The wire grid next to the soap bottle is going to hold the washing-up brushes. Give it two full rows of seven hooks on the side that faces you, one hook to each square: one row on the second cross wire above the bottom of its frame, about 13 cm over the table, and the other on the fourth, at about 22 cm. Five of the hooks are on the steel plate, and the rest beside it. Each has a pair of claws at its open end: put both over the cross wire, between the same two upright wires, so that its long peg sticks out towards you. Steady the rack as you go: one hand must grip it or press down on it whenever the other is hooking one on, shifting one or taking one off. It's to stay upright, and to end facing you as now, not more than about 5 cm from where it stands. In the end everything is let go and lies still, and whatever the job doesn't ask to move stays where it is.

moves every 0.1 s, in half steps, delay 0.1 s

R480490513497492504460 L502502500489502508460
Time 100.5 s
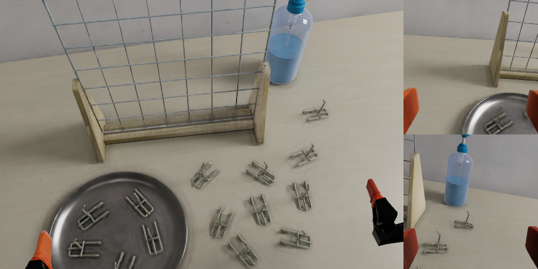C557 R581628309482514597596481520100 L435634286492521598599492510100

R458480524495484507460 L502506502479506517460
R431462544494474513460 L505510505464512527460
R412442560497470518467 L511508508454518534466
R401430578501474522481 L513512510447526541480
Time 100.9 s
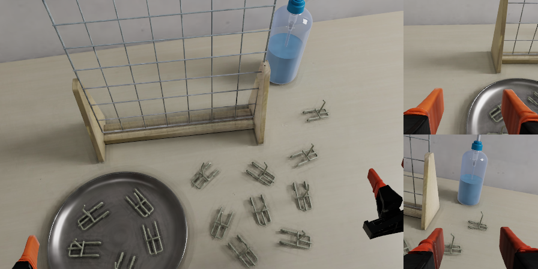C557 R572626314470519594594486533038 L436637286494537593600504505040

R395426591505478523494 L515518510445532544493
R398426602509486522500 L517522511444538546500
R403428607513492518500 L516524513444542546500
R412430614516498515500 L516524513445544544500
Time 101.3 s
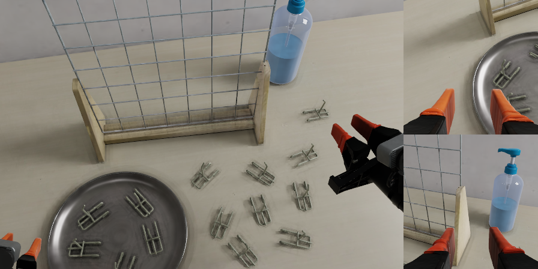C557 R557617328459515590590496542033 L438640288498561579596524484033

R416434617516500515500 L518524513445548542500
R426442612514502512500 L520526513448550539500
R436450604513502510500 L518526513450552539500
R453460584511502508500 L516528513450554539500
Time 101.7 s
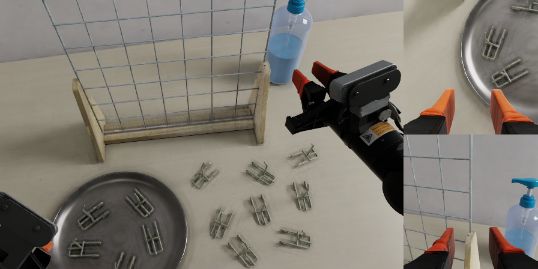C557 R543608347458507590590499543033 L441645289499583556579535450033

R464468567509502505500 L516526513450554539500
R480482541505502505500 L516528513450556537500
R489490523 L514528512450558537500
R495494509 L514528512450558535500
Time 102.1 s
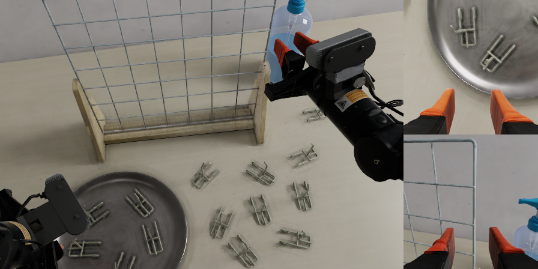C557 R538604356458503591591499542033 L444650291494595531552529420033

R497496508 L513530510451560533500
R497494508 L511526508455554530500
R497494506 L507524505458550526500
R497494506 L504518503464540521500
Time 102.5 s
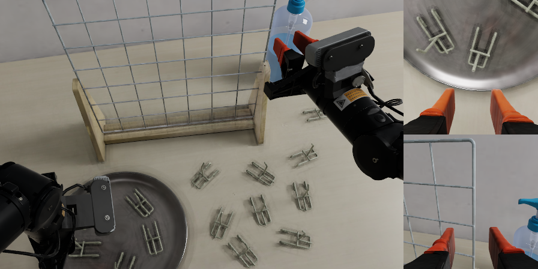C557 R538604357458503591591500542033 L446655293483598508518511402033

R497496506 L502514500471532518500
R497496506 L500508500482520511500
R497496506 L498502500491510507500
R497496506 L498500500495504503500
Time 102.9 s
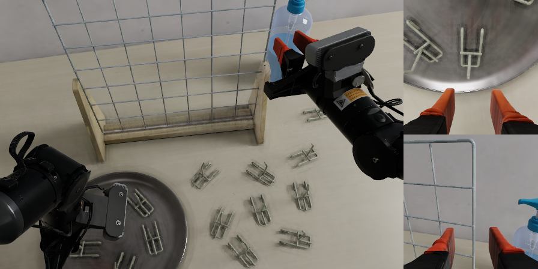C557 R538604357458503591591500542033 L447658294476597498502498400033

R497496506
R497496506
R497496504
hold
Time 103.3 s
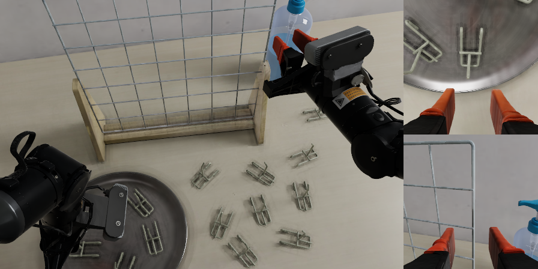C557 R537604357459502591591500541033 L446658294476597497502498400033

hold
hold
hold
hold
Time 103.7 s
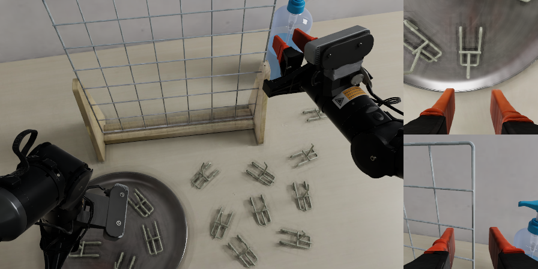C557 R537604357459502591591500541033 L446658294475597497501497400033

R490494523 L503520505507504495500
R481488546 L507542509516506490500
R475490557 L505558509509506493500
R477498559 L503560509501504496500
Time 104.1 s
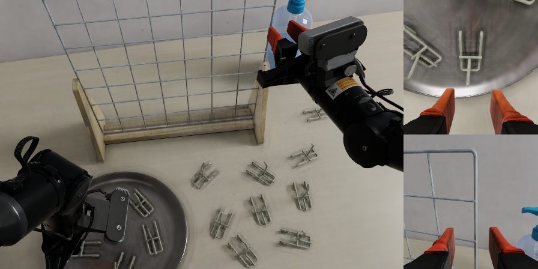C557 R534601363459500591591501541033 L447663294477597501498500400033

R483506548 L501546504494502501500
R489510535 L500536500493500503500
R495508518497500495468 L498522500496498501467
R501508508497500495468 L500512500500498500467
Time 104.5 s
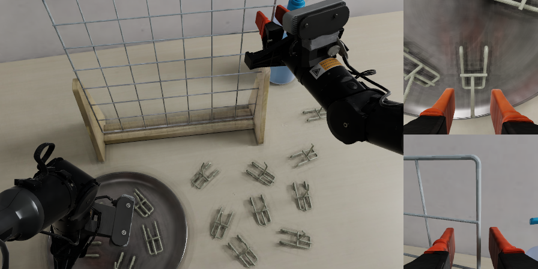C557 R531601369458501591591501542025 L447669295476597497496496400026

R503506505497500495484 L502504502502498498483
R502508502 L500502502
R502508500
R502508500
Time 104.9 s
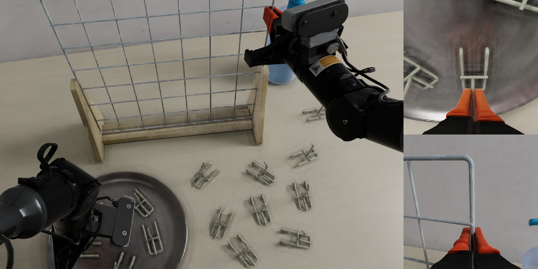C557 R531601370459501591591501541003 L447669295476597497496496400002

R502508500 L502496502507492493499
R502508500 L504488503514488488499
R500508500 L504476503525478480499
R500508500 L505464505532468473499
R502508500 L508454511542460464499
R502508500 L509448518549454459499
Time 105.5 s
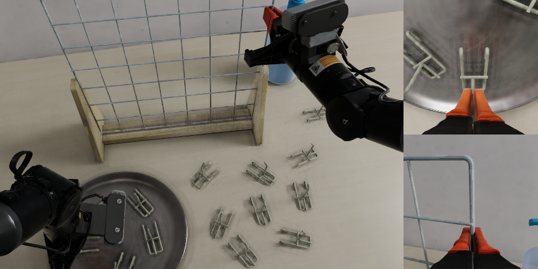C557 R531601370459501591591501541003 L447665295485599507507508401002

R502508500 L512446526553452455499
R500508500 L513444532554452453499
R502508500 L514442539552452453499
R500508500 L515440545552452453499
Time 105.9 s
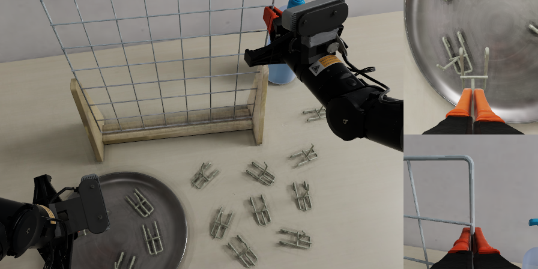C557 R531601370459501591591501541003 L449657299503594533535530411002

R500508500 L516440555550450451499
R500506500 L517438563548448449499
R500508498 L517438575545448446499
R500508498 L518438584543446444499
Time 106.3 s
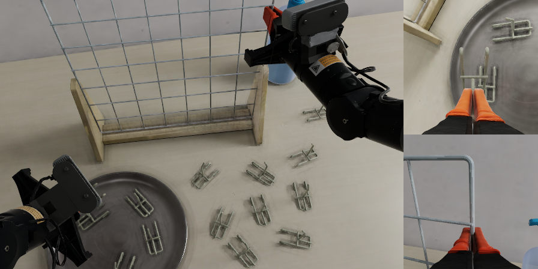C557 R531601370459501591591501541003 L452649307513581558564537433002

R500508498 L516446593539444443499
R500506498 L515456599535442443499
R500508498 L514468605533438444499
R500508500 L512472611532434448499
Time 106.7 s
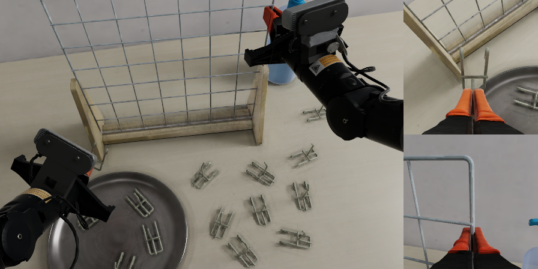C557 R531601370459501591591501541003 L456643322514564576589525462002

R500506500 L501486601529434456499
R502508498 L495500588523436465499
R500508498 L490508565518448474499
R500506498 L487510547515456484499
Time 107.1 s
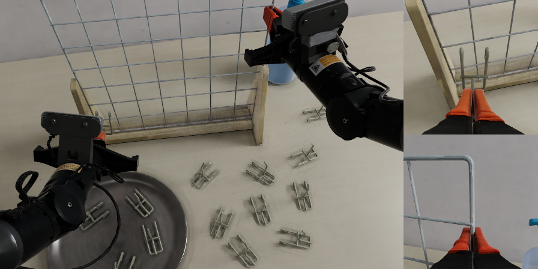C557 R531601370459501591591501541003 L458644337500552585600507496002

R502508500 L486502526510472489499
R500508498 L490494513507484495499
R500506498 L493488507507492497499
R500508498 L495488505507494497499
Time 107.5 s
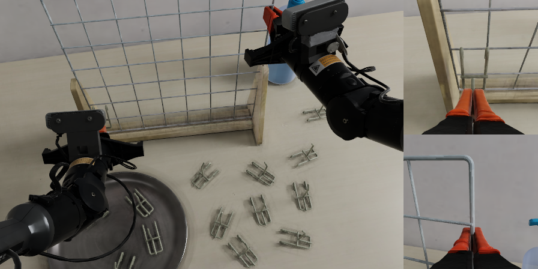C557 R531601370459501591591501541003 L457646341490550586599503510002

R500508498 L493488505507494497499
R500506498 L495488505504496499499
R500506498 L495490505504496499499
R500508498 L495490505504496499499
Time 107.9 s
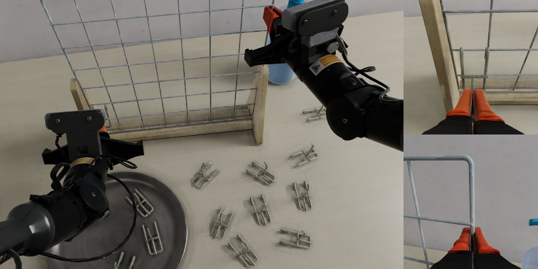C557 R531601370459501591591501541003 L457646341490549586599502511002

R502508500 L495490503504496499499
R500506498 L495490503
R500506498 L495490503
R500508498 L495490503504496499499
R500508498 L495490503504496499499
R502506498 L495492503
R502506500 L495492503
R500508498 L495492503
R500506498 L495492503
R500506498 L495492503
R502506498 L495492503
R500508498 L495492503
R500508498 L495492503
R500506498 L495492503
R500506498 L495492503
R500508498 L498494502
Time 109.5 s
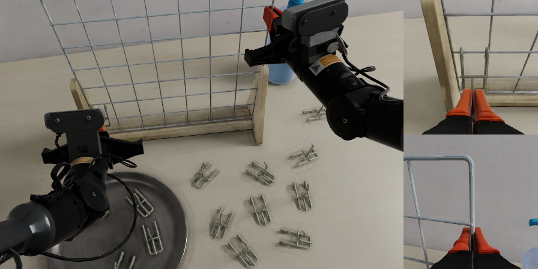C557 R531601370459501591591501541003 L457645342489548587599502511002

R500508498
R502506498
R500506498
R500508498
R500508498 L498502512502500500499
R500508498 L497506522504502501499
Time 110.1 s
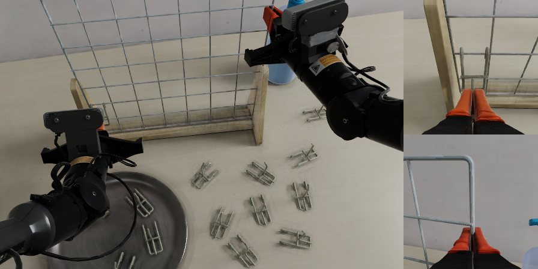C557 R531601370459501591591501541003 L456645342489548587599501512002

R500506498 L496510528504502503499
R500506498 L494514527503504505499
R500506498 L494512525
R500506498 L494510523
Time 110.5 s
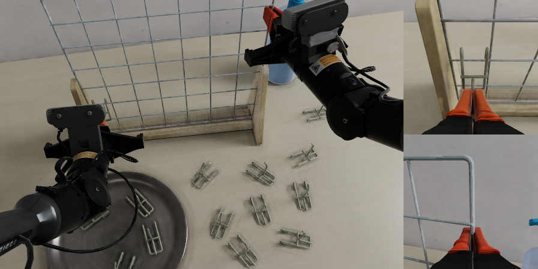C557 R531601370459501591591501541003 L456647346489546588599502511002

R500506500 L495506519
R500506498 L495506518
R500506498 L498508512
R500506498 L499512508
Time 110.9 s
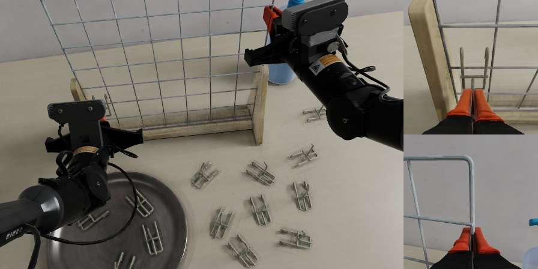C557 R531601370459501591591501541003 L456647349489546588599502511002

R500506498 L499516504
R500506498 L498516502
R500506498 L496518501
R500506500 L496522499
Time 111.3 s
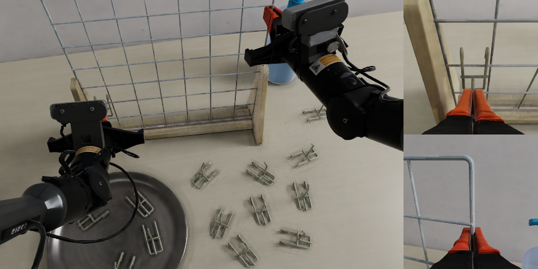C557 R531601370459502591591501541003 L456649350490546588599501511002

R500506500 L496524497
R500506498 L495526493
R500506500 L497522493
R500506500 L497518493
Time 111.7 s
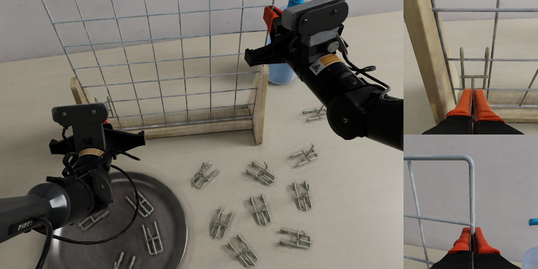C557 R531601370459502591591501541003 L456651350489545589599501511002

R500506500 L497510493
R500506500 L497504493
R500506498 L499504494
R500506498 L499504494
R500506500 L499504494
R500506500 L499504494
R500504498 L499504494
R500504498 L499504494
R500506500 L499504494
R500506500 L499504494
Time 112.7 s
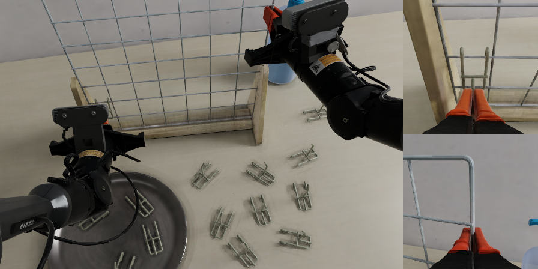C557 R531601370459502591591501541003 L456651350489545589599502511002

R500506500 L499504494
R500506500 L499504494
R500506498 L499504494
R500504500 L499504496
R500504500 L499504496
R500504500 L500504498
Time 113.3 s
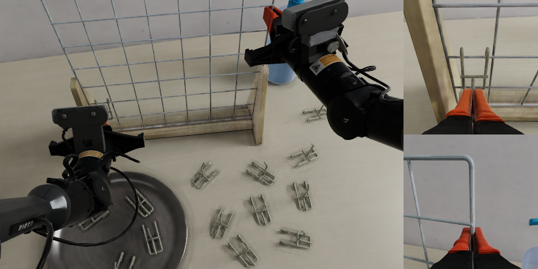C557 R531601370459502591591501541003 L455651349489545589599502511002

R502504500 L500504498
R500504500 L500504498
R500504500 L500504498
R502504500 L500504498
R502504500 L500504498
R500504500 L500504498
R500504500
R500504500
R500504500
R500504500
R500504500
L500502498500500500518
L500502500500500500518
L500500500500500500512
R502504500 L501492506
L501490508
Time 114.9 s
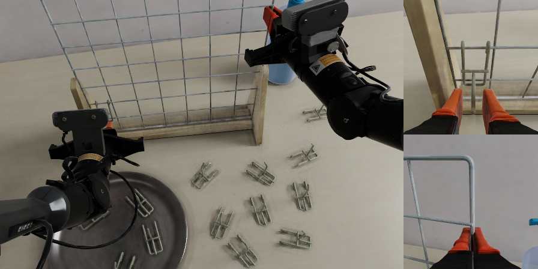C557 R531601370458502591591501542003 L455653348490548587599503510019

L499490508
L499488508
L503490496501498490500
L504490484496500483500
L507490469490500470500
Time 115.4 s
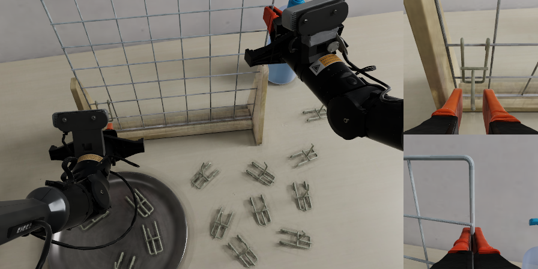C557 R531601370458502591591501542003 L456654347491549587599501510019

L510490459486500461500
L514492449477498454500
L519494442470496447500
L526496437462492446513
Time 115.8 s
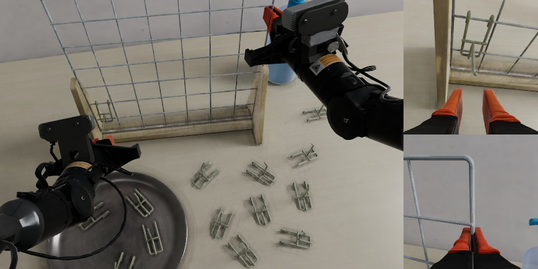C557 R531601370458502591591501542003 L458654337504562578596476514019

L530498434454490444513
L535500441451490452507
L525494465463488466500
L523492469460486472500
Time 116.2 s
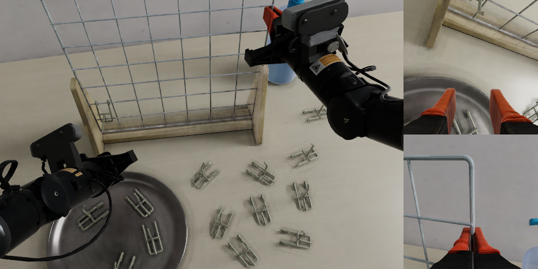C557 R531601370458502591591501542003 L463655326519577560586458527032

L527492472450486480500
L537494467438484481500
L537500471430480494500
L536510473427480503500
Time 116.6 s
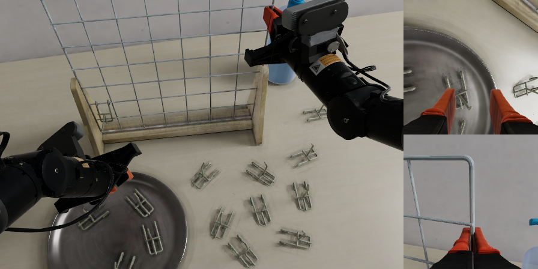C557 R531601370458502591591501542003 L468655319525590536578460548032

L534514479433482512500
L528516486440484519500
L519516495457486520500
L512516500467488519500
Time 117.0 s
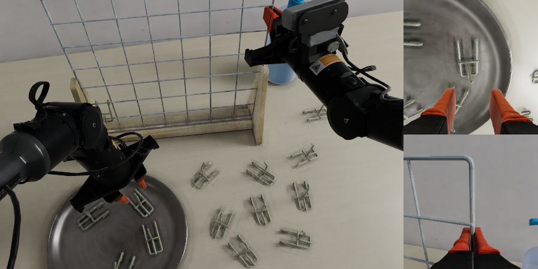C557 R531601370458502591591501542003 L473657315517599501574486566032

L503510505482492513500
L501504508493496507500
L500500512
L502500512
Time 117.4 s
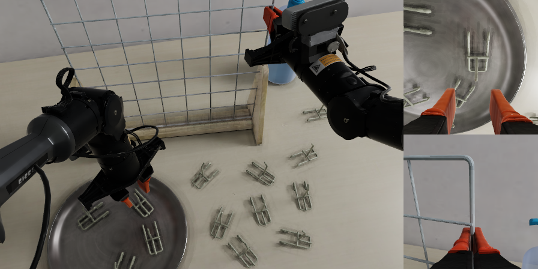C557 R531601370458502591591501542003 L474659314511599490572500570032

L502500514
L502500514
L502500512
L502500512
L502500512
L502498512
L502498514
L502500512
L502500510
L501500508
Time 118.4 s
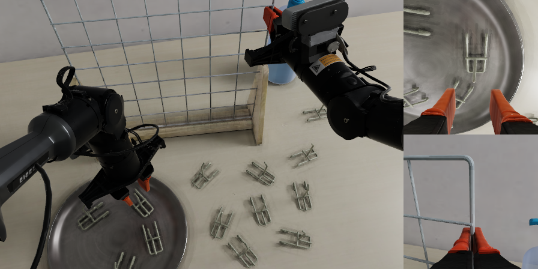C557 R531601370458502591591501542003 L474659314510599490572499570032

L503500509
L503500509
L501500508
L501500508
L501500508
L501500508
L501500508
L501500508
L501500506
L501500504
hold
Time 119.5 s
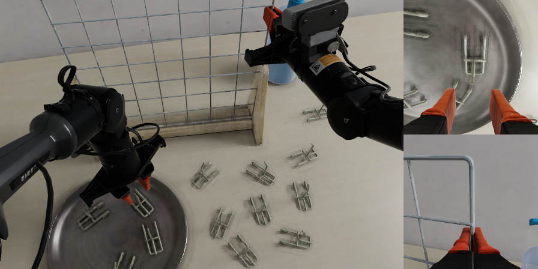C557 R531601370458502591591501542003 L474659315510599491572499570032

hold
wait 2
L500520502511500496500
L500542502519500493500
L500552502517502494500
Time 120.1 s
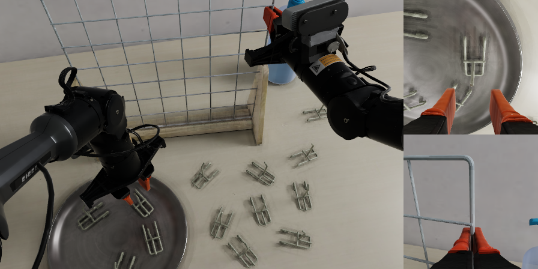C557 R531601370458502591591501542003 L474661315510599493571498570032

L502548502509502497500
L504534501
L503530496496500499500
L503520494496500499468
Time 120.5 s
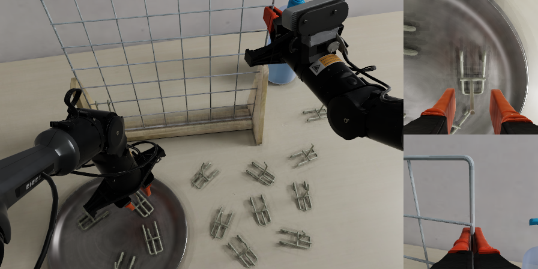C557 R531601370458502591591501542003 L473668316511599498572494569032

L503512494496500499468
L503506494498500498483
L503502496
L503502496
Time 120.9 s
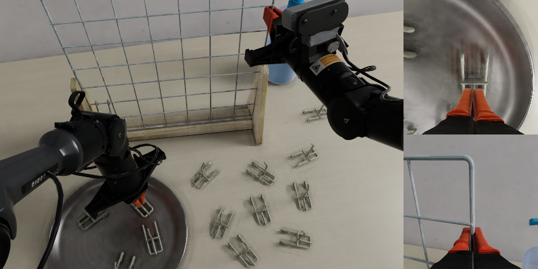C557 R531601370458502591591501542003 L473670315510599497572495569002

L503502496
L503496496507504493500
L502490498516506490500
L502480500531510484500
L501468504541514482500
L500456516557518482500
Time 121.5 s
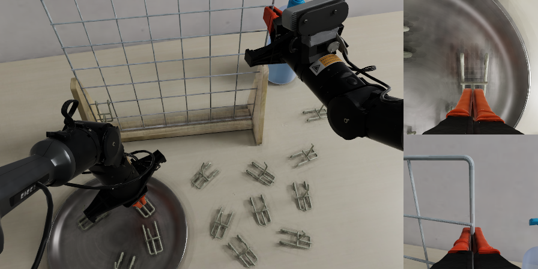C557 R531601370458502591591501542003 L474668315517598508575482563002

L496448524569520486500
L493444533578520496500
L490442539581520502500
L487440547581518514500
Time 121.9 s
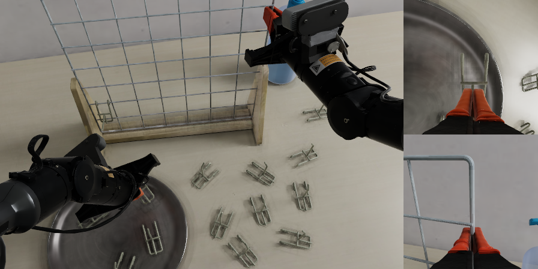C557 R531601370458502591591501542003 L473662318525589538579459545002

L484440550579518524500
L483440556576512536500
L481440560572512545500
L472444567567502555500
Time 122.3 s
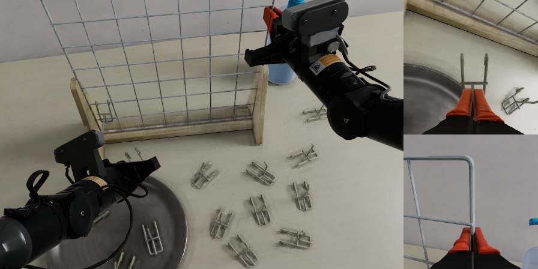C557 R531601370458502591591501542003 L473652328520566572590458513002

L465452570562494560500
L468464568550490560500
L469466568542486557500
L476470563532484545500
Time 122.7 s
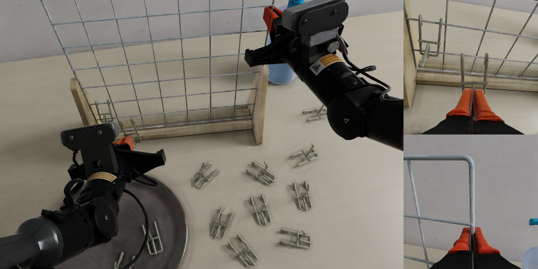C557 R531601370458502591591501542003 L469647339501545589599486505002

L479476558525484536500
L483484534515490520500
L487490516508494511500
L491492505503496505500
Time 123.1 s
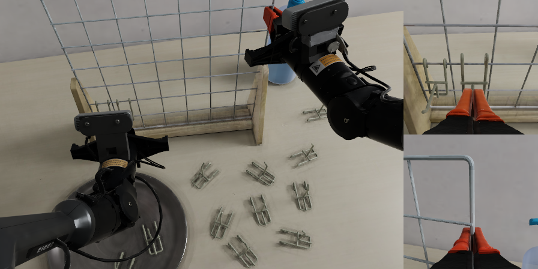C557 R531601370458502591591501542003 L467645346491536593600500509002

L491492503
L491494503
L492494501
L492494501
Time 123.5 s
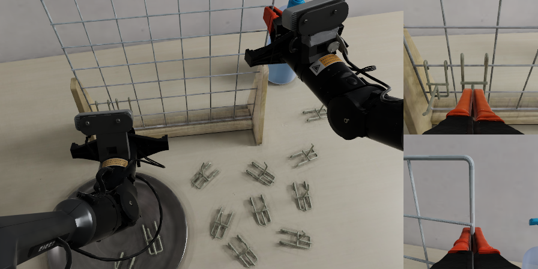C557 R531601370458502591591501542003 L467645346491536593600501510002

L492494501
L492494501
L492494501
L494494501
L496496501
L498496502
hold
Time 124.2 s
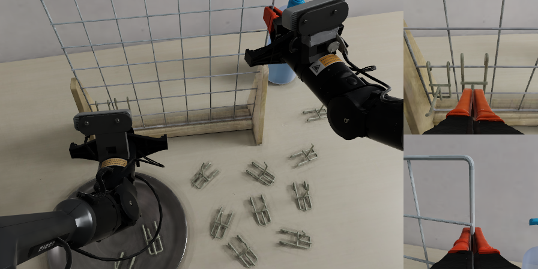C557 R531601370458502591591501542003 L467645346490535593599501510002

hold
L499504510502500502500
L499512520503500505500
L500512524
L498508524
L499504522
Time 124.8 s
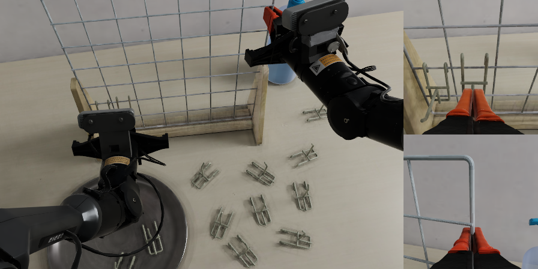C557 R531601370458502591591501542003 L467646349489534593599504510002

L497504520
L498506514
L499508508
L501512504
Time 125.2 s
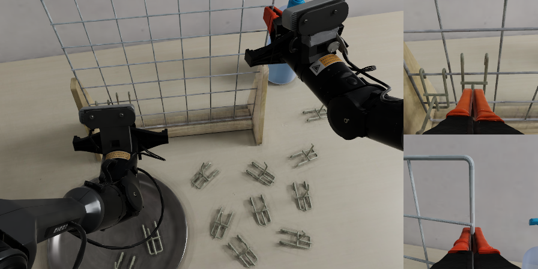C557 R531601370458502591591501542003 L466647352489534593599504511002

L501514504
L500516502
L500518502
L500518500
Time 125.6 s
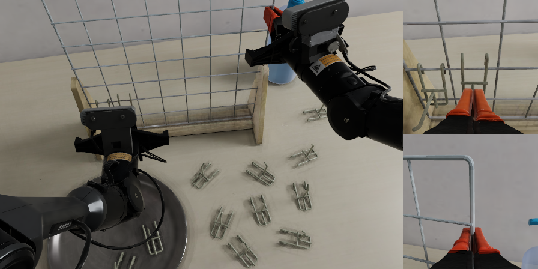C557 R531601370459502591591501541003 L466649352489533594599503511002

L499520496
L499518496
L499516494
L501508496
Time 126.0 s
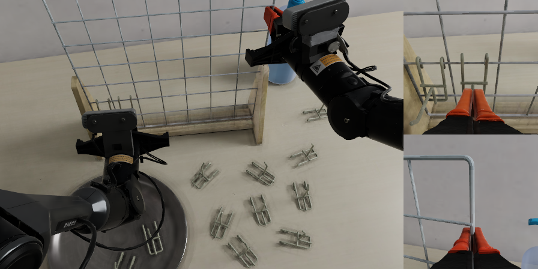C557 R531601370459502591591501541003 L466651352489533594599503511002

L501502496
L499502496
L499502496
L501502496
L501502496
L501504496
L501502496
L499502496
L499504496
L501504496
L501502496
L501502496
L501502496
L501504496
L499502496
L499502496
L501502496
L501504496
L501504496
L499502496
L501502496
L501504496
L501504496
L499502496
L499502496
L501502496
L501502496498500500526
L499504496498500500526
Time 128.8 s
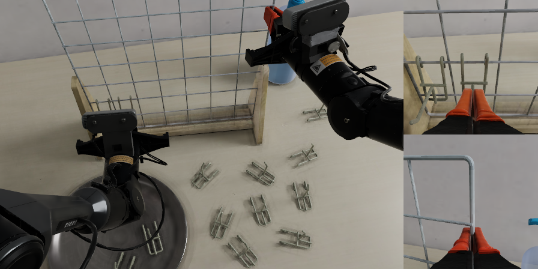C557 R531601370459502591591501541003 L466651352489533594599503511006

L499502496498500500517
L499502496
L499502496
L499502496
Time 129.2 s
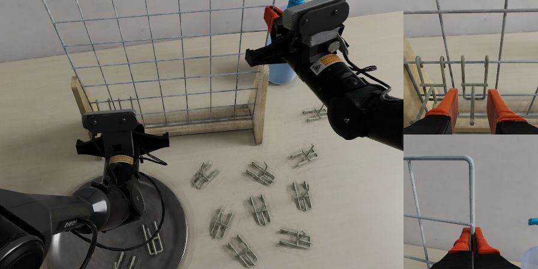C557 R531601370459502591591501541003 L466651352489533594599503511027

L499502496
L500504484491504491500
L504506470484506483500
L509506453474510472500
L513508441469514463500
L520510420460516456506
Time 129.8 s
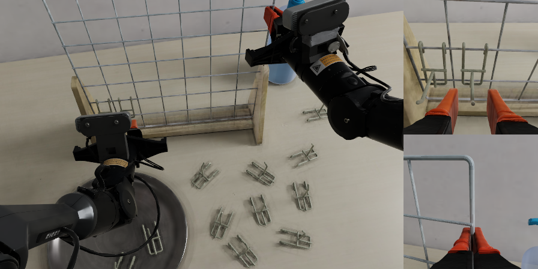C557 R531601370459502591591501541003 L467651345498545589599491507027

L527514403451516450506
L535516388441516451500
L539520378434516454500
L539522372426514465500
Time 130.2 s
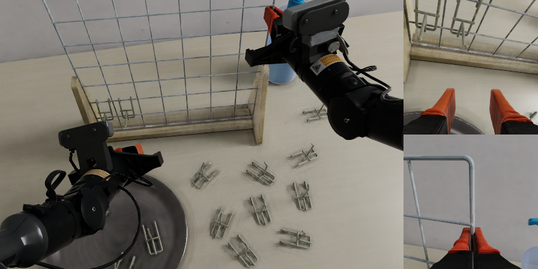C557 R531601370459502591591501541003 L471652331517564575595468506032

L539524372421512472500
L530524381417508487500
L526518393417508500500
L521514412419506512500
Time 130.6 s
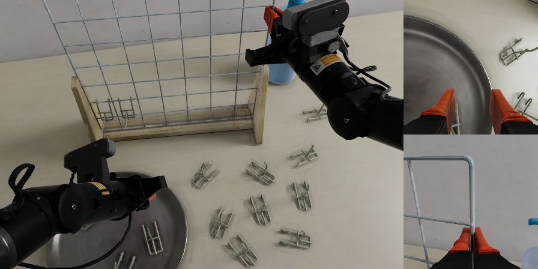C557 R531601370459502591591501541003 L478655311532586540590459516032

L516518423420504522500
L509522443429502530500
L503520456437502531500
L496516471451500529500
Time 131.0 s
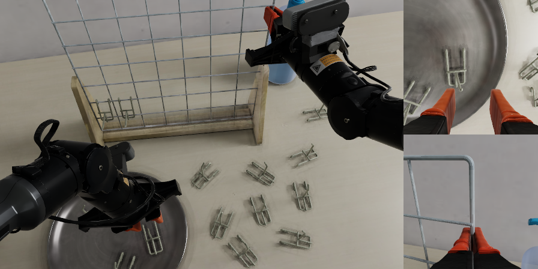C557 R531601370459502591591501541003 L481657300523597501593478528032

L493514481462500525500
L494510487477500517500
L495506493488500510500
L495504495495500505500
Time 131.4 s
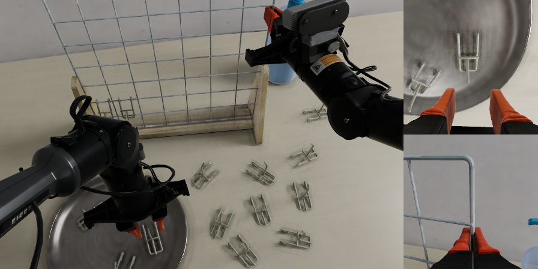C557 R531601370459502591591501541003 L481658298512598484595493531032

L496504497495500505500
L496504497
L496504497
L496504497
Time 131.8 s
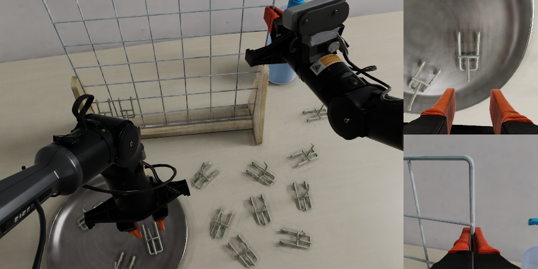C557 R531601370459502591591501541003 L481658298512598483595494531032

L496504497
L496502497
L496502497
hold
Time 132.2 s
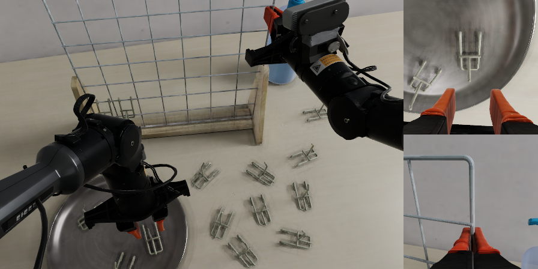C557 R531601370459502591591501541003 L481658298511598482595495531032

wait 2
L498524498502502498500
L498546500505504495500
L498560500502504498500
L500562500498502500500
L502548500494500501500
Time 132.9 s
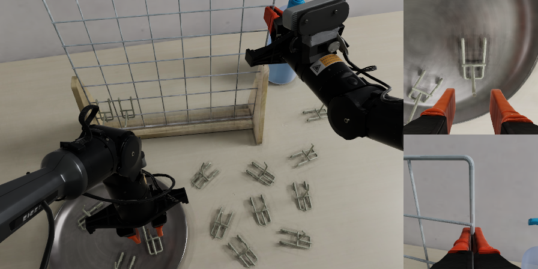C557 R531601370459502591591501541003 L480665297510598483595495529032

L502536498492500501500
L502520498496500499468
L504510501498500498468
L504504503500500498483
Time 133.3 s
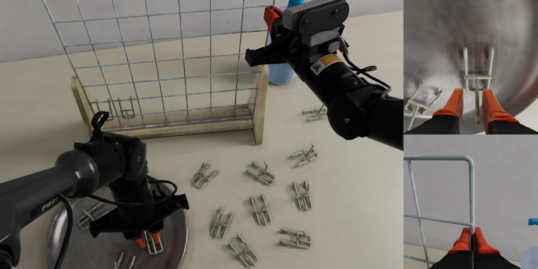C557 R531601370459502591591501541003 L480670297509597479596498529010

L504502503
L504502503
L504502503
L504498503507498491499
L504492503515498484499
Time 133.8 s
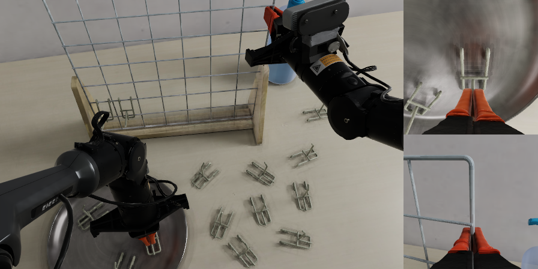C557 R531601370459502591591501541003 L480670297509597479596497529002

L505482507526498476499
L504472513537498471499
L504460525553498468499
L505454533566498465499
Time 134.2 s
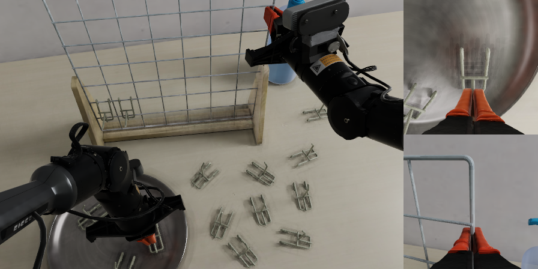C557 R531601370459502591591501541003 L481667297521597492594482528002

L503450549575500473499
L501446561580500480499
L497442576584500492499
L495440586585500503499
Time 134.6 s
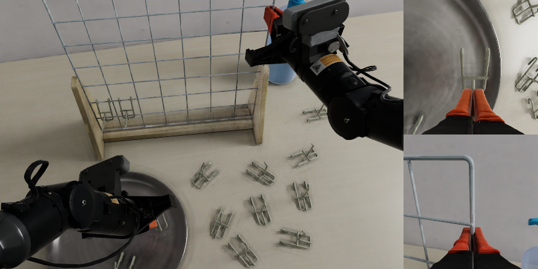C557 R531601370459502591591501541003 L482660306536587534590457512002

L493438602582496518499
L489436612581492528499
L486438621573484541499
L483446629565478550499
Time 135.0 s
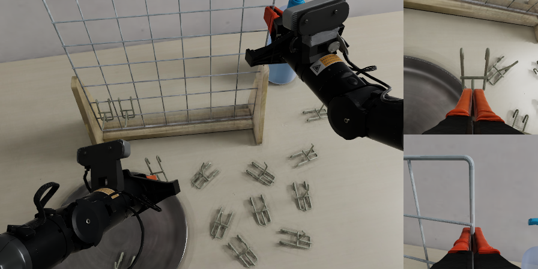C557 R531601370459502591591501541003 L482652320529570566593464496002

L479452626553470550499
L478458620543468547499
L479468596531472539499
L481478574522474530499
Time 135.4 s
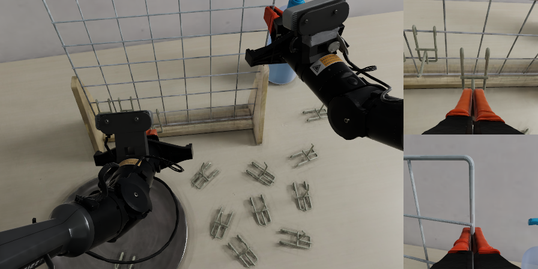C557 R531601370459502591591501541003 L481646341503552585600490502002

L486486542513484518499
L489490519507490509499
L493492505503496505499
L495492503
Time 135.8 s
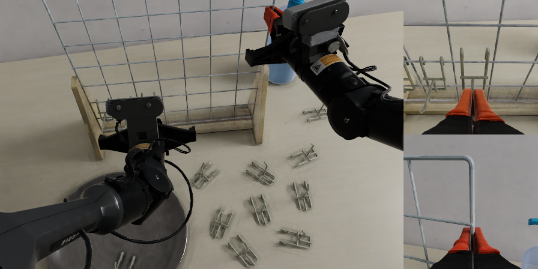C557 R531601370459502591591501541003 L479645348492546588600500510002

L495492503
L496492501
L496492501
L496492501
L496492501
L496492501
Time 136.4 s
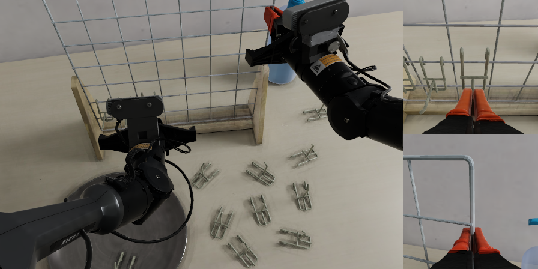C557 R531601370459502591591501541003 L479645348491546588600501509002

L495494503
L498494502
L498496502
hold
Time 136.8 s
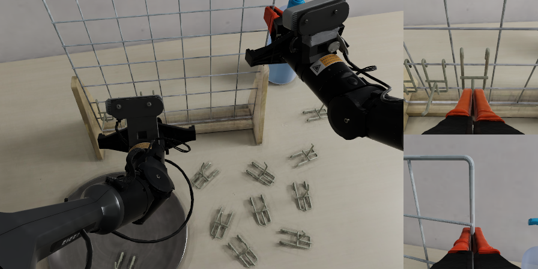C557 R531601370459502591591501541003 L479644349491545589599501510002

hold
L499506506
L499514510
L500518514
L500518514502500502499
L497512520
L495508521
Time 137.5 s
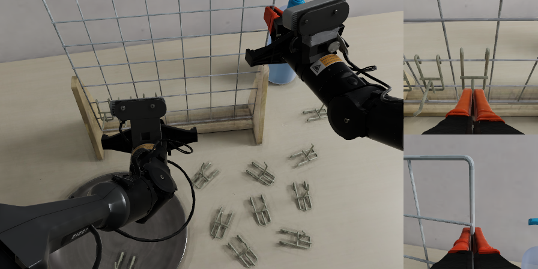C557 R531601370459502591591501541003 L480647350491546588600502510002

L495504521
L495502519
L496506514
L499508510
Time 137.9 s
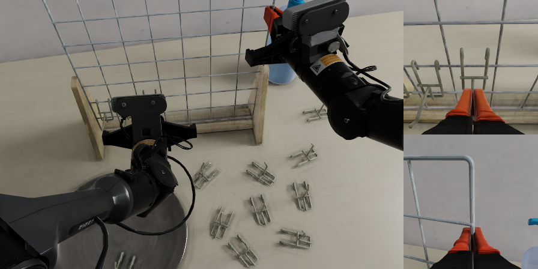C557 R531601370459502591591501541003 L479648353489545589599503510002

L499512506
L499514504
L499516504
L498516502
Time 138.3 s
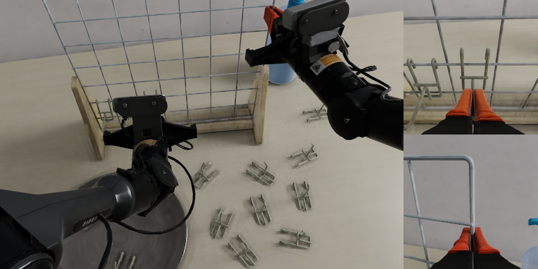C557 R532601370459502591591501541003 L479650353490545589599502510002

L496518499
L494520497
L494520497
L495516495
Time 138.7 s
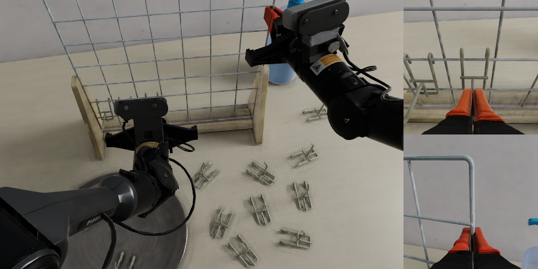C557 R532601370459502591591501541003 L480652354490545589599502510002

L494506497
L494502497
L494502497
L494502497
L494502497
L494502497
L494502497
L494502497
L494502497
L494502497
L494502497
L496502497
L496502497
L496502497
L496502497
L496502497
L496502497
L496502497
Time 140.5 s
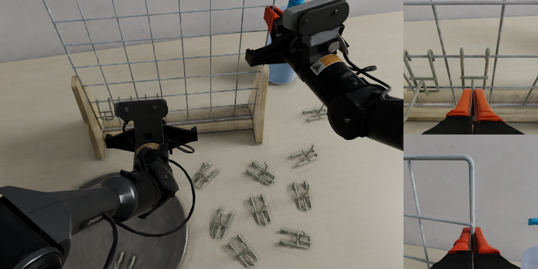C557 R532601370459502591591501541003 L479652354490545589599502510002

hold
hold
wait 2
L500500498498500500526
L500500498498500500526
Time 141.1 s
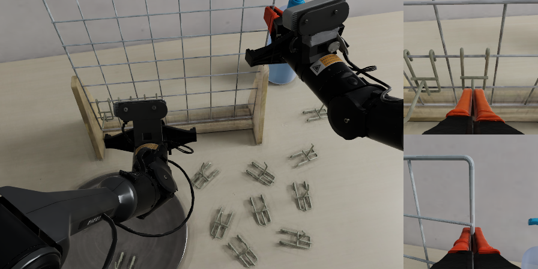C557 R531601370459502591591501541003 L479652353490545589599503510006

L502500500500500500517
L506496503
L505494505
L505494505
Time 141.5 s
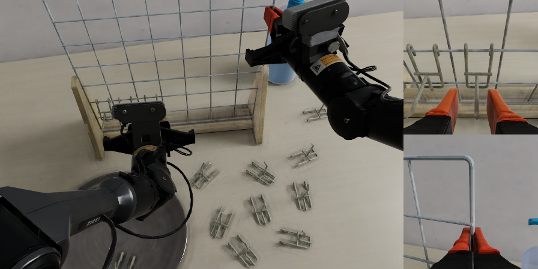C557 R531601370459502591591501541003 L478653353489546588599503510027

L505494505
L507494495496510497500
L508494487490520497500
L506496471482532497500
L506498460476540498500
L498502445468548499500
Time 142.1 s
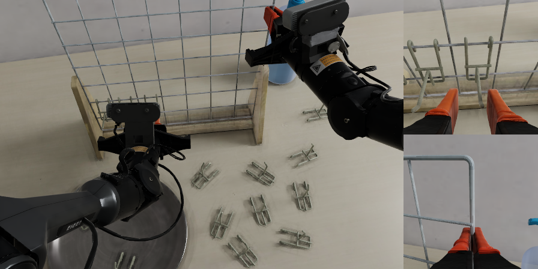C557 R531601370459502591591501541003 L478653349499552586600502500027

L491504436463552503500
L477508422456556510506
L465510412451558517506
L452512406445556526500
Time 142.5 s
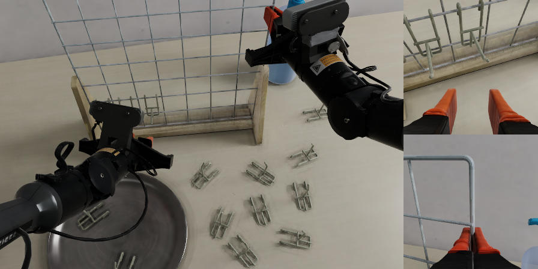C557 R531601370459502591591501541003 L473653337522572566595499469032

L440514404445552532500
L433510411444546538500
L429506421445542540500
L428506428445538544500
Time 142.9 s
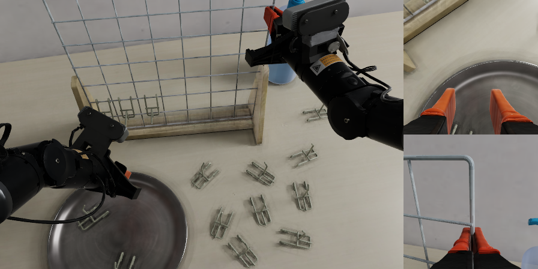C557 R531601370459502591591501541003 L464656323522590537584501446032

L429508433444536546500
L438514444447530545500
L444516453449524541500
L462514470459518532500
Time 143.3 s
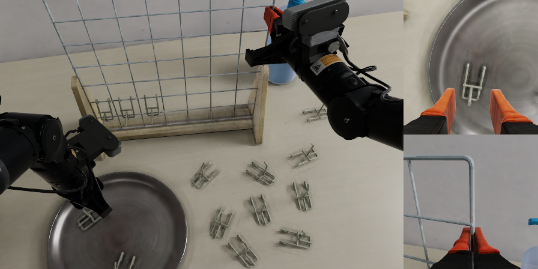C557 R531601370459502591591501541003 L453657312503600506572502430032

L477512480468516525500
L489508490480510515500
L496504497489506508500
L500500500495502503500
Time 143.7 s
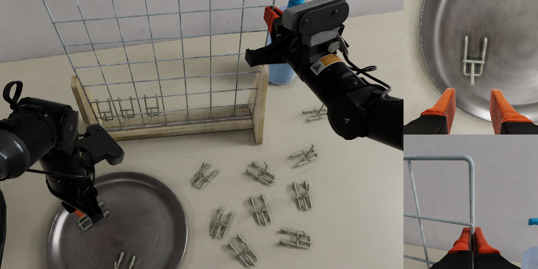C557 R531601370459502591591501541003 L449659309490599491566499425032

hold
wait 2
L502520502504508499500
L501542504511514494500
L501556504507514495500
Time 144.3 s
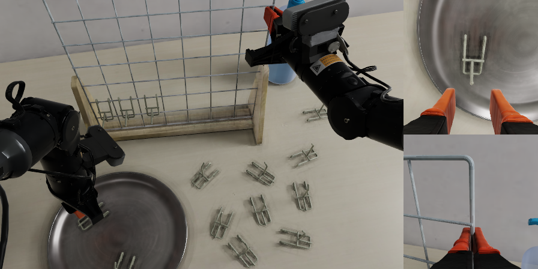C557 R531601370459502591591501541003 L449661309491599492565500424032

L501556504501510496500
L501544504496506497500
L500534500494502499500
L500520500496502499468
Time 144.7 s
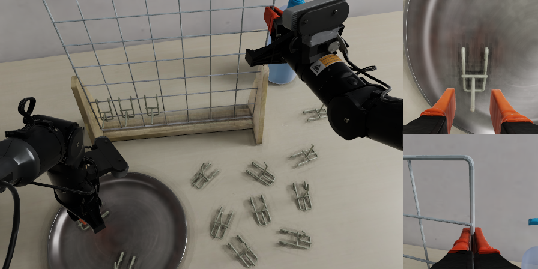C557 R531601370459502591591501541003 L449668309491599493561500421032

L500512500498500500468
L500508500498500498483
L500506500
L500506500
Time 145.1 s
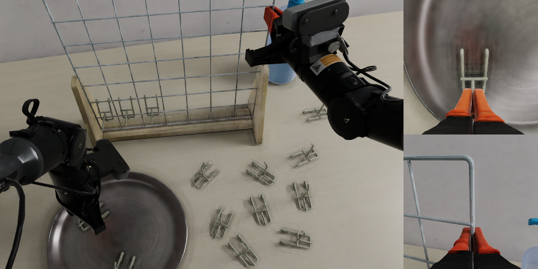C557 R531601370459502591591501541003 L449669309491599491561499421002

L500506500
L502494500507496495499
L502484502514490490499
L505464509529482482499
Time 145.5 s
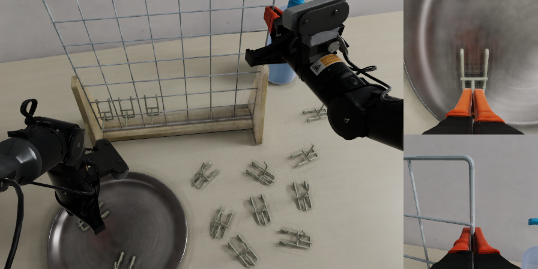C557 R531601370459502591591501541003 L449669309492599492561499421002

L508446517540476474499
L510430528553472470499
L511422534560468467499
L512416542566466465499
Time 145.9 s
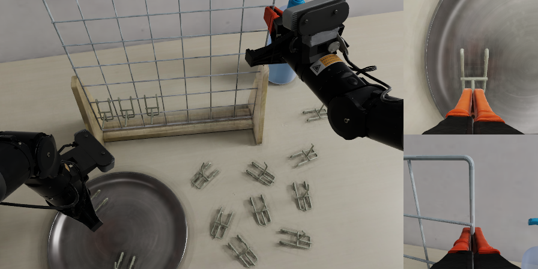C557 R531601370459502591591501541003 L450660312508598518574507433002

L513414546566464465499
L512410554568464468499
L511406558568462468499
L511400564567460470499
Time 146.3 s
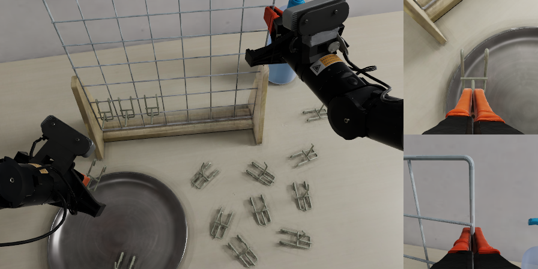C557 R531601370459502591591501541003 L452649318517585549586512450002

L510396568567460470499
L511390576565456469499
L508386582563452469499
L504396581555450474499
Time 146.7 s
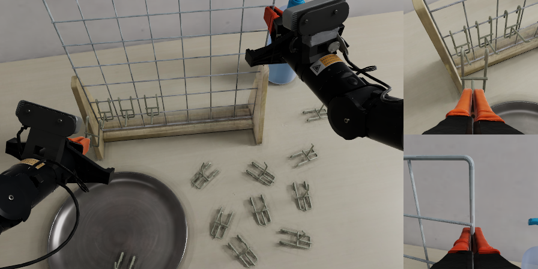C557 R531601370459502591591501541003 L454634330514559579596510476002

L498410581546450479499
L494436570531456484499
L493452560522464487499
L495470536513478494499
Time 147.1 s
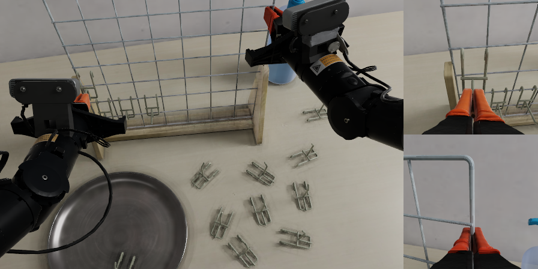C557 R531601370459502591591501541003 L455623343497539592600501503002

L497482518509488497499
L501486506506496501499
L501486504
L501486504
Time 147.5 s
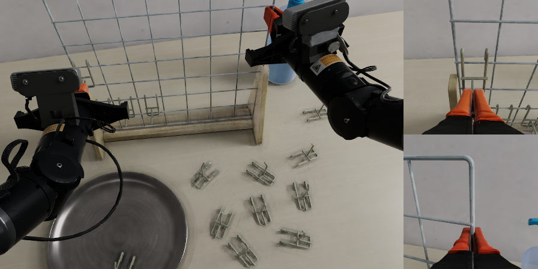C557 R531601370459502591591501541003 L454622346491536593599500510002

L503486505
L503486505
L502486502
L502486502
L502486502
L502486502
L502486502
L504486503
L504486503
L502490502
L502492502
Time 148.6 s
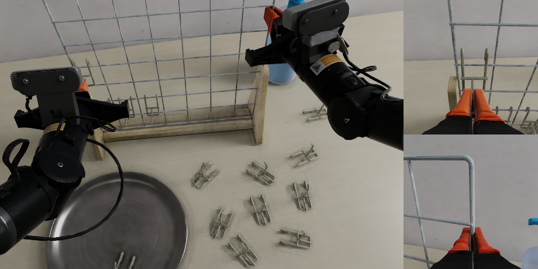C557 R531601370459502591591501541003 L454621346490535593599500510002

L502492502
L502492502
L502492502
L500494502
L500494500
L500494500
L500494500
L502494500
L500494500
L501506508502500502499
L502516514501500506499
L501516520
L501512522
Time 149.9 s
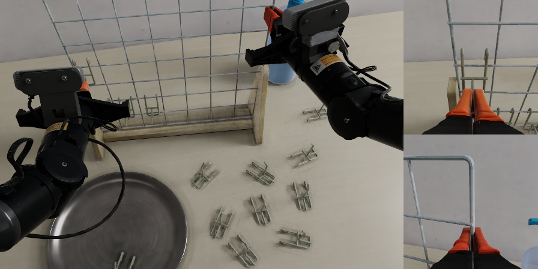C557 R531601370459502591591501541003 L454622348490535593599502510002

L501504520
L499500518
L496502514
L497504510
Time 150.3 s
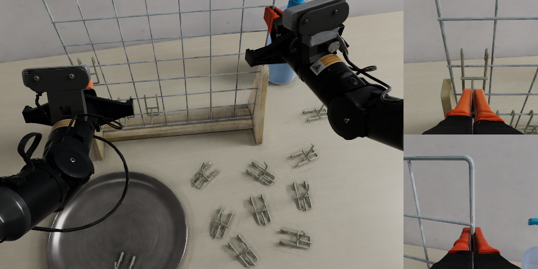C557 R531601370459502591591501541003 L455624351490535593599503510002

L497508508
L497510506
L497512504
L496518501
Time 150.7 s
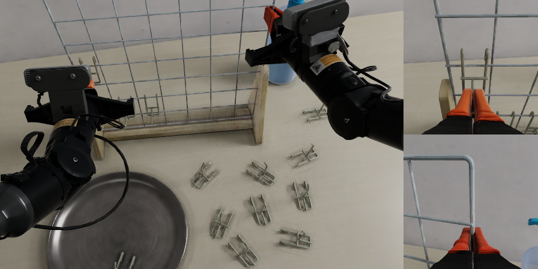C557 R532601370459502591591501541003 L455625351490534593600502509002

L496522497
L497524495
L497520495
L497514495
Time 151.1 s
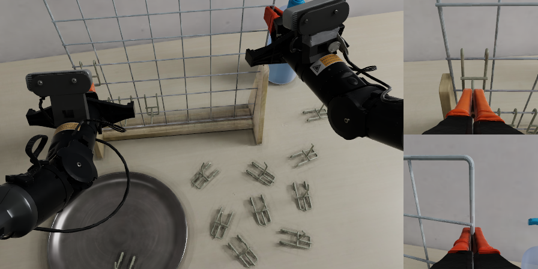C557 R532601370459502591591501541003 L455627351490534593599502510002

L496506497
L498502498
L499502496
L499504496
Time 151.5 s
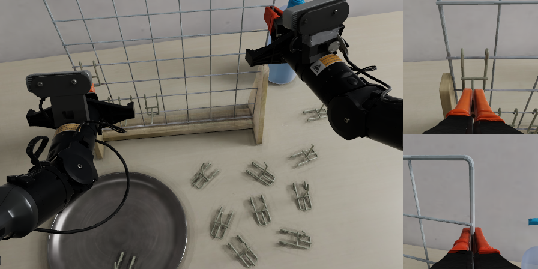C557 R532601370459502591591501541003 L454627351490534594599503510002

L498502498
L498502498
L498502498
L498502498
L498502498
L498502498
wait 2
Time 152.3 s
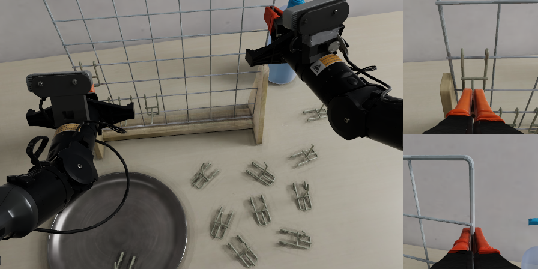C557 R532601370459502591591501541003 L454627351490534593599503510002

L501502496
L500502498
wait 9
L500502498500502500526
L500502498500502500526
L500500500500500500517
L500494502
L498492502
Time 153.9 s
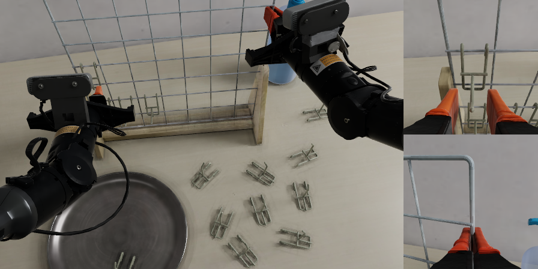C557 R532601370459502591591501541003 L455629350490536593600502509027

L500492502
L499492504
L502494488497506493500
L504496472492512485500
L510506445481520477500
L515514425474526474500
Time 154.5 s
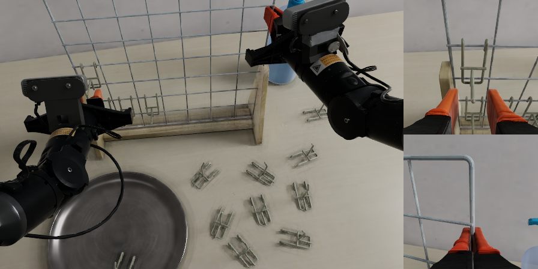C557 R532601370459502591591501541003 L455629347496540592600496506027

L524532392459530474506
L530548369447530474506
L534562353436530484500
L533572347430526494500
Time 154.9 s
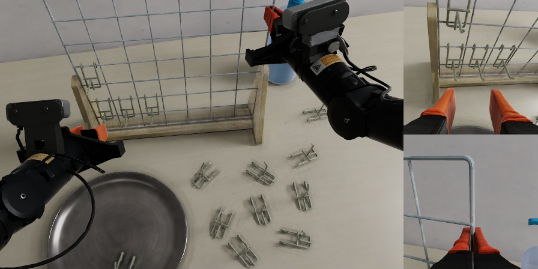C557 R532601370459502591591501541003 L460635325522562575597476491032

L527578348426524509500
L524580352426524519500
L523576364427526529500
L518568377430528536500
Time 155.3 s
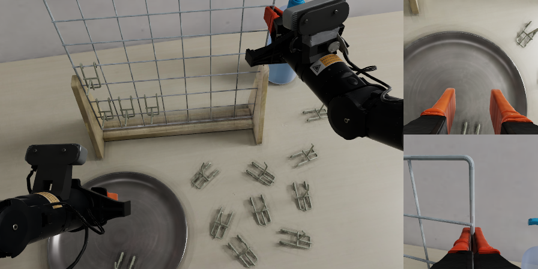C557 R532601370459502591591501541003 L464646302525587543597478487032

L514556407441528540500
L509548427449526541500
L505536456462520537500
L502528476473514532500
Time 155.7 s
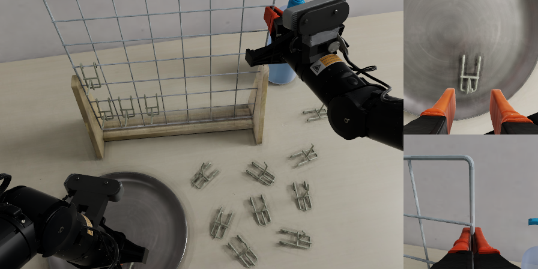C557 R532601370459502591591501541003 L467655285510599507597492477032

L499516492485508520500
L498508502494504511500
L499504506
L501502508
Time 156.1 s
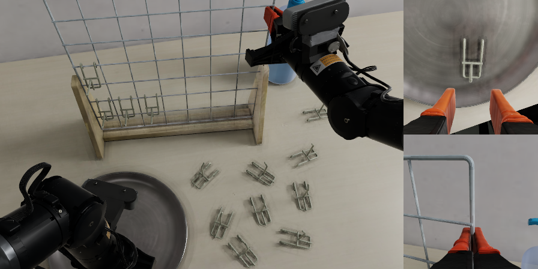C557 R532601370459502591591501541003 L467657282501600498596499474032

L501502508
L501502508
L501502508
L501502508
L501502508
L499502506
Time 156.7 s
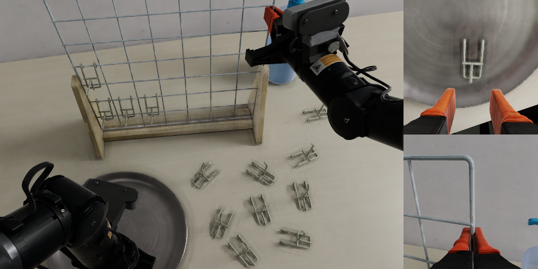C557 R532601370459502591591501541003 L467658283500600498596500473032

L499502504
hold
hold
L501522504509504491500
L501544506517506484500
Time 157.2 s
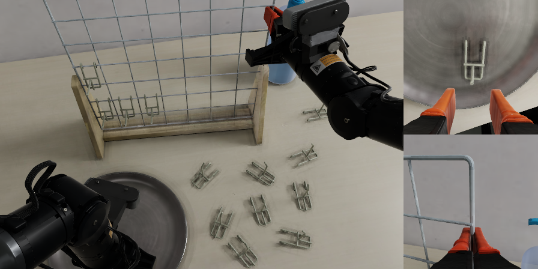C557 R532601370459502591591501541003 L467658283499600498596500473032

L501556504510506489500
L501554504503504494500
L503542505496502499500
L500534500491502503500
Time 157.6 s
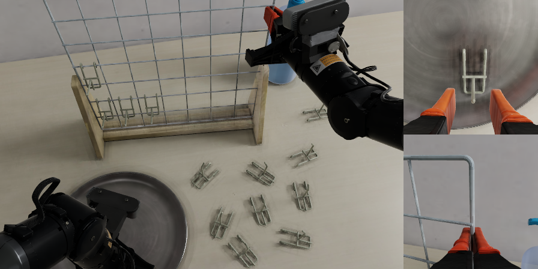C557 R532601370459502591591501541003 L467667283502600501595498469032

L500520498494500501468
L500510498496500499468
L502504502500498498483
L504502503
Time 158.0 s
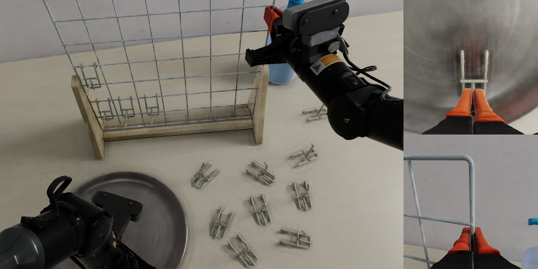C557 R532601370459502591591501541003 L466669283500600498595499469002

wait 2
L503488507507498493499
L502474510514496488499
L504444529530492478499
L503422547543486470499
L501404573554482464499
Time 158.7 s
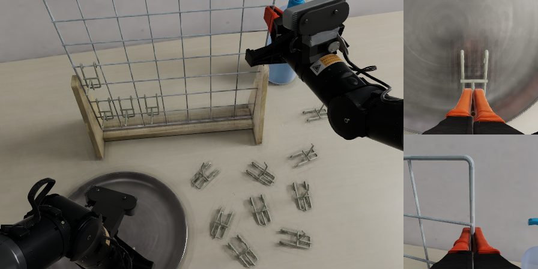C557 R532601370459502591591501541003 L467662287509599511596494472002

L502396593560478463499
L502394609564478463499
L502392620566478465499
L501390630567480472499
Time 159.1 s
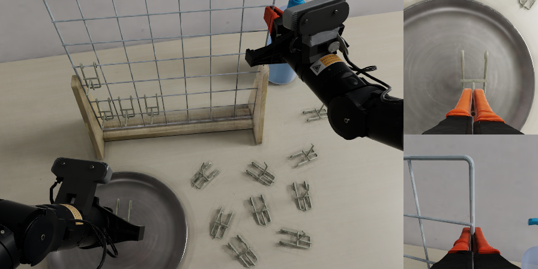C557 R532601370459502591591501541003 L467650301523589540597484480002

L500388635568480476499
L495390639571478482499
L493398641572476489499
L495412625567474496499
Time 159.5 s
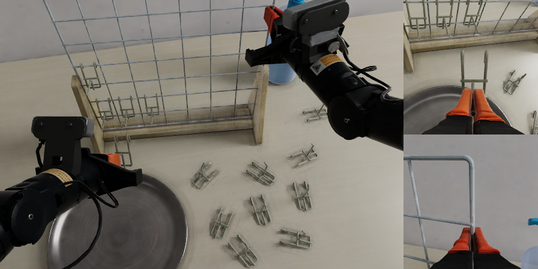C557 R532601370459502591591501541003 L468634323527565571596478483002

L493436590550476504499
L487442585551470512499
L482454576545462521499
L484456568545458525499
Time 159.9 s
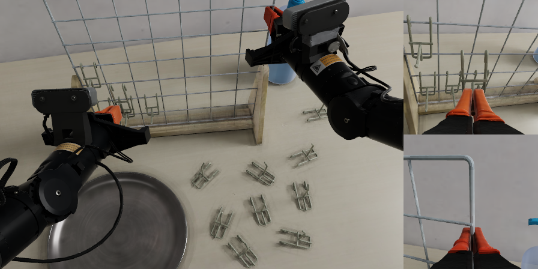C557 R532601370459502591591501541003 L468625341513538592599486492002

L483466546532462527499
L481476530523468524499
L486482514514480514499
L489486504509490507499
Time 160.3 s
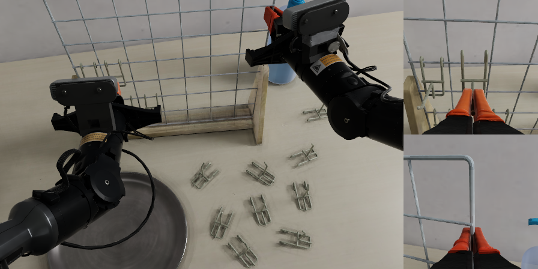C557 R532601370459502591591501541003 L467622348494526596600498507002

L494488501506494503499
L496490501
L496492501
L496490501
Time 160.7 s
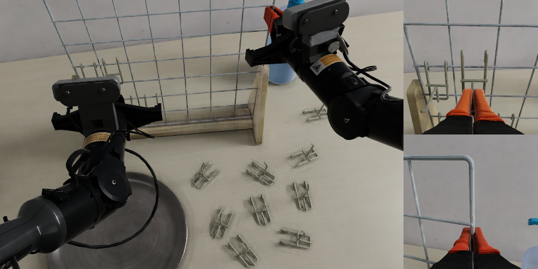C557 R532601370459502591591501541003 L466622348491524597600500510002

L496490501
L496490501
L496490499
L496490499
L496490501
L496490501
L496490499
L496490499
L496490499
L496490501
L496490501
L498490500
L498492500
L498492500
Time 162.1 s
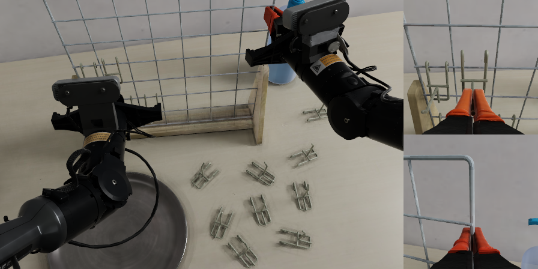C557 R532601370459502591591501541003 L466622348490523597599500510002

L498492502
L498492502
L498492500
L498492500
L498492500
L497502510502500502499
L497510518501502504499
L497510522
L496504524
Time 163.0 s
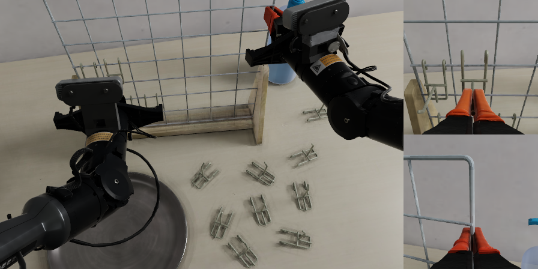C557 R532601370459502591591501541003 L466623349490524597600502509002

L497500522
L497498520
L498502514
L499504510
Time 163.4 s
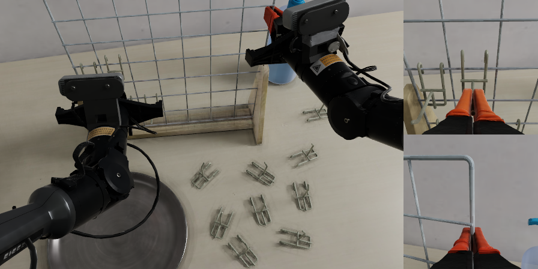C557 R532601370459502591591501541003 L466624352490523597600502509002

L499506506
L499508504
L498510502
L496514501
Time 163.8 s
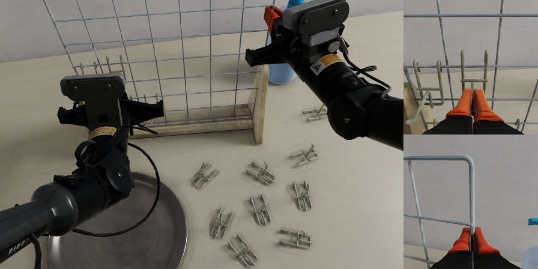C557 R532601370459502591591501541003 L466625353491523597600502509002

L496518499
L496520497
L495516495
L497510495
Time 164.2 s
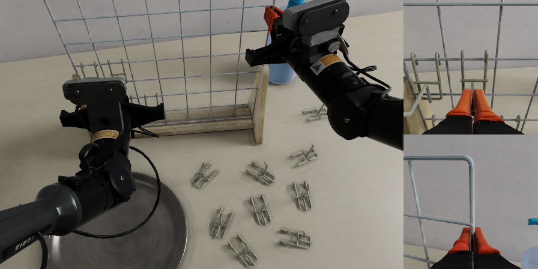C557 R532601370459502591591501541003 L466628353491523597600502509002

L497504495
L495498495
L494500497
L494500497
L495500495
L495500495
L494500497
L494500497
L494500497
L494500497
L495500495
L495500495
L496500497
L497500495
L497500495
L497500495
L494500497
L494500497
L496500497
L499500496
L497500495
L497500495
L496500497
L496500497
L497500495
L499500496
L497500495
L496500497500498500526
L496500497500498500526
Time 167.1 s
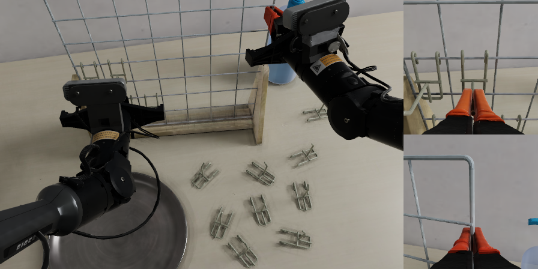C557 R532601370459502591591501541003 L466628353491523597600502509010

L496498497500500500517
L498496498
L498496498
L500494500
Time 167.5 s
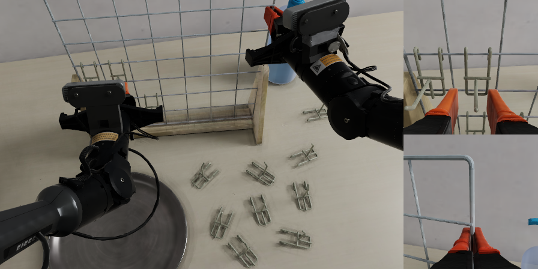C557 R532601370459502591591501541003 L466629353490524597600502510027

L502492500
L505492482500504502500
L507494465500508502500
L515500440494516501500
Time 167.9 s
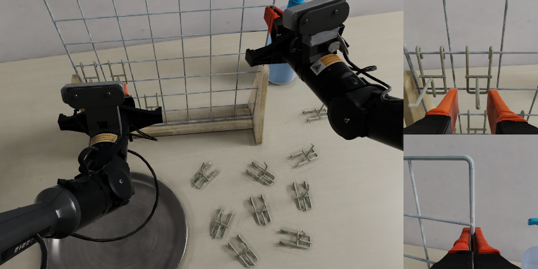C557 R532601370459502591591501541003 L465629351491524597600502509027

L524504423490522499500
L549518406477540494505
L566532397465554493505
L582548413450560495500
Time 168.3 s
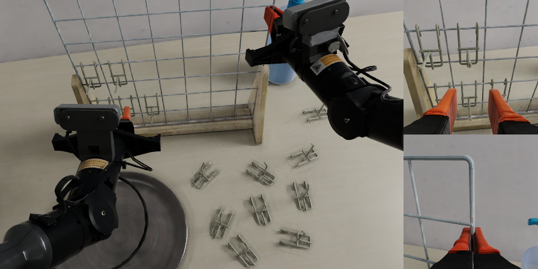C557 R532601370459502591591501541003 L471631336509535593600500491031

L587558432441562499500
L585560458436556507500
L581554474435552514500
L574554491436548525500
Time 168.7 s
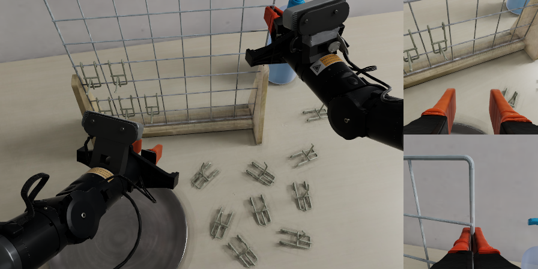C557 R532601370459502591591501541003 L484639327534560572593492463032

L565562498434546533500
L556564504437542543500
L555564508440542548500
L547560513448534551500
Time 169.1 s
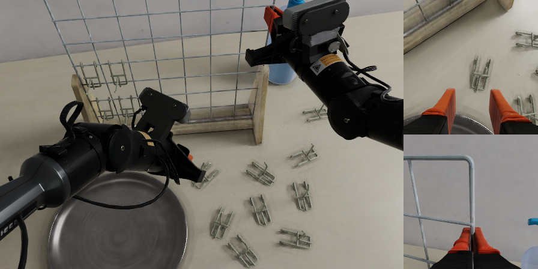C557 R532601370459502591591501541003 L497650329533589532580491441032

L541558512456532552500
L529550510467522544500
L519542507476516537500
L508526503486508524500
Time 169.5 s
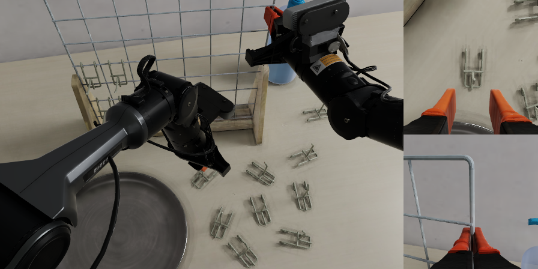C557 R532601370459502591591501541003 L503658331515598510572496430032

L500512500494502513500
L496502499497500506500
hold
hold
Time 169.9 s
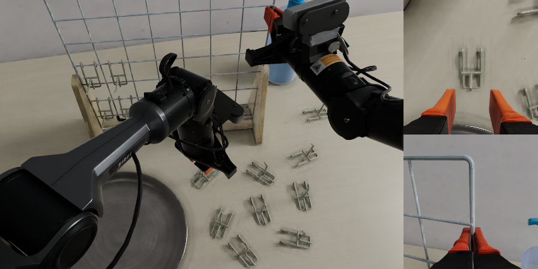C557 R532601370459502591591501541003 L504660331509599506570498429032

hold
hold
hold
hold
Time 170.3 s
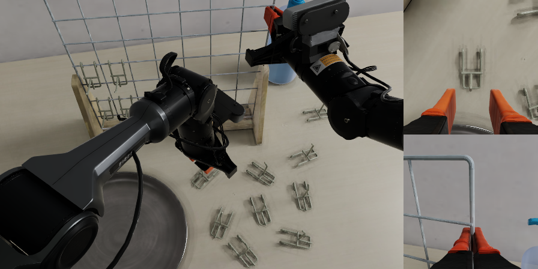C557 R532601370459502591591501541003 L504660331509599505570498429032

hold
hold
L501520504505498497500
L505540507507498495500
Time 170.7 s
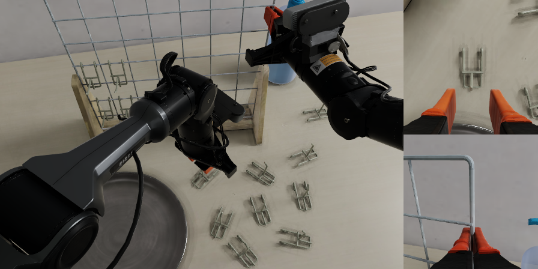C557 R532601370459502591591501541003 L504660331508600505570498429032

L505552507505498497500
L505552505
L502542502500500500500
L502532500
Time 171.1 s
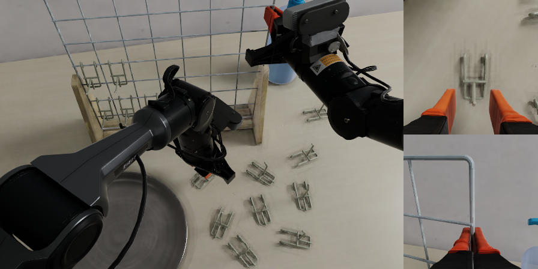C557 R532601370459502591591501541003 L504668332509599507571499429032

L502518500498500500469
L500510500500500500469
L500506500500500500484
hold
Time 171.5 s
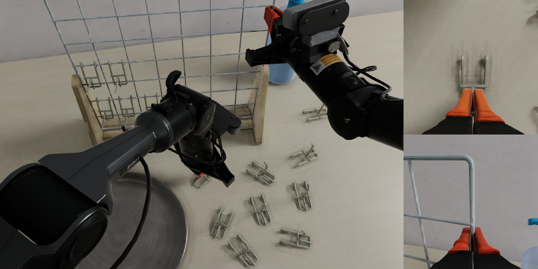C557 R532601370459502591591501541003 L504670332508599506571499430002

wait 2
L502494500505498491499
L502486502511494483499
L500472502521488471499
L499456506528482460499
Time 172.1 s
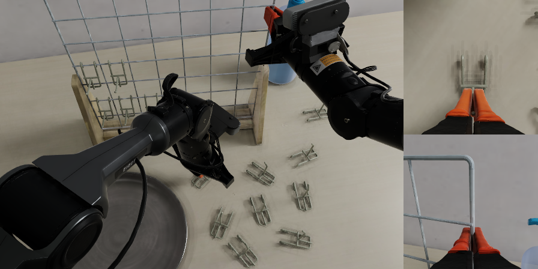C557 R532601370459502591591501541003 L504670331514599510573497431002

L492434513540474451499
L487418518550468449499
L476408523560464452499
L468402525563460457499
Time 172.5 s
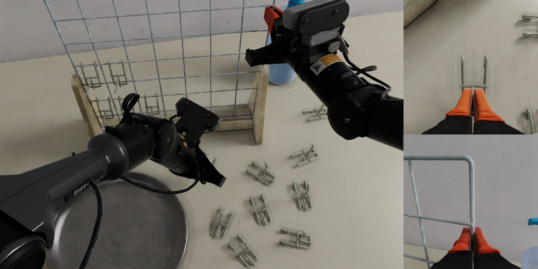C557 R532601370459502591591501541003 L502662331532589532580492441002

L457396530566458463499
L451394531567456470499
L445390532570454476499
L439388531569452482499
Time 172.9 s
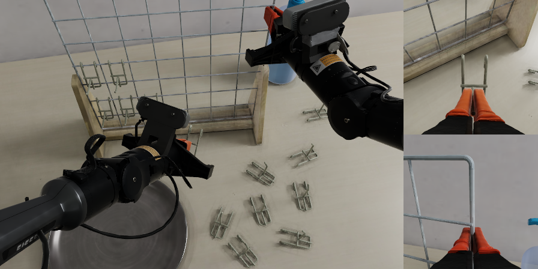C557 R532601370459502591591501541003 L496648336536564567590493458002

L428388536567448488499
L424388537566444494499
L427400540557444498499
L432416538551446500499
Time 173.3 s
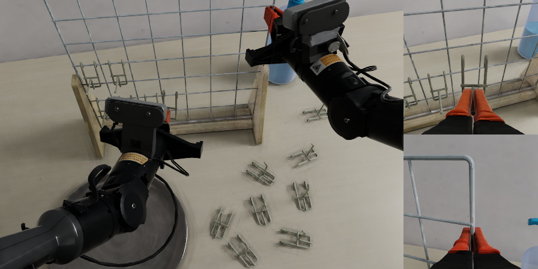C557 R532601370459502591591501541003 L485629343513529595599498487002

L448444539536456501499
L464460539528464502499
L480476525516478502499
L488484512510488503499
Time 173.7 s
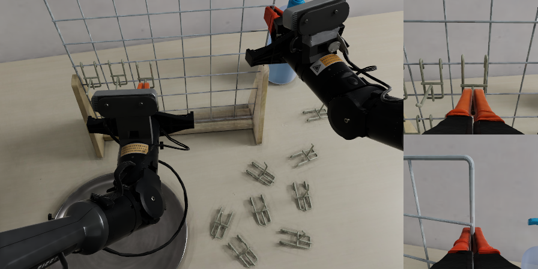C557 R532601370459502591591501541003 L479623349494513599600500506002

L493490503504494503499
L496492501
L496492501
L496494499
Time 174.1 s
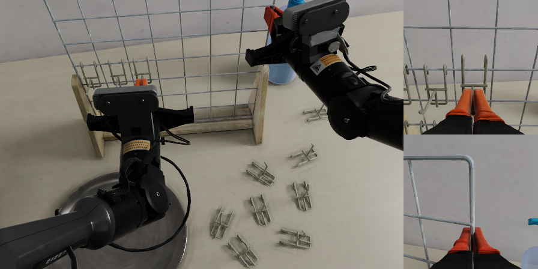C557 R532601370459502591591501541003 L479622350492512599600500508002

L498494500
L498494500
L496494501
L496492501
L496492501
L496492501
L496494501
L496494501
L496494499
L496494499
L496494499
L496494499
L496494499
L498496500
L498496500
hold
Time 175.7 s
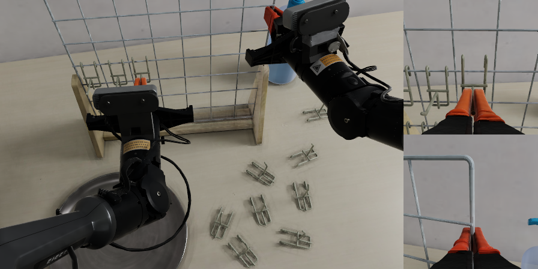C557 R532601370459502591591501541003 L478622350490511599600501509002

hold
L499502510
L497504522502500502499
L498506526
L498508526
L499508522
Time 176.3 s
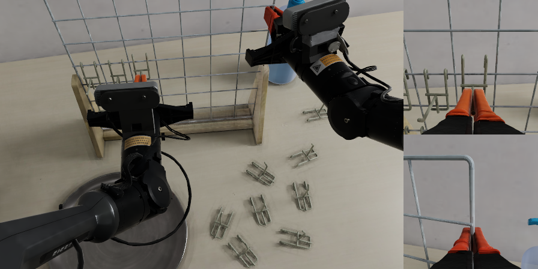C557 R532601370459502591591501541003 L478622352490510599599502510002

L501508518
L502510514
L502512510
L503514507
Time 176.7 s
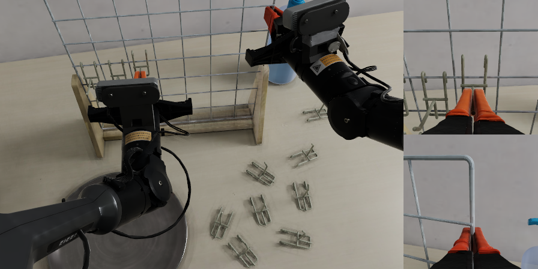C557 R532601370459502591591501541003 L477623355489509599599503510002

L503516505
L504518503
L502520502
L500520500
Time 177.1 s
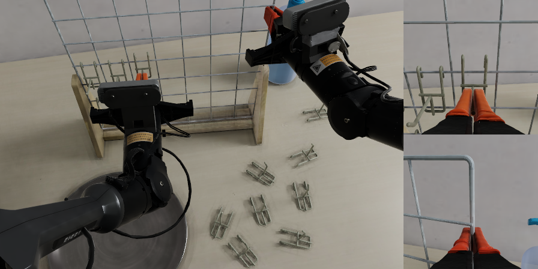C557 R532601370459502591591501541003 L478625355490510599599502510002

L500524498
L500524498
L499522496
L499510496
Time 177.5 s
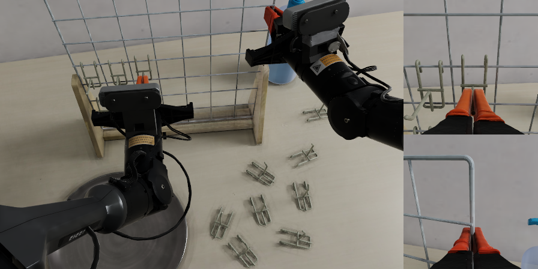C557 R532601370459502591591501541003 L478627355490510599599502510002

L500502498
L498504498
L498504498
L500504498
L500504498
L500504498
L498504498
L500504498
L500504498
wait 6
L500502498498502500526
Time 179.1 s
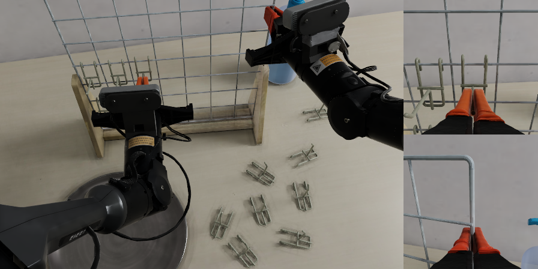C557 R532601370459502591591501541003 L478627355490510599600502510002

L500502498498502500526
L500500500498500500517
L500494502
L500492502
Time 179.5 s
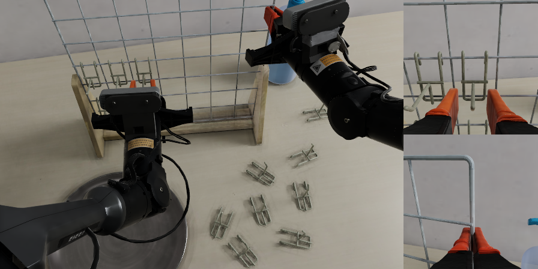C557 R532601370459502591591501541003 L478628354491511599600503509027

L500492502
L500490502
L500492484502504500500
L503492466500508500500
L501492441498516500500
L503488424498524500500
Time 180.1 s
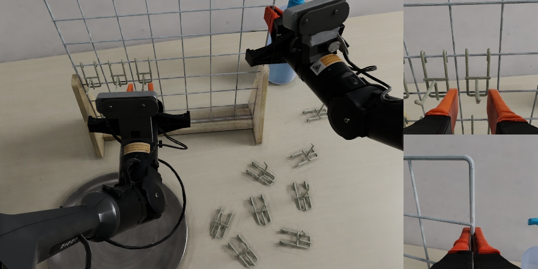C557 R532601370459502591591501541003 L477628351493512599600504507027

R500500500500500500530 L482472406503534494505
R500500500500500500530 L464458393508540487505
R503496490495498495519 L428438426515532482500
R507474483495496495500 L404422463517522480500
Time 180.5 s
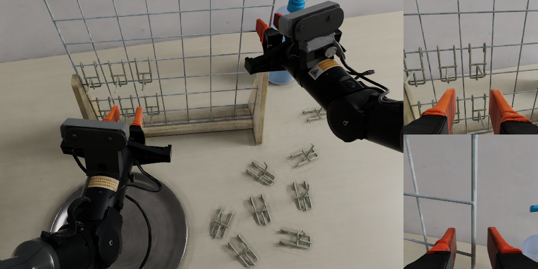C557 R531606370458508590591499542031 L472623335511511599599501489031

R511478469484494485500 L394416508516510486500
R518484460475492478500 L396418535513506494500
R522498451464490468500 L410430557508504503500
R522506445459488463500 L425434570503504509500
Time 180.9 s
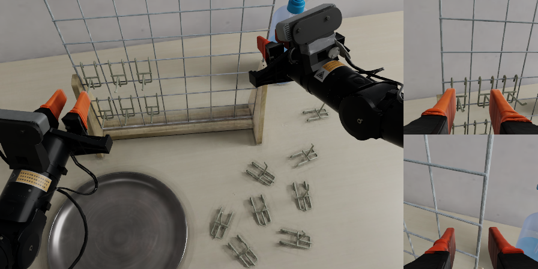C557 R532611364456529585588494548032 L453610336516502599599495484032

R519524440455486463500 L451454569499506510500
R515538438453484461500 L470476566495508509500
R509550439451484462500 L486494542495506505500
R505556440451486464500 L492500523
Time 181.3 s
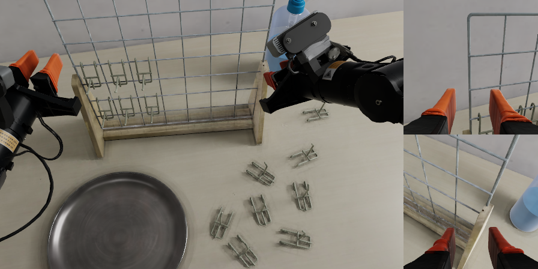C557 R536622351462568563579488560032 L445603347521503598598501479032

R500570443451484462500 L496502512
R498580447449482462500 L495498509
R493588450449482462500 L495496509
R491590452449482462500 L495496509
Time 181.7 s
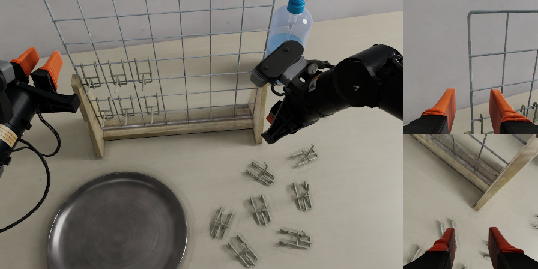C557 R538639339478592531569492572032 L445603348521503598598501479032

R490586460455484465500 L495498509
R489580466458486467500 L495498507
R487562480471490477500 L497498506
R487548490480494485500 L497498506
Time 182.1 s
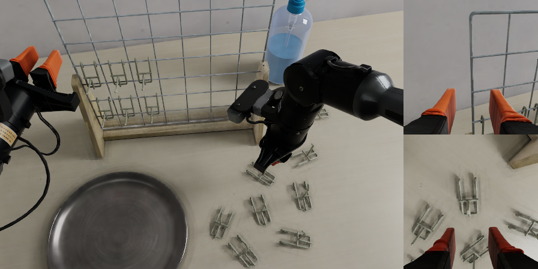C557 R538654331496600504561499579032 L445603348521503598598501479032

R485520504493498495500 L497498506
R484500512 L497498506
R485488516505500505500 L497498506
R485486518507502505500 L497498504
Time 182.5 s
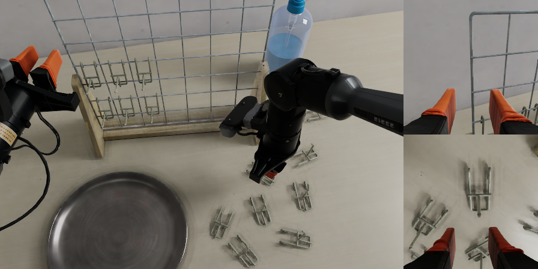C557 R538660329502600495559503581032 L445603348521503598598501479032

R485486518507502505500
R485486516507502505500
R485486516507502505500
R485486516509502507500
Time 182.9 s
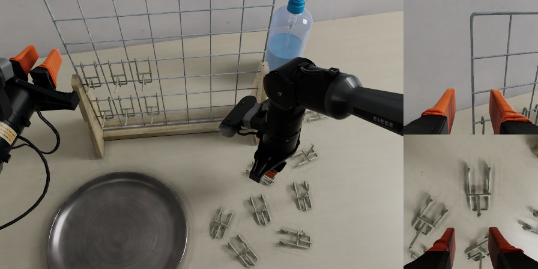C557 R538660329503600495558503581032 L445603349521503598598501479032

R485486518509502507500
R485486518509504507500
R485488516509504507500
R485488516509504507500
R485486518509504507500
R485486516507504505500
R485488516507502505500
R485486518509504507500
R485486518509504507500
R485486518509504507500
R485486516509504507500
R485488516509504507500
R486488514507502505500
R486488514507502505500
R488488514507502505500
R488488514507502505500
R488488514507502505500
R484506528515502510500 L506498525
R478524539524500514500 L511496550
R481538534519500509500 L513496565
R489548521510500503500 L516498565
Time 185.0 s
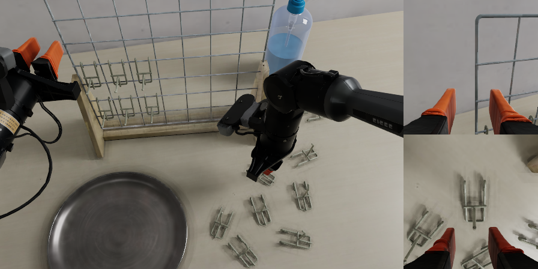C557 R536662332499600501558499582032 L445602354520503598598499480032

R495540509 L515500549
R497532506500500498500 L513502534
R497518504500502500468 L508502517500500500469
R495508503500502500468 L507500507500500500469
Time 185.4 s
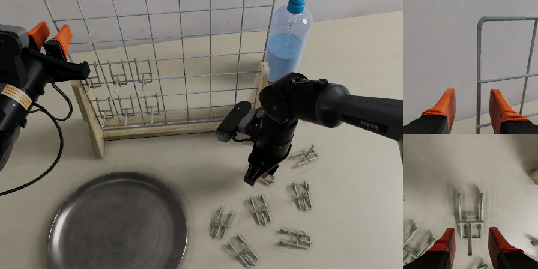C557 R536668333500600502557498582024 L446603362520503598598499480024

R495502505502502502484 L506498501500500500484
R495500505
R495500505
R495500505
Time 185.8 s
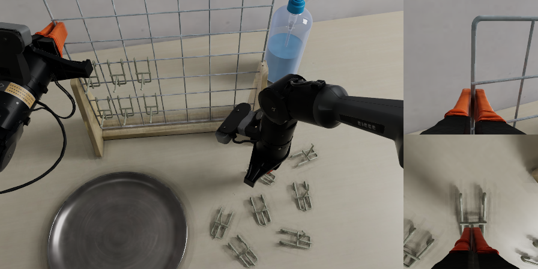C557 R536669333501600502557498582002 L447603363520503598598497480004

R493494505506508511499
R493490505511512518499
R493480505520520531499
R491470507524528542499
R490456513535538552499
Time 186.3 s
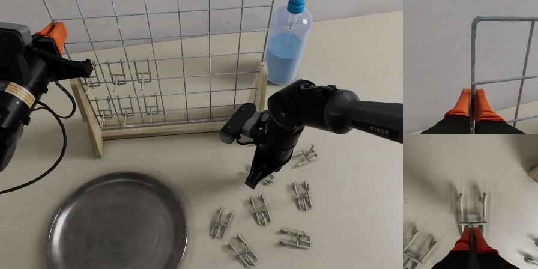C557 R536668332492599508561499579002 L447603363520503598598497480004

R487444518544544559499
R486434526554546561499
R485428530558548559499
R484422538565548554499
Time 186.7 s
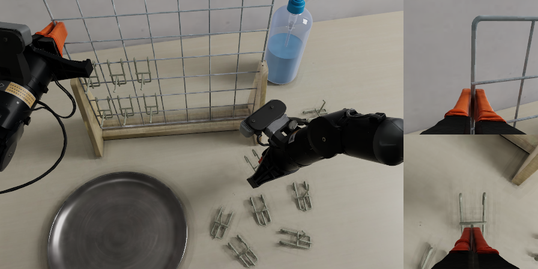C557 R534662333469589534577503564002 L447603363520503598598497480004

R484418542569550551499
R484416552573552541499
R489414559576554532499
R494424566572554519499
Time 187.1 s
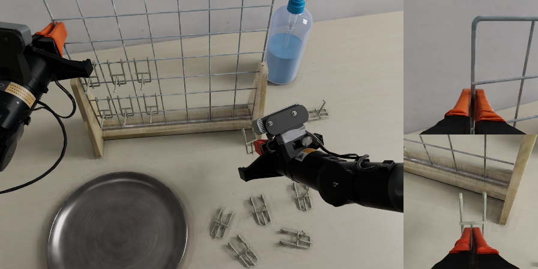C557 R529649340464555575591505540002 L447603363520503598598497480004

R498442566563552510499
R501460559548544505499
R502466555538536506499
R503476537522522503499
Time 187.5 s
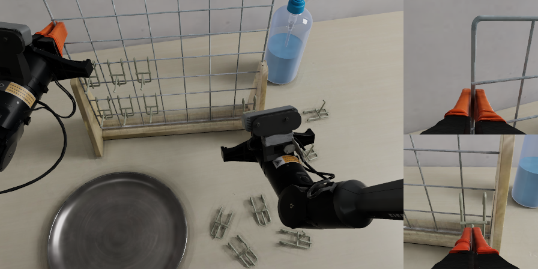C557 R528645348481532593598499520002 L447603363520503598598497480004

R503482521512512504499
R503486509506506503499
R503488507506504501499
R503488507506504501499
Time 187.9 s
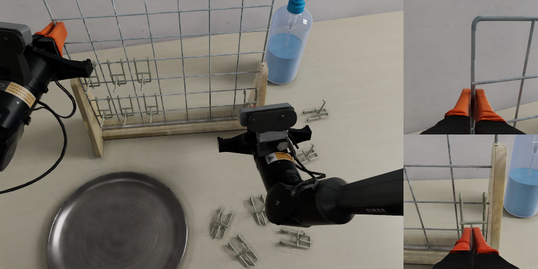C557 R528644351487527595599499514002 L447603363520503598598498480004

R501488506506504501499
R501488504506504503499
R501488504504504503499
R501488504
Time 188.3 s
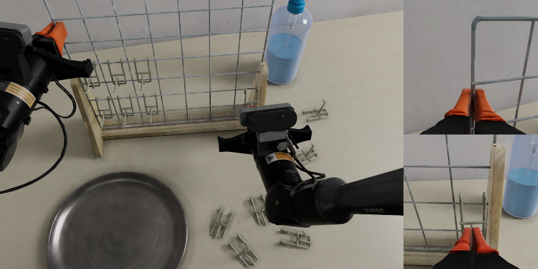C557 R529644351487526596599499514002 L447603363520503598598498480004

R501488506
R501488506
R501488504
R501488504
R499488504
R499488504
R499488504
R501488504
R501488504
R501490504
R501490504
R501490504
R500490502
R500490502
R499490504
R501490504
R496496512506504503499
R491502519508506503499
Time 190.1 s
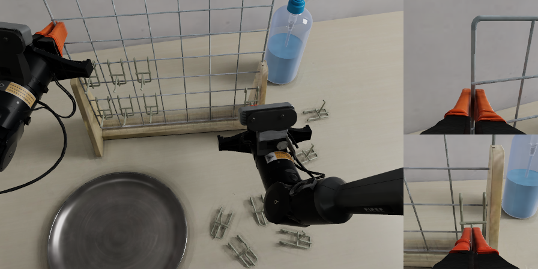C557 R529643352488526596599499513002 L447603363520503598598498480004

R489506523507506505499
R488508525507506505499
R492504523505504505499
R496498524505504505499
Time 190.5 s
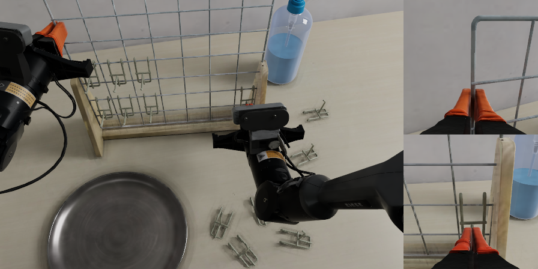C557 R527646354490524596599499511002 L447603363520503598598498480004

R500496524
R500494524
R501496518
R502498514
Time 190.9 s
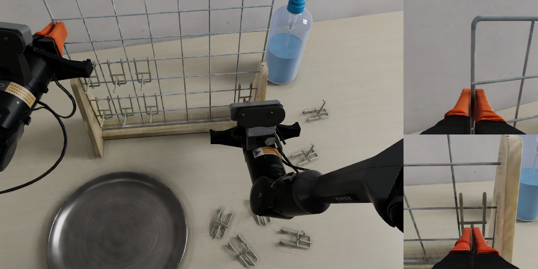C557 R526647357491524597600500510002 L447603363520503598598498480004

R502504510
R503506509
R503506507
R503508505
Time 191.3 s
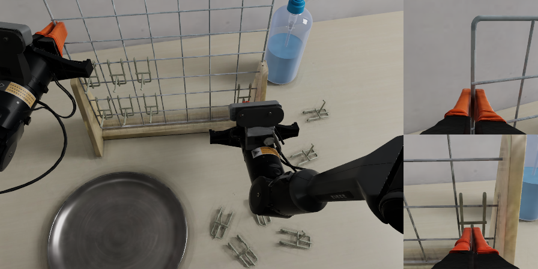C557 R526648358491523597600500510002 L447603363520503598598498480004

R504512503
R504512501
R502508500
R502508500
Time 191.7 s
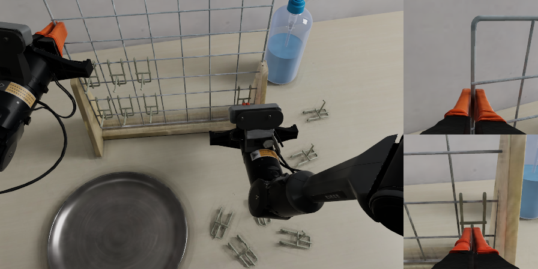C557 R526650358491522597600501509002 L447603363520503598598498480004

R504504499
R502498500
R502500500
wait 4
R502500498498500500518
R502500498498500500518
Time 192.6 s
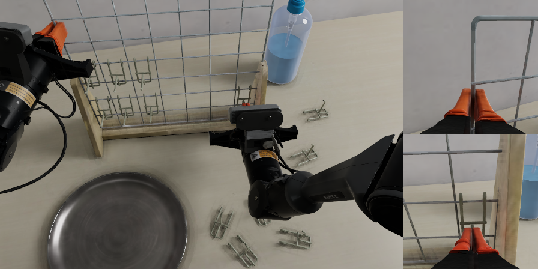C557 R526650358491522597600501509005 L447603363520503598598498480004

R502500500500500500511
R504498501
R504496501
R504496501
R505498497495492493500
R505498491488486488500
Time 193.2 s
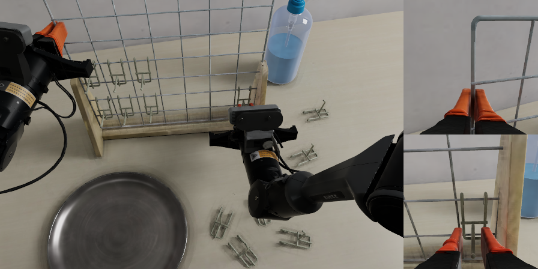C557 R526651358490523597600501510018 L447603363520503598598498480004

R504498484481474481500
R505496481478466474500
R506498477476458468500
R508500475477454464500
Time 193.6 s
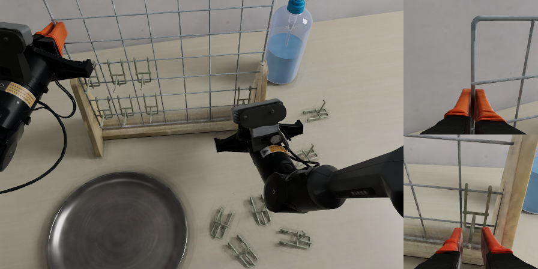C557 R526651355480535591597493524018 L447603363520503598598498480004

R510502473477452462500
R514502474480452459500
R518502474482450457500
R520502475485450455500
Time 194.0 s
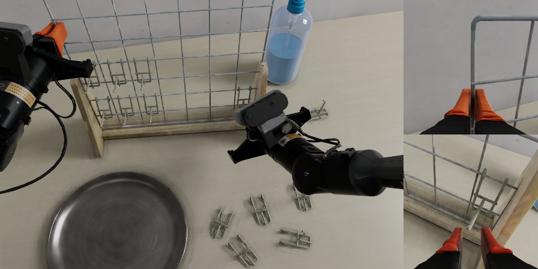C557 R528652351466553578584479550018 L447603363520503598598498480004

R526500478487448452500
R527494482490444448500
R535494485488442444500
R539494484489440440500
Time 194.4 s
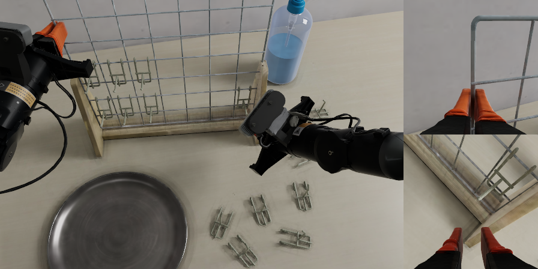C557 R532653347462570560557466575018 L447603363520503598598498480004

R546496487487440437514
R552498490485440437514
R560498493484444435506
R566506494480446434500
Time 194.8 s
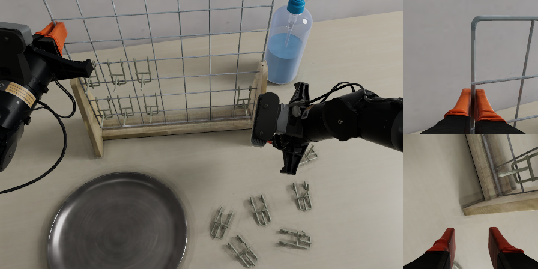C557 R540653344473588540508461592032 L447603363520503598598498480004

R574514495476450432500
R579516498472452431500
R579516502469458437500
R576516503469466441500
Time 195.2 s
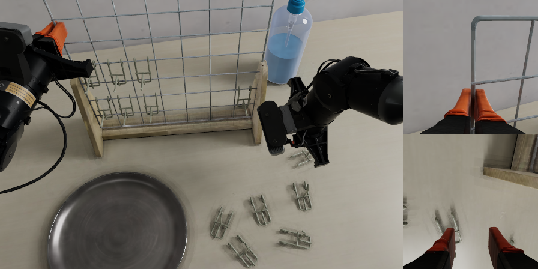C557 R551655344499598522470479593032 L447603363520503598598498480004

R564518504473476453500
R554520502477484464500
R534512501485492480500
R518506503492498489500
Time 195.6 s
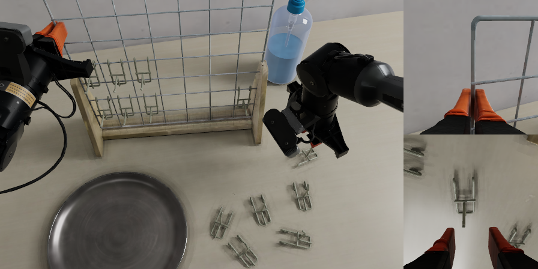C557 R560659345518598510456499590032 L447603363520503598598498480004

R510500503
R506498503
R506498501
R504498501
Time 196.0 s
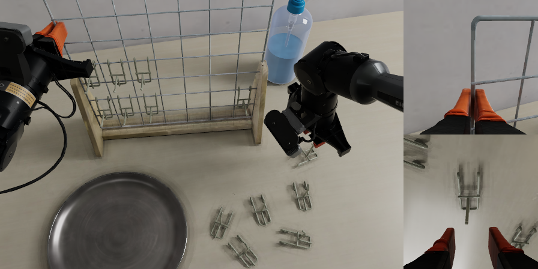C557 R560659345520598510456500590032 L447603363520503598598498480004

R504500501
R504498501
R504500501
R504500501
R504498501
R504498501
R504498501
R504500501
R504500501
R504500501
R504500501
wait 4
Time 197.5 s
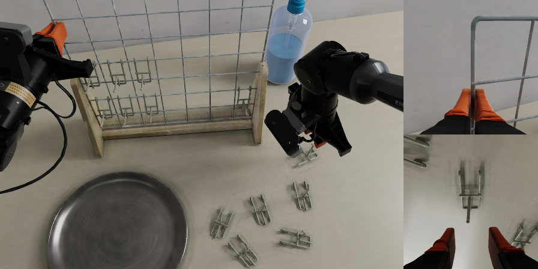C557 R561659345520597509456501590032 L447603363520503598598498480004

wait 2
R502520498507500505500
R507542497513500508500
R505554497509500507500
R500550500505502505500
R497536504
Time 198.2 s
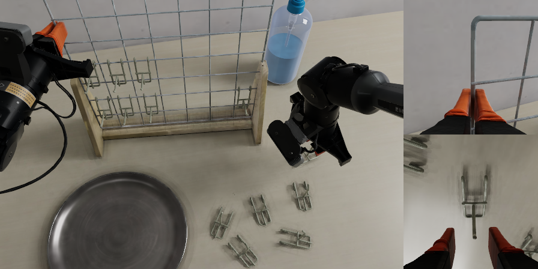C557 R562665344518598512456497590032 L447603363520503598598498480004

R498534498498500500500
R498524498498500500468
R498514498498500500468
R498508498500500502484
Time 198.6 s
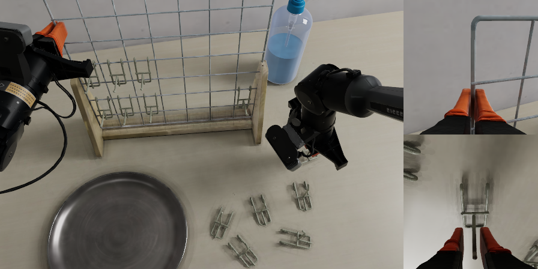C557 R562669344519598510457499590002 L447603363520503598598498480004

R498504498
R498504500
R498504498
R498496490503506509499
R497488479506510515499
R491476468512520528499
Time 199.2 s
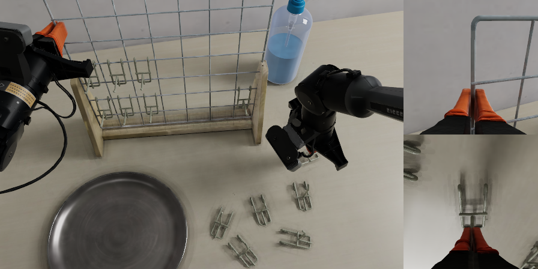C557 R563669343519598510457499590002 L447603363520503598598498480004

R481464463518528541499
R465456464524538554499
R454454467527546561499
R445454474529552565499
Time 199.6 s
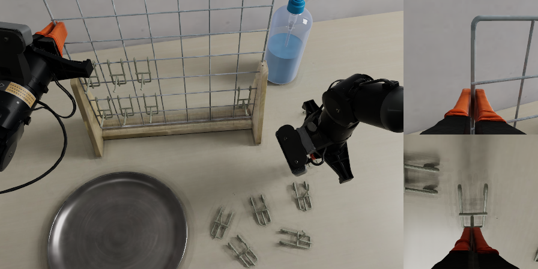C557 R560664337500598517473483595002 L447603363520503598598498480004

R440454481530554567499
R435452488528554569499
R430452494528556569499
R423450499526556569499
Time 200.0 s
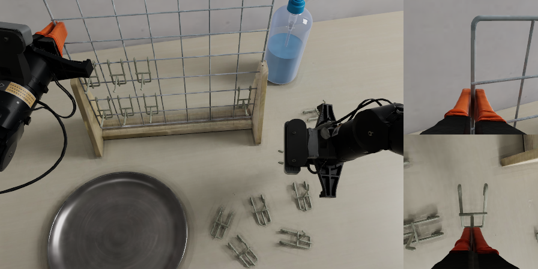C557 R552658333475590535511467594002 L447603363520503598598498480004

R419450504524558568499
R415450511522560566499
R414450519520564566499
R415450530519568562499
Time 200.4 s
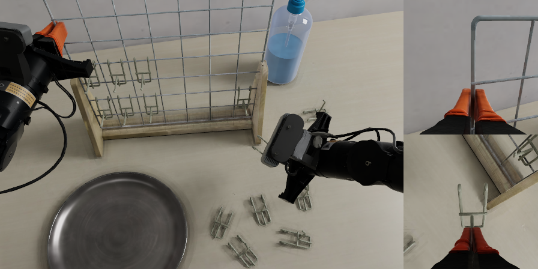C557 R537651333459573555550467580002 L447603363520503598598498480004

R419456538516572557499
R430464550513576550499
R436464561513580546499
R452470566512576540499
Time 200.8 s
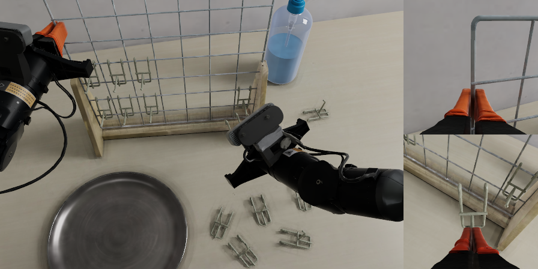C557 R520645340467554577587485548002 L447603363520503598598498480004

R468478566511570534499
R485486558508556526499
R496490550507546519499
R504492529504528511499
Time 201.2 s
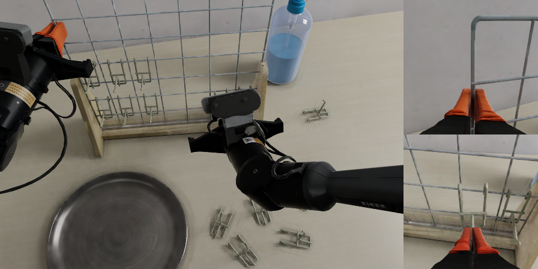C557 R515644350484547587598497519002 L447603363520503598598498480004

R506492511503516505499
R506494501502508502499
R506494499
R504494499
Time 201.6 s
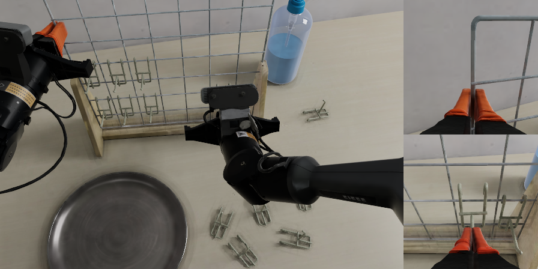C557 R515644352490547588599500511002 L447603363520503598598498480004

R504494499
R504494499
R504494499
R504494499
R504494499
R504494501
R502494500
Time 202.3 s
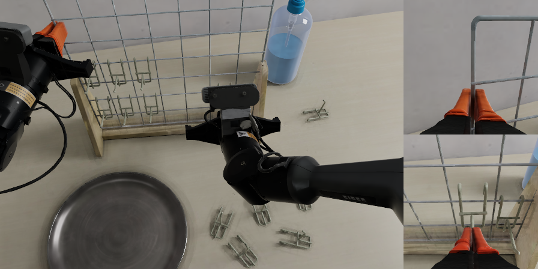C557 R516643353491546588600500510002 L447603363520503598598498480004

R500496500
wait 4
R498506502
R497514506501500504499
R497518510
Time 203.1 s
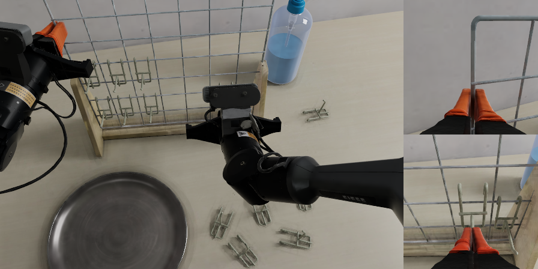C557 R516644353492546588600501509002 L447603363520503598598498480004

R497520510501498504499
R498516514
R501514518
R501514520
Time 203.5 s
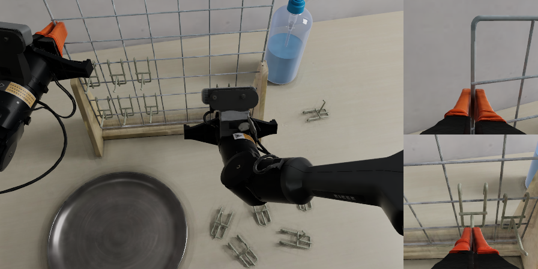C557 R515646354491544589600504509002 L447603363520503598598498480004

R499512520
R496510514
R497510510
R497514506
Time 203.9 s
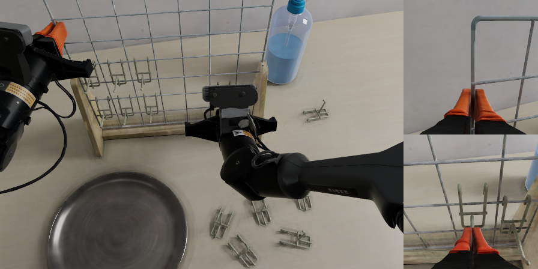C557 R515647356491545589600503508002 L447603363520503598598498480004

R499516504
R499518504
R500520502
R502522500
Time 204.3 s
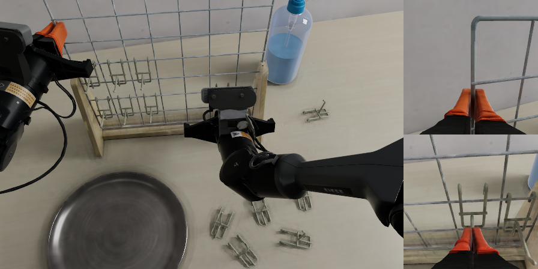C557 R514649357490544589600504509002 L447603363520503598598498480004

R504522499
R505520497
R507520497
R507510497
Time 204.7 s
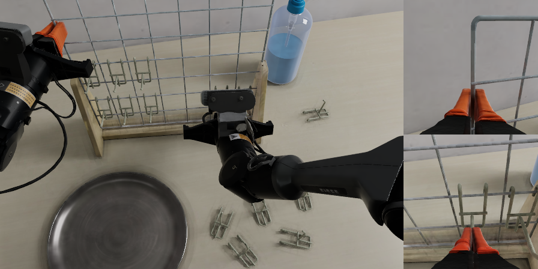C557 R514651357490545589599505509002 L447603363520503598598498480004

R506504499
R506502499
R506502499
R506502499
R506502499
R506502499
R506502499
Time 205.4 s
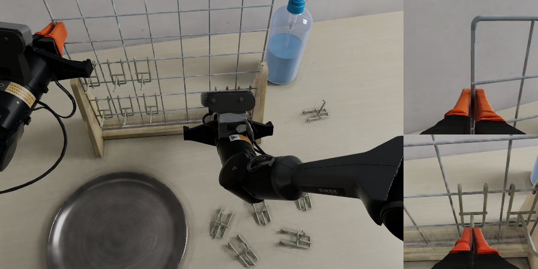C557 R514651357490545589599505509002 L447603363520503598598498480004

R506502499
R504502499
R504502499
hold
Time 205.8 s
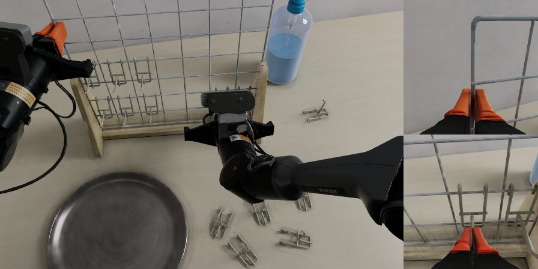C557 R514651357490545589599504509002 L447603363520503598598498480004

hold
hold
R502500498498500500526
R502502498498500500526
R500500500500500500516
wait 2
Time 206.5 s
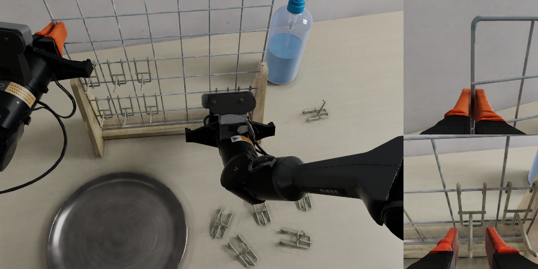C557 R515652356490545589600502510026 L447603363520503598598498480004

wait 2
R502498484496492501500
R505500466490482499500
R513502443482468497500
R517504428478456497500
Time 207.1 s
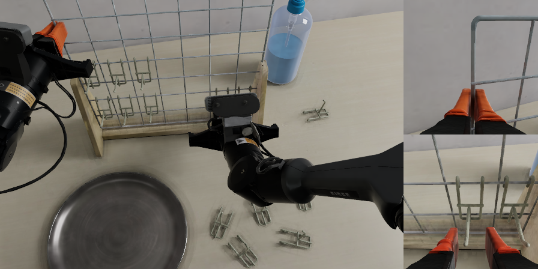C557 R516652353486548586599502515026 L447603363520503598598498480004

R532506406471444494506
R543508389465438493506
R557512377462434486500
R564514372460434482500
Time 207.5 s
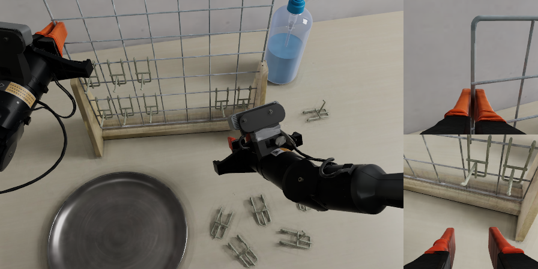C557 R523652338464562569590505543032 L447603363520503598598498480004

R567516375460434470500
R569516379463436462500
R573520392467440453500
R573520404470444447500
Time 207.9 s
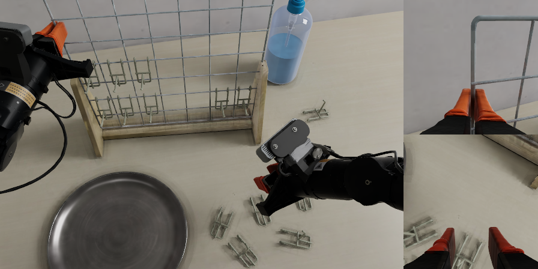C557 R534653318454580538569505572032 L447603363520503598598498480004

R563516420474446444500
R554508435478448444500
R546506450480450442500
R541508456480452442500
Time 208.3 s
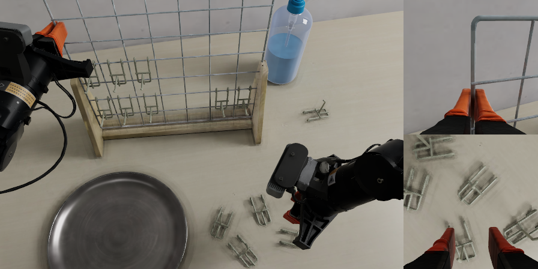C557 R545655303477597512541499591032 L447603363520503598598498480004

R531512466482458445500
R526512474486462447500
R517510484488472458500
R511508492491478466500
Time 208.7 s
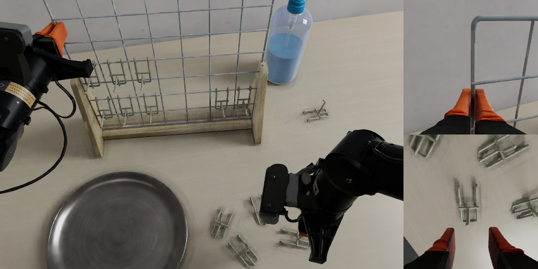C557 R549657299500600502521498598032 L447603363520503598598498480004

R507506495493488479500
R502504498496494487500
R500502498497498493500
hold
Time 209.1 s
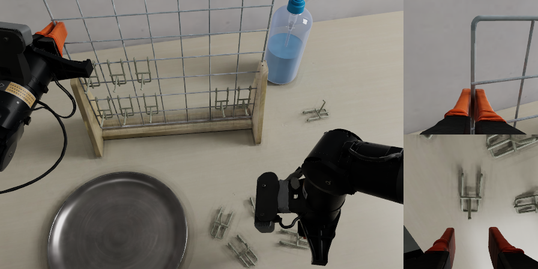C557 R550657298510599500514499599032 L447603363520503598598498480004

hold
hold
hold
hold
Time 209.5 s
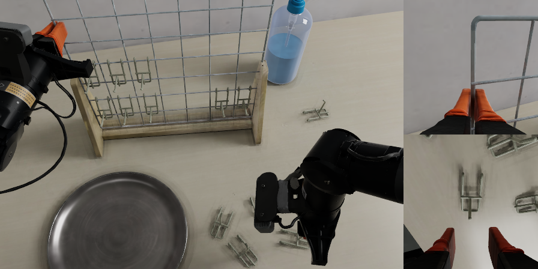C557 R550657298511599499514499599032 L447603363520503598598498480004

hold
hold
hold
hold
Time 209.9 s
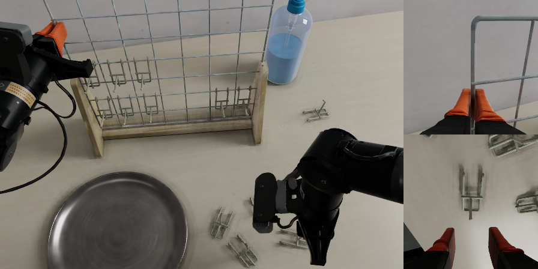C557 R550658298512599499514500599032 L447603363520503598598498480004

hold
R498514500507504509500
R498528500514508516500
R498544498514510516500
R496548501510510512500
R496544501503506505500
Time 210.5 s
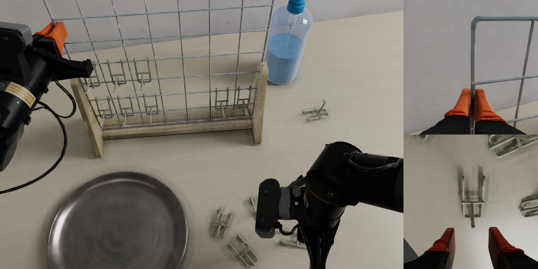C557 R551662298508600502518496598032 L447603363520503598598498480004

R498542502496504497500
R500536500495502495500
R500528498495502495500
R498516500498502498468
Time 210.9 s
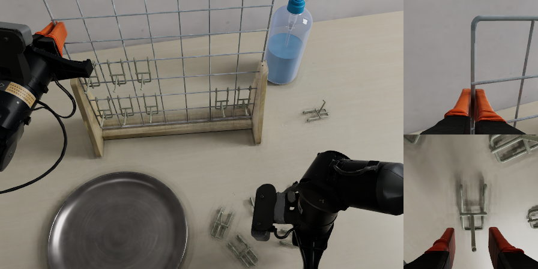C557 R550669298510600501520497598032 L447603363520503598598498480004

R498508500500500502468
R496504501502500502484
R495502503
R498502502
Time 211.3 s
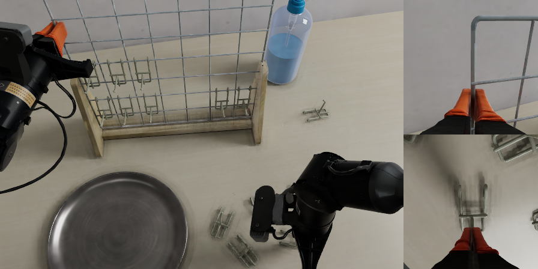C557 R551670297511599500520498598002 L447603363520503598598498480004

R498502502
R495490503505502509499
R493478505510502516499
R486456510518510531499
R480442515523516546499
R468434525528526559499
R458432534528532567499
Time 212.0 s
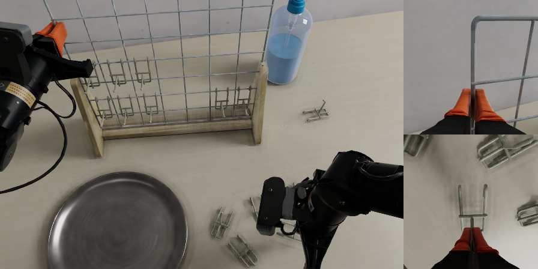C557 R549663299495599509526492596002 L447603363520503598598498480004

R449434545530536571499
R442434552530538571499
R434434565530542571499
R428432574532544572499
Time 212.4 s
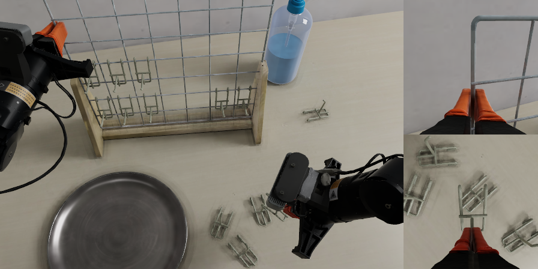C557 R540653306464589527547492588002 L447603363520503598598498480004

R418432591534548568499
R412432602537552562499
R409442608537556552499
R441460584525546532499
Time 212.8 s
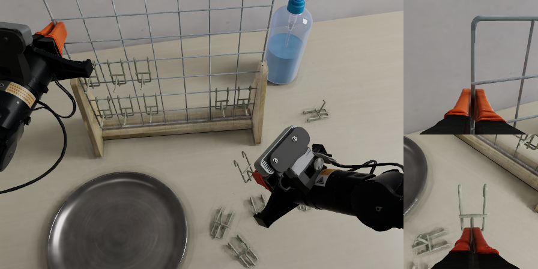C557 R525645319445566552569500573002 L447603363520503598598498480004

R442460592529554525499
R438468602532562519499
R428472613538574516499
R445484607535576511499
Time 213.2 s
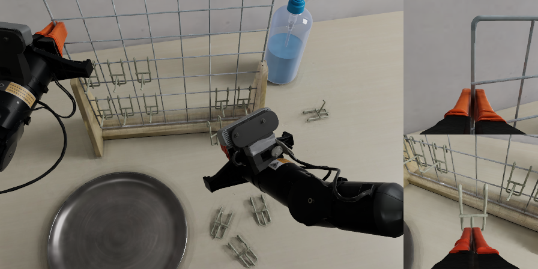C557 R511641334456549575587502549002 L447603363520503598598498480004

R461496597527572506499
R481510574518554503499
R495518558512540500499
R507510533506524499499
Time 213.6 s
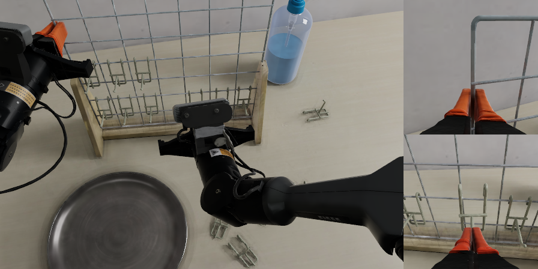C557 R502643348483537591598502517002 L447603363520503598598498480004

R511500518504512499499
R513490508504508499499
R513488508504506499499
R513488508504506499499
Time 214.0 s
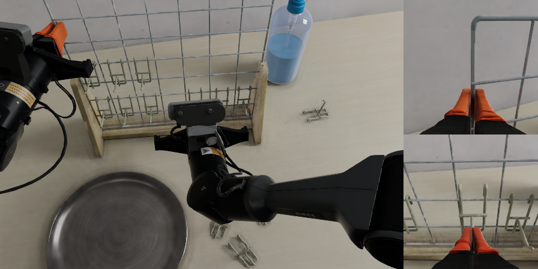C557 R501645350488536593599502512002 L447603363520503598598498480004

R513490506505504497499
R513490506505504497499
R513490506505506497499
R513490506505506497499
R513490506504504499499
R513490506504504499499
R513490506504504499499
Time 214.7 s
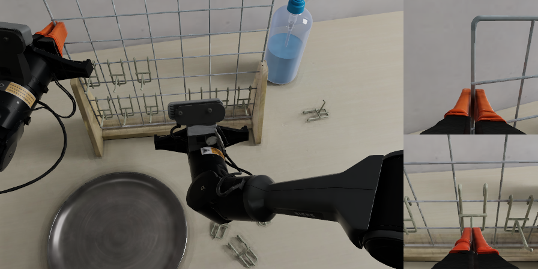C557 R501645351489536593599501512002 L447603363520503598598498480004

R513490506504504499499
R511490506504504499499
R511490506504504499499
R513490506504504499499
R513490506504504499499
R513490506504504499499
R513490506504504499499
R513490506504504499499
R511490506
R510494503
R508496503
R506496503
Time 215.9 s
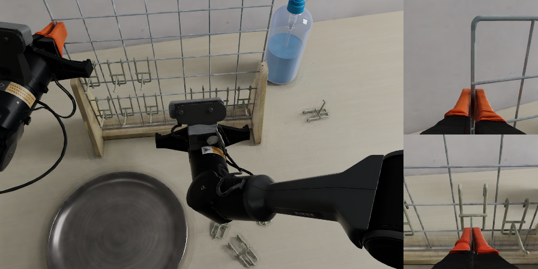C557 R502644351490534593599501511002 L447603363520503598598498480004

R506496501
R505506507
R504514511500502502499
R504518515
R504524515499502504499
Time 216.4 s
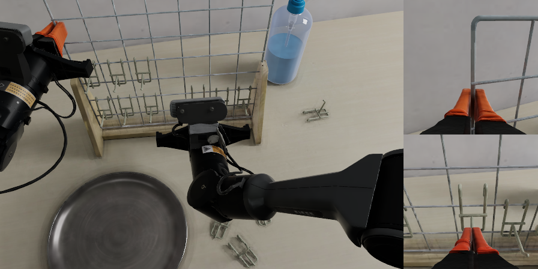C557 R503644352490534594599501510002 L447603363520503598598498480004

R500520516
R497514518
R497510518
R495506519
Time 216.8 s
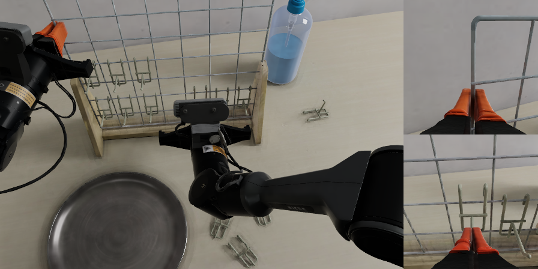C557 R503647355491534594600502509002 L447603363520503598598498480004

R494506513
R493508509
R493512505
R493514503
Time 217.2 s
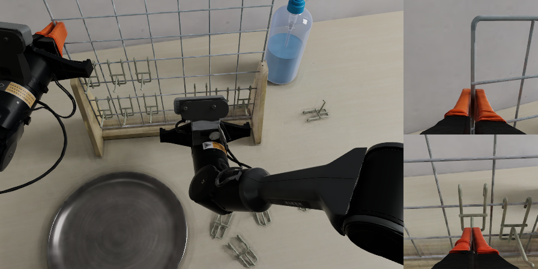C557 R503648356491533594600502509002 L447603363520503598598498480004

R494516501
R494520501
R496522499
R496520497
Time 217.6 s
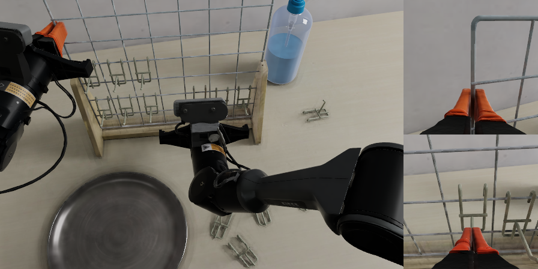C557 R503651356491534594600503509002 L447603363520504598598498480004

R498516498
R498512498
R500506498
R500500498
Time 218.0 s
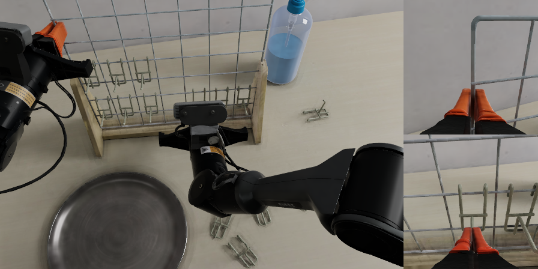C557 R503652356490534594600504509002 L447603363520504598598498480004

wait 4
R500500498500500498527
R500500498500500498527
R500500498500500498516
hold
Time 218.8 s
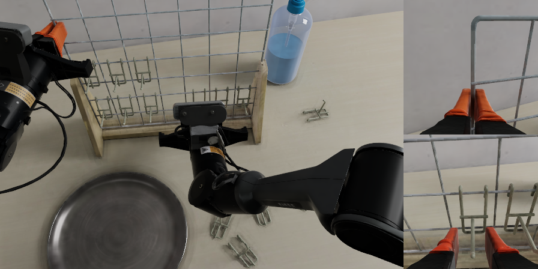C557 R503652356490534594600503509026 L447603363520504598598498480004

hold
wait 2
R503502482494492501500
R505502466488484502500
R507502440476472509500
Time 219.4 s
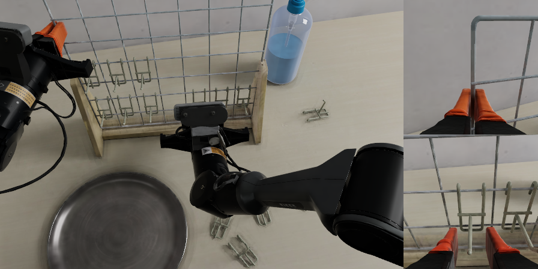C557 R504653354489536593599501512027 L447603363520504598598498480004

R505500424470462514500
R511502401457454520505
R519506388446452520505
R529510375436452519500
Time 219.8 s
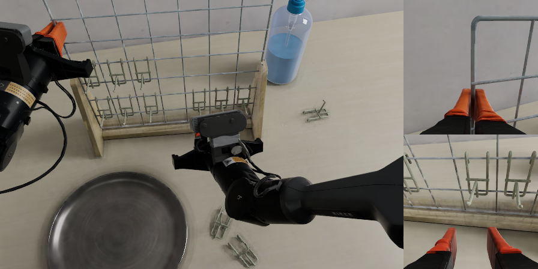C557 R507652340465552578594515532031 L447603363520504598598498480004

R532512367431454514500
R539514362429458499500
R546516359429460487500
R551518364434462468500
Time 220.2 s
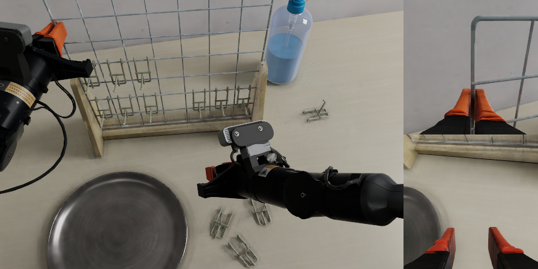C557 R511653321447571547584533544032 L447603363520504598598498480004

R556520373440466453500
R555516393455468439500
R550510410465468434500
R541510431478472434500
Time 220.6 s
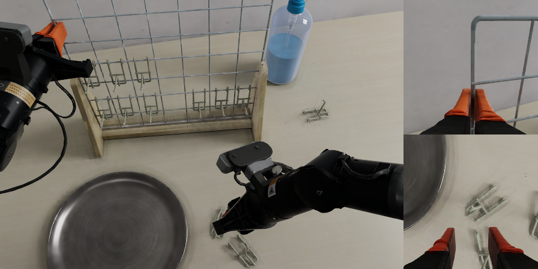C557 R518656301462592511582528551032 L447603363520504598598498480004

R538516447486476433500
R529516468492484444500
R523514481497490455500
R515508492498496471500
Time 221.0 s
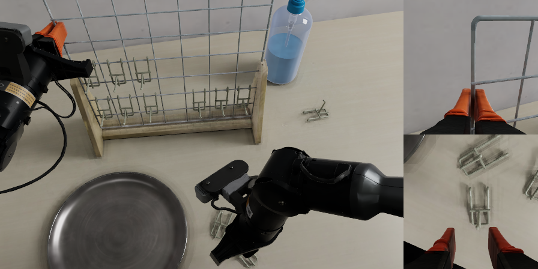C557 R522657292492600500579506562032 L447603363520504598598498480004

R510504498498500484500
R508502499499502492500
R508502499499502494500
R508502501499502494500
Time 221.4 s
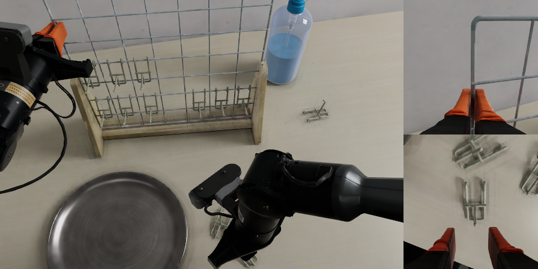C557 R523658291499600500578501563032 L447603363520504598598498480004

R508502501
R506500501
R506502499
R506502499
R506502501
R506502501
R506502501
R506500501
R506500501
R506500501
R504500501
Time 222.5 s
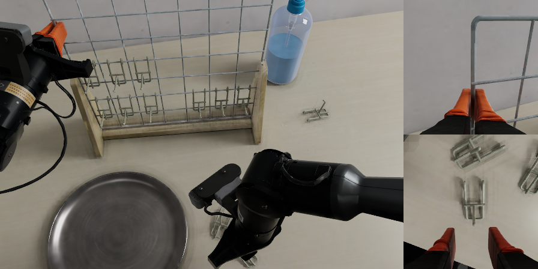C557 R523658291500600500578500563032 L447603363520504598598498480004

R504500499
R504500499
R504502501
R504502501
R504500501
R504500501
R504500501
R504500501
R504500501
R502524500506500503500
R500546500513498510500
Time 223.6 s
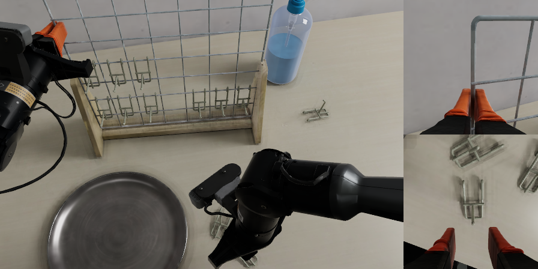C557 R524658291502600500578499562032 L447603363520504598598498480004

R502558502509498507500
R498558502506498503500
R498544502500500498500
R500536500499500496500
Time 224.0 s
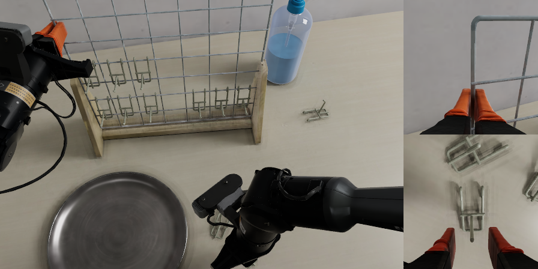C557 R524666292500600504577498563032 L447603363520504598598498480004

R502522500499500496469
R502512500500500498469
R500506500500500500484
hold
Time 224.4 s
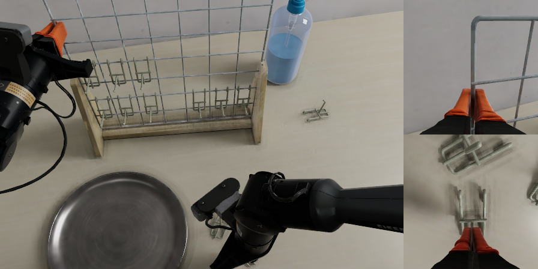C557 R524669292502600503577496563002 L447603363520504598598498480004

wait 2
R499490492502498510499
R498476484503496519499
R491452482506498539499
R480432485509500558499
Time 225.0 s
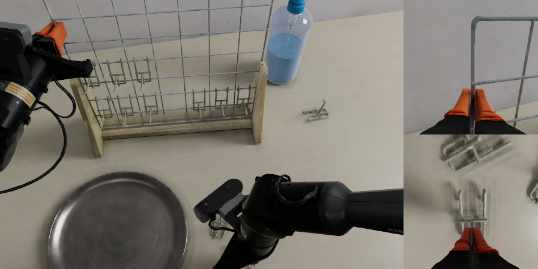C557 R525668291497600504577499564002 L447603363520504598598498480004

R462422508515508575499
R453422533522514582499
R439426572534522580499
R430428599544528573499
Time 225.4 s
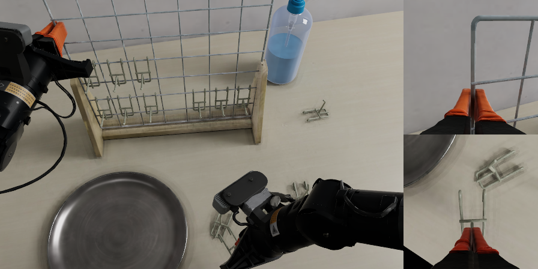C557 R519657292460591513575524562002 L447603363520504598598498480004

R424434626556534559499
R424440644564540546499
R430456657569548525499
R433462662574554507499
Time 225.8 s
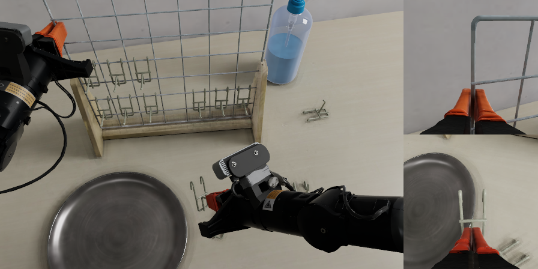C557 R506649311439565545576531557002 L447603363520504598598498480004

R442466659571560497499
R449468652568562490499
R462474630558562489499
R475478610548562489499
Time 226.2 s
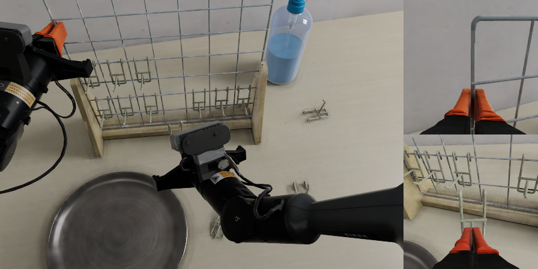C557 R494647336460541582592510539002 L447603363520504598598498480004

R490482579535552493499
R499484559525544496499
R505486533514526498499
R508488515509514497499
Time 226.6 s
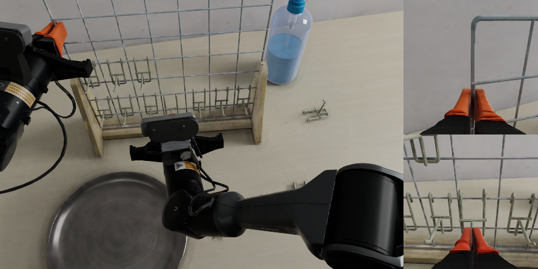C557 R490646349486525596599501515002 L447603363520504598598498480004

R507490505504506499499
R506490503
R504490503
R504490503
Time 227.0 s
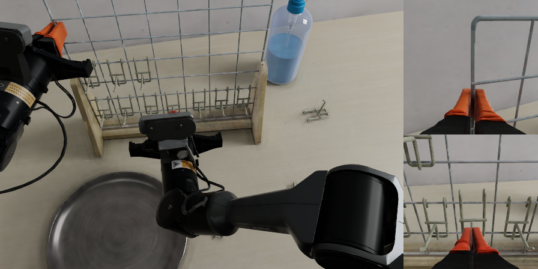C557 R490646350489524597599500512002 L447603363520504598598498480004

R504490503
R504490503
R506490503
R504490501
R504494501
R502494500
R502494500
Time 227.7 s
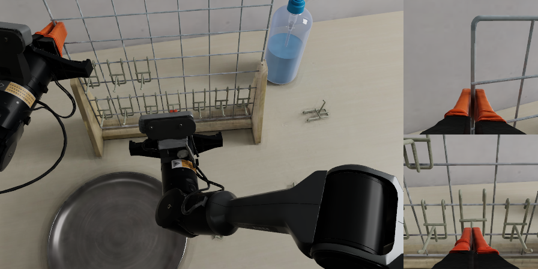C557 R490645350490523597599499511002 L447603363520504598598498480004

R502494500
R502494500
R502494500
R502494500
R502494500
R500494500
R500496500
R500496500
R500496500
R500496500
R500496500
R500496500
R499500508499502504499
R498506516501502508499
R497508522501502506499
R500514526
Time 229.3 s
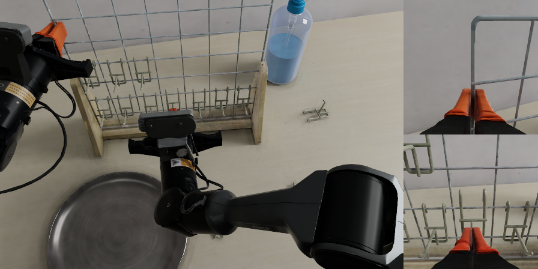C557 R490645351490522597600501510002 L447603363520504598598498480004

R500516526
R498514524
R495516518
R494520511
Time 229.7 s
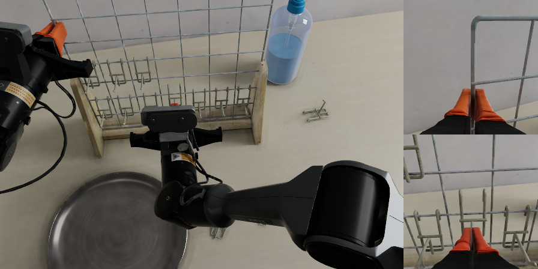C557 R491645355492521597600503508002 L447603363520504598598498480004

R495524507
R495526505
R497526506
R497528504
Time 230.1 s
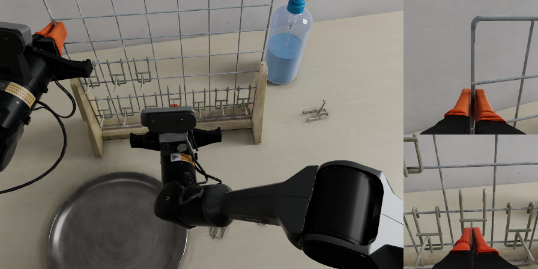C557 R490647355491521597600502508002 L447603363520504598598498480004

R498528502
R498528502
R500524500
R500522500
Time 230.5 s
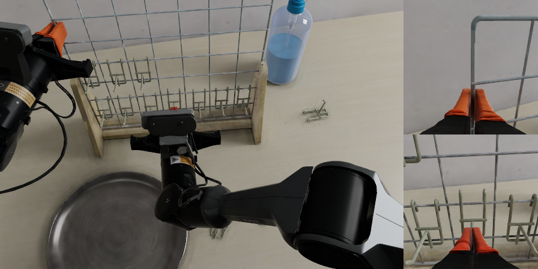C557 R490649355491522597600503508002 L447603363520504598598498480004

R500514500
R500508500
R500508500
R500510500
R500510500
R500510500
R500510500
R500508500
R500508500
R500508500
R500508500
R500508500
R500508500
R500508500
R502508500
R502508500
R500506500
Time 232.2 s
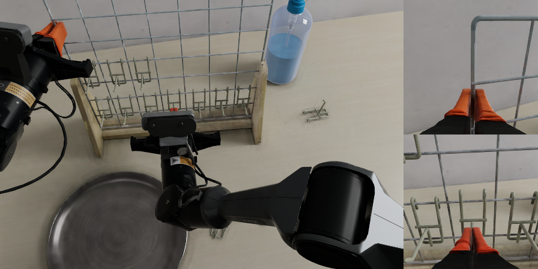C557 R490650355491521597600503509002 L447603363520504598598498480004

R500506500
R500506500
R500506500
R500506500
R502506500
R500504500
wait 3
R500504500498500500526
R500502500498500500526
R502502500500500500517
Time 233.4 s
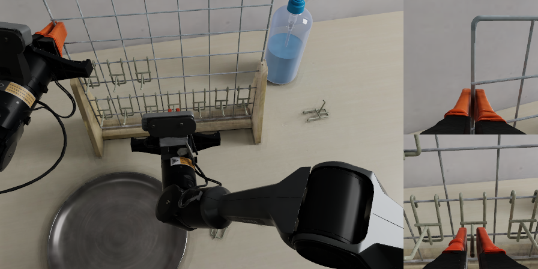C557 R490650355490522597600502509018 L447603363520504598598498480004

hold
hold
hold
hold
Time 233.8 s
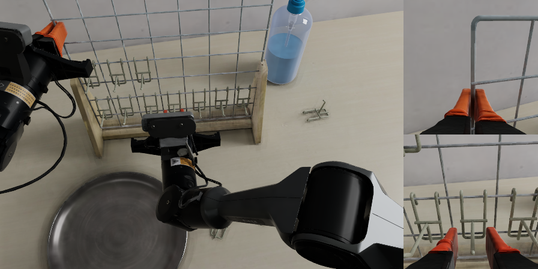C557 R490651355490522597600502510027 L447603363520504598598498480004

R504488486498494498500
R504480470497488493500
R512466449494474489500
R514450435492464485500
R533444426487448476505
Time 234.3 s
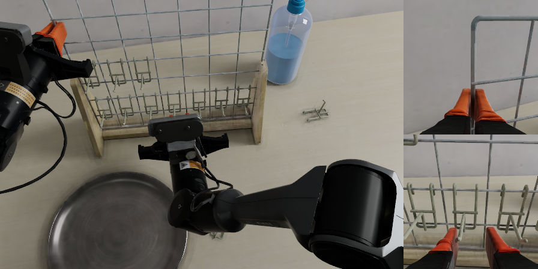C557 R493650350484526595599497517027 L447603363520504598598498480004

R556446424485438467505
R591460445482434459500
R616472467483436453500
R634492494484442447500
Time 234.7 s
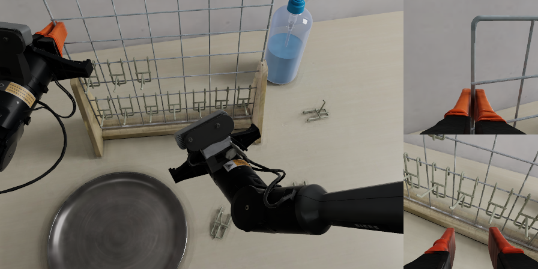C557 R505642340460541582585483550032 L447603363520504598598498480004

R642506511486448443500
R643518530483454439500
R644526540481458436500
R638528551478458434500
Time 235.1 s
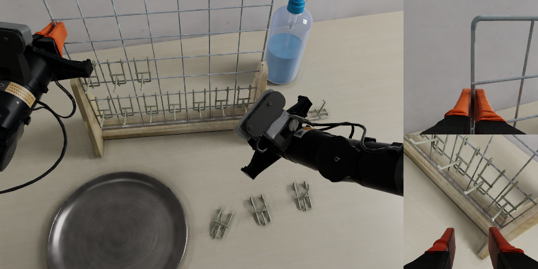C557 R533646343458567561556466576032 L447603363520504598598498480004

R632524560475458436500
R625528567471456435500
R621536567467456436500
R609538569465454436500
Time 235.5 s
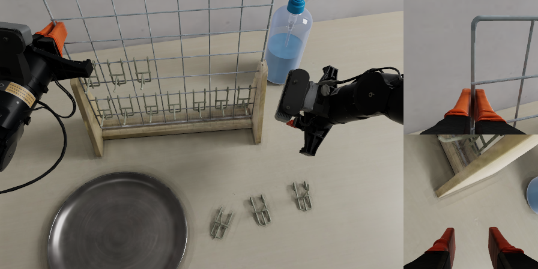C557 R551650353471585543527464589032 L447603363520504598598498480004

R603538570463454438500
R583532565466458444500
R570528559469462449500
R543518547478470460500
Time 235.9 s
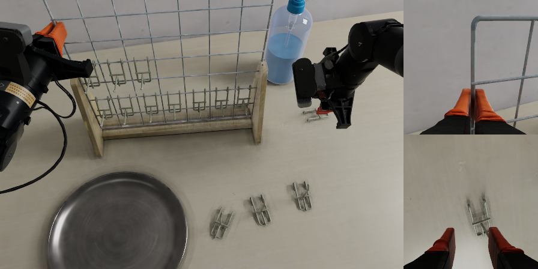C557 R567657366495598520493479598032 L447603363520504598598498480004

R527510538482476469500
R511502520491486482500
R501496508495492493500
R494494501
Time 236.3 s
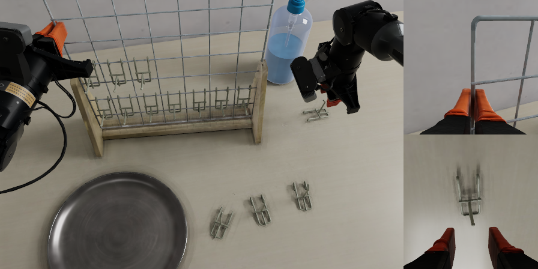C557 R573660372509599512479490597032 L447603363520504598598498480004

R492494501
R492494501
R492494501
R492494501
R492494501
R492494501
R492494501
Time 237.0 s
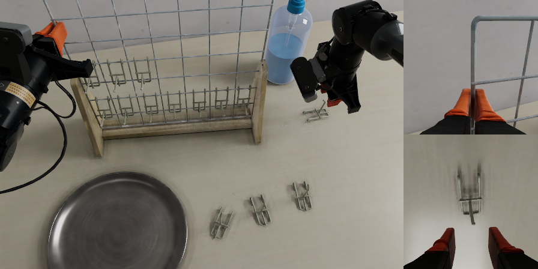C557 R573660372509599512477491597032 L447603363520504598598498480004

R494496501
R496498499
hold
hold
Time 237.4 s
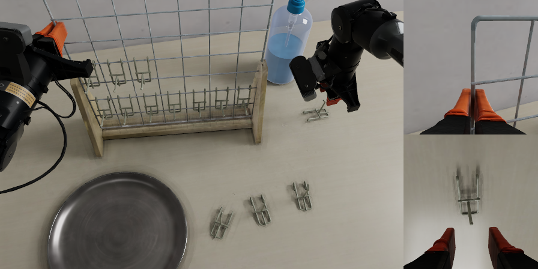C557 R573659372509599512477490597032 L447603363520504598598498480004

hold
R500520502504498503500
R499542504509494505500
R499554504505494505500
R499552506503496505500
R501538506
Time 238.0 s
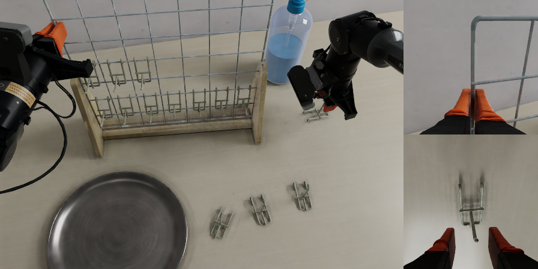C557 R572665372508599513474489596032 L447603363520504598598498480004

R504532503498500502500
R506522501498502502468
R506514501500502502468
R506506503502502502484
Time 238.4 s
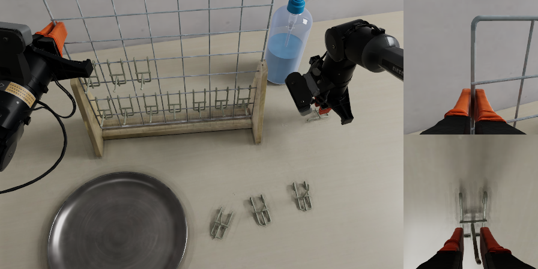C557 R572670372507599512473490596009 L447603363520504598598498480004

R504504503
R504504503
R504504503
R504494499505508509500
R503482492510516516500
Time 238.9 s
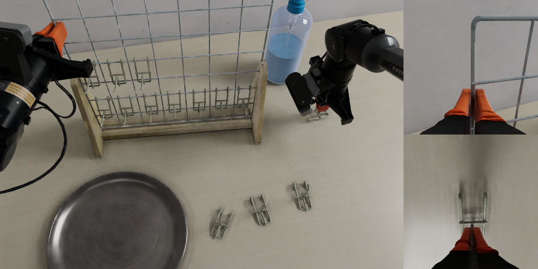C557 R572670372507599512473490596002 L447603363520504598598498480004

R500462484518528529500
R497444477525538538500
R489424476536548546500
R484414475541554551500
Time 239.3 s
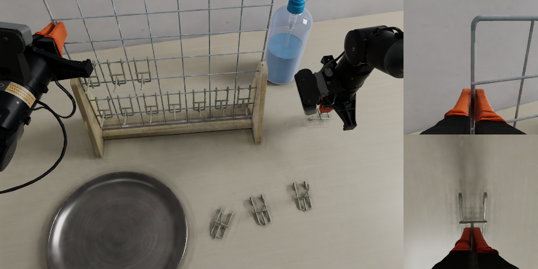C557 R572665368494598520489479597002 L447603363520504598598498480004

R476410474542558555500
R471410475544558555500
R463410474544558555499
R457408473544558557499
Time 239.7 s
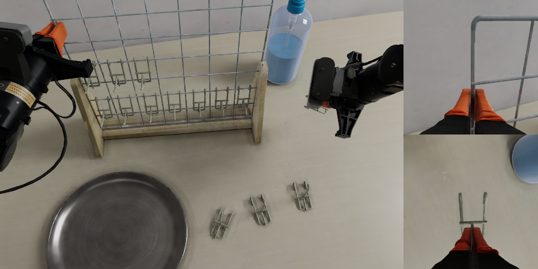C557 R567652362478586545526461588002 L447603363520504598598498480004

R444408471544556559499
R436406470543554561499
R422406468541552565499
R414406467538552568499
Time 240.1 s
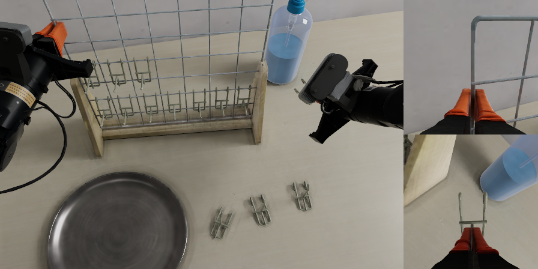C557 R555637355470561573567458562002 L447603363520504598598498480004

R399408471530554571499
R393412474521554572499
R407430488513556563499
R417444504508556554499
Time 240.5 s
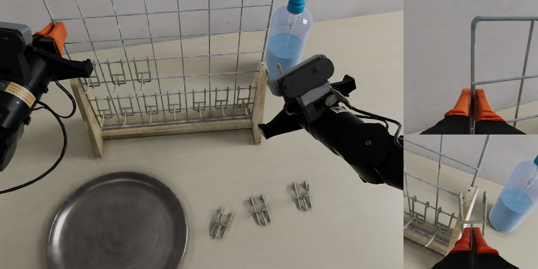C557 R537625351472541587590479539002 L447603363520504598598498480004

R446464520504548539499
R470478528502542529499
R491488521502526516499
R499492510501514508499
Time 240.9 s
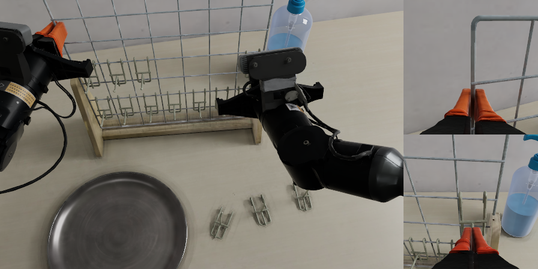C557 R527620353487535593599498515002 L447603363520504598598498480004

R501494504501506504499
R502494502
R501494504
R499492504
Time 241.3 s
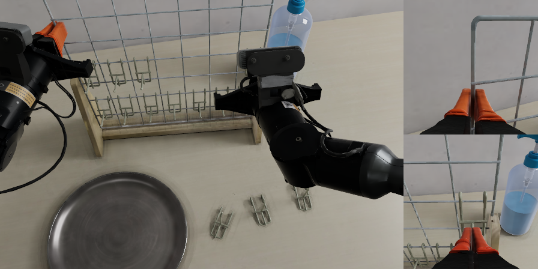C557 R527620354489535593599500511002 L447603363520504598598498480004

R500494502
R500492502
R502492502
R502494502
R502494502
R502494502
R502494502
R502492502
R500494502
R500494502
R498494502
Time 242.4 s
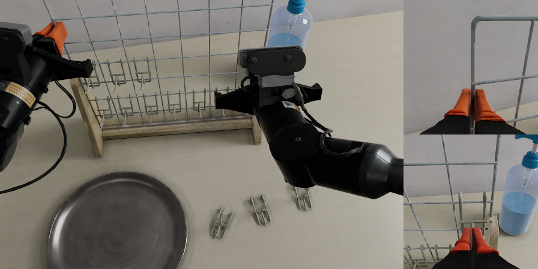C557 R527620354490535593599500510002 L447603363520504598598498480004

R498496502
R498496502
R500496502
R500496502
R498496502
R498496502
R498496502
R498496502
R498502514
R496510524500502500499
R496510528
R498508528
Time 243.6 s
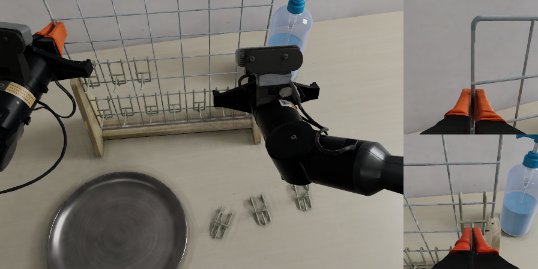C557 R527621356491535593600501509002 L447603363520504598598498480004

R496504524
R497502520
R496504514
R497506510
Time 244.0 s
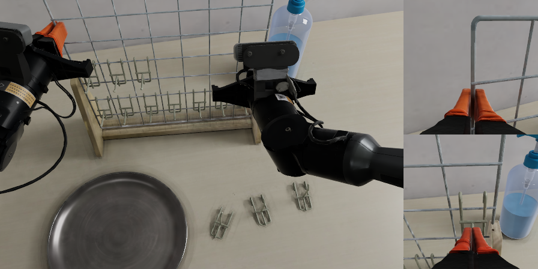C557 R527622359492535593600500508002 L447603363520504598598498480004

R497508506
R497512506
R499514504
R500518502
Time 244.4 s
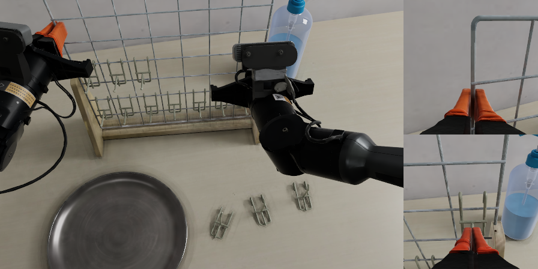C557 R526623360491534594600502509002 L447603363520504598598498480004

R502522498
R502526498
R505524497
R505516497
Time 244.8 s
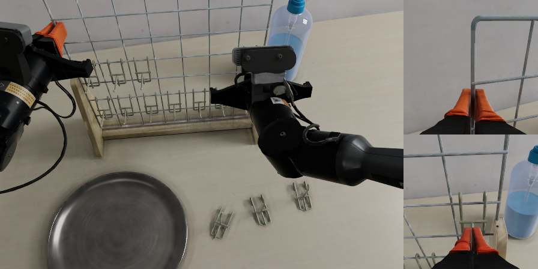C557 R526625360491534593600502509002 L447603363520504598598498480004

R504506499
R504502499
R504502499
R502502498
R504502499
R504502499
R502502498
R504502499
R502502498
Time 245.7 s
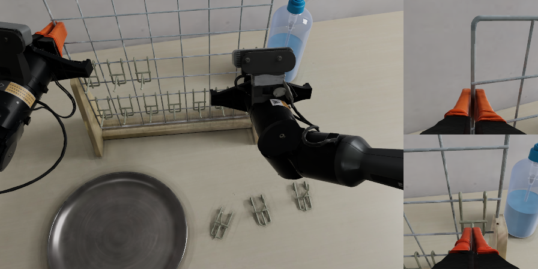C557 R526625360491534593600502509002 L447603363520504598598498480004

R502502498
R504502499
R504502499
R502502498
R502502498
R504502499
R504502499
R502502498
R502502498
R504502499
R504502499
R502502498
R502502498
R504502499
R502502498
R502502498
R504502499
R502502498
R502502498500500498526
R504502499500500498526
R504502499500500500516
R504502499
R502502498
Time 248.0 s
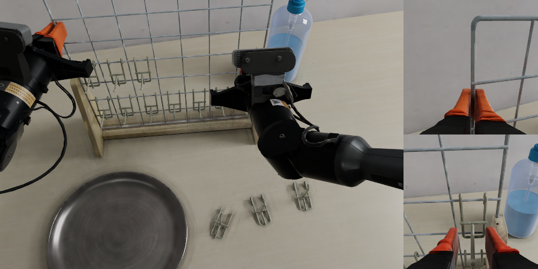C557 R526625360491534593600501509026 L447603363520504598598498480004

R502502498
R502502498
R505504481495490503500
R507504465493480509500
R511508441483468520500
R513510425478460527500
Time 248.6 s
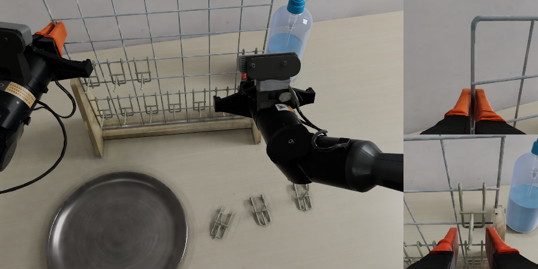C557 R527627356485537592599505515026 L447603363520504598598498480004

R527528403459456530506
R540544385443456530506
R536548394440462519500
R537548419448478506500
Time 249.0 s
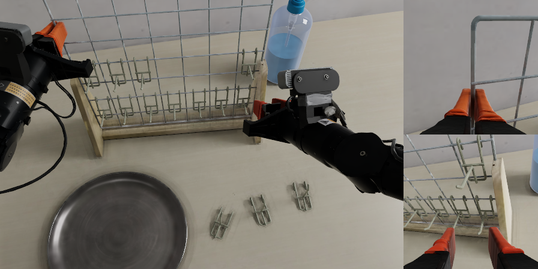C557 R532631342458551575591527532032 L447603363520504598598498480004

R548560420438488495500
R568574425426498479500
R580584425420502466500
R576574441426504454500
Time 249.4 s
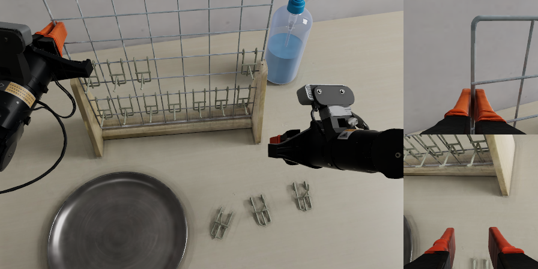C557 R541642327457579544590535525032 L447603363520504598598498480004

R572574452429506447500
R564568463437506446500
R557560470446506445500
R540544478458504455500
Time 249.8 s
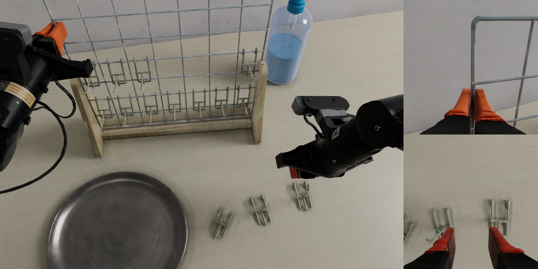C557 R551654322484598512598514513032 L447603363520504598598498480004

R529532484469502463500
R516518488483500477500
R509508491490498486500
R505502493495500493500
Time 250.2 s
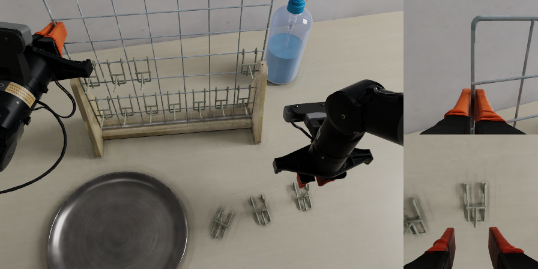C557 R554658320498600501599501512032 L447603363520504598598498480004

R505500495
R505500495
R503500494
R503500494
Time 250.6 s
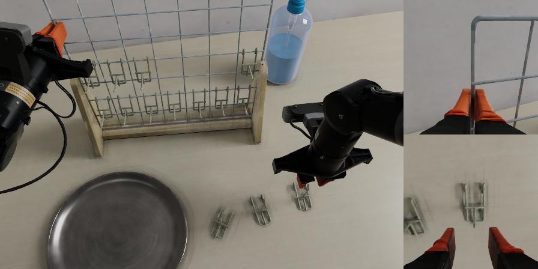C557 R554658320500600501599500512032 L447603363520504598598498480004

R503500494
R505500495
R505500495
R503500496
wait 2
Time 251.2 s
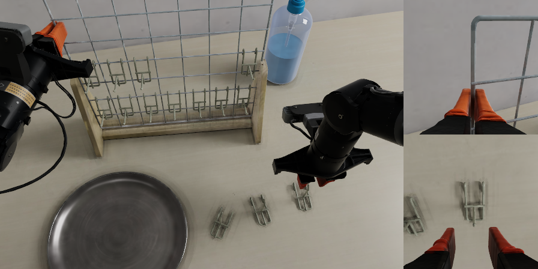C557 R554658320500600500599500512032 L447603363520504598598498480004

R503500496
R503500496
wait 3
R502524498506498501500
R502546500514498502500
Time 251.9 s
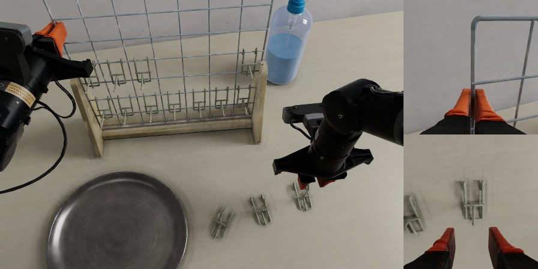C557 R555658319501600500599499512032 L447603363520504598598498480004

R502560500510500500500
R500560502502500498500
R500546502496500497500
R502536498494500497500
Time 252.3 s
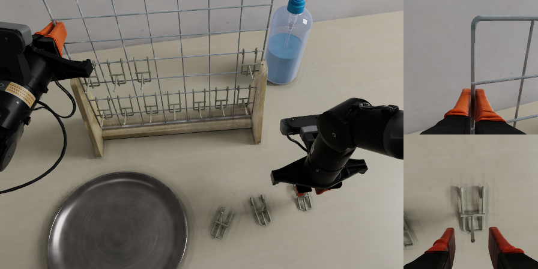C557 R555666320502600502599498512032 L447603363520504598598498480004

R502522498496500497468
R500512498500500500468
R500506500502500500484
R500504500
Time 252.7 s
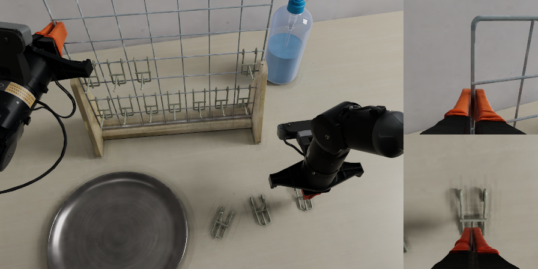C557 R555669319503600500599497512002 L447603363520504598598498480004

hold
R500504500
R498494500507500509499
R496482501514502516499
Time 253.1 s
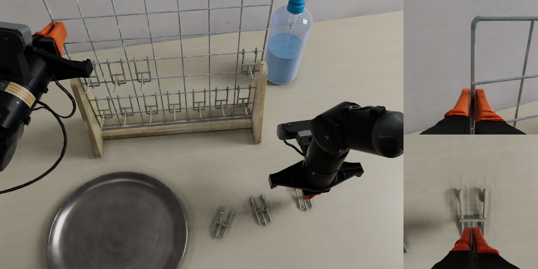C557 R555669319503600501599497512002 L447603363520504598598498480004

R487462504526502530499
R478442509536502540499
R465426517549498548499
R454418521557496551499
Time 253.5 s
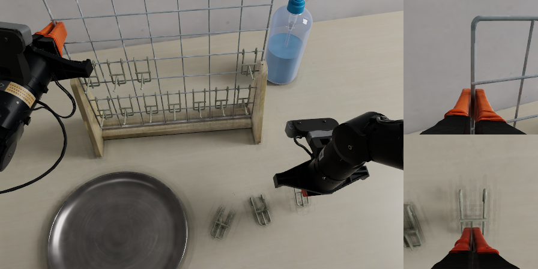C557 R552663320485597518598513514002 L447603363520504598598498480004

R445410530565492550499
R438404533570492547499
R429396540575490538499
R422392545578490530499
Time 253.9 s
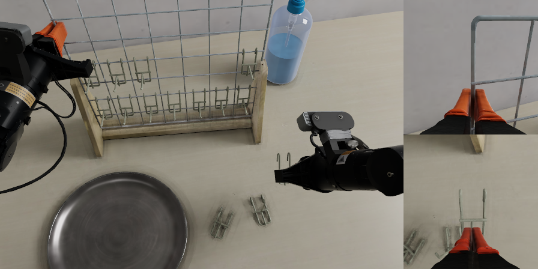C557 R542649324460577549591530527002 L447603363520504598598498480004

R422394547571494523499
R443414542557502513499
R442410550560510503499
R435410571562524491499
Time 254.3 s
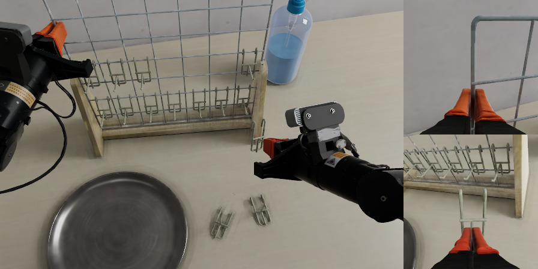C557 R530636330452552571587526541002 L447603363520504598598498480004

R424398590567536486499
R439412596556548480499
R457430595543554480499
R480458582527548484499
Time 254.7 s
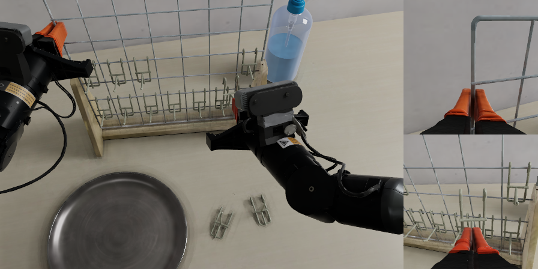C557 R517623343468531590595508531002 L447603363520504598598498480004

R494474570516540488499
R502486541507524493499
R505490521504512499499
R505492509502506500499
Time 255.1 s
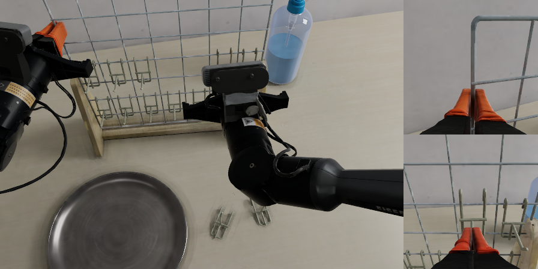C557 R514620353488524596599500513002 L447603363520504598598498480004

R505492507
R505492505
R505492505
R505492505
R505492505
R505492505
R505492505
R505492505
R503494505
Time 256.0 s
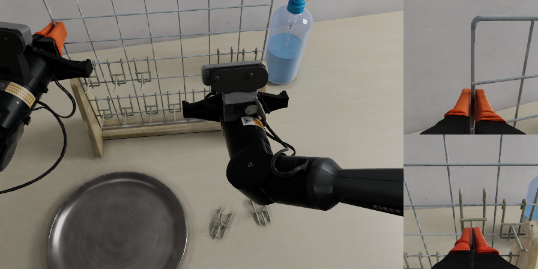C557 R515620353489523597599500511002 L447603363520504598598498480004

R503494505
R504496503
R504498503
hold
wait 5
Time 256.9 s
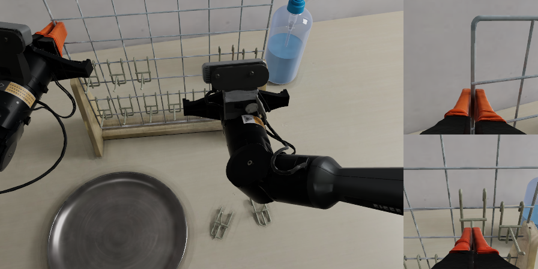C557 R515620354490523597599500510002 L447603363520504598598498480004

hold
R499508508500500502499
R500516516501502506499
R497518520501502506499
R495514521
R493508519
R491506517
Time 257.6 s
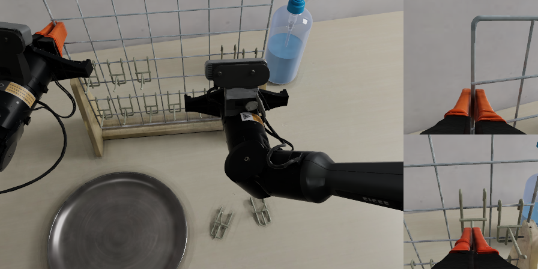C557 R516622357492523597600502508002 L447603363520504598598498480004

R490510511
R489512504
R490516502
R490520500
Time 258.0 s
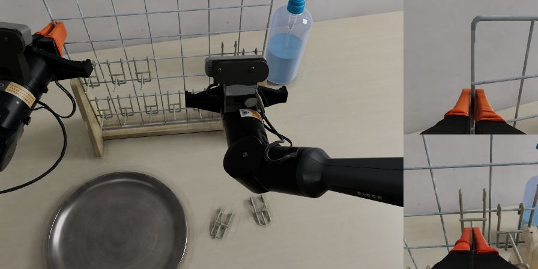C557 R516622359493522597600502507002 L447603363520504598598498480004

R490524499
R492528499
R494530497496496497499
R497532495496496497499
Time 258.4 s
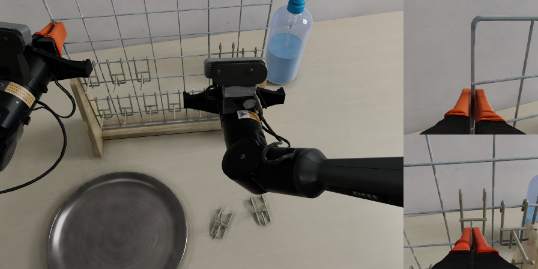C557 R515623359491521597600504508002 L447603363520504598598498480004

R499528494
R499524494
R497514493
R497508495
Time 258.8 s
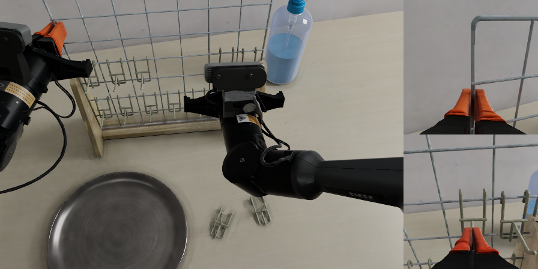C557 R515626359491522597600504508002 L447603363520504598598498480004

R497506495
R497508495
R497508495
R497508495
R497508495
R497508495
R497508495
R497506495
R497506495
R496506497
R496506497
R497504495
R497504495
R496506497
R496506497
R497504495
R496504497
R496504497
R497504495
R496506497
R496506497
R496506497
R497504495
R496504497
R496504497
R496504497498498498526
R496504497498498498526
R498504498500498498516
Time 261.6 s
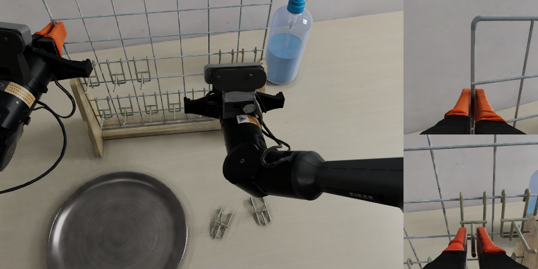C557 R515626359491522597600503509018 L447603363520504598598498480004

hold
hold
hold
hold
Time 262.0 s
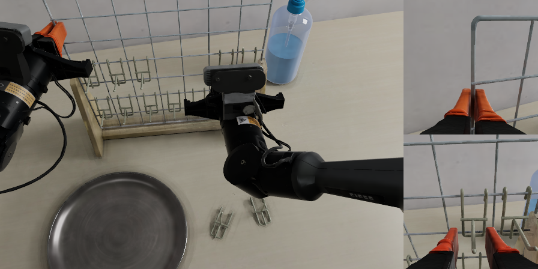C557 R515627358490523597600502510026 L447603363520504598598498480004

R499502482495494503500
R501504466493488507500
R499512441483478518500
R496512422476470527500
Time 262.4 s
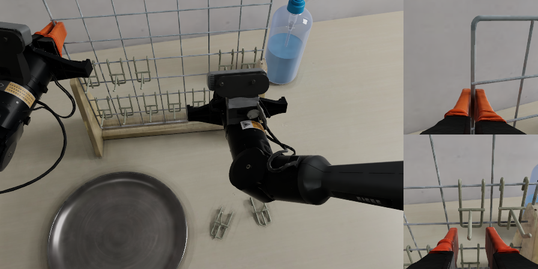C557 R516629355487526596599503513026 L447603363520504598598498480004

R492526406460464534506
R489536397449462541506
R485546397439466541500
R487550401434472539500
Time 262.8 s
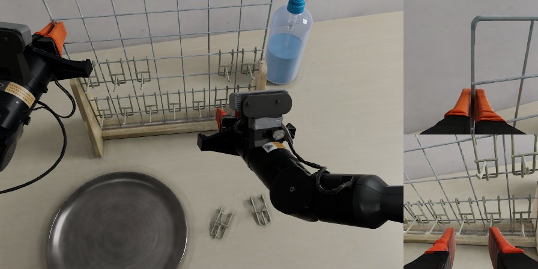C557 R515634340463541583592526528032 L447603363520504598598498480004

R489550409428480534500
R493550414425486527500
R494548422420494518500
R493546426420498510500
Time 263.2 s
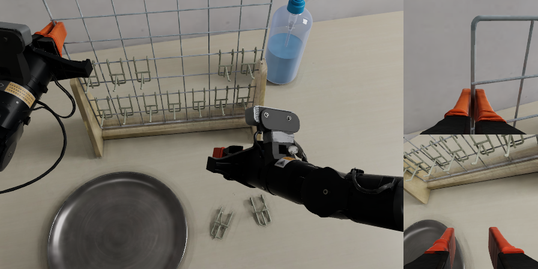C557 R513643324446562556582553521032 L447603363520504598598498480004

R494540434419504500500
R493536442420508492500
R497538451422510478500
R497538455424512470500
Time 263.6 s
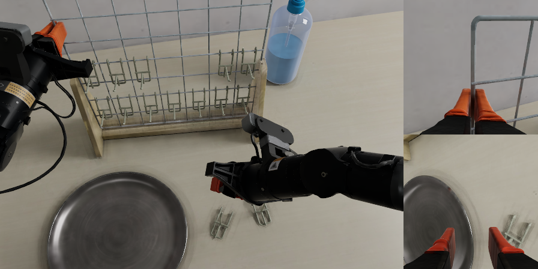C557 R512651313447581524583556494032 L447603363520504598598498480004

R499534464431514459500
R505530468436516452500
R506522477449516450500
R505516481459516449500
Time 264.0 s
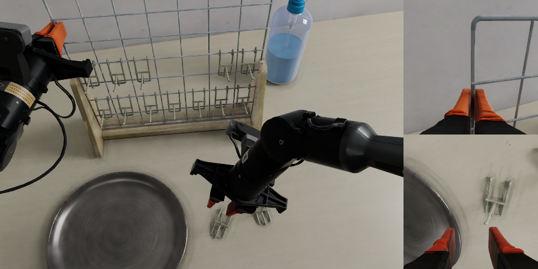C557 R512657307467594493591529470032 L447603363520504598598498480004

R504510486472512457500
R503506490481510465500
R503502492489506478500
R501498496494504489500
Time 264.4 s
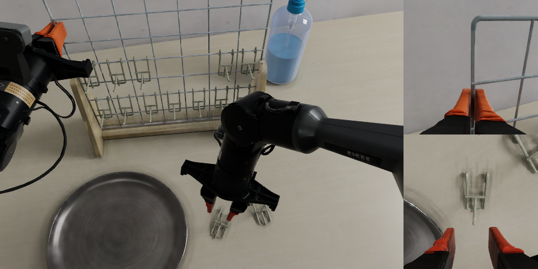C557 R513659306490597479592501461032 L447603363520504598598498480004

R499496496
R496496497
R496496497
R496498497
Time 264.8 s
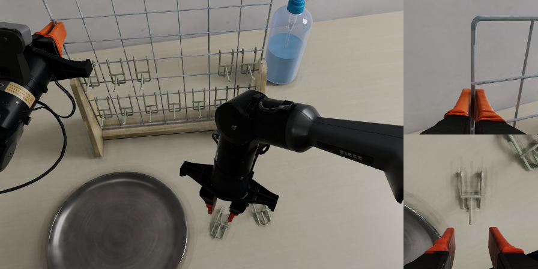C557 R513659306491597479592499461032 L447603363520504598598498480004

R496498497
R496496497
R496498497
R496498497
R496498497
R496498497
R496498497
R496496499
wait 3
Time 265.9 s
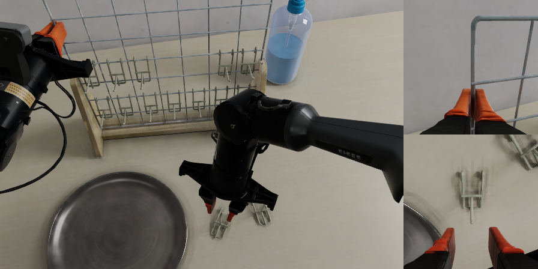C557 R513659306492597478592499461032 L447603363520504598598498480004

hold
R498520498501502504500
R497542495505502507500
R499556496504502503500
R496558499500502500500
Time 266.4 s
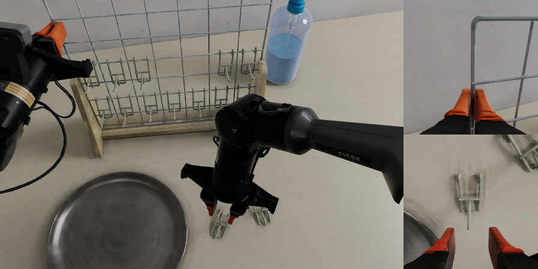C557 R513662305491597479592500460032 L447603363520504598598498480004

R496546499
R500534498496500497500
R501520496498498500468
R500510498500498500468
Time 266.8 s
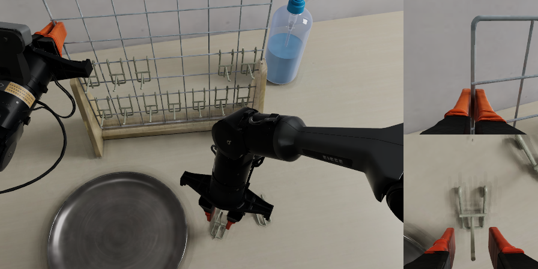C557 R513669305493597479591498459024 L447603363520504598598498480004

R498506498500500502484
R498506498
R498504500
R498504498
R498492502508494501499
R497478504516490502499
R493450517534482503499
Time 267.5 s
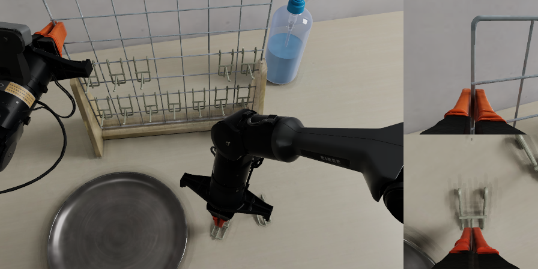C557 R513669305493598479592498460002 L447603363520504598598498480004

R493424533550476504499
R490406553564472504499
R486396569572470505499
R479388584576472503499
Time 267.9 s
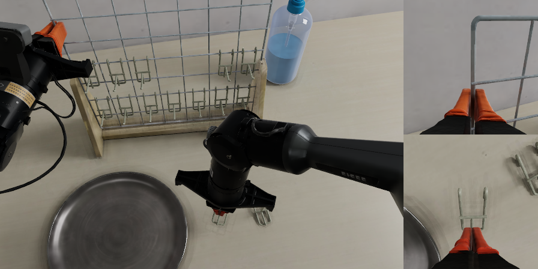C557 R512659309496600503597504475002 L447603363520504598598498480004

R476384591578474504499
R473382599581478502499
R472382603583480500499
R471382609583482498499
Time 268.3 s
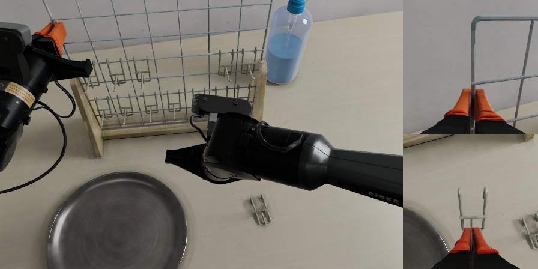C557 R509643323495590543599509493002 L447603363520504598598498480004

R471380613581482496499
R471390609576484495499
R472406603568484492499
R477438586552488492499
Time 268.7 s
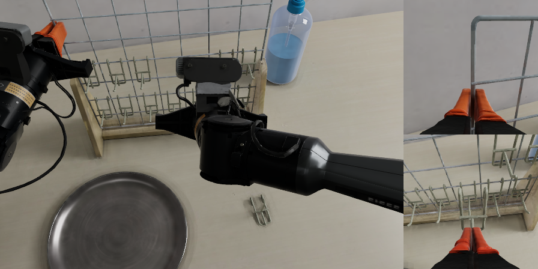C557 R505626341492564577600506505002 L447603363520504598598498480004

R481458572540492490499
R489474545525494494499
R494484525512496498499
R496490512506496501499
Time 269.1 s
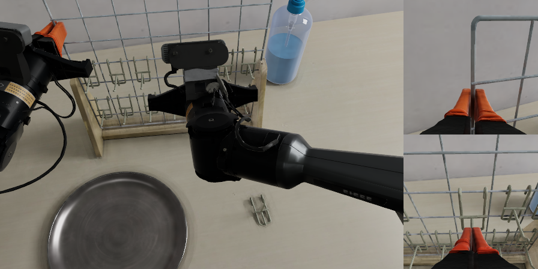C557 R503620351492547588599499510002 L447603363520504598598498480004

R499492508
R499494506
R499494506
R499496506
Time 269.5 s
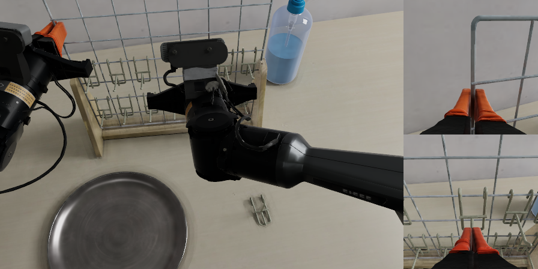C557 R502620351491546588599499511002 L447603363520504598598498480004

R499496506
R499496506
R499496506
R499496506
R499496504
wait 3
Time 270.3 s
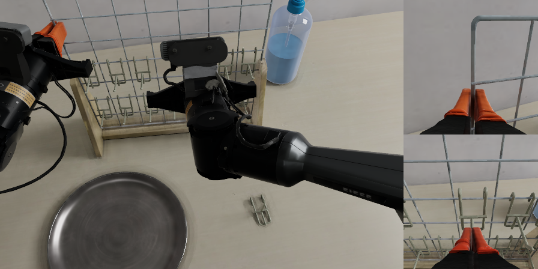C557 R502619352490546588599500512002 L447603363520504598598498480004

R502506512500502502499
R500516524499504504499
R500516528
R496512526
R495504519
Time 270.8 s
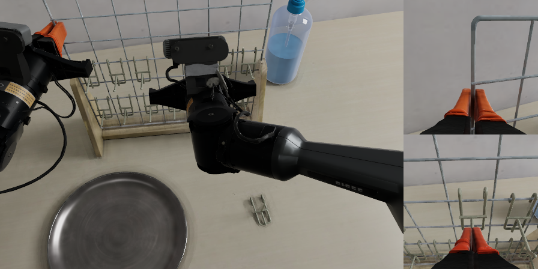C557 R502622355491546588600500510002 L447603363520504598598498480004

R494500515
R494502511
R497504508
R497508506
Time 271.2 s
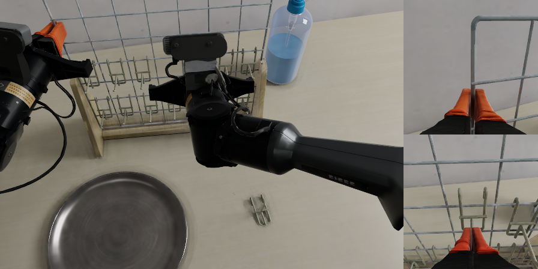C557 R502623357491546588600501510002 L447603363520504598598498480004

R497512504
R498516502
R500522502
R502526500
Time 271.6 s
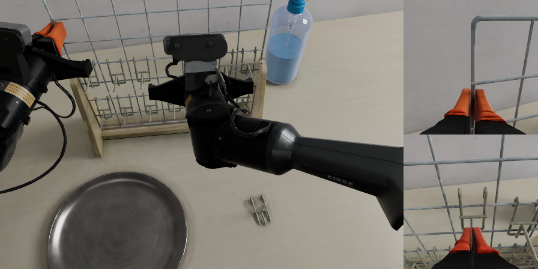C557 R502623358491545589600502509002 L447603363520504598598498480004

R502528498
R502528498
R502522498
R502510498
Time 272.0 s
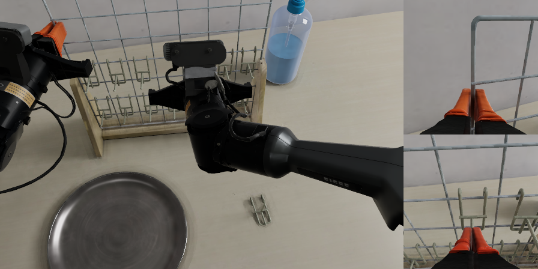C557 R501626357490545589599502510002 L447603363520504598598498481004

R502502498
hold
hold
R502504498
R502504498
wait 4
R502502500500502500526
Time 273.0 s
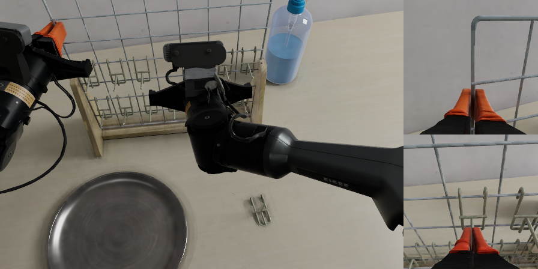C557 R501626357490545589599502510002 L447603363520504598598498481004

R502502500500502500526
R502502500500502500516
hold
hold
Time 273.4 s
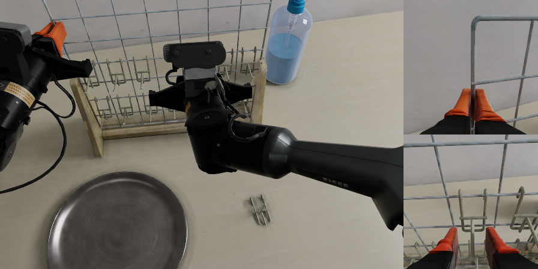C557 R501626357490546588599502510027 L447603363520504598598498481004

hold
hold
R503500480494500497500
R504502460487498494500
R511506429474494488500
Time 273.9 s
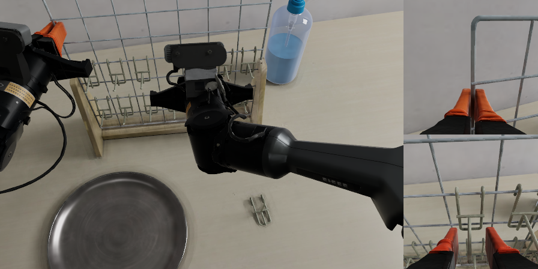C557 R502627357492547588600501509027 L447603363520504598598498481004

R516504405466490485500
R535518378446484480506
R547532360433480476506
R562554360421476476500
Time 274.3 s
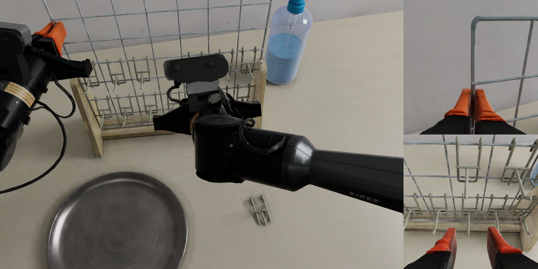C557 R506629341493566574599494514031 L447603363520504598598498481004

R573566367416476477500
R584582387414482481500
R591592405413488485500
R586592428421498490500
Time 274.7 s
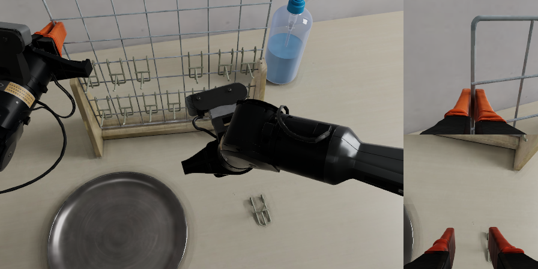C557 R518641321498594535596491528032 L447603363520504598598498481004

R577588445428504493500
R558574466446508496500
R541566480458508496500
R522540489476506496500
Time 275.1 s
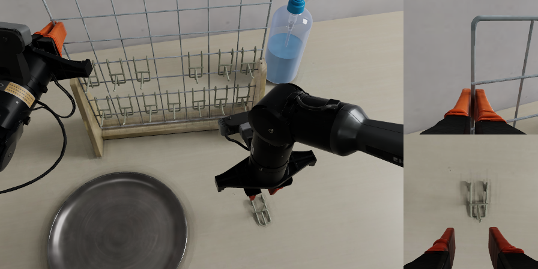C557 R531654313503600497596497526032 L447603363520504598598498481004

R509520493488502498500
R503508494
R503504496
R503504496
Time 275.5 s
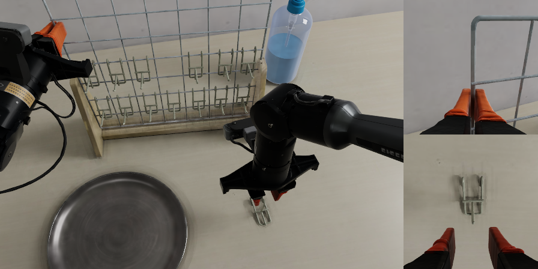C557 R532658312505599491597498525032 L447603363520504598598498481004

R502504498
R502504498
R502504498
R502504498
R502504498
R502504498
hold
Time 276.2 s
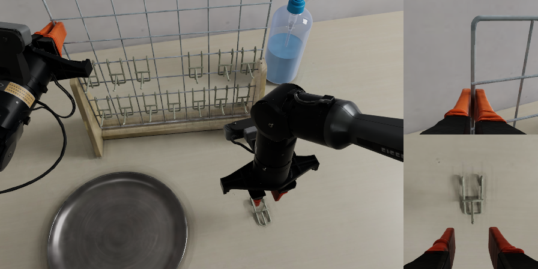C557 R533658312505599490597498525032 L447603363520504598598498481004

hold
hold
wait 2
R498522500505500505500
R498544498509500507500
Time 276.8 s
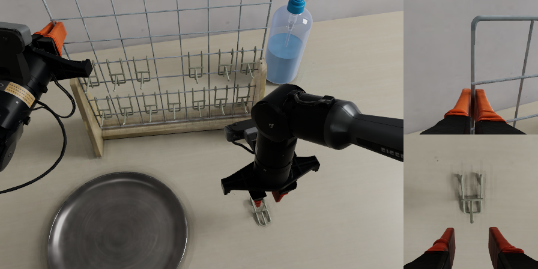C557 R533659312505599489597498525032 L447603363520504598598498481004

R498556500507500505500
R493552503502498500500
R491540503
R494530501496498497500
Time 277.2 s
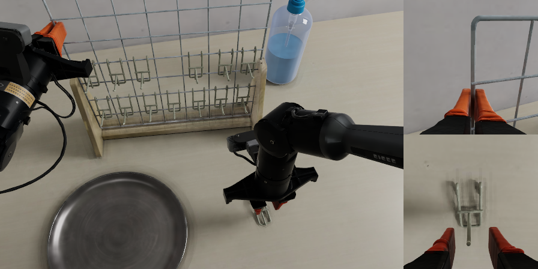C557 R534667311504599491597498525032 L447603363520504598598498481004

R494516499498498498468
R492506499500498500468
R492500501502498500484
R491498503
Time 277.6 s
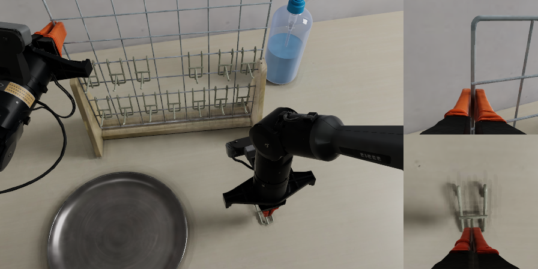C557 R535670311507599488597497525002 L447603363520504598598498481004

R491498503
R491498503
R491484505510498501499
R489470506518494501499
R480434513538488502499
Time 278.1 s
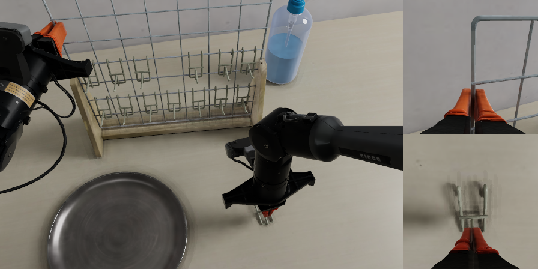C557 R534670311507599490596496526002 L447603363520504598598498481004

R471402520556484502499
R449376533572484507499
R433364544581486512499
R412362558582492518499
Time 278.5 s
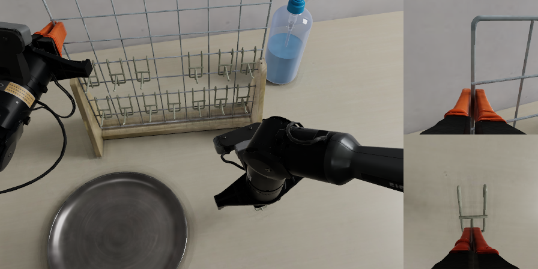C557 R529656313507598519594487533002 L447603363520504598598498481004

R399360568581498524499
R389366576576502530499
R386372584574506533499
R389390592570510535499
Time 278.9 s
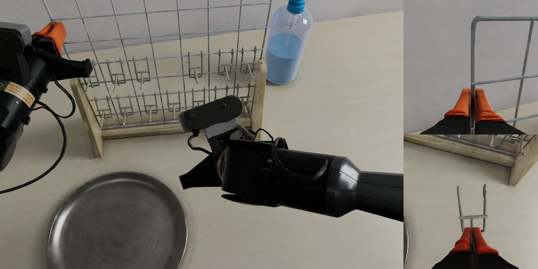C557 R513636323496581559595484528002 L447603363520504598598498481004

R392402599568514534499
R408418603564514534499
R422430601558514531500
R446448587547510525499
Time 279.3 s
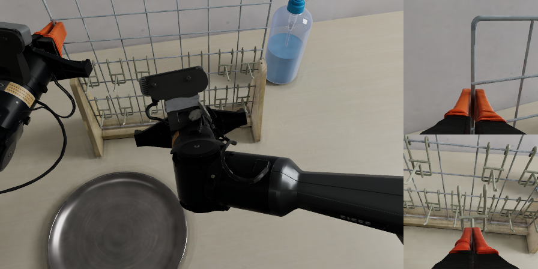C557 R495624342490550586599493516002 L447603363520504598598498481004

R468460578537510520499
R485470548525506512499
R494474525513502508499
R497476510507500505499
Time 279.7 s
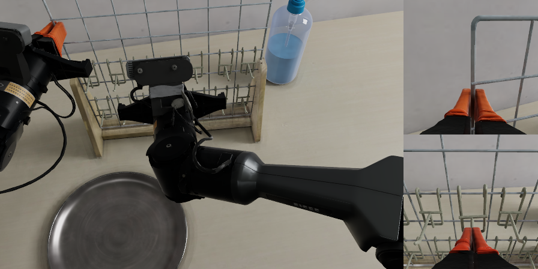C557 R491622350490538592599498512002 L447603363520504598598498481004

R497478508505500505499
R497478506506500503499
R497478506506500503499
R497478506506500503499
R497478506506500503499
R499480506506500503499
R499480506506500503499
R499480506506500503499
R499480506
R499482506
R499482506
R499480506
R499482506
R499482504
R499482506
R499482504
R499482504
R499482506
R499482504
R499482504
R499482506
R499482504
R498484512505500505500
R497488520505502507499
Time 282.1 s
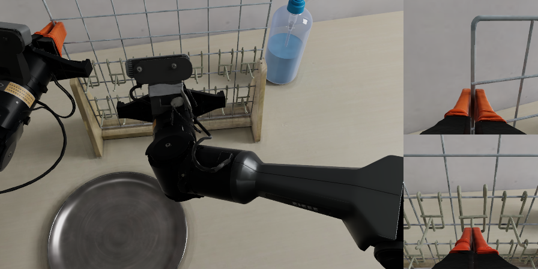C557 R490621351490537592599499511002 L447603363520504598598498480004

R496494524505502509499
R494498523505502509499
R492496525505500509499
R492490525505500507499
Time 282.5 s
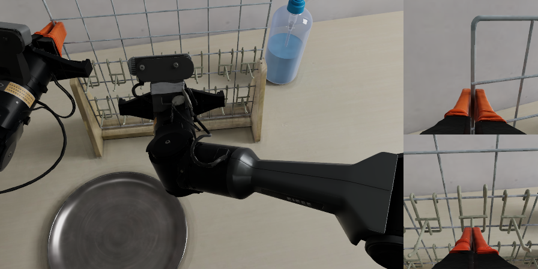C557 R490624354490537592599501510002 L447603363520504598598498480004

R494486523505498505499
R495484521506498503499
R495484518506500503499
R496486514
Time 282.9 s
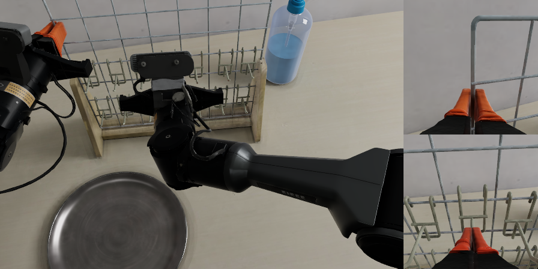C557 R490625357490537592599502510002 L447603363520504598598498480004

R497490508
R497492506
R497498506
R497504506
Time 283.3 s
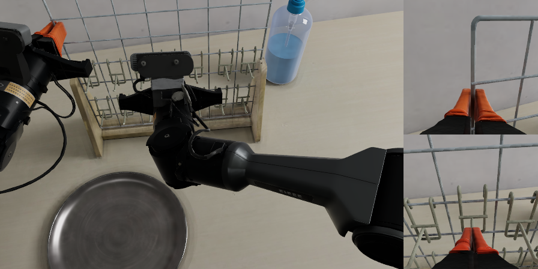C557 R489626357490536593599504510002 L447603363520504598598498481004

R499504504
R499508504
R500512502
R500508502
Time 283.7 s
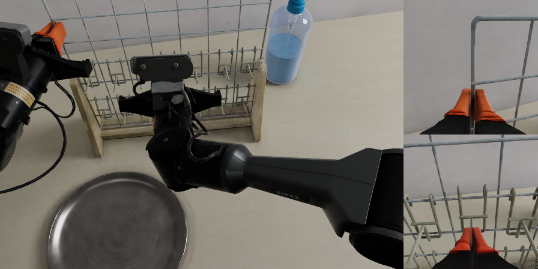C557 R489627357490535593599504510002 L447603363520504598598498481004

R500504500
R500502500
R502498500
R502494500
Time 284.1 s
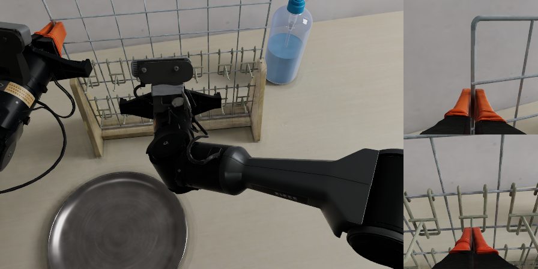C557 R489628357490535593599504510002 L447603363519504598598498481004

R500496500
R500496500
R502496500
R502496500
R500496500
R502496500
R502496500
R502496500
R502496500
R502496500
R500496500
R500496500
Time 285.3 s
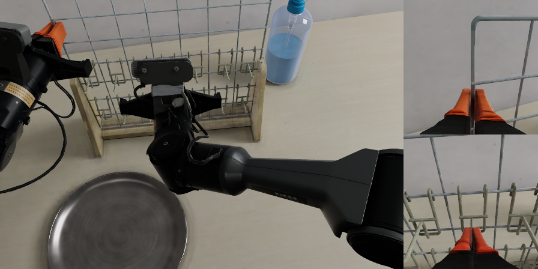C557 R489628357489535593599504510002 L447603363519504598598498481004

R502496500
R500496500
hold
R502496500
R502496500
hold
R500496500
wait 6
R500496500500500500527
R500496500500500500527
R500496500500500500516
hold
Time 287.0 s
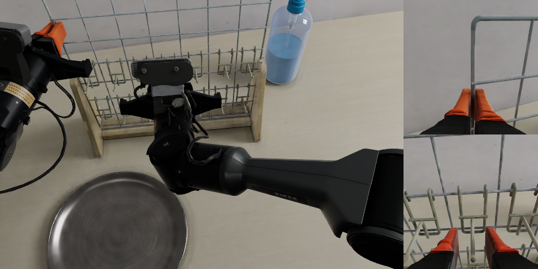C557 R489628357489535593599503510027 L447603363519504598598498481004

hold
hold
hold
R502498484498496498500
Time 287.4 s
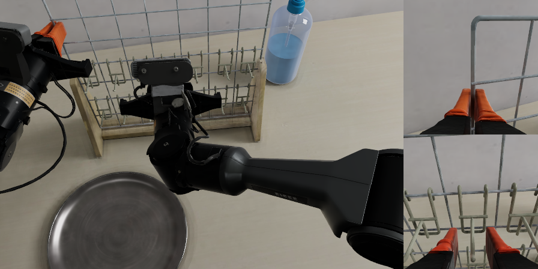C557 R489628357489535593599503510027 L447603363519504598598498481004

R505498466497492495500
R510498437493486491500
R511498417492482489500
R525498388489474482505 L500500500500500500530
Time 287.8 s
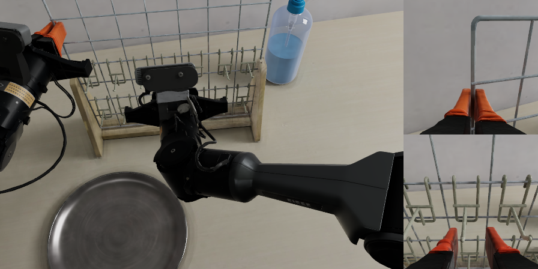C557 R492628352488537592599499513027 L447603363519504598598498481004

R540500370485468478505 L500500500500500500530
R576500384481472477500 L492500462499498494520
R603500406477476476500 L481500424496494485500
R630500459476490482500 L474502401496492485500
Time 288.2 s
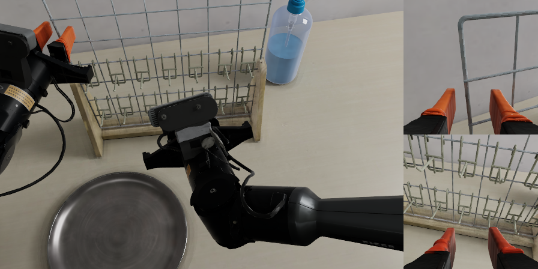C557 R501627332479547586595489529032 L448603359521504598598506479032

R642500497478502487500 L471504397498490488500
R645498534481516493500 L478504432498492488500
R642498552482524497500 L487504468498494488500
R628498550484524500500 L489504492498496488500
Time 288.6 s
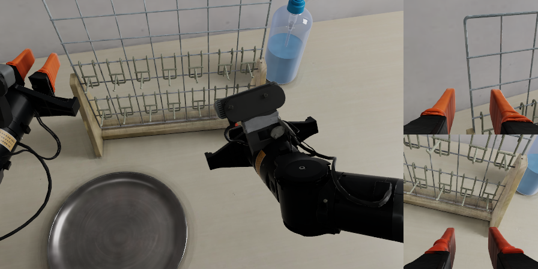C557 R525626333486558580595485527032 L445602345518503598598506482032

R615500544486522502500 L490508499496496487500
R589500524490514502500 L490508499496496485500
R570500508491508503500 L490508499496496487500
R538500502495502503500 L490508499496496487500
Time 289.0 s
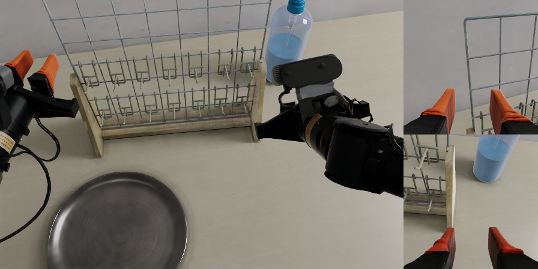C557 R545625339498564577598486514032 L445601344518503598598506482032

R514500500 L490506499496496487500
L490508499496496487500
L490508499496496487500
L490508499496496487500
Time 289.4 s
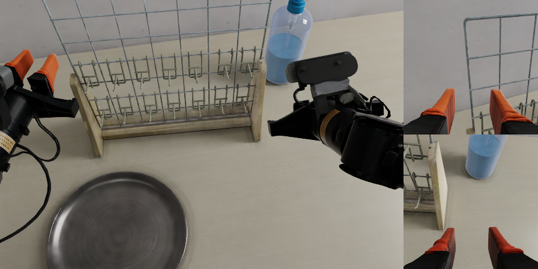C557 R549625339498565576598487514032 L445601344518503598598506482032

L490508499496496487500
L490508499496496487500
L490506500496498487500
L492506501496498487500
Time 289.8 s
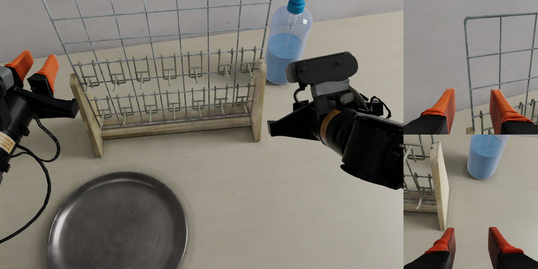C557 R548625339497565576598488514032 L445602344517503598598505483032

L492506499498498490500
L494504499497498491500
L496504499497498491500
L496504501497498491500
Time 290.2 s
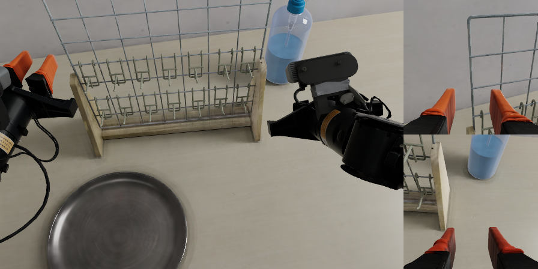C557 R548625339497565576598488514032 L444602344517503598598503483032

L496504499497498493500
L494506499497498493500
L494506501497498491500
L496506501497498491500
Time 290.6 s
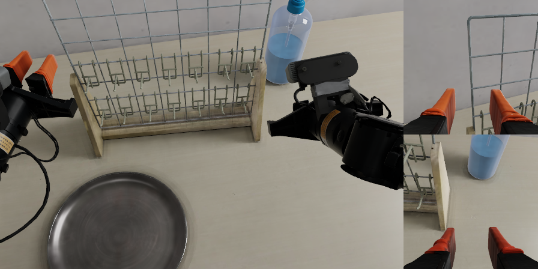C557 R548625339497565576598488514032 L444602344517503598598503483032

L496504499497498491500
L496506499497498493500
L494506501497498493500
L494506501497498491500
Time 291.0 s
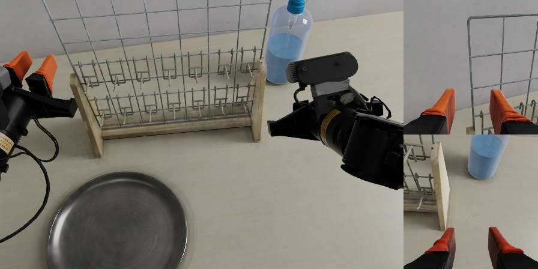C557 R548625339497565576598488514032 L444602344517503598598503483032

L496506499497498491500
L496506499497498493500
L496506501497498493500
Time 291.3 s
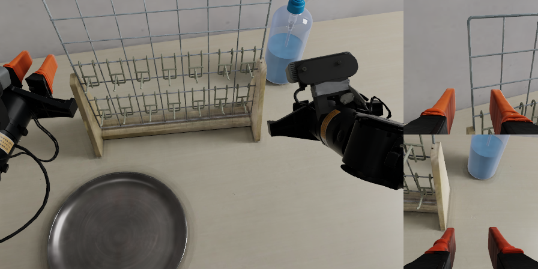C557 R548625339497565576598488514032 L444602344517503598598503483032

L494506501497498491500
L494506501497498491500
L496506499497498491500
L496506501497498491500
L496506501497498493500
L494504501497498491500
L494506501497498491500
L496506499497498491500
L496506499497498493500
L496506501497498493500
L494506501497498491500
done
